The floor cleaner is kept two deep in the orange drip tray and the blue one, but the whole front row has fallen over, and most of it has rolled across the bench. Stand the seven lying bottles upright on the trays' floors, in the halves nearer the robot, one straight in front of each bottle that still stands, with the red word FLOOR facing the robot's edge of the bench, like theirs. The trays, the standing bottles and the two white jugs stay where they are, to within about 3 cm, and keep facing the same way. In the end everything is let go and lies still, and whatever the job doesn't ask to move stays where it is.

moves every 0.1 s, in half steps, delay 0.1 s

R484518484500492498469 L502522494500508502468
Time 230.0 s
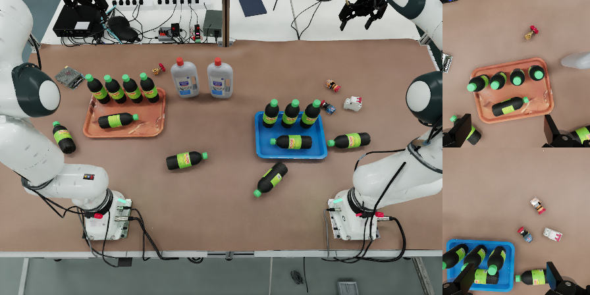C564 R625671460499600500600501505090e634615342 L381658465500600503598500482090e374615346

R468534468500482496469 L504544486498514504468
R452548454500474496469 L508562480498522506470
R447554443502468494487 L508570472500524506487
R449552434502468492500 L506570466502526508500
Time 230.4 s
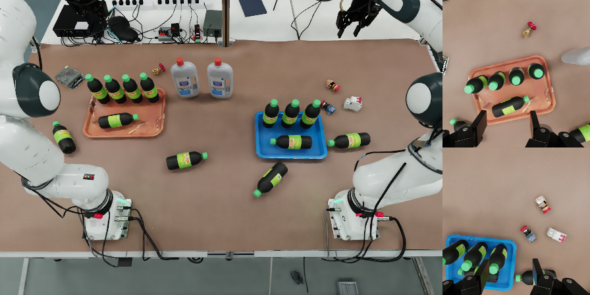C564 R618678457499600498599501514059e633614339 L382666465500600501597500475058e375614346

R455550430504468490500 L502566458502528510500
R459548430504466490500 L500562454502528512500
R461550432504466490500 L500560454502528512500
R461550434504466490500 L502560456502528510500
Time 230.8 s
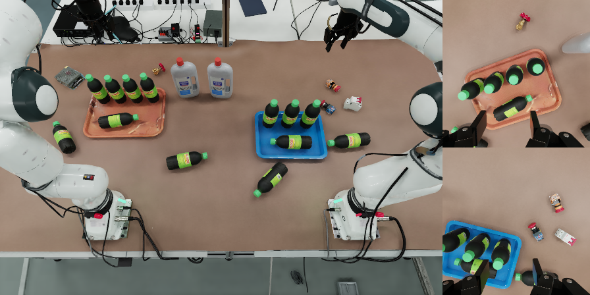C564 R609687448501600498596499529059e632613333 L384678461498600500593502463058e375613342

R463550436504466490500 L500562458502528510500
R463550438504466490500 L500562460502528510500
R463550438504466490500 L498562460502528510500
R463548438504466490500 L500562460502528510500
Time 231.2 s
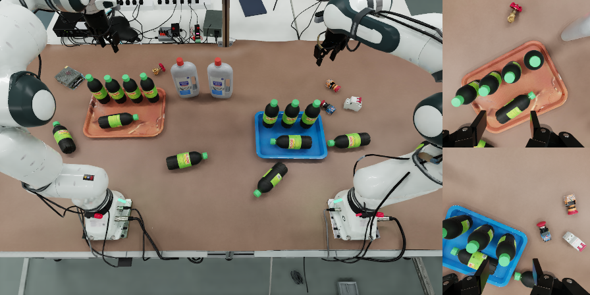C564 R600697439505600497589497545059e631612328 L385690457495600499586504450058e375612338

R463548440504466490500 L500562462502528510500
R463548440502466490500 L500560462502528510500
R463548442502466490500 L500560462502528510500
R463548442502466490500 L500558462500528510500
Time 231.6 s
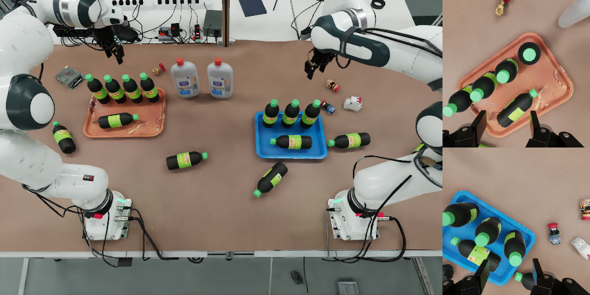C564 R592705431508600497581495558059e630611325 L387701453492600498579505439058e376612337

R461546444504466490500 L500558462500528510500
R461546444504466492500 L500558464500528510500
R461544444502466492500 L500558466502530510500
R463544446502466492500 L500558466502530510500
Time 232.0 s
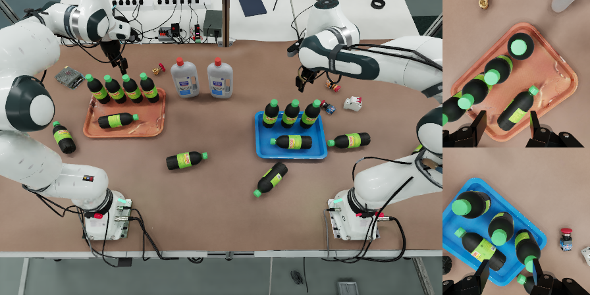C564 R583714422511599497571495570059e629611323 L388712449489599497571506430058e376612337

R464544448502466492500 L500558466500528508500
R464546448502466492500 L500556468500528508500
R462548450502466492500 L500558470500528508500
R462550452500466492500 L502560472500530508500
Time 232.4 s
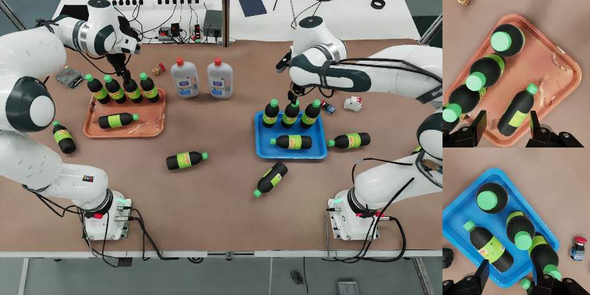C564 R577721415514599497561494579059e628611323 L388721445487599497563506422058e376612337

R460552454500466492500 L504562474498530508500
R458556458498466492500 L504564476498530508500
R456560460498466492500 L504568480498528508500
R456564462498466492500 L504570482496528508500
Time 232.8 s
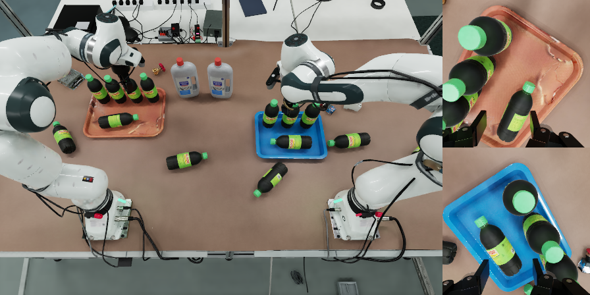C564 R569730406518598498546494588059e625612324 L389732440483599496551505414058e377612338

R456566462498464492500 L504572482496528508500
R458568464496464494500 L506572484496528508500
R458570466496466494500 L506572484496530508500
R462574470496466494500 L506572484496530506500
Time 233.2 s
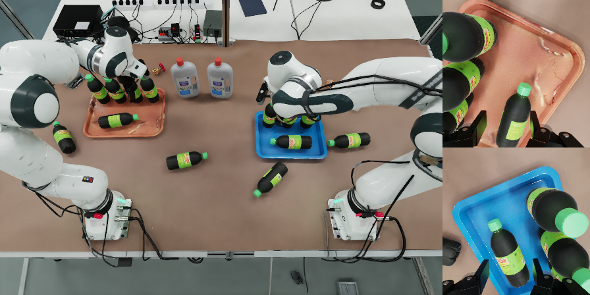C564 R562740399521598498532495595059e622613329 L390743437480598495540504408058e378613342

R462576472494466494500 L506572484496530506500
R474556482496474496500 L504550490498522504500
R478554488496476496500 L504546492498520504500
R482548494498478496500 L502540494498520504500
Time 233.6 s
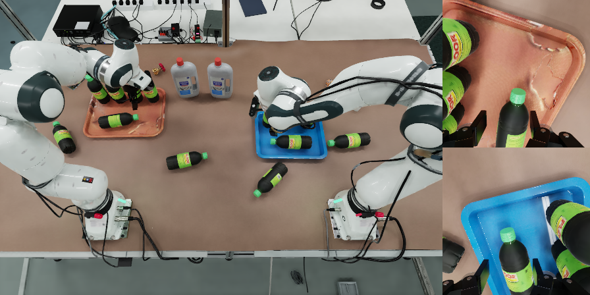C564 R558750395523597497520498598059e618615336 L391752434478597495530502405058e379615346

R482546494498478496500 L502540496498520504500
R484534498498482498500 L502530498498514504500
R486530500498484498500 L502528498500514504500
R488526506500484498500 L502524500500514504500
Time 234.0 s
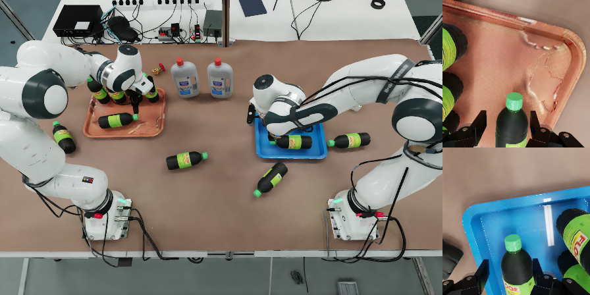C564 R557755393524597497514499599059e616616339 L391757433477597494526500403058e379616349

R488524506500484498500 L502522500500512502500
R488522506500486498500 L502520500500512502500
R488520506500488498500 L500518502500512502500
R490520506500488500500 L500518502500512502500
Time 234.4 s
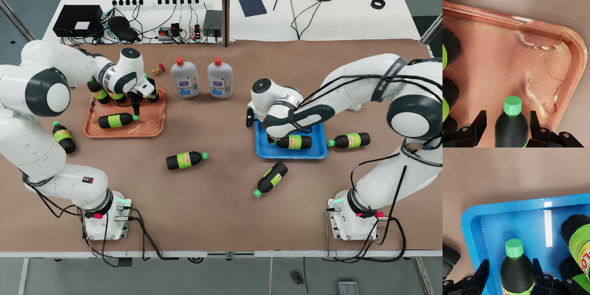C564 R557759392526597497510500600059e615618342 L392760433476597494522499402058e380617351

R490520506500488500500 L500518500500510502500
R490518506500488500500 L500518500500510502500
R492512508500490498500 L500512502502508502500
R492508508502492498500 L502508502502508502500
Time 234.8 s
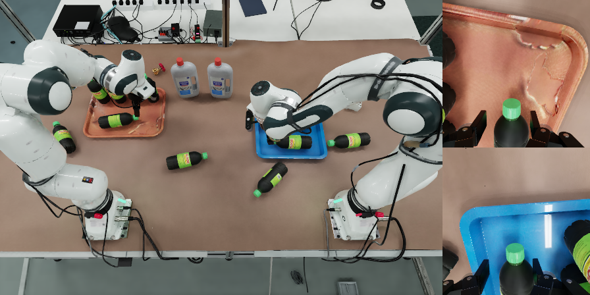C564 R556762392526597497507501600059e614619344 L392762432476597494520499402058e380617352

R492502508502492500500 L500504504502506502500
R492500508502494500500 L500502504502506502500
R494498508502494500500 L500502504502506502500
R494498508502494500500 L500502504502506502500
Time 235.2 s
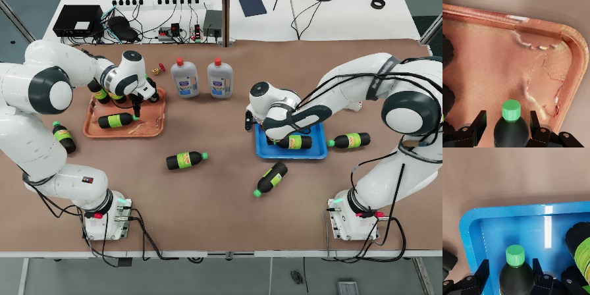C564 R556762393526597498506501600059e614619345 L392762433475597494519499402058e380617353

R494500506
R496500504
R498502502
hold
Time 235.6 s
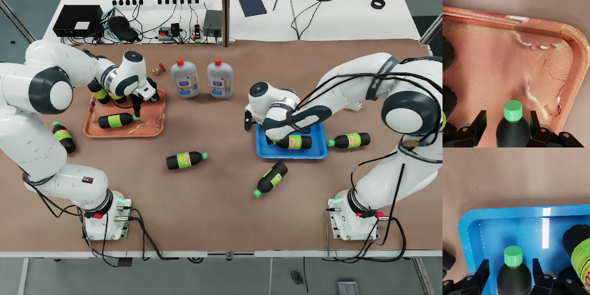C564 R555762393526597499504500600059e613619345 L392762433475597495517499401058e380618353

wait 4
R506520502 L492518496
R508536502 L488536494
R512546502 L484546492
R510540498 L486540494
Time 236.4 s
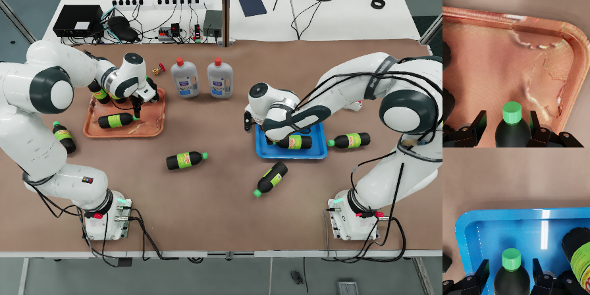C564 R555765394526597499502500600059e613620347 L391766432475597496516499401058e380618354

R512536496 L486534498
R510528494 L488528500
R510524496504506498500 L488524502
R510520496504506498500 L488522502
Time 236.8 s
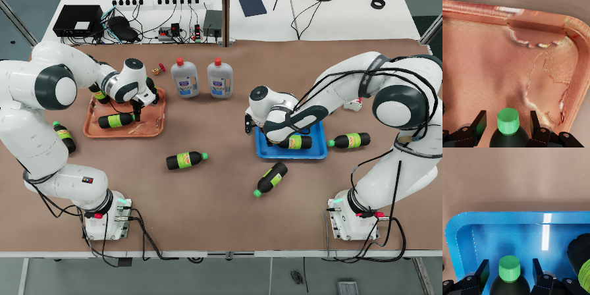C564 R556770394526597498501502600059e612622351 L390771431475597495515499401058e380620358

R510520494504506500500 L488522502
R510520494502506500500 L488520502
R510520494502506500500 L488520502
R510516494504506500500 L490518502
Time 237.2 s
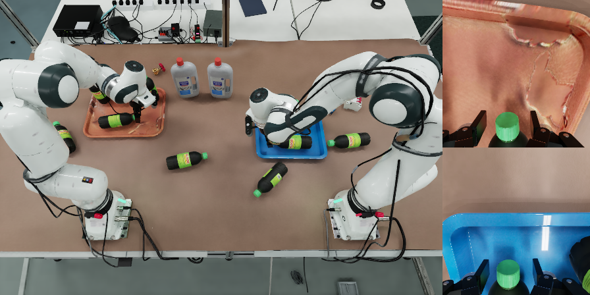C564 R557773394526597498501502600059e611623352 L389774431475597495515499401058e380621360

R508512494504506500500 L490512502
R508506492504506498500 L492506502
R508502492504506498500 L492502504
R508500492504506498500 L492500504
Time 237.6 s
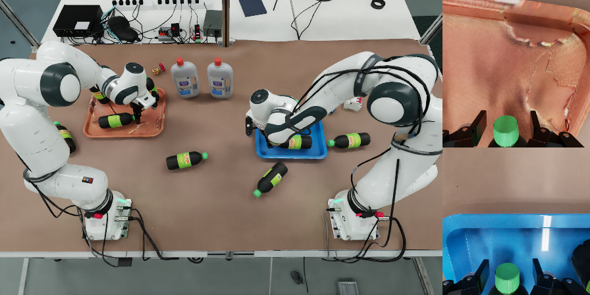C564 R557775394526597498501502600059e610624353 L389775431475597495515499401058e381622361

R508500494504506498500 L492500504
R508500494502506500500 L492500504
R506498496 L494500504
R504496498 L496500502
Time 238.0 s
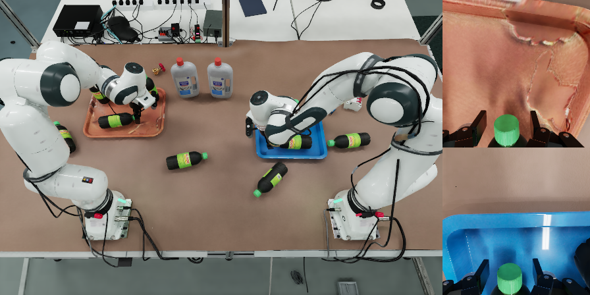C564 R558775393526597498503501600059e610624353 L388775431475597495517499401058e380622361

R504494500
R502494500
R502494500
R502494500
R502494500
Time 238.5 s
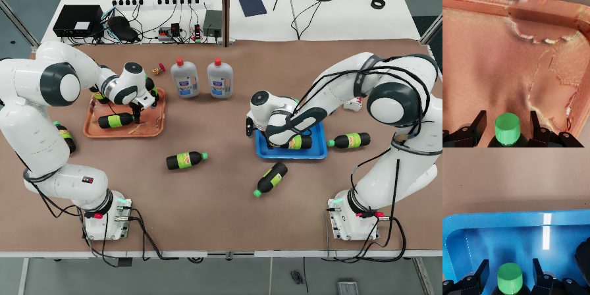C564 R558775393526597499504500600059e610624353 L388775431475597495517500401058e380622361

R502496498
hold
hold
hold
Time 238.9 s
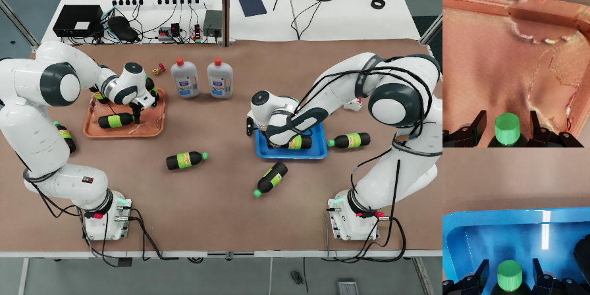C564 R558774393526597499504500600059e611623352 L388775431475597495517500401058e380622361

hold
hold
R498502498500500500460 L502500500500502500460
R498502498500500500460 L502500502500502500460
R498502498500500500460 L502500500500500500460
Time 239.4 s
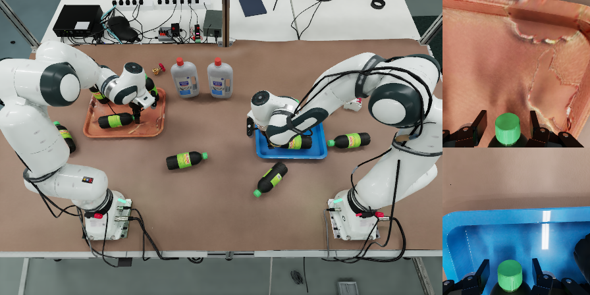C564 R558774393526597499504500600040e611623352 L388775431474597495517500401041e380622361

R498502498500500500460 L502500500500500500460
R498500498500500500470 L502500500500500500469
R498500498500500500470 L502500500500500500469
R498500498500500500470 L502498500500500500469
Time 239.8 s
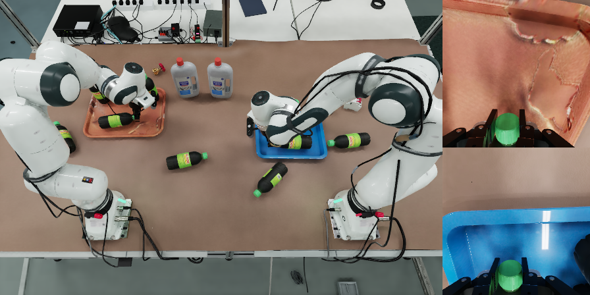C564 R558774393526597499504500600031e611623351 L388775431474597495517500401031e380621360

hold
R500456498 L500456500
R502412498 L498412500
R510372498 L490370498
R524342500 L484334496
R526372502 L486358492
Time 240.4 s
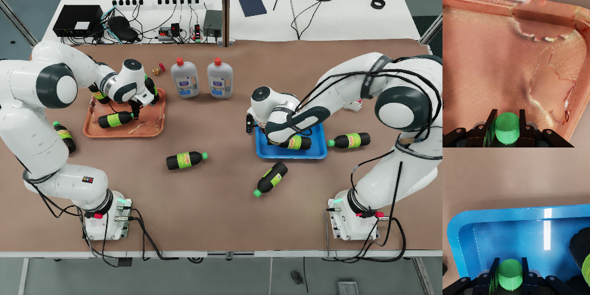C564 R557764393525597498506500600031e614619345 L387766432474596495517500402031e379619355

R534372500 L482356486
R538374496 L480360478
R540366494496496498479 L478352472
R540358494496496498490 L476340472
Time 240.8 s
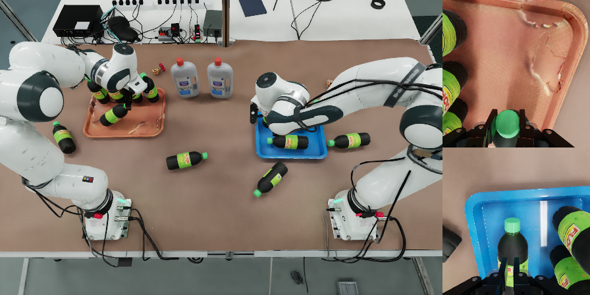C564 R561745394526597500506499600000e620614330 L383748433472596496517501402031e378613342

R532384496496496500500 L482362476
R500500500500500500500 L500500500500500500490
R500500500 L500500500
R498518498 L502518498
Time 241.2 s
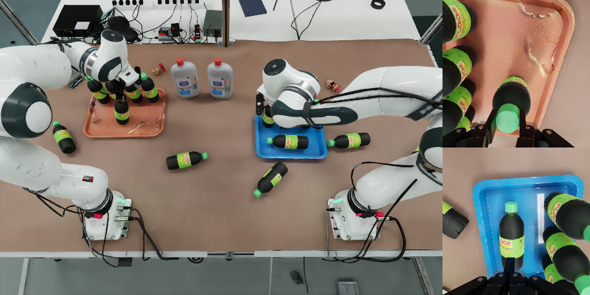C564 R564734393526597502506497600000e624612321 L381736433472596497517502402031e376611333

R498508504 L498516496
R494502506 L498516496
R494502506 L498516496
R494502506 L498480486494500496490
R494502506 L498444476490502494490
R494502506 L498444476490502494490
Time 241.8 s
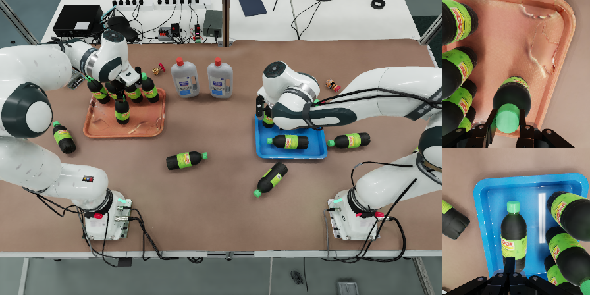C564 R565735393526596501506497600000e624612321 L381736432472596497517502402031e376611333

R492500506 L500446478492502494490
R492500504 L504452486498502494490
R494500502 L506456490500502494490
L504462492
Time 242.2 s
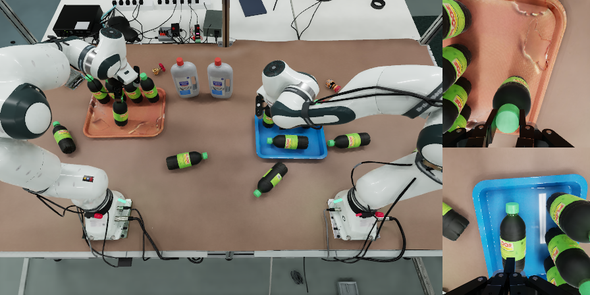C564 R564735393526597500506498600000e624612322 L380733430473596493517498401031e376611331

L502472494
R504496498 L502486496
R504496498
R504496498 L502510500
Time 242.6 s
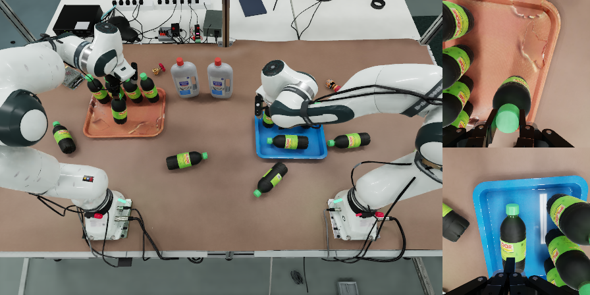C564 R563735393526597500506498600000e623612323 L380728430474596494516499401031e376610327

R504498498 L500512500
L500512500
L502510502
L502508504
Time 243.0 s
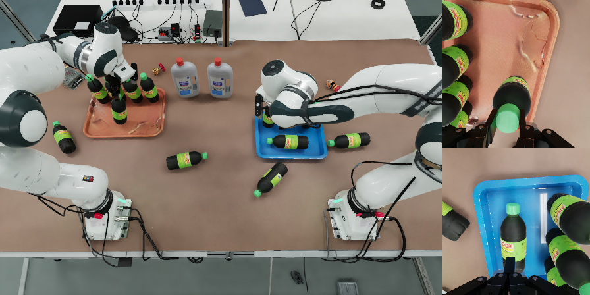C564 R564735393526596500506499600000e623612323 L380728429474596494516498401031e376610327

L502506506
L502506506
L502506506
L502504506
L500502504
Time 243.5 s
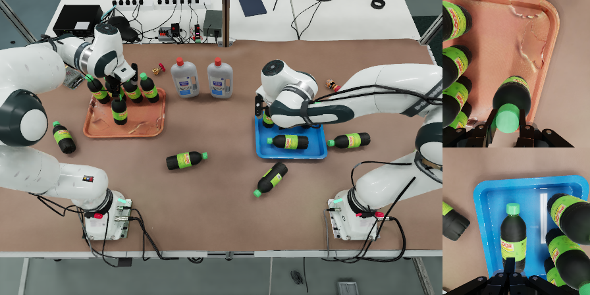C564 R564735393526596500506499600000e623612323 L381729429474596494516498401031e376610328

hold
hold
hold
hold
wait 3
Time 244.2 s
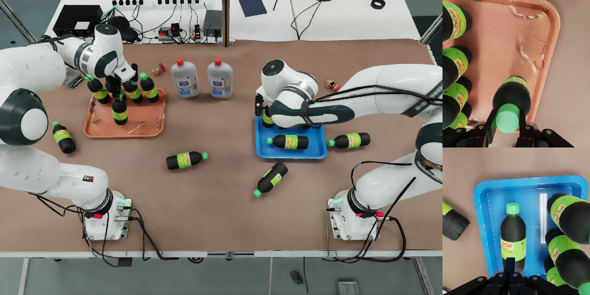C564 R564735393526596500506498600000e624612323 L380730429474596494516498401031e376610328

hold
hold
hold
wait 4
R488514502500500500540 L502500498500514494490
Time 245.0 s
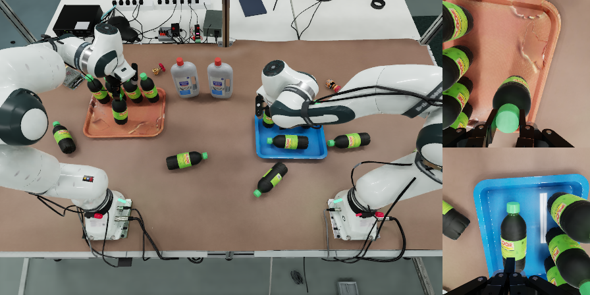C564 R564735393527596500506498600000e624612323 L381729430475597494516498401031e376610328

R478528504500500500540 L506500498502528488490
R470544506500500500540 L506502498502542482490
R460556508500502500540 L508504492502548478490
R458566510500504500529 L506504482502550476490
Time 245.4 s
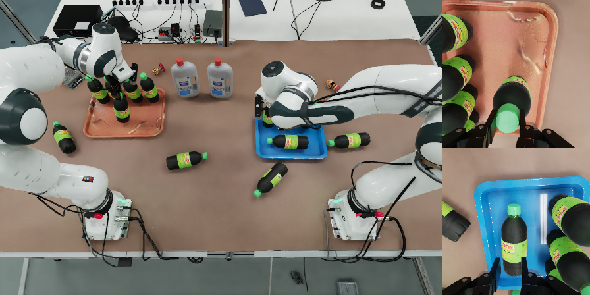C564 R562737392526597499505499600042e623612325 L381730432480598497500497400031e375610328

R456568514500504498516 L506500478502552476490
R454566518 L506498476500552476490
R452564522 L506498476500552476490
R450564522 L508500478500552478490
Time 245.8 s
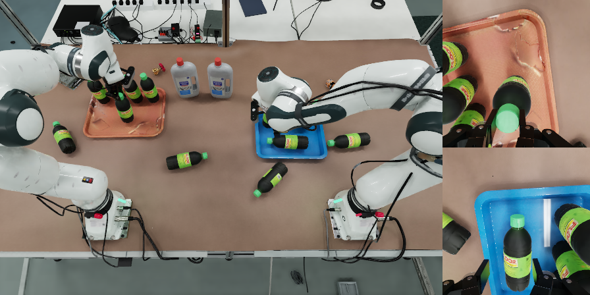C564 R559745392525597497506501600058e620614332 L382731432491600499474497403031e373610326

R452566520502502496500 L508500480500552478490
R452566520 L508502482500552484490
R454566518 L508500484502548490490
R462554518 L508500484502536494490
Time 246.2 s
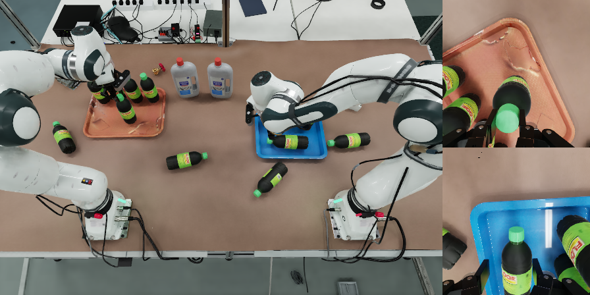C564 R554752393525597496506503600058e616617339 L382732431498600498450497413031e372610326

R466550516504502498500 L510500486504532494490
R472546516504504498500 L508502486504530494490
R476544518506502498500 L506502486504528494490
R478542518506502498500 L504502486502524494490
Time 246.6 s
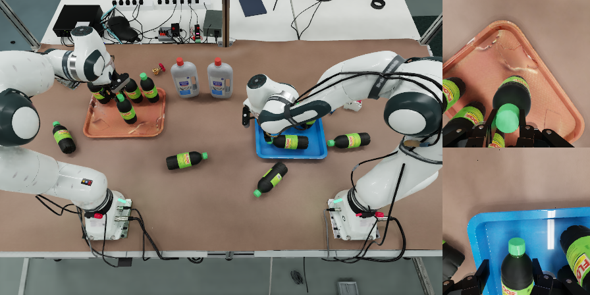C564 R552757393525597494507504600058e614619344 L382732431498600498438497422031e372610326

R480536516506502496500 L506506486502516494490
R482528516506502496500 L506512488504510494490
R484522516506502496500 L506516488504506496490
R486520516508502496500 L506520488502504496490
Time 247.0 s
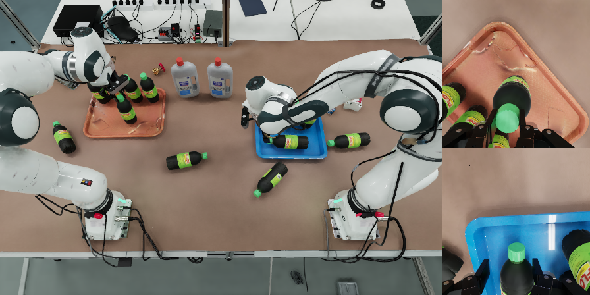C564 R551759393524597494507504600058e613620347 L382733431498600499434498425031e371610326

R488518516508502496500 L506518488502504496490
R488520516508500496500 L504512492502504496490
R488518512 L504510494502504496490
R490516508 L504508494502504496490
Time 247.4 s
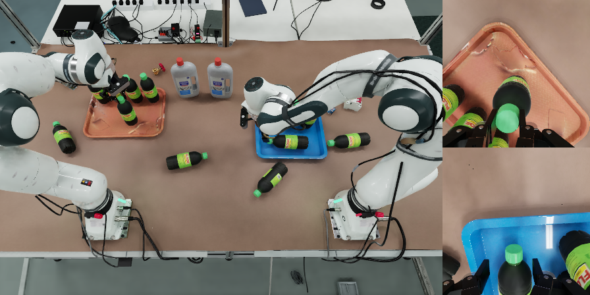C564 R550760395526597497507501600058e612621348 L382734430498600499433498426031e371610326

R494508506 L504508494
R498502504 L504508494
R502496504 L502506494
R502494500 L502504496
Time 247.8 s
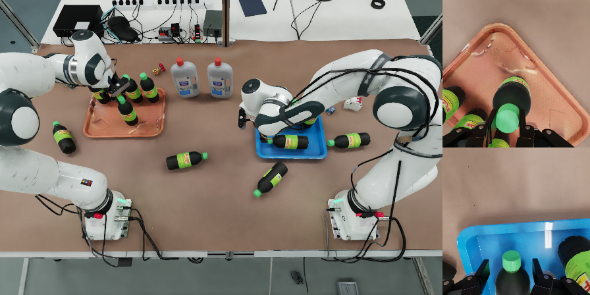C564 R549762395526596497508501600058e611622350 L383735430499600499432499426031e371610326

R504494500
R504496498
R504496498
R504496498 L498496498
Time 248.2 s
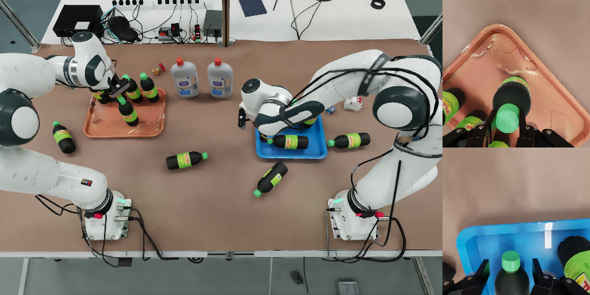C564 R549762396526597497508501600058e611622350 L383736429500600499432499427031e371610326

R504496498 L498496498
R504496498 L498496498
R504496498 L498496498
R504496498 L498496498
R504496498 L498496498
R504498496 L498496498
R504500496
hold
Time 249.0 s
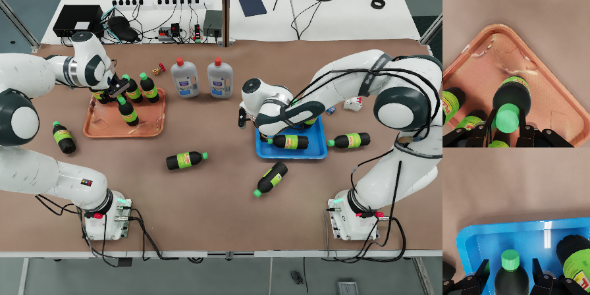C564 R549761395526596497508501600058e611622349 L383735430500600500432500427031e371610326

hold
hold
hold
hold
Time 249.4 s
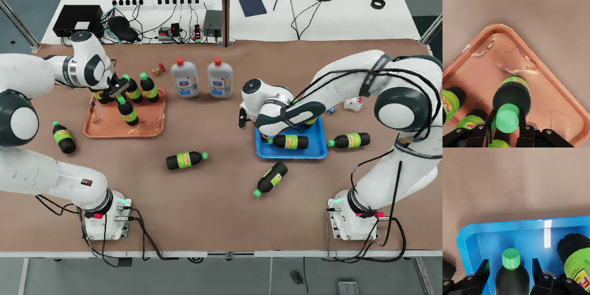C564 R549761395526596498507500600058e611621349 L383735429500600500432500427031e371610325

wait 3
R504512498 L502502500500500500528
R510526498 L502502500500500500528
R514538496 L502500500500500500528
R516546498 L502498500500500500520
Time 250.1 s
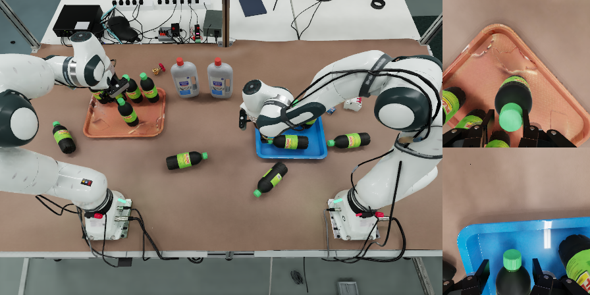C564 R550763394526597498507500600058e611622349 L383734430500600500432500427051e371610324

R516552502 L486478498498484500507
R514556504 L472460496494468498500
R512558504 L454460496494454498500
R510560504 L442466499494446498500
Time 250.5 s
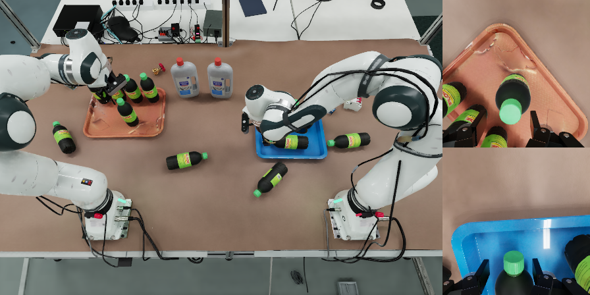C564 R553769394526597498507500600058e611623351 L380729429501600500440501420058e370610321

R506546506 L436486501492444500500
R502532506 L434504501492444500500
R498520506 L434516503490442500500
R496514508 L436522503490442500500
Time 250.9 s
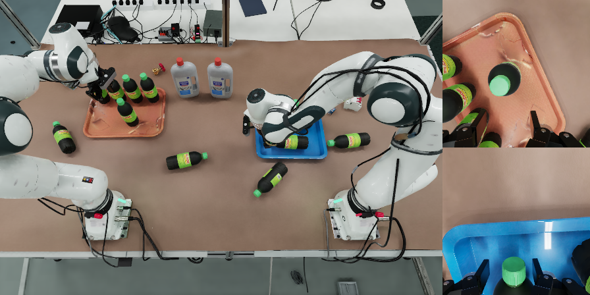C564 R554773393526597498507501600058e610624354 L368726428503600499467500405058e369610319

R496512508 L436526505490442500500
R496512506 L436532509488442500500
R496510506 L434536511488442500500
R494508504 L434542513486442500500
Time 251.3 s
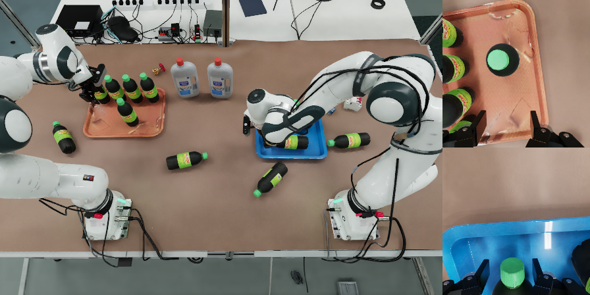C564 R554774394526597497508501600058e610625355 L359727427504600498495498400058e369610320

R494504502 L432546515486444500500
R496500500 L432548517486444502500
L432548517486442502500
R502496500 L432550519486442502500
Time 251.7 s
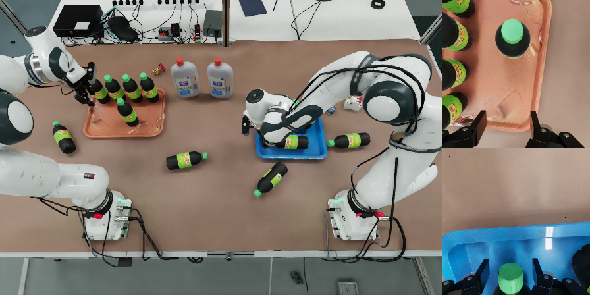C564 R553775394526597497508501600058e609626355 L351730426506600496519495402058e368610323

R504496500 L430550519486442502500
R504496500 L428550517486442504500
R504496500 L428550517484442504500
R504496500 L428550517484444504500
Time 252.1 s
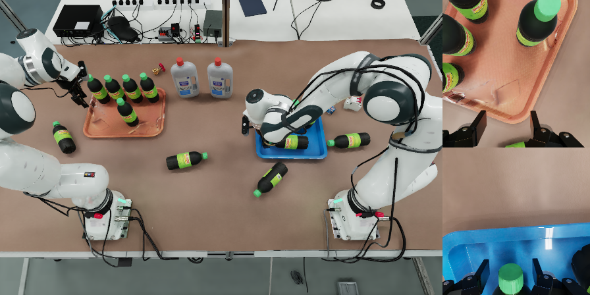C564 R553775394526597497508501600058e609626355 L341733426507600494546491411058e367611328

R504496500 L428552517484444504500
R504496500 L426552515484444504500
R504496500 L426552515484442504500
R504496500 L426552513484442504500
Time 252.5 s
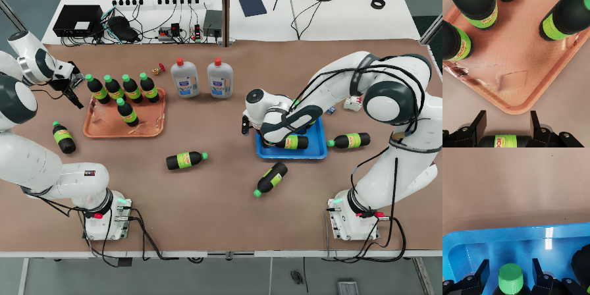C564 R553775394526597497508501600058e609626355 L332737426509599492568489427058e366612334

R504496500 L426552513482442504500
R502496500 L426552513482444504500
R502496500 L426552513482444506500
L424554513482444506500
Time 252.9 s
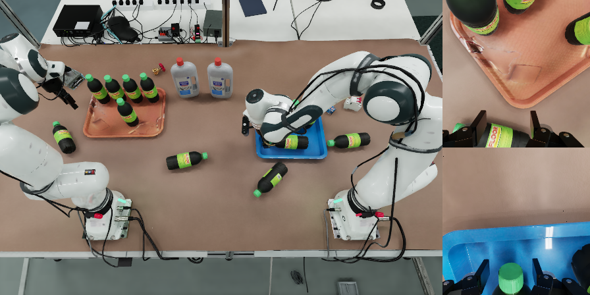C564 R553775394526597497508501600058e609626355 L321740426511599490587486453058e363614341

L426556511482444506500
L424556509480444506500
L424556509480444506500
L424556509480444506500
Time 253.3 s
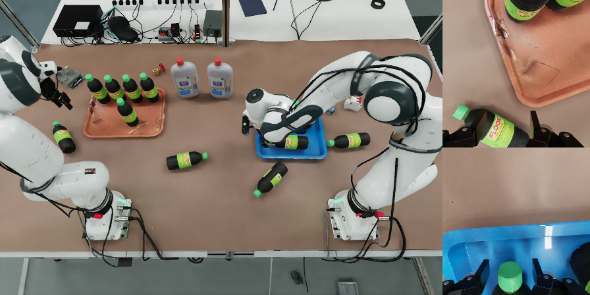C564 R553774395526596497508501600058e609625355 L313743426512599489596486475058e361616347

L422558511480444508500
L422558509480444508500
L422560509480444508500
L422562507480444508500
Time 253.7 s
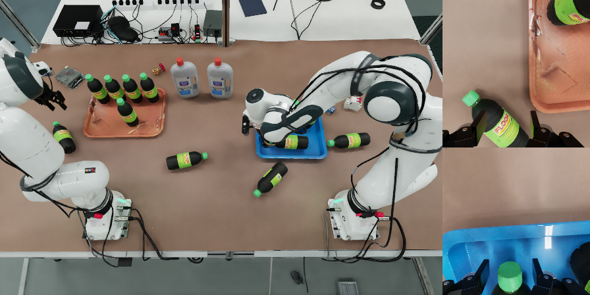C564 R553774395526596497508501600058e609625355 L303747426513598487599487503058e358619354

L424562507480444508500
L424564507478446508500
L442556507482462508500
L446556507482464508500
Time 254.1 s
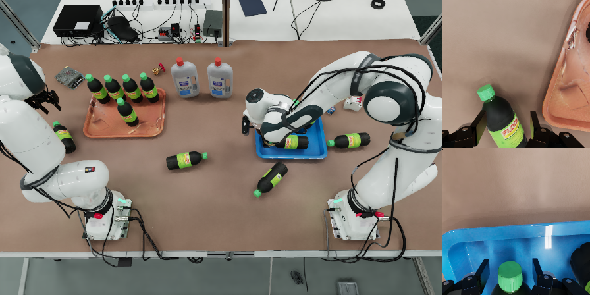C564 R554774394526596497508501600058e609625355 L294751427515598485595490531058e355624361

L452554504482464508500
L452554502482466506500
L460548502486474506500
L464550502486478506500
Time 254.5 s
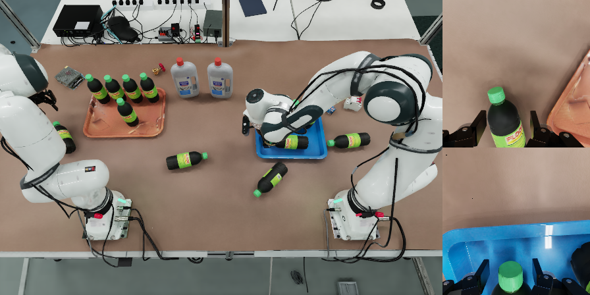C564 R554774394526596497508501600058e609625355 L289754427516597484590493544058e353627365

L470550500486478506500
L472550500486480506500
L472550500486480504500
L470550500486480504500
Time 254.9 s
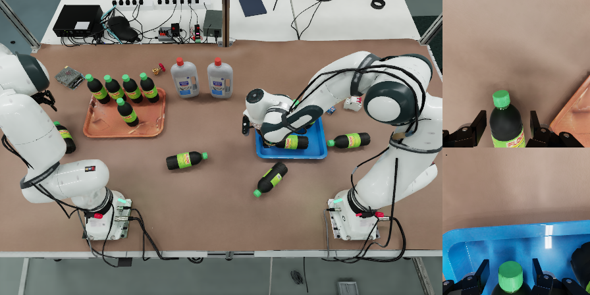C564 R554774394526596497508501600058e609625355 L288756427516597483586495551058e352629367

L470550498486480506500
L472548498488484506500
L478544498488488504500
L482540498490492504500
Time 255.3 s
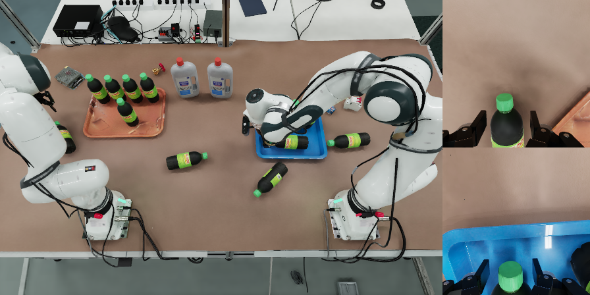C564 R554774394526596497508501600058e609625355 L286758427516597483582496557058e351631369

L484536498490494504500
L486536498490494504500
L486536498490494504500
L488534498490496502500
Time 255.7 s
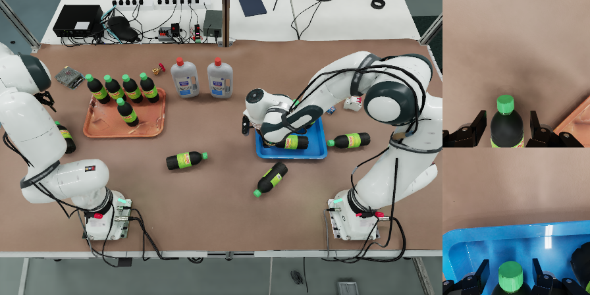C564 R554774394526596497508501600058e609625355 L285759427516597482581497558058e351632370

L492530496492498502500
L496522498
L500510498
hold
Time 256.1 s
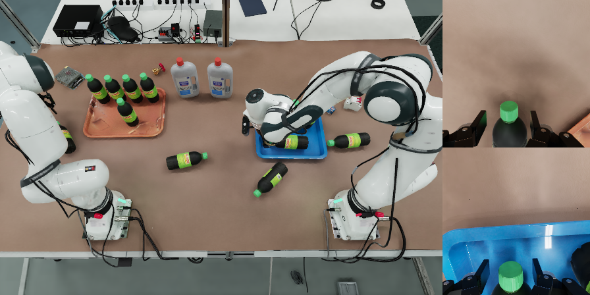C564 R554774394526596497508501600058e609625355 L283763427515596478581500559058e350635373

L502494498
L502492498
L504494496
L506494498
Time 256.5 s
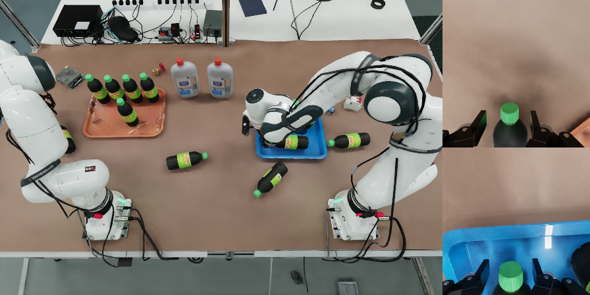C564 R554774394526596497508501600058e609625355 L283763427515596478581501559058e350635374

L506494498
L506494498
L506494498
L506496498
L506496498
L504500496
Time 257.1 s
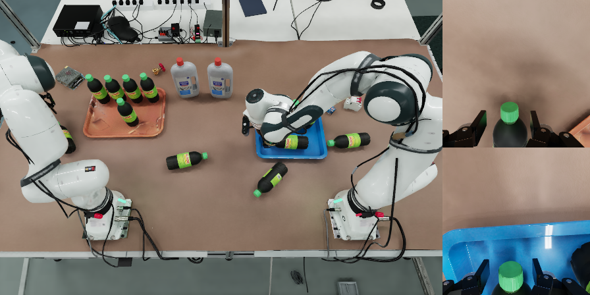C564 R554774394526596497508501600058e609625355 L283762428515597479581501559058e350635373

L504502496
L504502496
L504502496
hold
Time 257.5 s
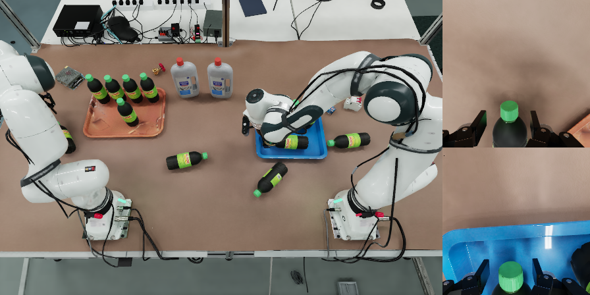C564 R554774394526596497508501600058e609625355 L284762427515596478581500559058e350635373

hold
hold
hold
L498502504
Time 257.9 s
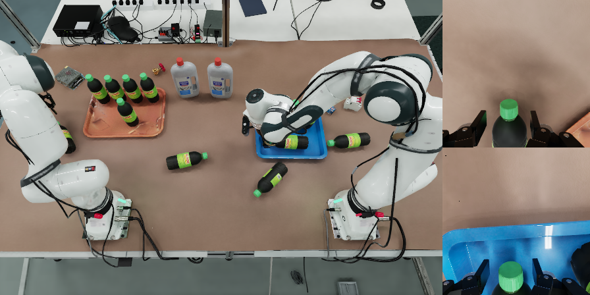C564 R554774394526596497508501600058e609625355 L284762427516596479581500559058e350634373

L498502502
L496502502
hold
hold
R502502500500500502460 L498512494
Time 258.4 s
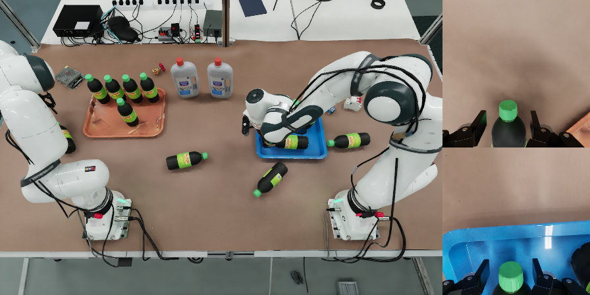C564 R554774394526596497508501600058e609625355 L284762427515597479581500559058e350634373

R502502500500500502460 L500522490
R504502500500500500460 L502532486
R504500500500500500461 L504538486
R502498500500500500470 L502542488
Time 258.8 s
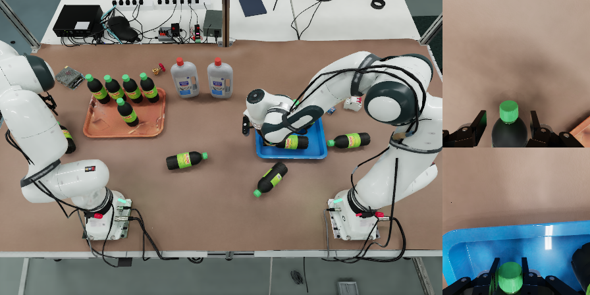C564 R554775394525597498508501600031e609625355 L285765425515597479581500559058e350634373

R502498500500500500470 L502544490
R502498500500500500470 L500546492
L498548492
R504468500 L496548494
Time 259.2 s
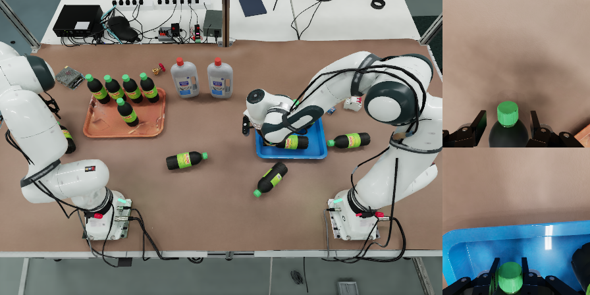C564 R554775394525597498508500600031e610625354 L286770423515597479581500559058e350635374

R504438500 L494546496
R506412500 L494542498
R510392498 L494534500
R514384496 L492526502
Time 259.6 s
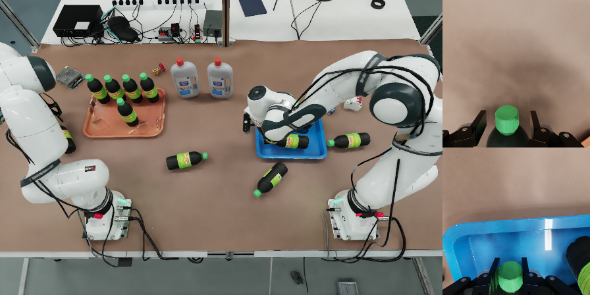C564 R554767395525597497507501600031e612622350 L287774422515597479581500559058e350636374

R516388494 L492518504
R518390492 L490516504
R520392490 L490514504
R520396492 L490514504
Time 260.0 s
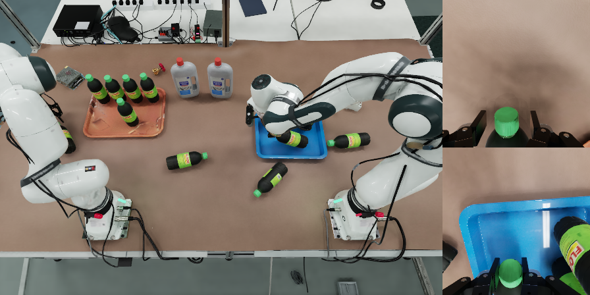C564 R557752395525597498507500600031e617616339 L287774422515597479581500559058e350637375

R518402492 L492514504
R514412492 L492512506
R510424492 L492506508
R506436492 L494502508
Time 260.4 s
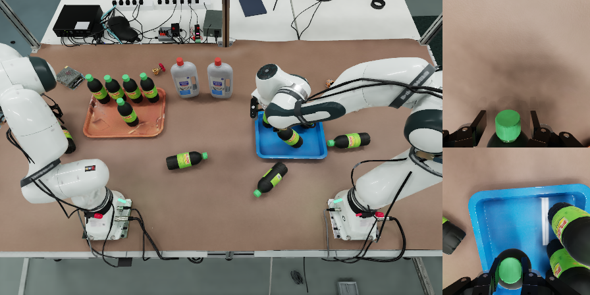C564 R560740395526597499507499600031e621613330 L286776422515597479581500559058e349637376

R502446494 L496498506
R500452494
R500458496
R498460496 L504498498
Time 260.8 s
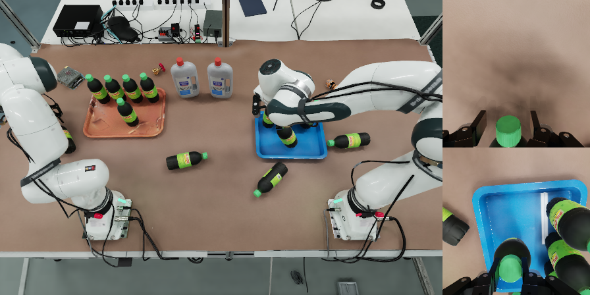C564 R561735394526597499507499600031e622612325 L285776423515597479581500559058e349638376

R498460498 L504498496
R496458498 L504498498
R496456498
R494460500
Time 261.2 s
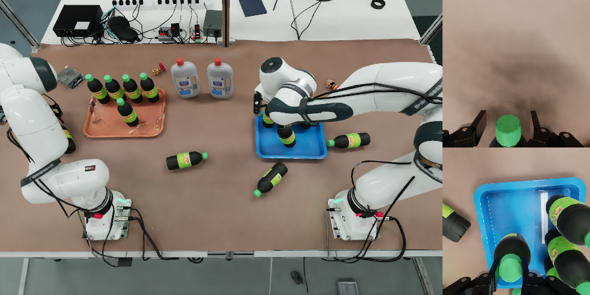C564 R562733394526596499507499600031e623612323 L286776423515597479581500559058e349638376

R494466500
R492470500
R490474500
R490476500
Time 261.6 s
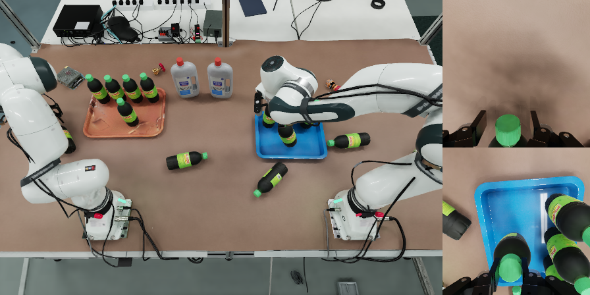C564 R563732394526596499507499600031e624612322 L286776423515597479581500559058e349638376

R490476500
R492476502
R492482504
R494490502
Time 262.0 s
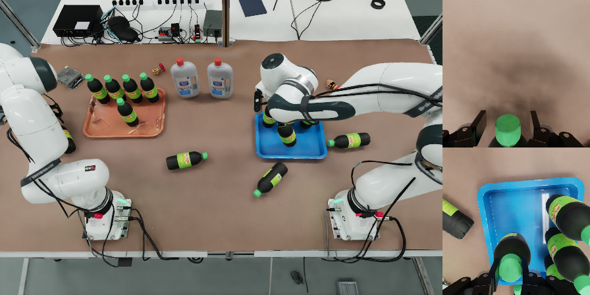C564 R562729394525597498508500600030e624612322 L286776423515597479581500559058e349638376

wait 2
R500504498
R500504498
R500504498
R500504498
R500504498
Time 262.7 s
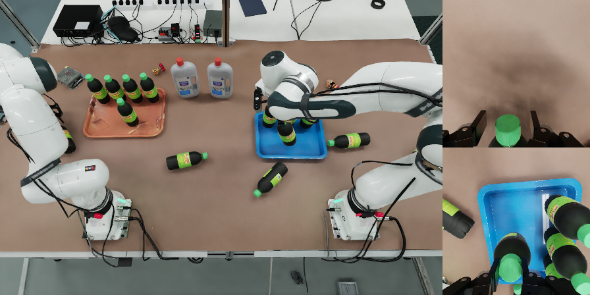C564 R562728394525597498508500600030e624612322 L286776423515597479581500559058e349638376

R500504498
R500504500
R500504500
R496496498500510506490 L500498498500500500460
R492488496502520512490 L500498498500500500460
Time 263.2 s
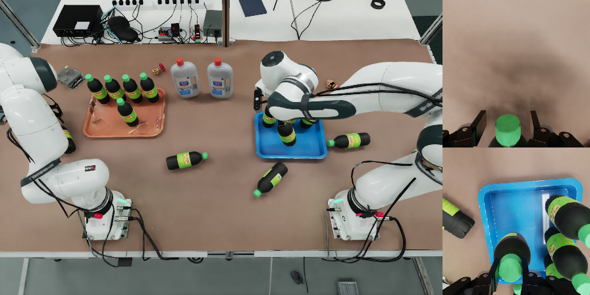C564 R561728394525597497508501600030e624612321 L286776423515597479581500559057e349638376

R486480494504528516490 L500498498500500500460
R484472496508534518490 L500498498500500500460
R486476496512538518490 L500498498500500500469
R488484494514540518490 L500498498500500500469
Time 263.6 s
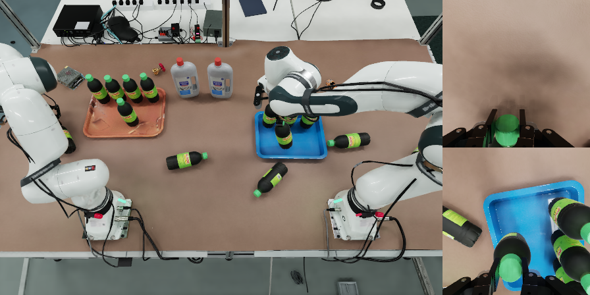C564 R559726392516598493521504598030e625612320 L286776423515597479581500559031e349638376

R494498496514540518490 L500496498500500500469
R498506496514540518490 L500496498
R502510500514536514490 L502466496
R504508502514532512490 L504436496
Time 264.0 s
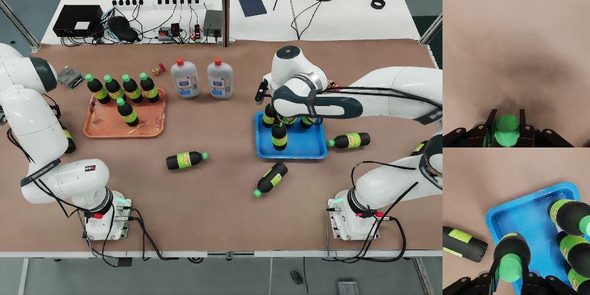C564 R557727391507600494537503593030e627611315 L286776423515597479581500559031e349637375

R504506504512530512490 L504408494
R504502504512524510490 L502412490
R504500506512524510490 L504406482
R502500506512526510490 L506406474496502504490
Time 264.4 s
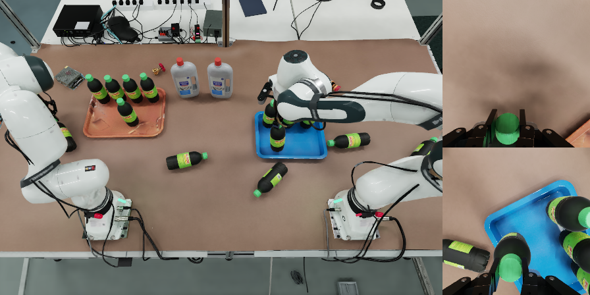C564 R557729391501600497548502588030e628611312 L286764424518597481580497559031e351632370

R502502504512528510490 L512402468494502506490
R502500504512524508490 L510422470494502506490
R502500504512524508490 L512418468496502506490
R502500506514524508490 L514416466496502506490
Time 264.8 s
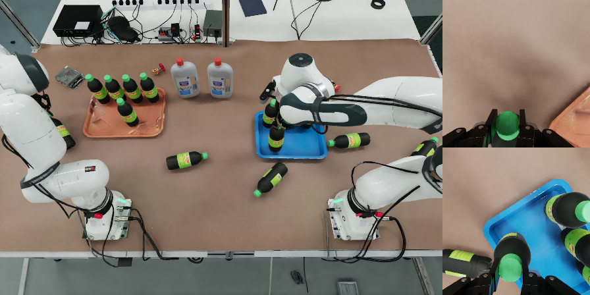C564 R557730391498600499555502584030e629611310 L288753422518596481581497559031e353627365

R500500506514526510490 L516406462496502506490
R500500504514522508490 L512420468496502506490
R500500502514524508490 L512416468496502506490
R498500502514526508490 L512414468496502506490
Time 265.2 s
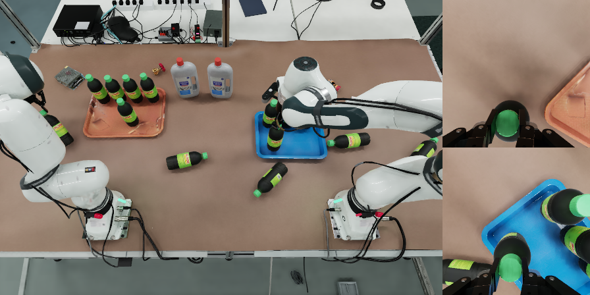C564 R557732392494600503562502578030e630612308 L290741419518596481581497559031e355622357

R498500502514526510490 L514406466496502506490
R498498502514522508490 L510420472496500506490
R500500502512516506490 L510422472496500506490
R500502502510512504490 L510428472496500506490
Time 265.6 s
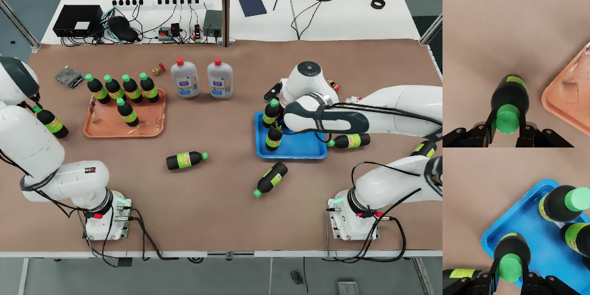C564 R557733391492599506568501573030e630612307 L292730417518596480581497559031e357618351

R498504502508510504490 L508434474496502506490
R496504502508508502490 L504438476498502508490
R494502504508508502490 L502446480498502508490
R492502504508506502490 L500454482498500508490
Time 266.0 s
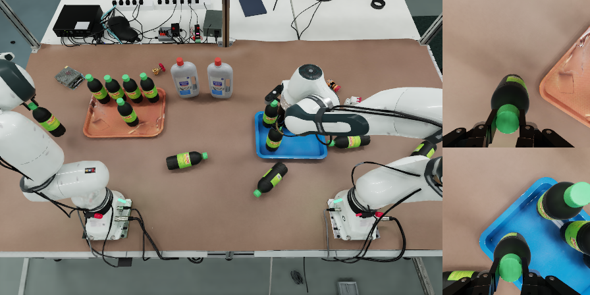C564 R558735391491599507569501572030e630612306 L293722414518596480581497559031e358616345

R492500506508506502490 L500462484496500508490
R494500506506506502490 L498472486496500508490
R494498506506506502490 L498474486496502508490
R494498506506506502490 L498472488496502508490
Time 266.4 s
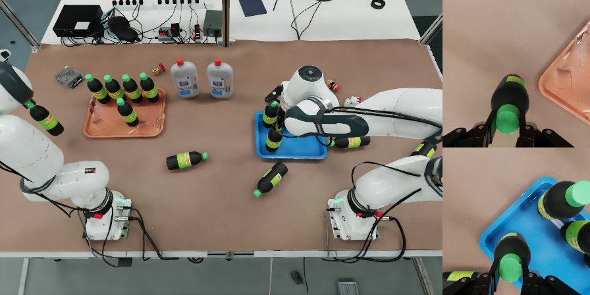C564 R558735391492599507569501572030e630612306 L294718413518596480581497559031e358615343

R494498508506506502490 L498470486496502506490
R492498508506506502490 L496466488498500506490
R494498506506506502490 L494470488498500508490
R498498504504504500490 L492476492498500508490
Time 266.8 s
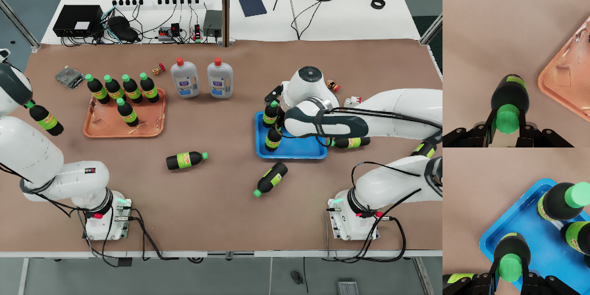C564 R557735391491599509570500571030e630612306 L295716413519596480581496559031e359614342

R502498504 L492480492496502508490
R504498504 L492484492496502508490
R504496504 L492486492496502508490
R504496504 L490486494496502508490
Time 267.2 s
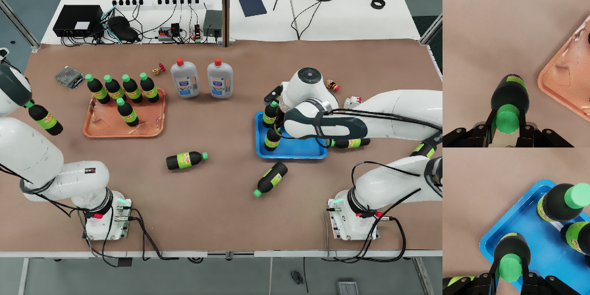C564 R557735391491599510571500570030e629612306 L294716412518596479581497559031e359614341

R502496502 L494486496498500506490
L496490498
L498494498
hold
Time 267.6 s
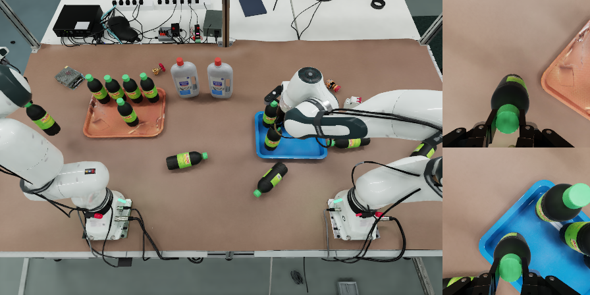C564 R557735392491599510571500570030e629612306 L294714412515597479581500559031e359614340

hold
hold
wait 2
L516490506504516504490
L532478512510530506490
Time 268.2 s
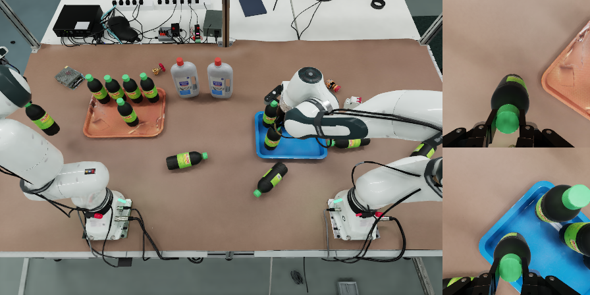C564 R556735392491599510571499570030e630612305 L294713412514597478583501556031e360613338

L550482518516544508490
L560490521522550508490
L564504519526552506490
L564514517526554506490
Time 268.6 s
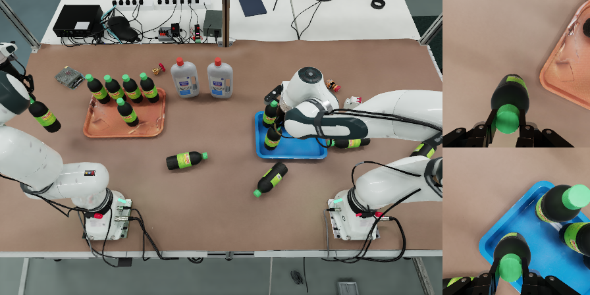C564 R557735392491599510571499570030e630612305 L301712415506598482592501539031e362612332

L562520515526554504490
L562522515526554504490
L560522517524554502490
L558522517524554502490
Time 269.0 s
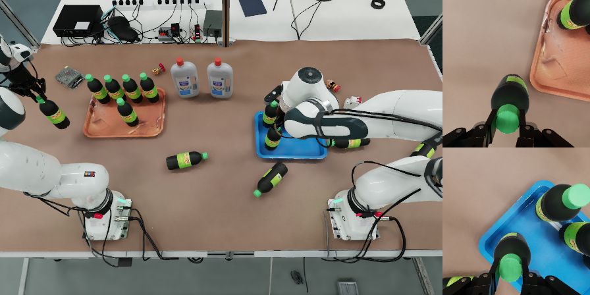C564 R557735392491599510571499570030e630612305 L310715417502600492599500514031e363611323

L556520517518554502490
L554520519514554502490
L554520521510554500490
L552520523508554500490
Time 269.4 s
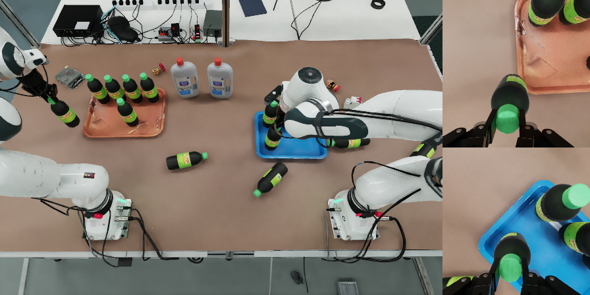C564 R557735392491599510571499570030e630612305 L319720419501600497599499488031e364610318

L550520524506554502490
L550520526506554502490
L550522526506554502490
L548524526506552500490
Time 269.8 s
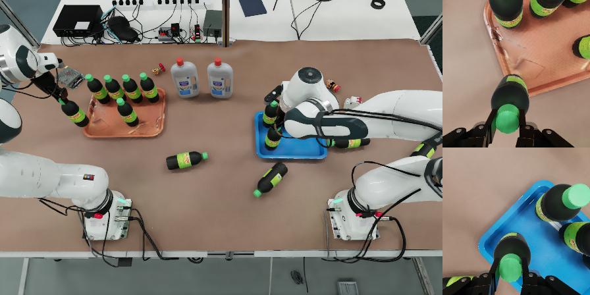C564 R557735392491599510571499570030e630612305 L328724422501600497591498459031e363610318

L544528524506552500490
L540530524506550500490
L526524522504538502490
L518526522504532502490
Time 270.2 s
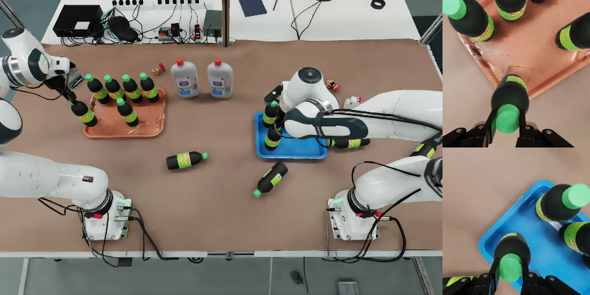C564 R557735392491599510571499570030e630612305 L335728423501600498580498439031e363610319

L512526522504530502490
L508528522504528502490
L504528520502524502490
L500522520502518502490
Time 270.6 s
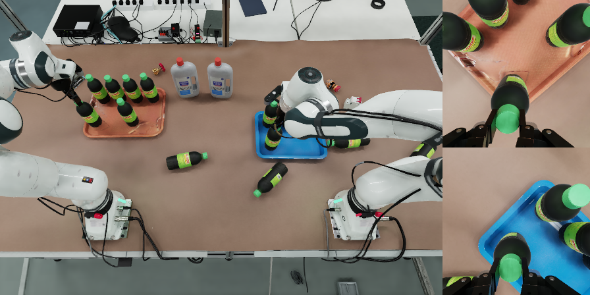C564 R557735392491599510571499570030e630612305 L338731424501600498571498430031e364610320

L496522520502512502490
L492524520504506500490
L490526518
L490528516
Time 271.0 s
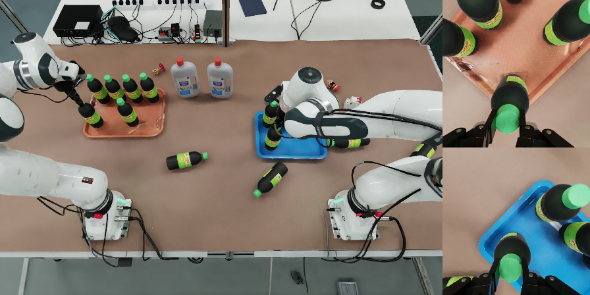C564 R557735392491599510571499570030e630612305 L338732424500600498569499428031e364610321

L490522516
L490516516
L490512516
L490510516
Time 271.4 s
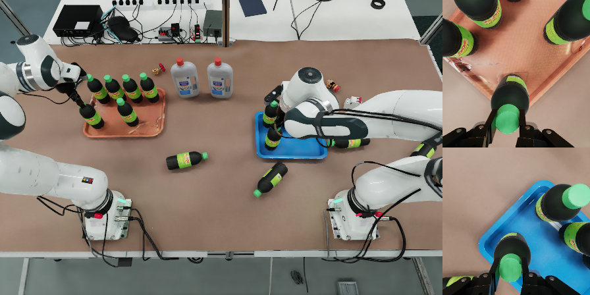C564 R557735392491599510571499570030e630612305 L338734424500600498569499428031e364610323

L490510516
L492508514
L494506510
L496502506
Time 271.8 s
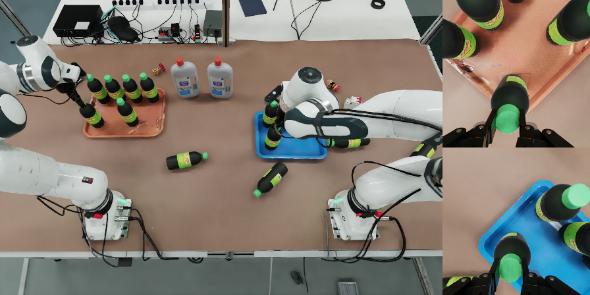C564 R557735392491599510571499570030e630612305 L337735425500600500569500427031e364611324

L498498506
L500496506
L500496504
L500496504
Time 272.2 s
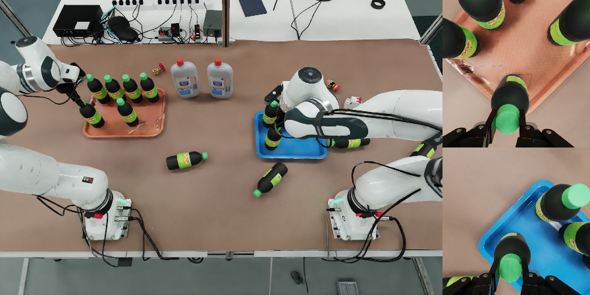C564 R557735392491599510571499570030e630612305 L337736426501600500569500427031e364611324

hold
hold
hold
hold
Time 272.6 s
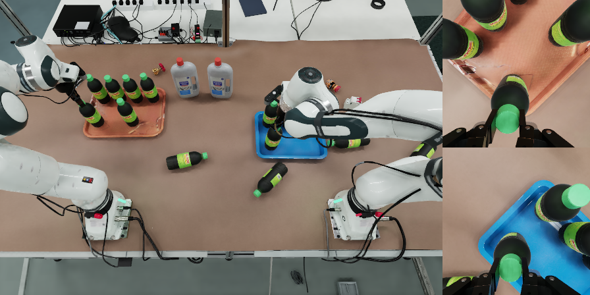C564 R557735392491599510571499570030e630612305 L337735426500600500569500427031e364611325

hold
hold
hold
hold
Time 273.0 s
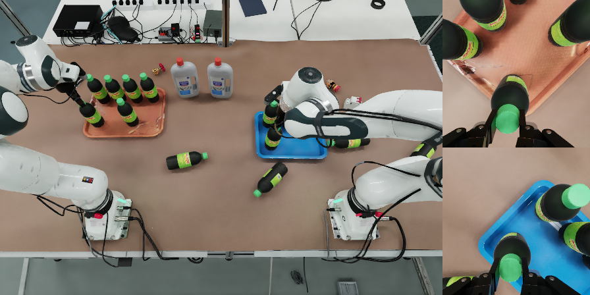C564 R557735392491599510571499570030e630612305 L337735426500600500569500427031e364611325

hold
hold
hold
R500502500500500502528 L502502500500500500528
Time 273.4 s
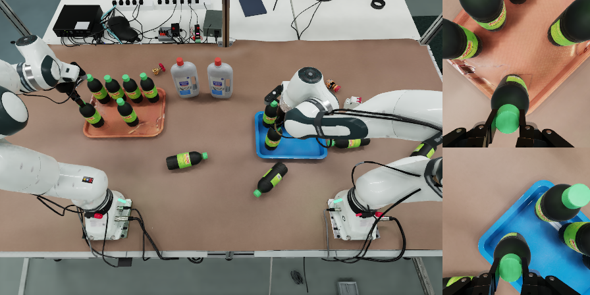C564 R557735392491599510571499570030e630612305 L337735426500600500569500427031e364611325

R500502500500500502528 L502502500500500500528
R500500498500500500528 L502500500500500500528
R500498498500500500520 L502498498500500500520
R520474494498506500506 L520474482498500500507
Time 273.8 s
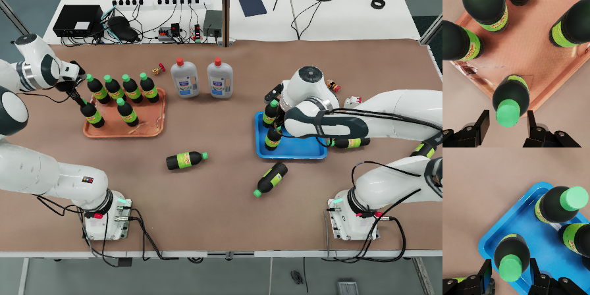C564 R556734393490599511571499570058e630612304 L337734427500600501569500427058e364610324

R540448494496512502500 L540446472
R562446493494516502500 L560440459502500498500
R574454491494518504500 L574446451
R580476485494518506500 L577466441
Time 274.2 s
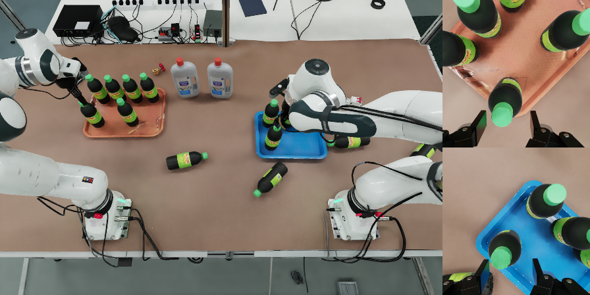C564 R563726394492599510576500565059e633613299 L344727426502600499568498427058e365610319

R584496483492518506500 L581488431504498500500
R586512481492520506500 L581504427
R586518483492518508500 L581512427504498502500
R584520485492518508500 L583518429
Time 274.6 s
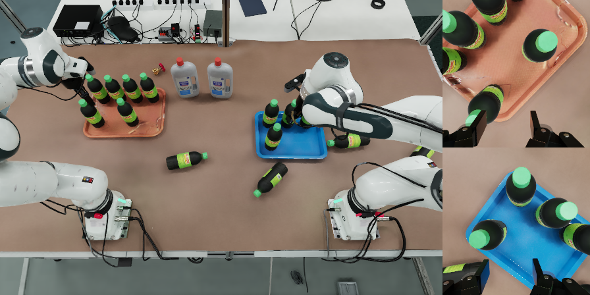C564 R578724394492599509583502556059e638615291 L358724419503600500568498427058e365611308

R584522485492518508500 L583520431506498500500
R584522485492518508500 L585522433506498500500
R584524487492516508500 L585522435508498498500
R584526487492516508500 L587522439508498498500
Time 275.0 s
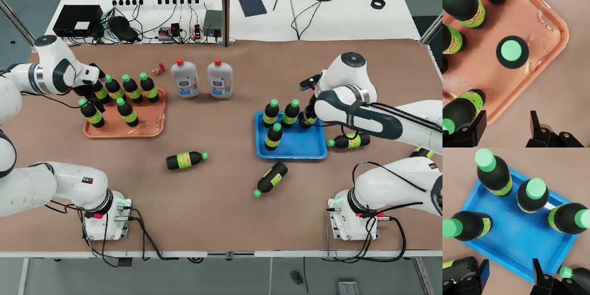C564 R589725394492599507588504547059e639617287 L368726412503600500568498427058e365612302

R584526487492516508500 L589524439510498496500
R582526487492516508500 L589524439510498496500
R584526489494514508500 L589526439510496496500
R584526489494514506500 L589524439508496496500
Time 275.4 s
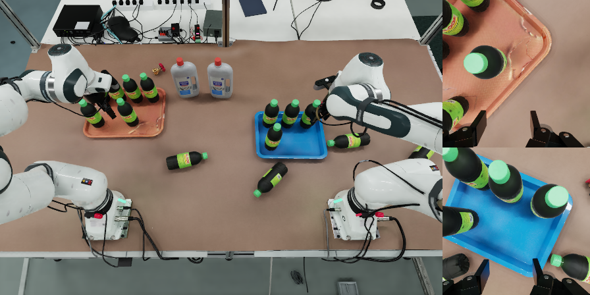C564 R601728394490599504592508538059e639618284 L380728406503600501568499427058e364614296

R586526489494514504500 L587524441508496496500
R588524489494514504500 L587524441508498496500
R590524491494514502500 L585526441508498494500
R592524491496514502500 L583526441508496494500
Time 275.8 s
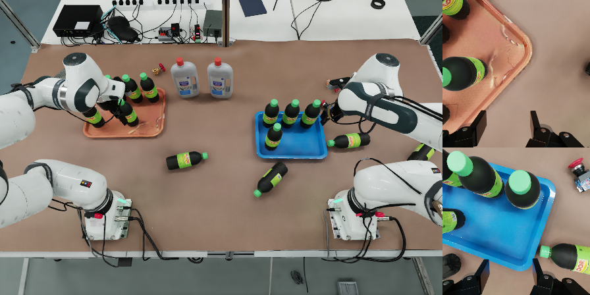C564 R613730394487599502595512528059e638618283 L394730399504600502568499427058e363615292

R592526491496514500500 L581526441508496494500
R590526489494514500500 L579524441510496496500
R590526489494514500500 L579524443510496496500
R590528489494514502500 L577524443508496496500
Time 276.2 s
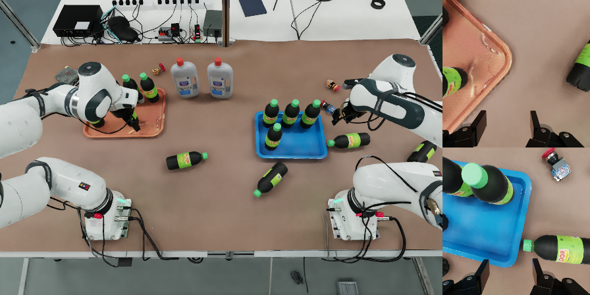C564 R626732394487599502598513517059e636618283 L407733393506600504568499427058e361616290

R590530491492512502500 L575524443508498496500
R588532491490512502500e474482544 L575524443508498496500
R588534493490512500500e479478556 L573526445508496494500
R588536495488514500500 L573526445508496494500
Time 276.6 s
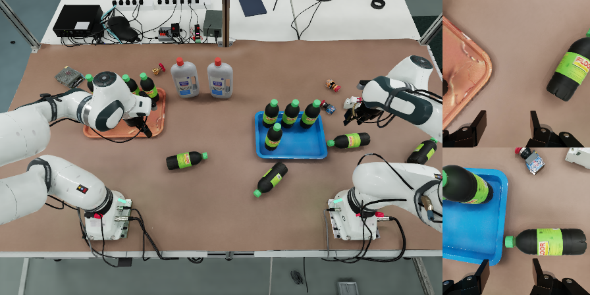C564 R639734393486599501599514508059e634618285 L420735386507600505568499427058e360617290

R590534499490514500500 L571528447506496496500
R590532503490514502500 L572530449506496496500
R590532507490512502500 L574532451504496496500
R592534507490512502500 L574536451
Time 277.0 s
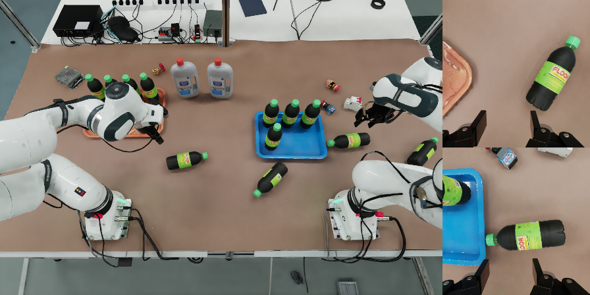C564 R651736392485599499599515497059e632615291 L432736379509599509568500427058e359616291

R592536507490512500500 L574538451
R594536507490514500500 L578538453500496498500
R594536507490514500500 L582534455500496496500
R594536507490514500500 L586532457
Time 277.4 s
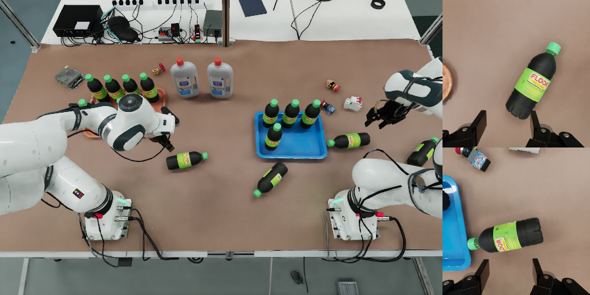C564 R663738393485599497598515486059e634613299 L443739372510599510568501427058e362615294

R594538505490512500500 L586532457500496496500
R594538505492512500500 L586532457
R594538505492512500500 L586532455
R594538503490512500500 L586532455500498496500
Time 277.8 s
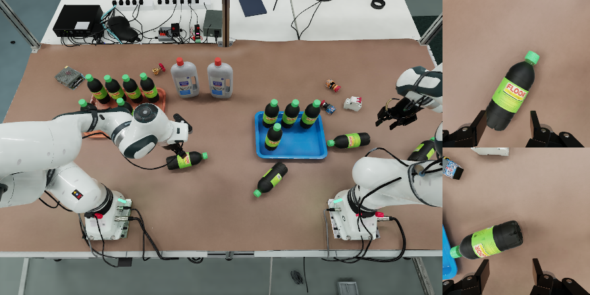C564 R676740393484599495596514476059e637612308 L456741366511599511569501427058e368613299

R594540503490512500500 L584532457
R592540503490512502500 L582532459
R592540503490512502500 L580530463502496498500
R592540501490512502500 L580530469
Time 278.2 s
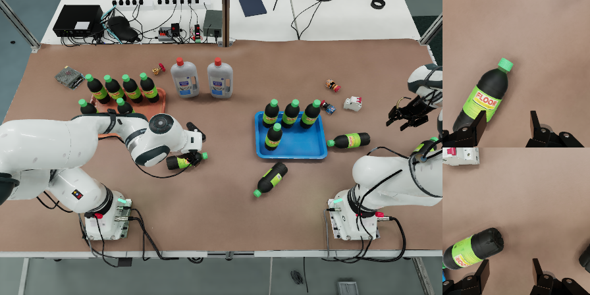C564 R689743394484599494593513466059e641611317 L469744358513599511569499428058e376611305

R590540501490512502500 L580530469
R590540501490512502500 L582530469502498498500
R588540501490514502500 L582530467
R586540501490514504500 L584532467502500496500
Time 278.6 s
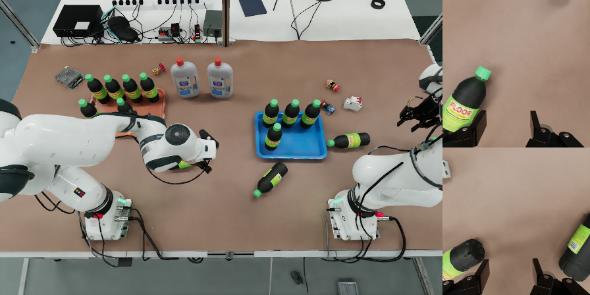C564 R704745394485599492590510457059e647612327 L482746351513598514570501428058e385611313

R582540501490514504500 L584532465
R580540503490516506500 L586532461
R580540505490518506500 L588532457498498496500
R578542507492520506500 L586534455
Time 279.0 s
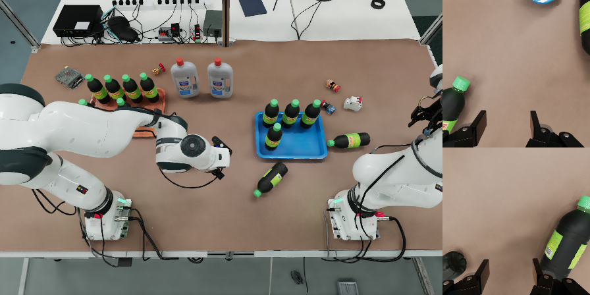C564 R716747393486598489587507451059e652614334 L493748347514598516570502428058e392613322

R576544509492520506500 L584534455496500498500
R576546511492522506500 L584536451496500498500
R574546511494522506500 L584538449
R576548513494522508500 L582540451500500498500
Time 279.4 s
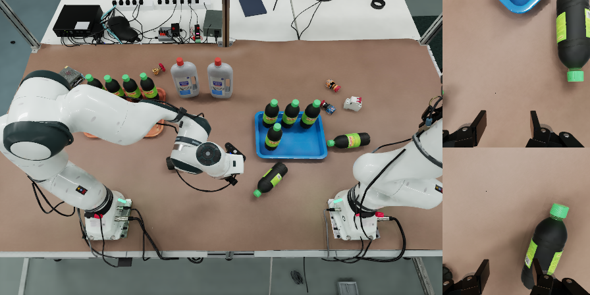C564 R728749393485598486582504443059e658618342 L506750341516597516570500429058e401617335

R576548513494522508500 L582542453
R576552513494522506500 L580544455e583556553
R576554513494522506500 L580546455502502498500
R550550514496516506500 L558540467
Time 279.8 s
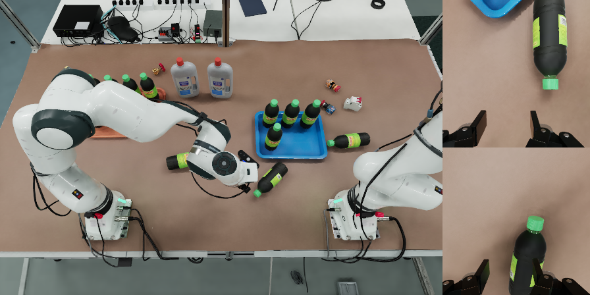C564 R741752393485598484576501435059e664623350 L518752334517597516570499429058e410622342

R544550512496516508500 L554542471
R538550512498514508500 L548540476504500500500
R538548512498514508500 L548538476506500498500
R528544510500512506500 L536534478506502498500
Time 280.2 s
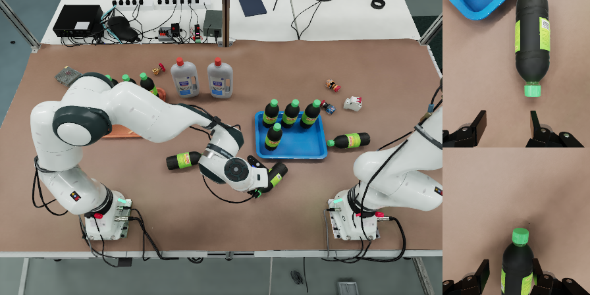C564 R749754394484597482572499431059e669628354 L525755331517597515571499429058e417628345

R520548510500512506500 L530536480506502498500
R514550510502510508500 L524536484506502498500
R510550510502510508500 L522536488506502498500
R508548508502510508500 L520536488506502498500
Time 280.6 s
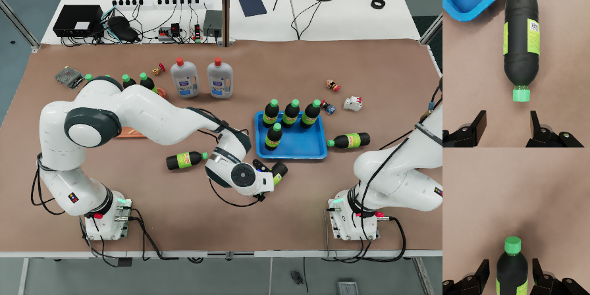C564 R753756394484597482569498428059e672631357 L529757329517597516571499429058e421631346

R508548508502508508500 L518534488
R506546508502508508500 L516534486
R506546508502508508500 L516532486506502498500
R504546508502508508500 L514532488506502498500
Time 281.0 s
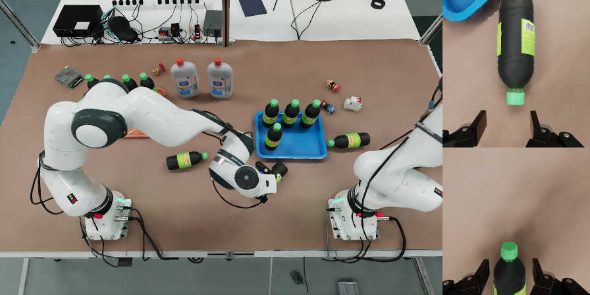C564 R755758394484597481568497427059e674633358 L532759328517597516571499430058e424633346

R500544508502508508500 L510528490506502498500
R496540508502506508500 L506524492506502498500
R492538508504506508500 L502522494506502498500
R490536506504504508500 L500520494506502498500
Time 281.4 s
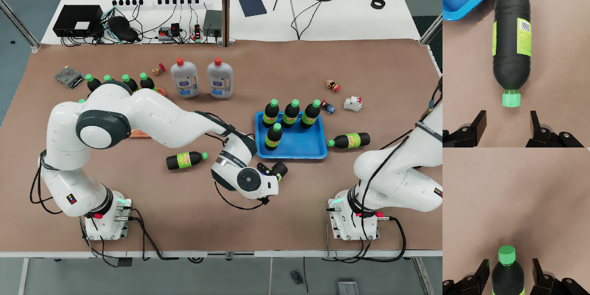C564 R756759394484597481567497426059e675634359 L533761327517597517571499430058e425635346

R490536506504504508500 L500518494
R490536506504504508500 L500512494
R492532504504502506500 L502506498
R496524504
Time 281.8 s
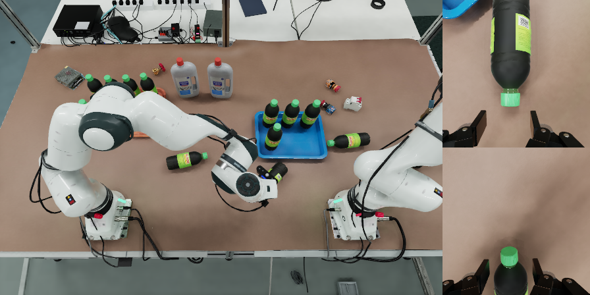C564 R755762394481596482565499424059e675635360 L533763326517597518570501429058e426635345

R500512504 L502498502
R502502506
R502496504
R500496502
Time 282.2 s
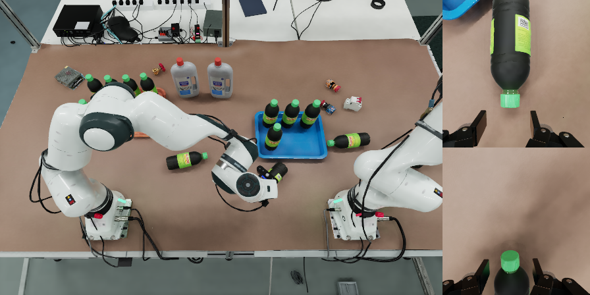C564 R755764395480596482565500424059e677637361 L533763326518597518571500429058e426636345

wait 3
R498498500
R496498498
R496498498
R496498498
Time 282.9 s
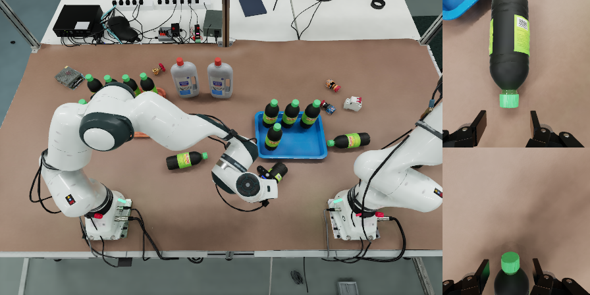C564 R755764395480597483566500425059e677637361 L533763326518597518570500429058e427636345

R486516492 L502516506
R480530488 L504532510
R476540486 L508542510
R480530488 L508536504
R486528490 L512532500
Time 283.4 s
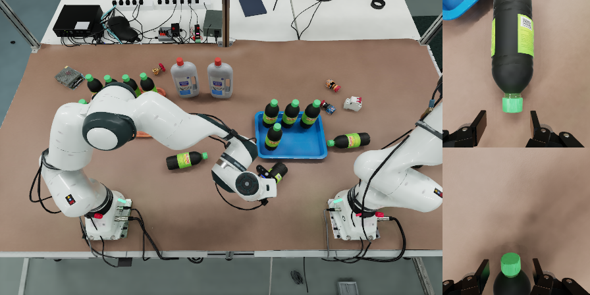C564 R753768394480597483566500425059e677637361 L533767328518597518570500429058e428637346

R492524494 L516526498
R494524496 L518522500
R496524496 L516520500
R496526496 L516520498
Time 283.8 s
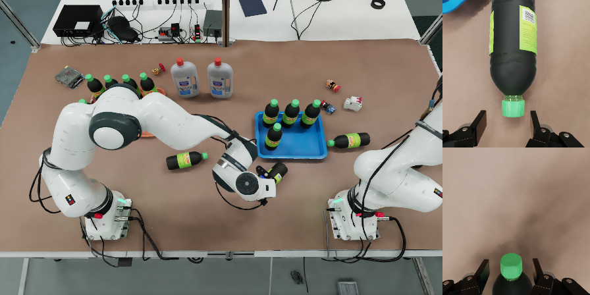C564 R751771393480597483566501425059e676637361 L533771329518597518570500429058e429640347

R498526496 L516518498
R500528496 L516518498
R502528496 L516516500
R504524498 L514512498
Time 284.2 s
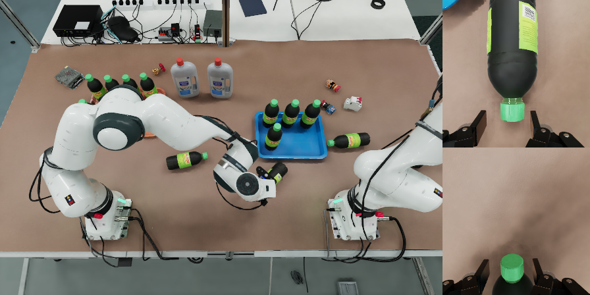C564 R750773392480597484566501425059e677637361 L534773329518597518570500429058e431641348

R504518498 L514508498
R506514500 L512504498
R506512500 L512502498
R506512500 L512500496
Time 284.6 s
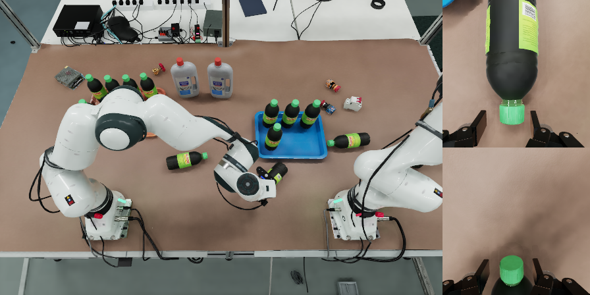C564 R750774392480597484566501425059e677638362 L534774329518597518570500429058e431642348

R506512500 L512500496
R506512500 L510502496
R506508500 L506502498
R506504502
R506500504
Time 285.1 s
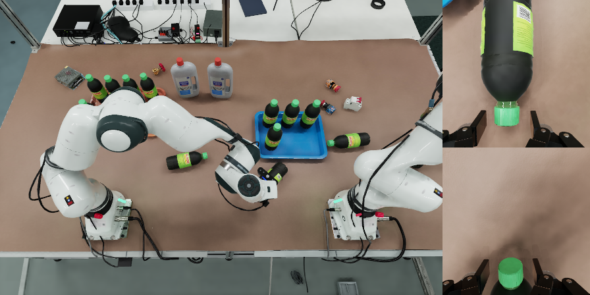C564 R750775392480597483566500425059e677638362 L535774329519597518570500429058e432642347

R504498502 L498500504
L498498504
hold
hold
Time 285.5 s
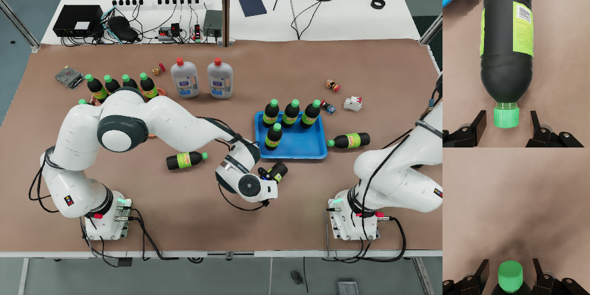C564 R751775392481597483566500425059e677639362 L535774329518597518571500429058e432643347

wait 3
R498498498498500500460 L498500498500500500460
R498500498498500500460 L498500498500500500460
R498500498498500500460 L498500498500500500460
R500498498498500500460 L498500498500500500460
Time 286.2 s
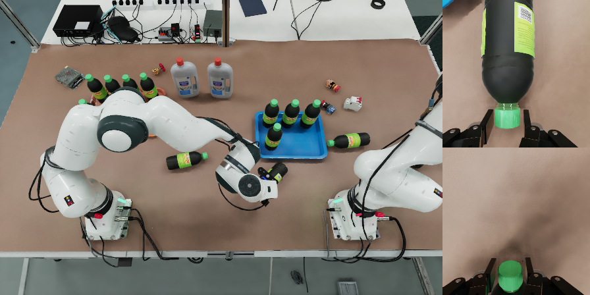C564 R751775392480597483566500425029e677639362 L535774329518597518571500429029e432643347

R500498498498500500472 L498498498500500500471
R500498498498500500472 L498498498500500500471
R500498500498500500472 L498498498500500500471
R500498498
R498450498 L500452500
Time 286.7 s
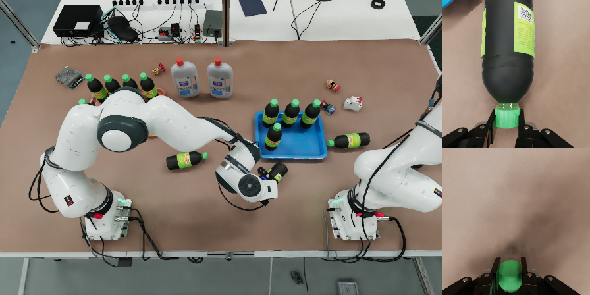C564 R751775392480597483566500425028e677638362 L535774329518597518571500429028e432642347

R494402496 L500404502
R488358490 L504360506
R480326482 L508328514
R480360480 L502360516
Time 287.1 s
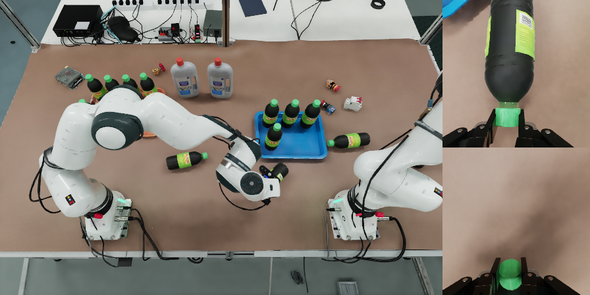C564 R750763392478596483566501425028e674634359 L537763329518597517571500430029e428639347

R472360472 L502362518
R464364464 L500364514
R458354460 L502350516
R456340460 L508334520
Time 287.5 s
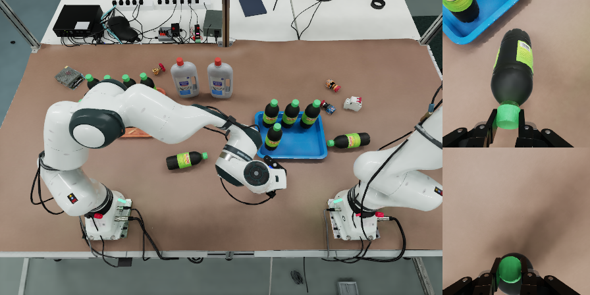C564 R747741389478596483566502425029e666624349 L539742331518597518571500430029e420630344

R456330462500502494490 L510324520
R456326460500502494490 L512320518
R464362464500502494490 L508354512
R472398470498502492490 L506388508
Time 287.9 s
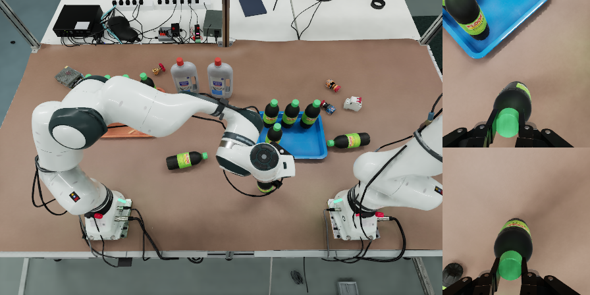C564 R742719385477596484566504425028e660618340 L540721334518596520572501430029e415626342

R486442480496502492490 L504430504
R494474486496500492490 L500460500494504500490
R498488488494500492490 L500472498494504500490
R500490488494500492490 L500474498494504500490
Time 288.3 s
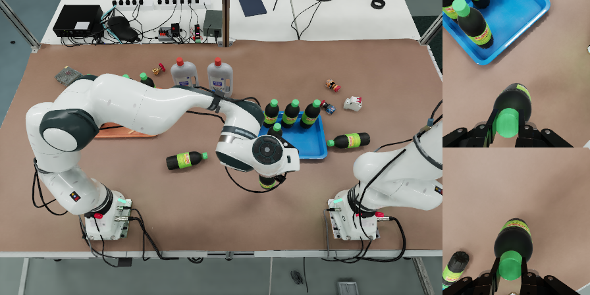C564 R740715385477596485566504425028e658616336 L541717335518596520572502430029e414624340

R504488490496500492490 L500474498494504500490
R504486490496502492490 L500474496494504500490
R504486494498502492490 L500474498
R502486498500502494490 L500478500
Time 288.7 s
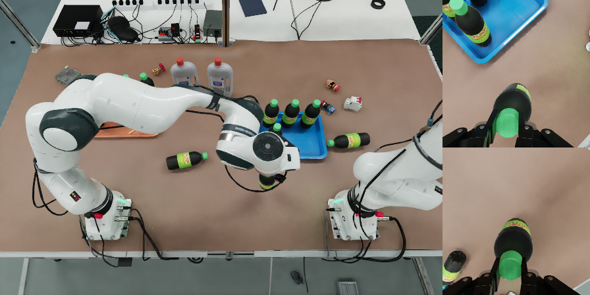C564 R741715383478596482566501425028e657616336 L541716334518597517570500429029e413624340

R498490500 L498486500
R496496502 L496494500
hold
R498504500 L498504500
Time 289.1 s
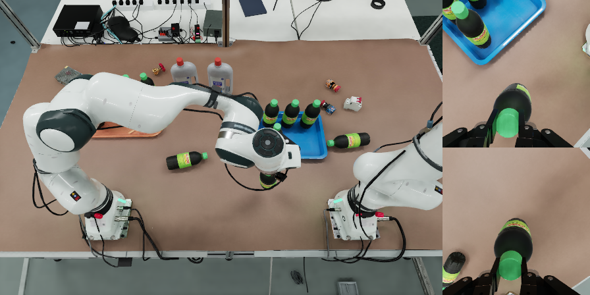C564 R740713383480597483565500424028e656615334 L541713334518597518570500429029e413623340

R500504500 L498506500
L498506500
L498506500
L498506500
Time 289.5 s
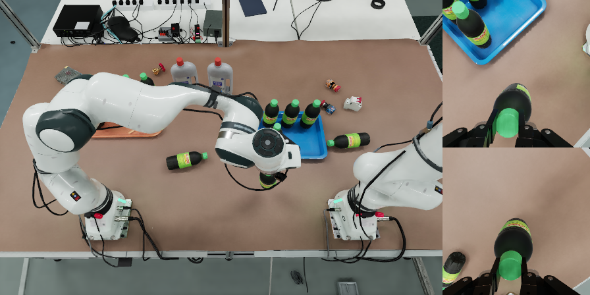C564 R740713383480597483566500424028e656615334 L541713334518597518570500429029e413623340

L498504500
hold
hold
hold
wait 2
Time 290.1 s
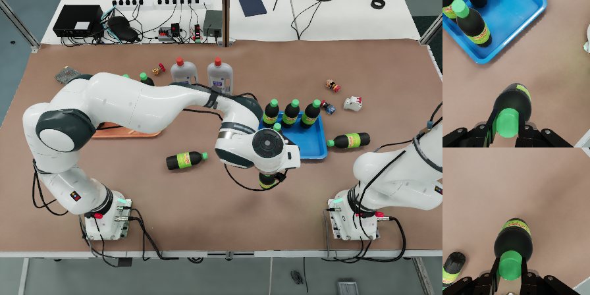C564 R740713383480597483565500424028e656615334 L540714334518597518570500429029e412623340

hold
R482482502502482498490 L484500514500498500490
R462466504502466496490 L464500526498496502490
R440464505506452498490 L446498539
R420470503508444498490 L434494547500496504490
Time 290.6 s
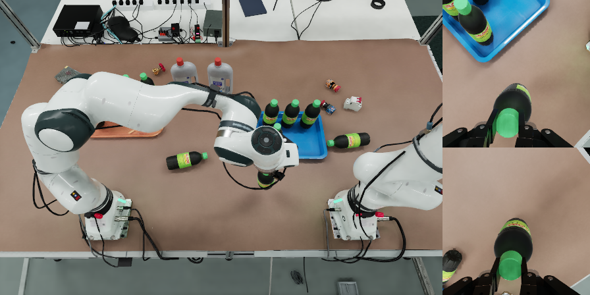C564 R738711384484597480573498432028e654614331 L538714337516597515571499430029e410622339

R410482497510440500490 L428492547502496504490
R408492495510440500490 L426492545502496504490
R410500495512440502490 L428492543502496504490
R412504495510438502490 L428492543502496504490
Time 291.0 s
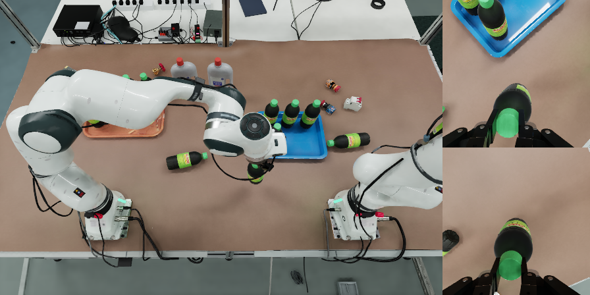C564 R727707385491597480589499454028e647612322 L528714344513598514573500432029e403618336

R414506495510438502490 L430492543502496504490
R416508497510438502490 L432492543502496502490
R416508499512438502490 L432490543502496502490
R416508499512438502490 L432490543504496502490
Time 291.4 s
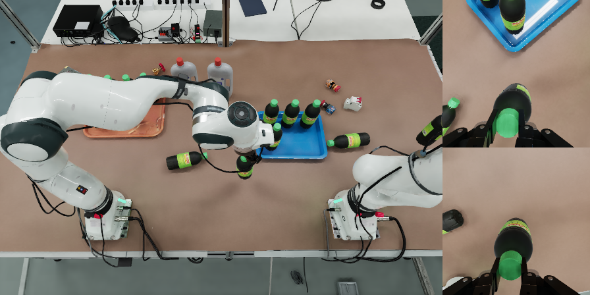C564 R714708385497598481599500485028e640611311 L516715351510599512575500434029e396614329

R416508499512438504490 L432488545504496504490
R416508499512438504490 L434488545504494504490
R416508499512438504490 L434488547504494504490
R418508499510438504490 L434488549502496504490
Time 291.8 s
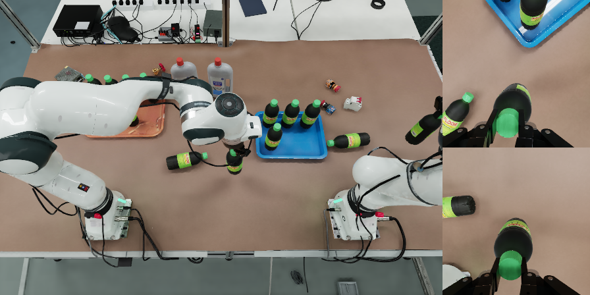C564 R704709386501599484599501510028e636612303 L508715357507599511577502436029e392612323

R418508499510438504490 L432488549502496504490
R418508501510438506490 L430486547502496504490
R418508501510438506490 L430486545500496504490
R418508501510438506490 L428486543500496506490
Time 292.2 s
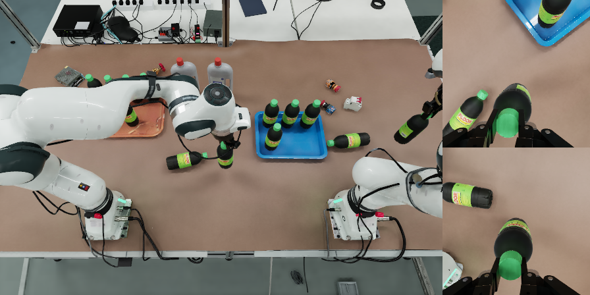C564 R692710386503599488591502541028e634615293 L498715365505599510579502438029e388611316

R418508503510438506490 L428486543500496506490
R418508503510438506490 L428486541500496506490
R418506503508438506490 L430488541500496504490
R418506503506438504490 L428488541
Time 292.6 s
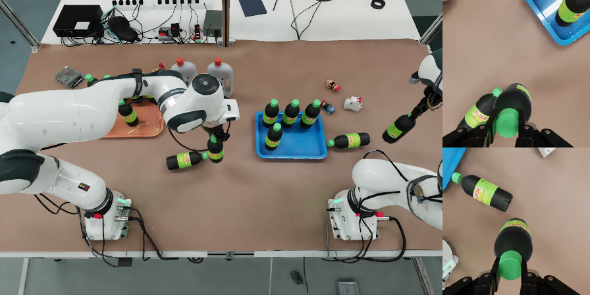C564 R682711387504599490578503563028e634617286 L489714371503599510580503440029e385611312

R418506503504438504490 L428488539502496502490
R418506503504438504490 L428488539
R420506503504436504490 L428488537502496502490
R420504501504436504490 L430490537
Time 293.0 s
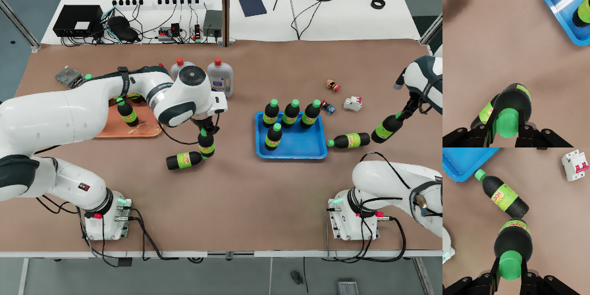C564 R671712387506599492557503582028e636620280 L480714378503599510581504442029e382611308

R420504501504436504490 L430490539502496500490
R418504501504438504490 L430490539500496500490
R418504501504438504490 L432490539500496500490
R418504501502438504490 L432490539
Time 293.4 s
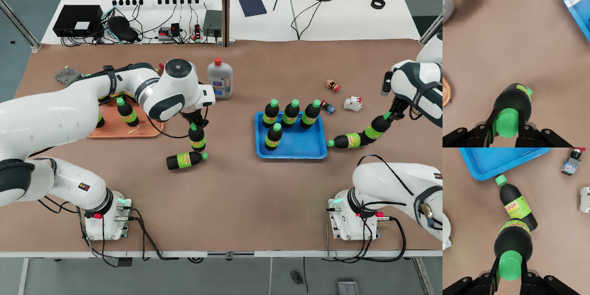C564 R660713388508599494531503595028e639622276 L470714385502599510583504445029e380611305

R418504501502436504490 L434492539500496500490
R418504501502436506490 L434492537
R416504501502436506490 L434492537500496500490
R416504503502438506490 L434492537
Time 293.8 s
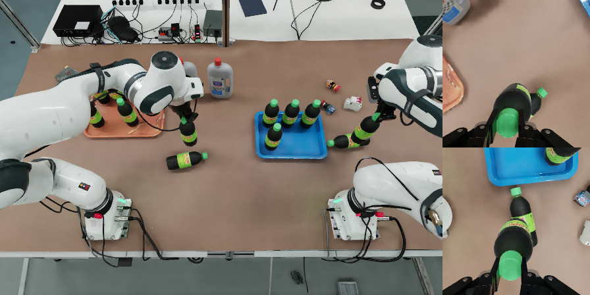C564 R650714388510599496502504600028e644624274 L460713391502599510585504447029e378612303

R414506503502438508490 L434492537502498500490
R414506503502438508490e558514495 L436492539502498500490
R412506501502438508490e558512501 L436494539502496502490
R412504501502436508490 L436494541
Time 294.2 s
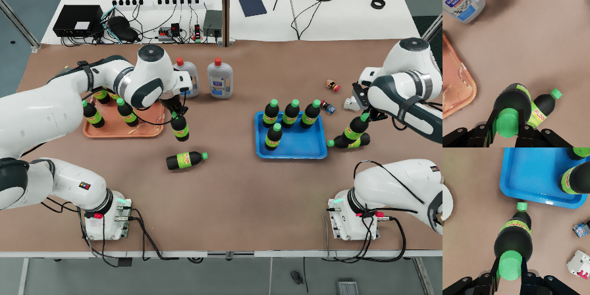C564 R639715389511599498474504597028e650624274 L450713397502599510586503449029e376612302

R414504501500436508490 L434494543502498502490
R416504501500436508490 L432494545
R416504501500438506490 L430494545502498502490
R416504501500438506490 L430494545
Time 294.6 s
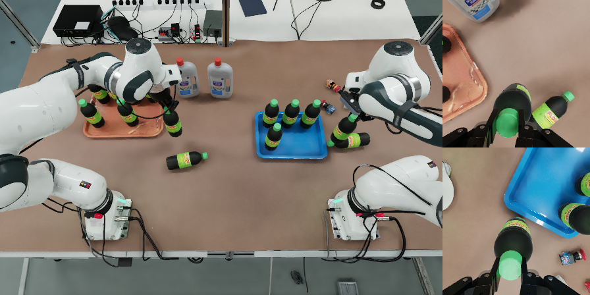C564 R627716390510599502447504585028e656625276 L441713404503600509588502452029e375612302

R414506501498438506490 L428494547504498504490
R414508501498438506490 L428496547504498506490
R414510501496438506490 L428498547504498508490
R414512503496438504490 L428500547504498508490
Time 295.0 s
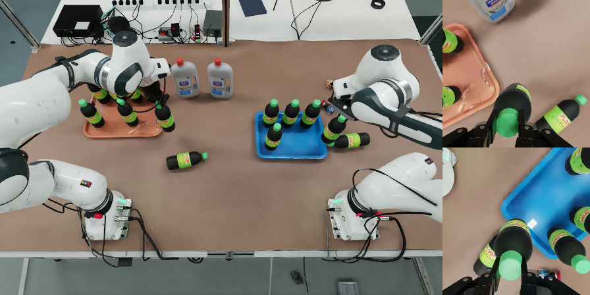C564 R616716390508599506425503566028e661624280 L432713410504600509589501455029e375612303

R412516503494438504490 L428502547504500508490
R412516505494438504490 L428506549502500506490
R412518505494438502490 L430512549502500506490
R414518507494440502490 L430518551502500508490
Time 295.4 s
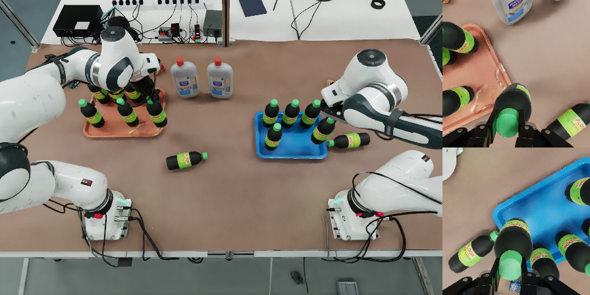C564 R605718390506599508409502542028e663622286 L422713416504599510590501457029e375611303

R414518507492440502490 L434528551500500508490
R416518509492440502490 L438536551498500508490
R416522511492440502490 L442548551498500508490
R418526511492440502490 L446556551498500508490
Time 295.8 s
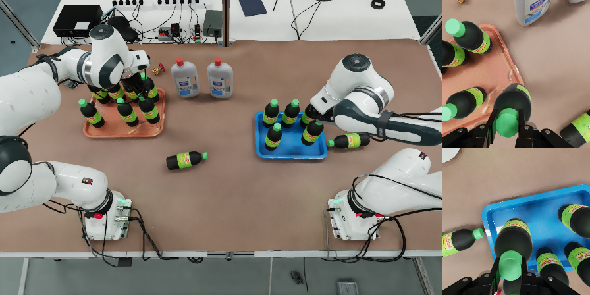C564 R594721390505599509401503514028e662619293 L413715422503599512591502459029e375611306

R422536509492440502490 L454566546498500506490
R432540509492444502490 L462570538498500506490
R448534508494458502490 L474558530498502508490
R464534508494464502490 L482554522498502508490
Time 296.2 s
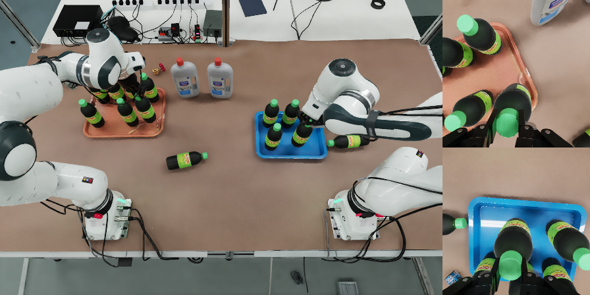C564 R584727391502600509401503486028e659616302 L407724426503599512592502462029e375610313

R474532508494466500490 L488548518498502508490
R480530508496468500490 L488544516498502508490
R482528508496472502490e498494548 L488540514498502508490
R484526506496476502490e502496546 L490536514498500506490
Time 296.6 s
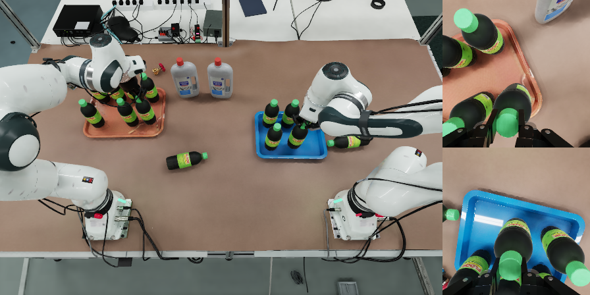C564 R583730391502600509404504474028e658615306 L406729427503599511592502462029e376610316

R486526502496482502490 L492534512498502506490
R490526500496488502490 L494534512498502506490
R492526500496492502490 L494534510498502508490
R494528500496492502490 L494534510498502508490
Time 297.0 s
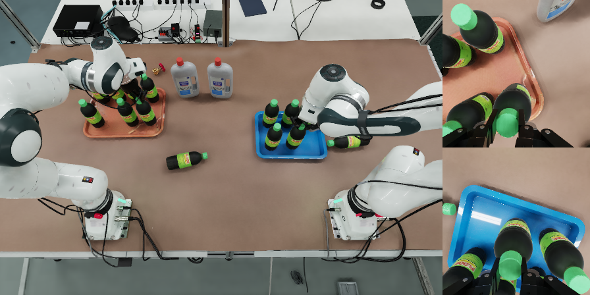C564 R581733392501600509405503470028e657614309 L406731428503599511593502462029e376610318

R496522500496494502490 L494528510498502508490
R496518500496494502490e504500526 L496522510498502506490
R496512500498494502490e506500522 L496518510498500506490
R494508500498494502490 L496516510498500506490
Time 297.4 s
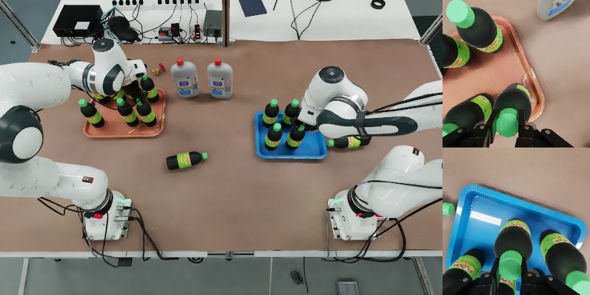C564 R582735392501600508405504468028e657614311 L406733428503599511592502462029e376610320

R494508498 L496514508500500506490
R494506498 L496514508500502506490
R496506498 L496514508498502506490
R498506500 L500510506
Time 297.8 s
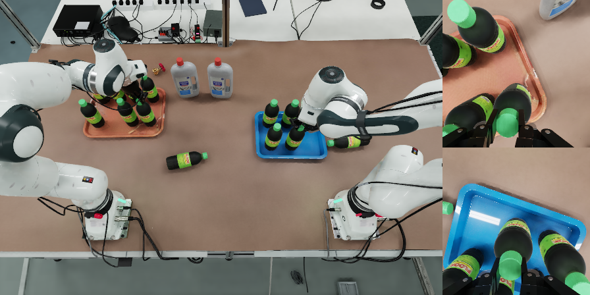C564 R581735392500600508406503467028e658614312 L405734428501599511592504462029e376610321

R500504500 L504504506
L506498508
L506494506
L504494504
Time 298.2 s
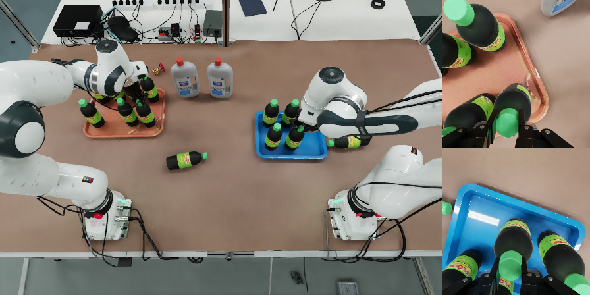C564 R581735392500600507406502467028e658614312 L405735429500599511592504461029e377610323

L500496500
L498498496
L498500496
L498500494
L498500496
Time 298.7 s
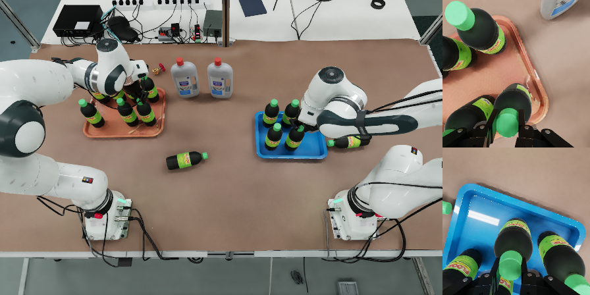C564 R581736392500600507406502466028e658614313 L405735429500599511592504461029e377610323

hold
hold
hold
hold
R500500502500502500531 L500500500502500500530
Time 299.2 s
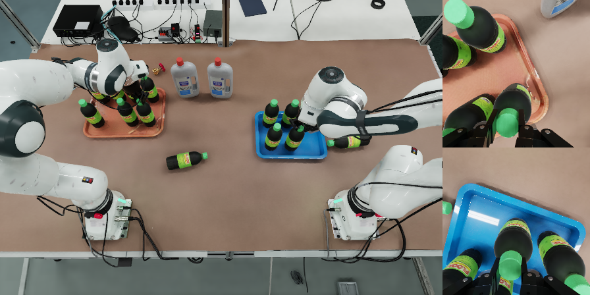C564 R581736392500600507406502466028e658614313 L405735429500599510592504461029e377610323

R500502502500502500531 L500500500502500500530
R500498502500502500531 L500498500502500500530
R502498500498502500522 L500496496500500500522
R510470496496514498508 L516476480498506502509
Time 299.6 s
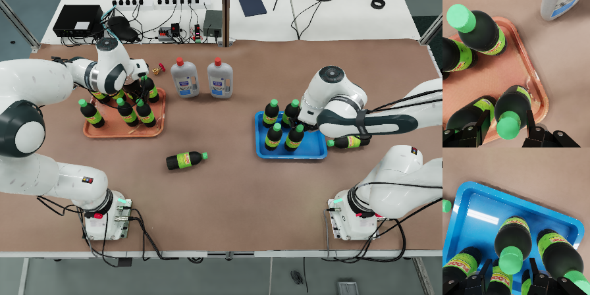C564 R580734393499600508406502466059e658614312 L405734430500599511592504461059e376610322

R516444492496528496500 L532452466496514506500
R532432488494542494500 L552452452496520508500
R544428482494548496500e544518456 L563464443496524510500
R554454473494550496500e540518454 L567490437496524510500
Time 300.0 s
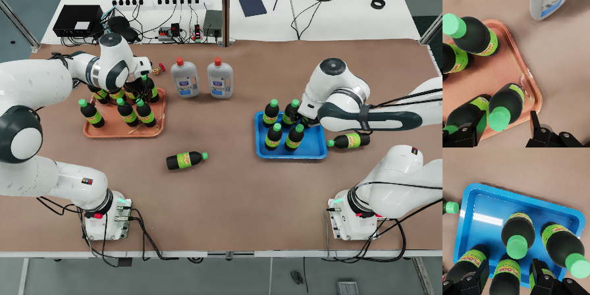C564 R583726395503600508402505480059e660615310 L412728426498600510589506454058e376610319

R560478471494552498500 L567510435494524510500
R562502469494552496500 L565526437492524510500
R562518471494552496500 L565532439492524510500
R560530469496552494500 L563540441492524510500
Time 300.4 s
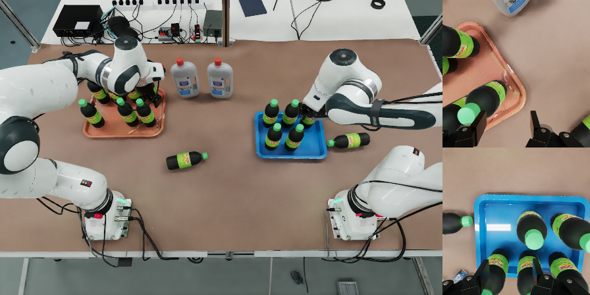C564 R592723395505600506400505504059e663616305 L423727418495600508582509443058e377610317

R558536469496552494500 L565546443492524508500
R556538467498552492500 L565552445490524508500
R556540469498550492500 L565558445490524510500
R554542471500550492500 L567558447488524510500
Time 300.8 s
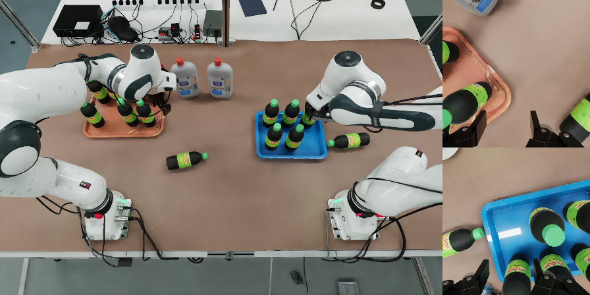C564 R600727394509600503404507528059e662616302 L433731411491599507573511433058e379610318

R554544475500550492500 L572556449488524508500
R554546479502550492500 L574554451488524508500
R552548484504550490500 L574554451488522508500
R550552484504550490500 L574554449488522508500
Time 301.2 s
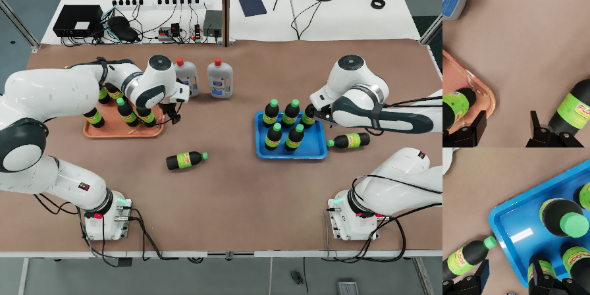C564 R607732392511599501414509550059e660616300 L443736403488599505564512424058e382610322

R548554486504550488500 L576554449486524508500
R548558486504550488500 L576554449486524508500
R546560488502550488500 L576554449486524508500
R544564488502550488500 L576554449486522508500
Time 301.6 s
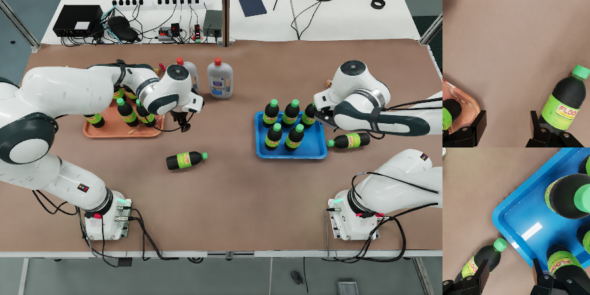C564 R614738392514599500428510569059e656615300 L454741397485599503554511416058e386612329

R542566488504548486500 L575556447486522508500
R540568488504548486500 L575556445484524508500
R538568486504548486500 L575556445484524508500
R534570486504550486500 L575558445484524508500
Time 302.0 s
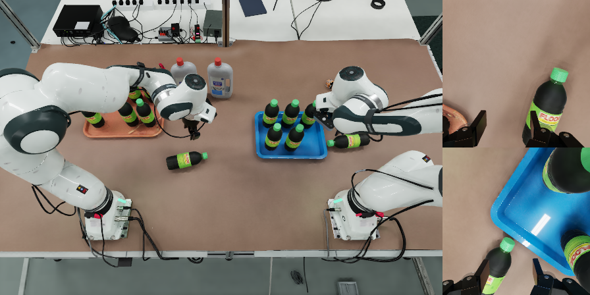C564 R619745392518598499447511584059e651614303 L464746390481598501543509410058e392614336

R532570486504550486500 L575560445484522508500
R524556488502536490500 L556548457486516506500
R520554486502532490500 L552548460486514504500
R516550486502530490500 L546544464488514504500
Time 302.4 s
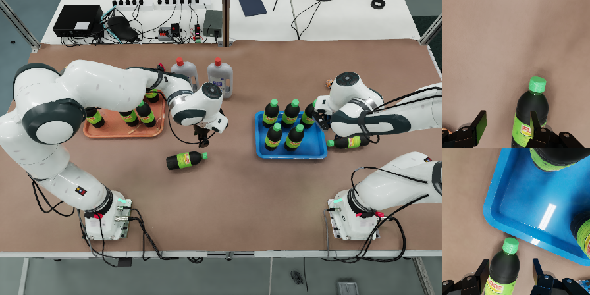C564 R622752392521598497464511593059e646612309 L473752384478598499534507406058e398618343

R514548486502530490500 L544542464488514504500
R512540486502524492500 L536536466488510504500
R510538486500522492500 L530536468490510504500
R510534486500520492500 L526536472490510502500
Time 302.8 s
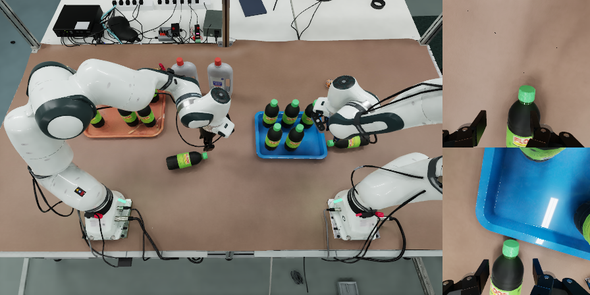C564 R623756392523597496475510596059e642611314 L478755382477597498528505404058e402620347

R508532488502518492500 L522536472490508502500
R508530490502518492500 L520534472490508502500
R508528490502516492500 L520532474490508502500
R508528488500516494500 L520532474490508502500
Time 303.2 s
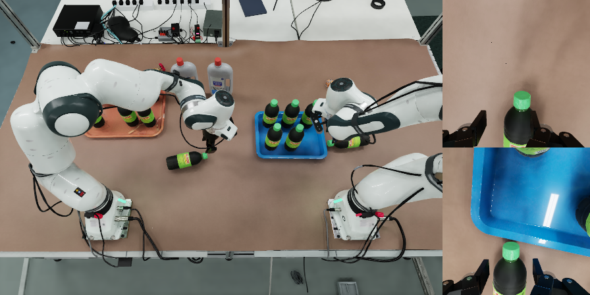C564 R624759391524597496482509598059e640611317 L480758381476597497526504403058e404622349

R508528490500516494500 L518532474490508502500
R508526490500514494500 L516530474490508502500
R506522490500510494500 L514526476492506502500
R506518490500508494500 L510520478492506502500
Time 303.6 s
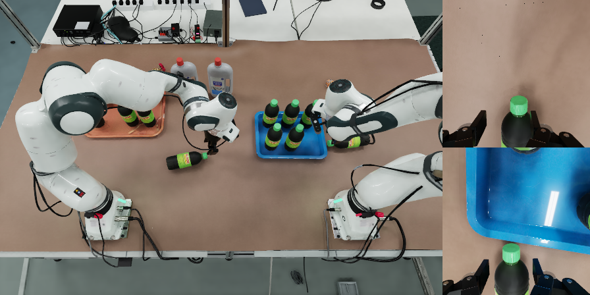C564 R624761391525597495486508599059e639611319 L481760380475597497524503403058e406624351

R506514490498506494500 L508516478492504500500
R506514490498506496500 L506516480492504500500
R506512490498506496500 L506516480492504500500
R506512492498506496500 L504514482494504500500
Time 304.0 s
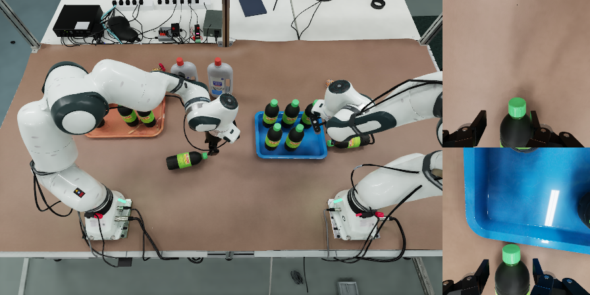C564 R624762391526596494488509599059e638611320 L482761378475597496522502403058e407625352

R504508494 L504510488494502500500
R502504496 L502506494
hold
hold
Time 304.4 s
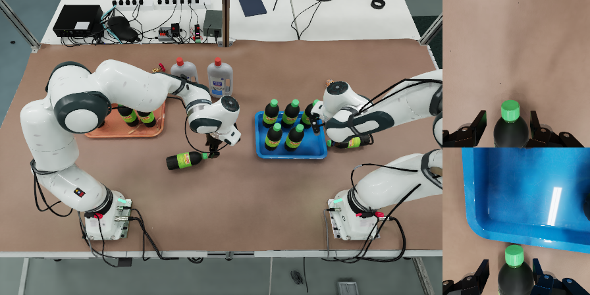C564 R625763390527596493490510599059e638611321 L482762377474597494522500402058e407626353

L498496500
L498496498
L500496496
L500498496
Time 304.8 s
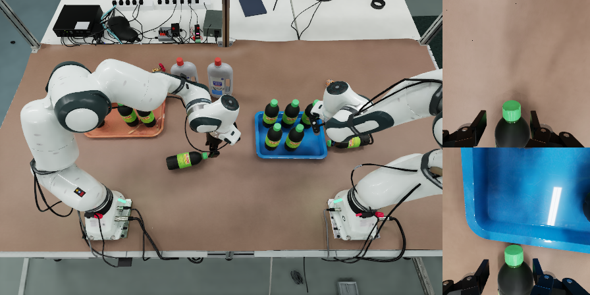C564 R625763390527596493490509599059e637611322 L482762377475597494521500402058e407626353

L498498498
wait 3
R500518500 L492518498
R500534500 L486536496
R500546498 L482548496
R500544496 L486546498
R502544494 L488548500
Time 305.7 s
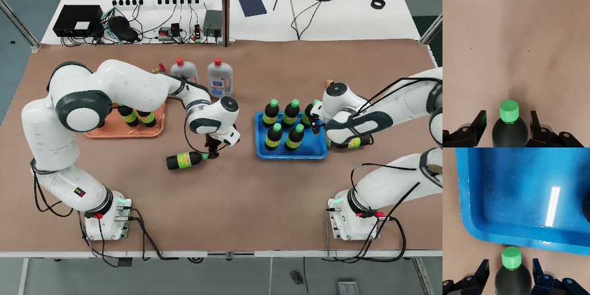C564 R625766390527596494490509599059e636611325 L481765376474596492522498402058e408627354

R504538494 L490544504
R504534498 L490542506506500498500
R504530498 L490538506506500498500
R504528498500500500500 L490536506508500498500
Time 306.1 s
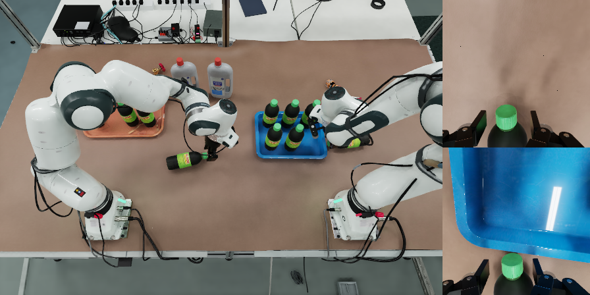C564 R626771390527596494489509599059e634612330 L480770375474596491522497402058e409628356

R504526498 L490534506508500498500
R504526498 L490534506508500498500
R504526498 L492532506506500498500
R502520500 L494526506506500498500
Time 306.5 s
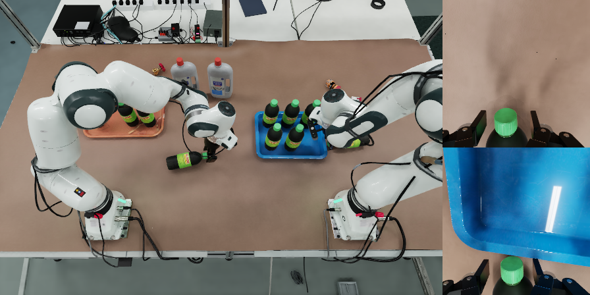C564 R626772390528596495489509599059e633612332 L479772375474596491522497402058e409629357

R500518500 L494522508506500500500
R500516498 L496518508508500500500
R498514500 L496516508508500498500
R498514500 L498516508508500498500
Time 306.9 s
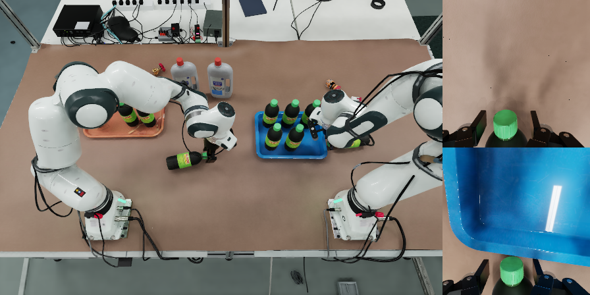C564 R627773390528596494489509599059e633613333 L479773375474596491522497402058e410629358

R498512500 L498516508508500498500
R496512500 L496514504
R496508500 L498510500
R496506502 L498504498
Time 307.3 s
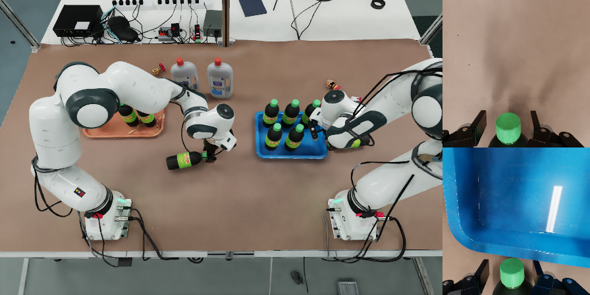C564 R627775389527596494490509599059e632613335 L478775376475597494522500402058e410630358

R494502502
R494500502
R494498500 L500496502
R494498500 L500496502
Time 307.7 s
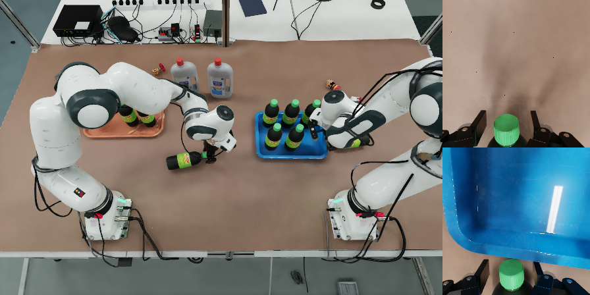C564 R627775389527596493490510599059e632613335 L478776376475597494522500402058e410630358

R494498500 L500496502
R494498500
R494498500
R494498500
R494498500
R494500500500498502460 L500498502500500500460
R494502500500498502460 L498498502500500500460
R494500500500498502460 L498498502500500500460
R498502494500498500460 L498496502500500500460
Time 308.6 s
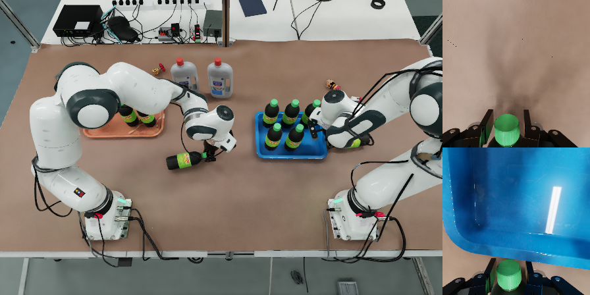C564 R627775391527596495490508599030e632613335 L478776376475597494522500402029e410630358

R500500500500500500471 L500500500500500500471
R500500500500500500471 L500500500500500500471
R500500500500500500471 L500500500500500500471
hold
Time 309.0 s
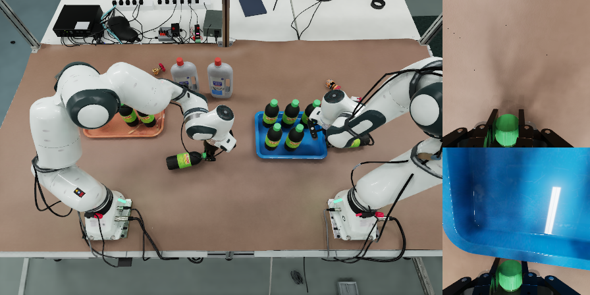C564 R627775391527596495490508599030e632613335 L478776376475597494522500402029e410629357

R504488500 L496488500
R506476500 L494476498
R514432502 L484432496
R522388502504500500490 L474386494
R528346500506500502490 L464348488
R530322494506500504490 L454328484
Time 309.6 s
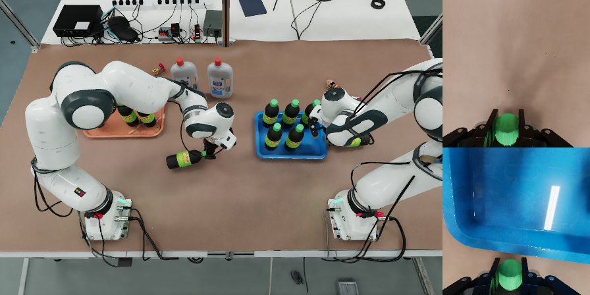C564 R627767393529596496489507599030e636612327 L478767377475597494523500403029e406625353

R524358482504500506490 L458368484
R520364472502500506490 L456374480
R520368464500500506490 L456374474
R522356464500500506490 L456362474494502502490
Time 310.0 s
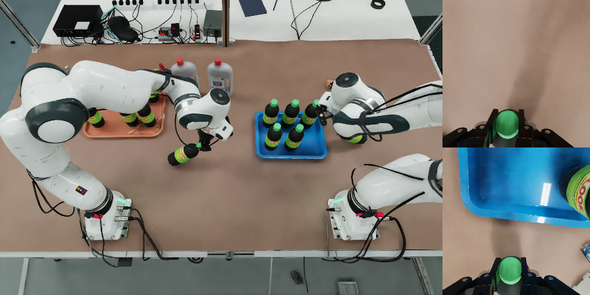C564 R630747395529596501488503599029e646613305 L473747377475597496523502403029e397617340

R520340470502500508490 L458346476494502500490
R518330474502500508490 L460338478
R518326474502498508490 L462334476
R514360474500498506490 L472364478
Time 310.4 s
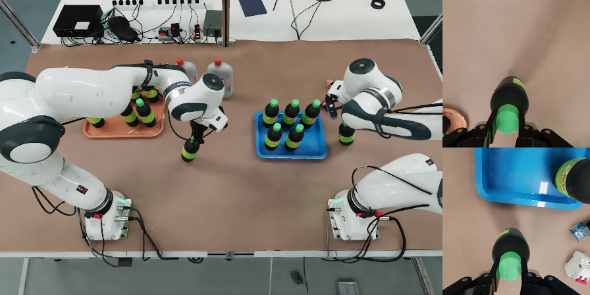C564 R633727394528596504489500599028e654618289 L467726376474596496523502403029e389612326

R512394474 L482396480494504498490
R508436474496498504490 L492438484492504498490
R504462474494498504490 L500468486490502496490
R502474474492500504490 L506482488488502496490
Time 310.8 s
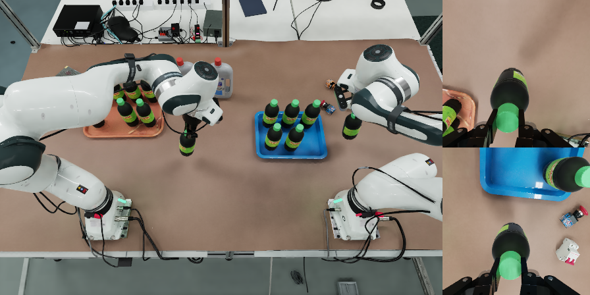C564 R634716394527596506488497599028e657622282 L464715375473596499522505403029e385611318

R502476474492500504490 L508484488488502496490
R502476474492500504490 L508484488490502496490
R502476476494498504490 L508484488490502496490
R504476480 L508484492492502498490
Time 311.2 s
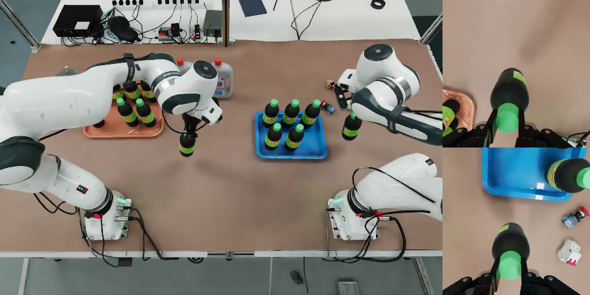C564 R633716393527596504488499599028e657622281 L464715374474597496522502402028e384611317

R508482486 L506484496
R508488490 L504488498
R508496494 L504496498
R504502498 L502500500
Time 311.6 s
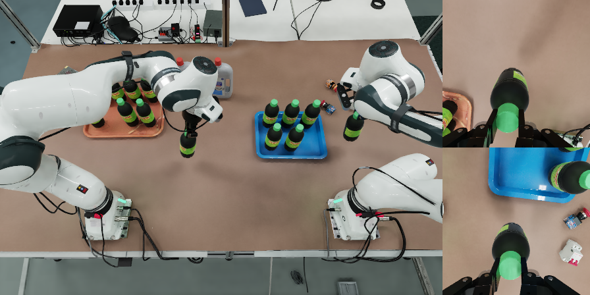C564 R634712391525597504487499599028e658624279 L465713373475597494521500402028e385611317

R500506500
R498508500
R498508500
R498506502
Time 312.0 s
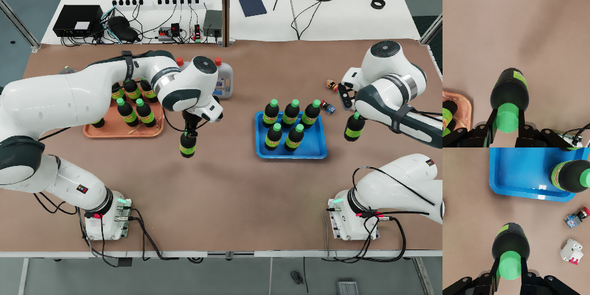C564 R634713391526597504487500599028e657624278 L465713373475597494521500402028e385611317

R498504502
R498502504
R498502504
R498502504
R498502504
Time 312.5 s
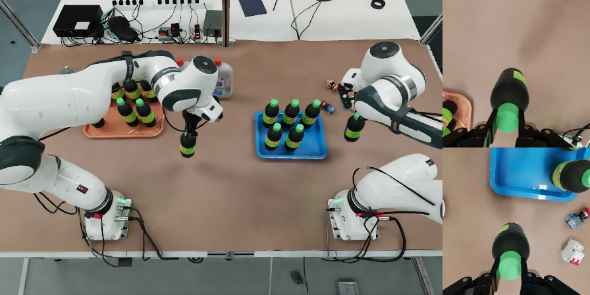C564 R634713390526597504487500599028e657624278 L465713373475597494521500402028e385611317

hold
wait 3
R494502502498508502490 L474502506500494498490
R488504500498516506490 L446502513500488496490
R482506500498522508490 L422502517500484492490
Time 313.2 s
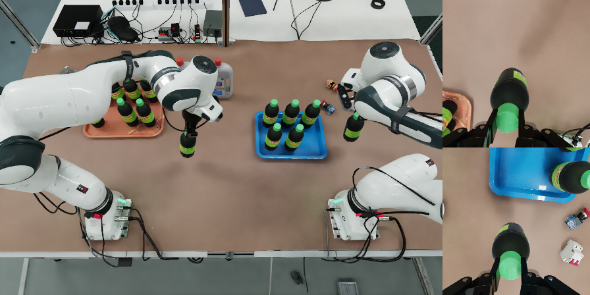C564 R633714390524597503490500600028e657624278 L463714375475596492524498403028e383611316

R480504504498526508490 L404498519502482490490
R478502506498528508490 L396492519506482488490
R478500506498528508490 L396488517510482488490
R478500506500528508490 L398488515512482486490
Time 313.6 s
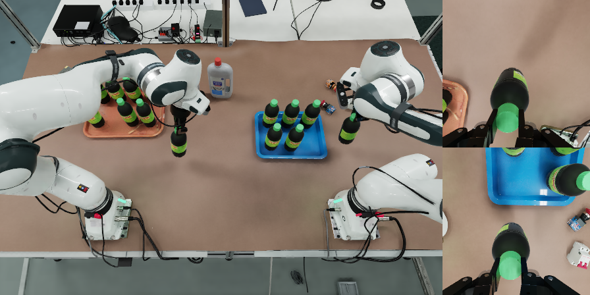C564 R630715390519598500501500600028e656623279 L451714378478597488533496406028e380611312

R478500506500528508490 L400490513510482486490
R478500506500528508490 L400494513510482486490
R478500506500528510490 L402496515510482486490
R478500506500528510490 L404496515510482486490
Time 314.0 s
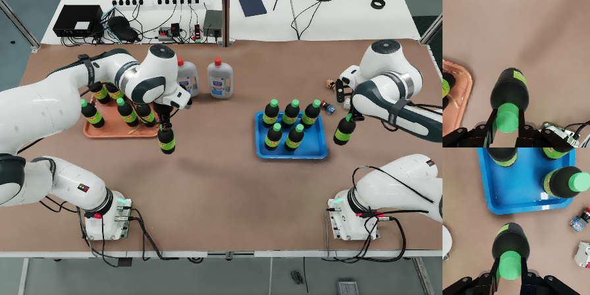C564 R626716390514599498515500599028e655622281 L435714381483598488543497410028e373612301

R478502506500528510490 L406496515510482486490
R478502504500528508490 L408496515510482486490
R478502504502528508490 L408496515510482486490
R478504504502528508490 L408496515510484488490
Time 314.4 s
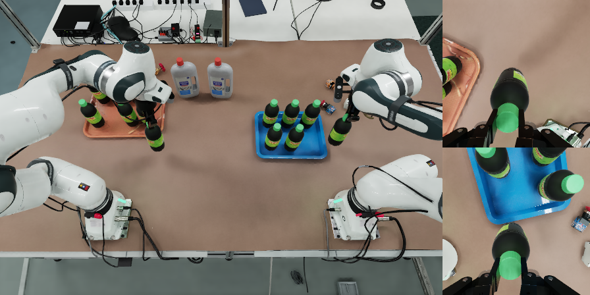C564 R623717390509600498526500597028e654622281 L424713384487598488550496414028e370614295

R478504502502528510490 L408496517510484490490
R478508502502528510490 L408496519510484492490
R478510500502528510490 L404496521510484496490e489524442
R478510500502528508490 L402496523510484498490e495522446
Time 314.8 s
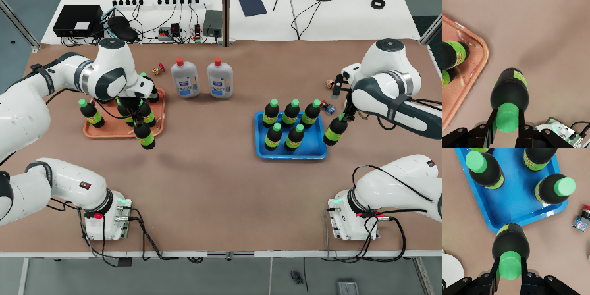C564 R620717391504600498538500593028e654621281 L411713387493599486558493419028e368615290

R478510498504528508490 L398496523510484500490
R478510498502528506490 L396496521510486502490
R480510498502528504490 L396496521510486502490
R480510498500528502490 L398496519510486502490
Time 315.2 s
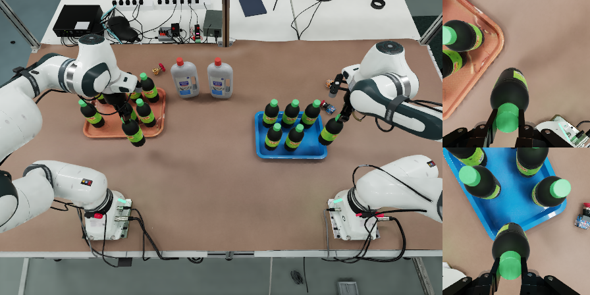C564 R617719390501600499549500587028e653621281 L398713390494599486566493425028e369616288

R480510498500528502490 L400496521510484502490
R478512500500528502490 L402496523510484502490
R478512500500528502490 L402496525508486502490
R480514500500528502490 L404496531508486504490
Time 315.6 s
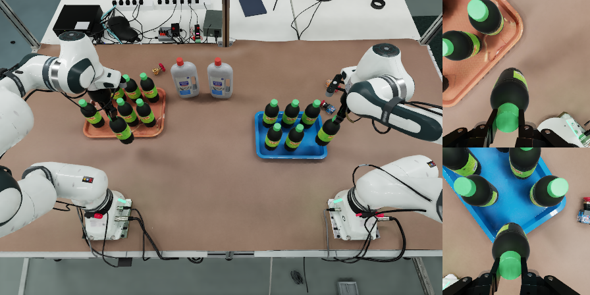C564 R614720390501600500560500580028e651621281 L384713393496599486573494432028e370617287

R480514500500528500490 L406496535508486504490
R482516500500528500490 L410498543508486504490
R482516500498528502490 L412498551506486504490
R482516502498528502490 L417498565504486504490
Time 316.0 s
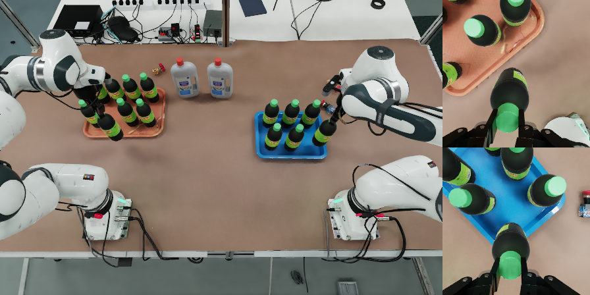C564 R612722390501600500569499572028e649620282 L372713397497599489579495439028e372616289

R482516502498528502490 L421498575502486504490
R484518502500528502490 L435498589500486504490
R484518500500528502490 L447500599500486504490
R486518500500528500490 L465508606500486506490
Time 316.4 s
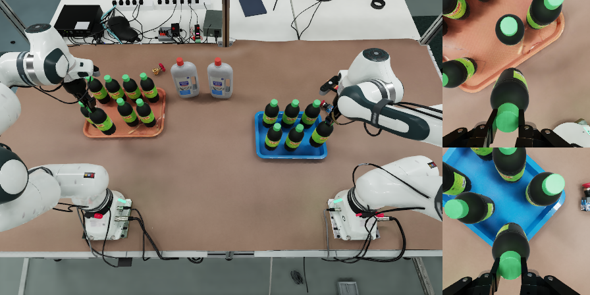C564 R609725390501600500578500562028e647619283 L362712407499599489584495447028e372613299

R486518500500530500490 L479514610500484506490
R488520500500530502490 L489534602498482506490
R488520500500528502490 L493548592498480504490
R492522500498528502490 L497566574500480504490
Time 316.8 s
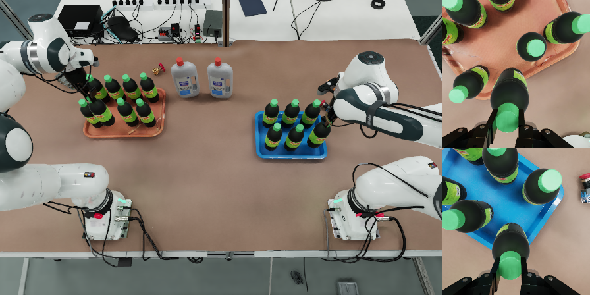C564 R607728390501600500585499553028e646618284 L360716418498599488588496453028e372610312

R492520500498526502490 L501570558500482502490
R494516500500522502490 L502556540502486502490
R496514502500518502490 L504546528502488500490
R496512500500518502490 L504536522504488500490
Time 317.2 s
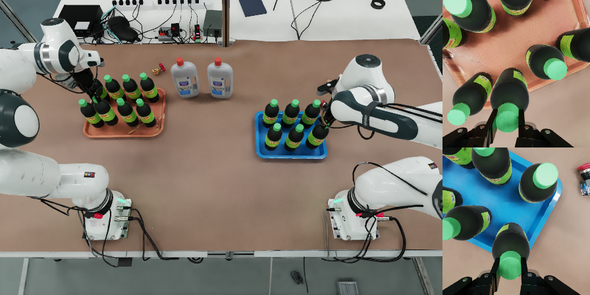C564 R607730390501600500590499544028e644618286 L360727424498599487591496459028e372610323

R496510500500516502490 L504532518504488500490
R496508500500514502490 L504528516504488500490
R496508500500512500490 L504528512504490500490
R496506500500510500490 L506522510504492498490
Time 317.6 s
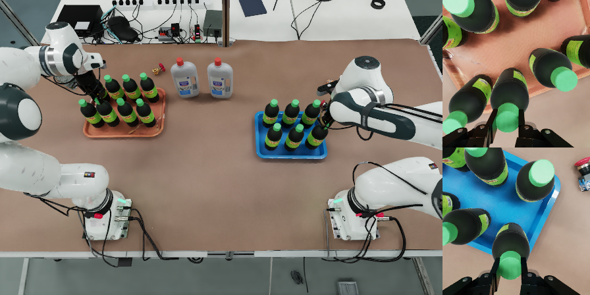C564 R607732390501600500592499540028e643617286 L360731425498599486593497463028e371610327

R496510500500508502490 L506520508506494498490
R496514500500506502490 L506520506506496498490
R498518500500506502490 L506522504506496500490
R498520500498506502490 L506524502
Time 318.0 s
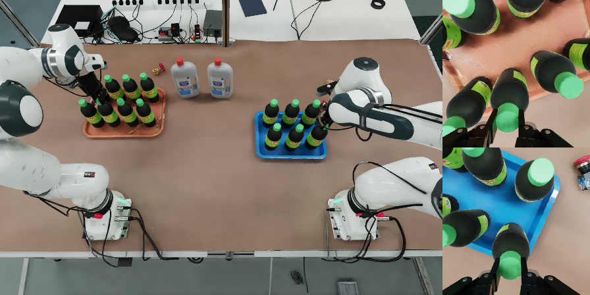C564 R607733390501600500592499539028e643617287 L360733426498599487593497463028e371610329

R498516500498506502490 L506518502
R498510500 L506512502
R496504500 L506508504
L506506504
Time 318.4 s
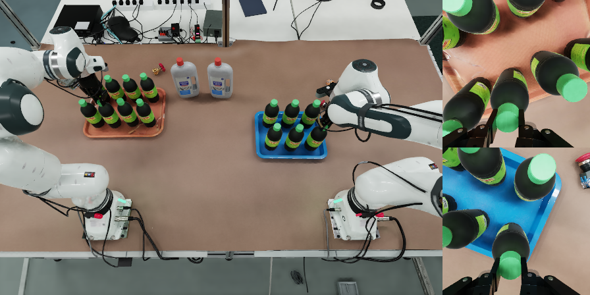C564 R607735390501600499592499538028e642616288 L360735426498599487593497464028e371611330

L506504504
L506504502
L506502498
L506500498
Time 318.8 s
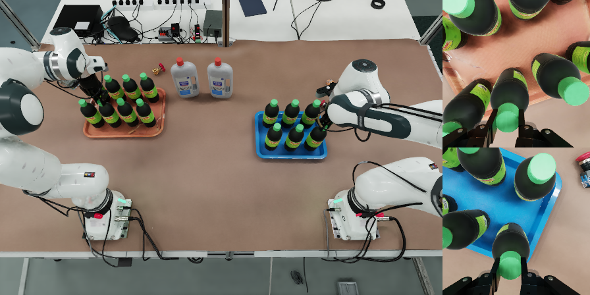C564 R606735390500600499593500537028e642616289 L360736427498599488594498465028e371611330

L506498498
L504496498
L504496500
L502496498
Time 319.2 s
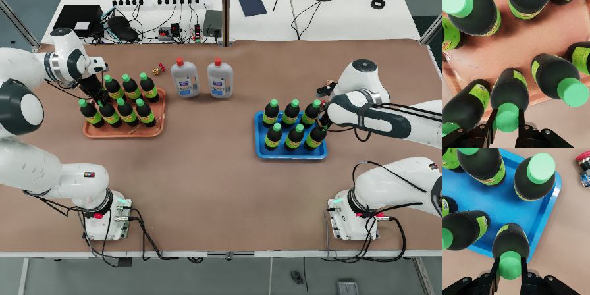C564 R606735390500600499593500536028e642616289 L360736427498599489594497465028e371611330

L502496498
L500496498
L500496498
L500496498
R500502500500500500531 L500498498500500500530
R500502500500500500531 L500498498500500500530
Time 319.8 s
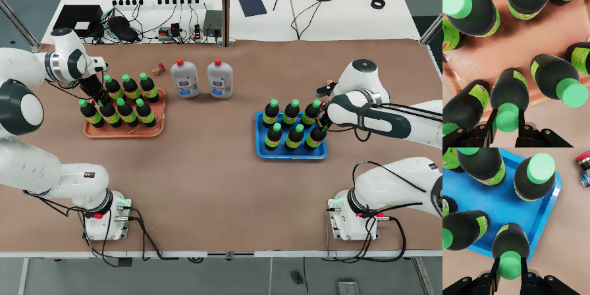C564 R606735390500600500593500536033e642616289 L360736427498599489594498465033e371611329

R500500500500500500531 L500496498500500500530
R502498498500500500521 L500496496498500500522
R506454488500500500508 L500456486496500500509
R510410478 L502416476
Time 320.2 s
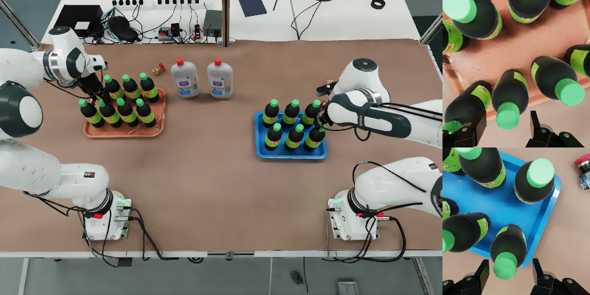C564 R606734391500600500593500536059e643617286 L361733427498599490594498465058e372610326

R522376452 L506384454
R533362430 L507368436
R533402438 L505408446
R528448456 L502452464
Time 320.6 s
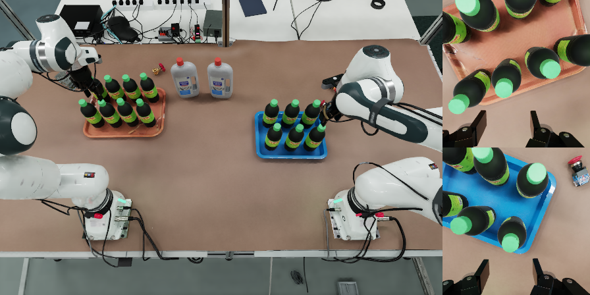C564 R607715385499600499593501536059e646622277 L362715420499599489594497465058e372610315

R522488474 L500494482
R518510484 L500520492
R516518488494500496500 L498524498
R514516488494500496500 L496516506
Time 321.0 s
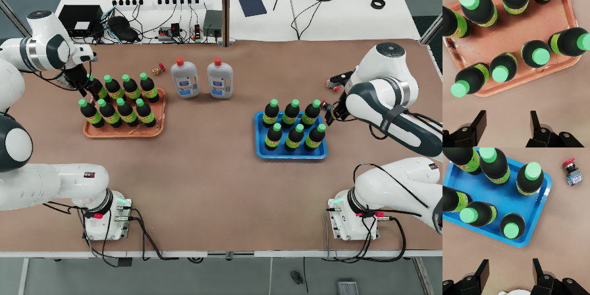C564 R608712383499600501593501536059e648627270 L362713416499599489594497465058e372611309

R512512492 L496508512
R510506496 L494502514
R508502500 L494496512
R508500502 L494492510
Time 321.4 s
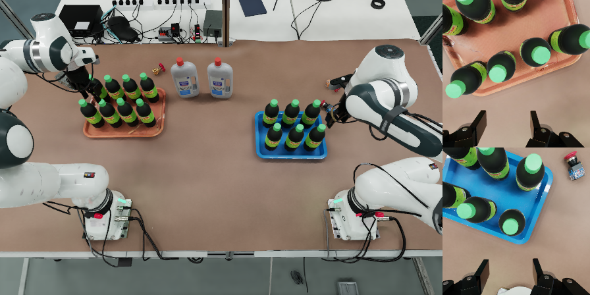C564 R609713381499600500594501535059e648627270 L362715417499599488594496465058e372610311

R506500504 L494492508
R506500504 L494494504
R504500504 L496496500
L496500498
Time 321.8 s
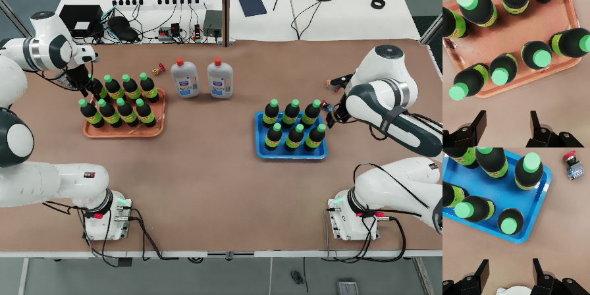C564 R610714382500600500593500536059e648627270 L362714418499599489594497465058e372610311

L496500496
L496500496
R498498502 L496500496
R498496502 L498500496
R498496502
hold
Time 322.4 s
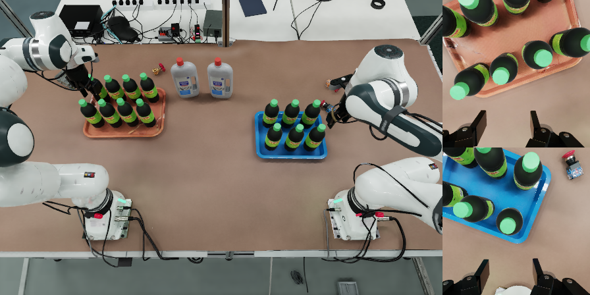C564 R610713382500600500593500536059e648627270 L362714418499599488594497465058e372610311

hold
hold
hold
hold
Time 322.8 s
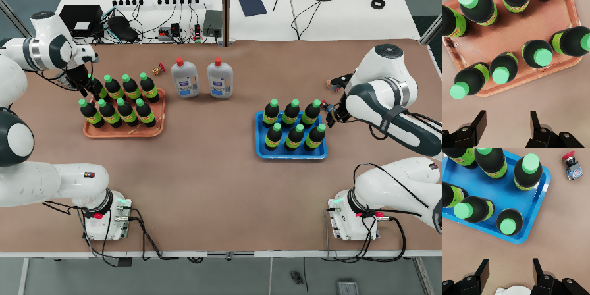C564 R610713382500600500593500536059e648627270 L362714418498599488594497465058e372610311

hold
hold
hold
hold
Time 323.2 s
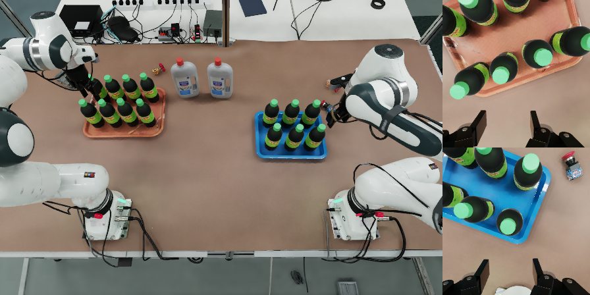C564 R610713382500600500593500536059e648627270 L362714418498599488594497465058e372610311

hold
hold
hold
hold
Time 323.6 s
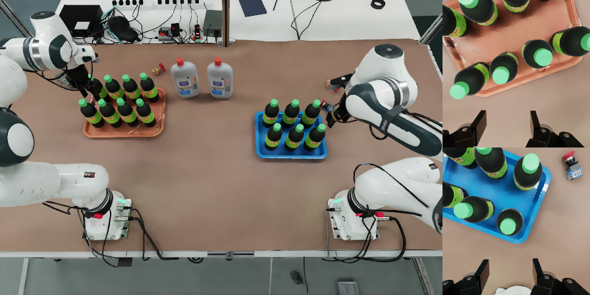C564 R610713382500600500593500536059e648627270 L362714418498599488594497465058e372610311

done
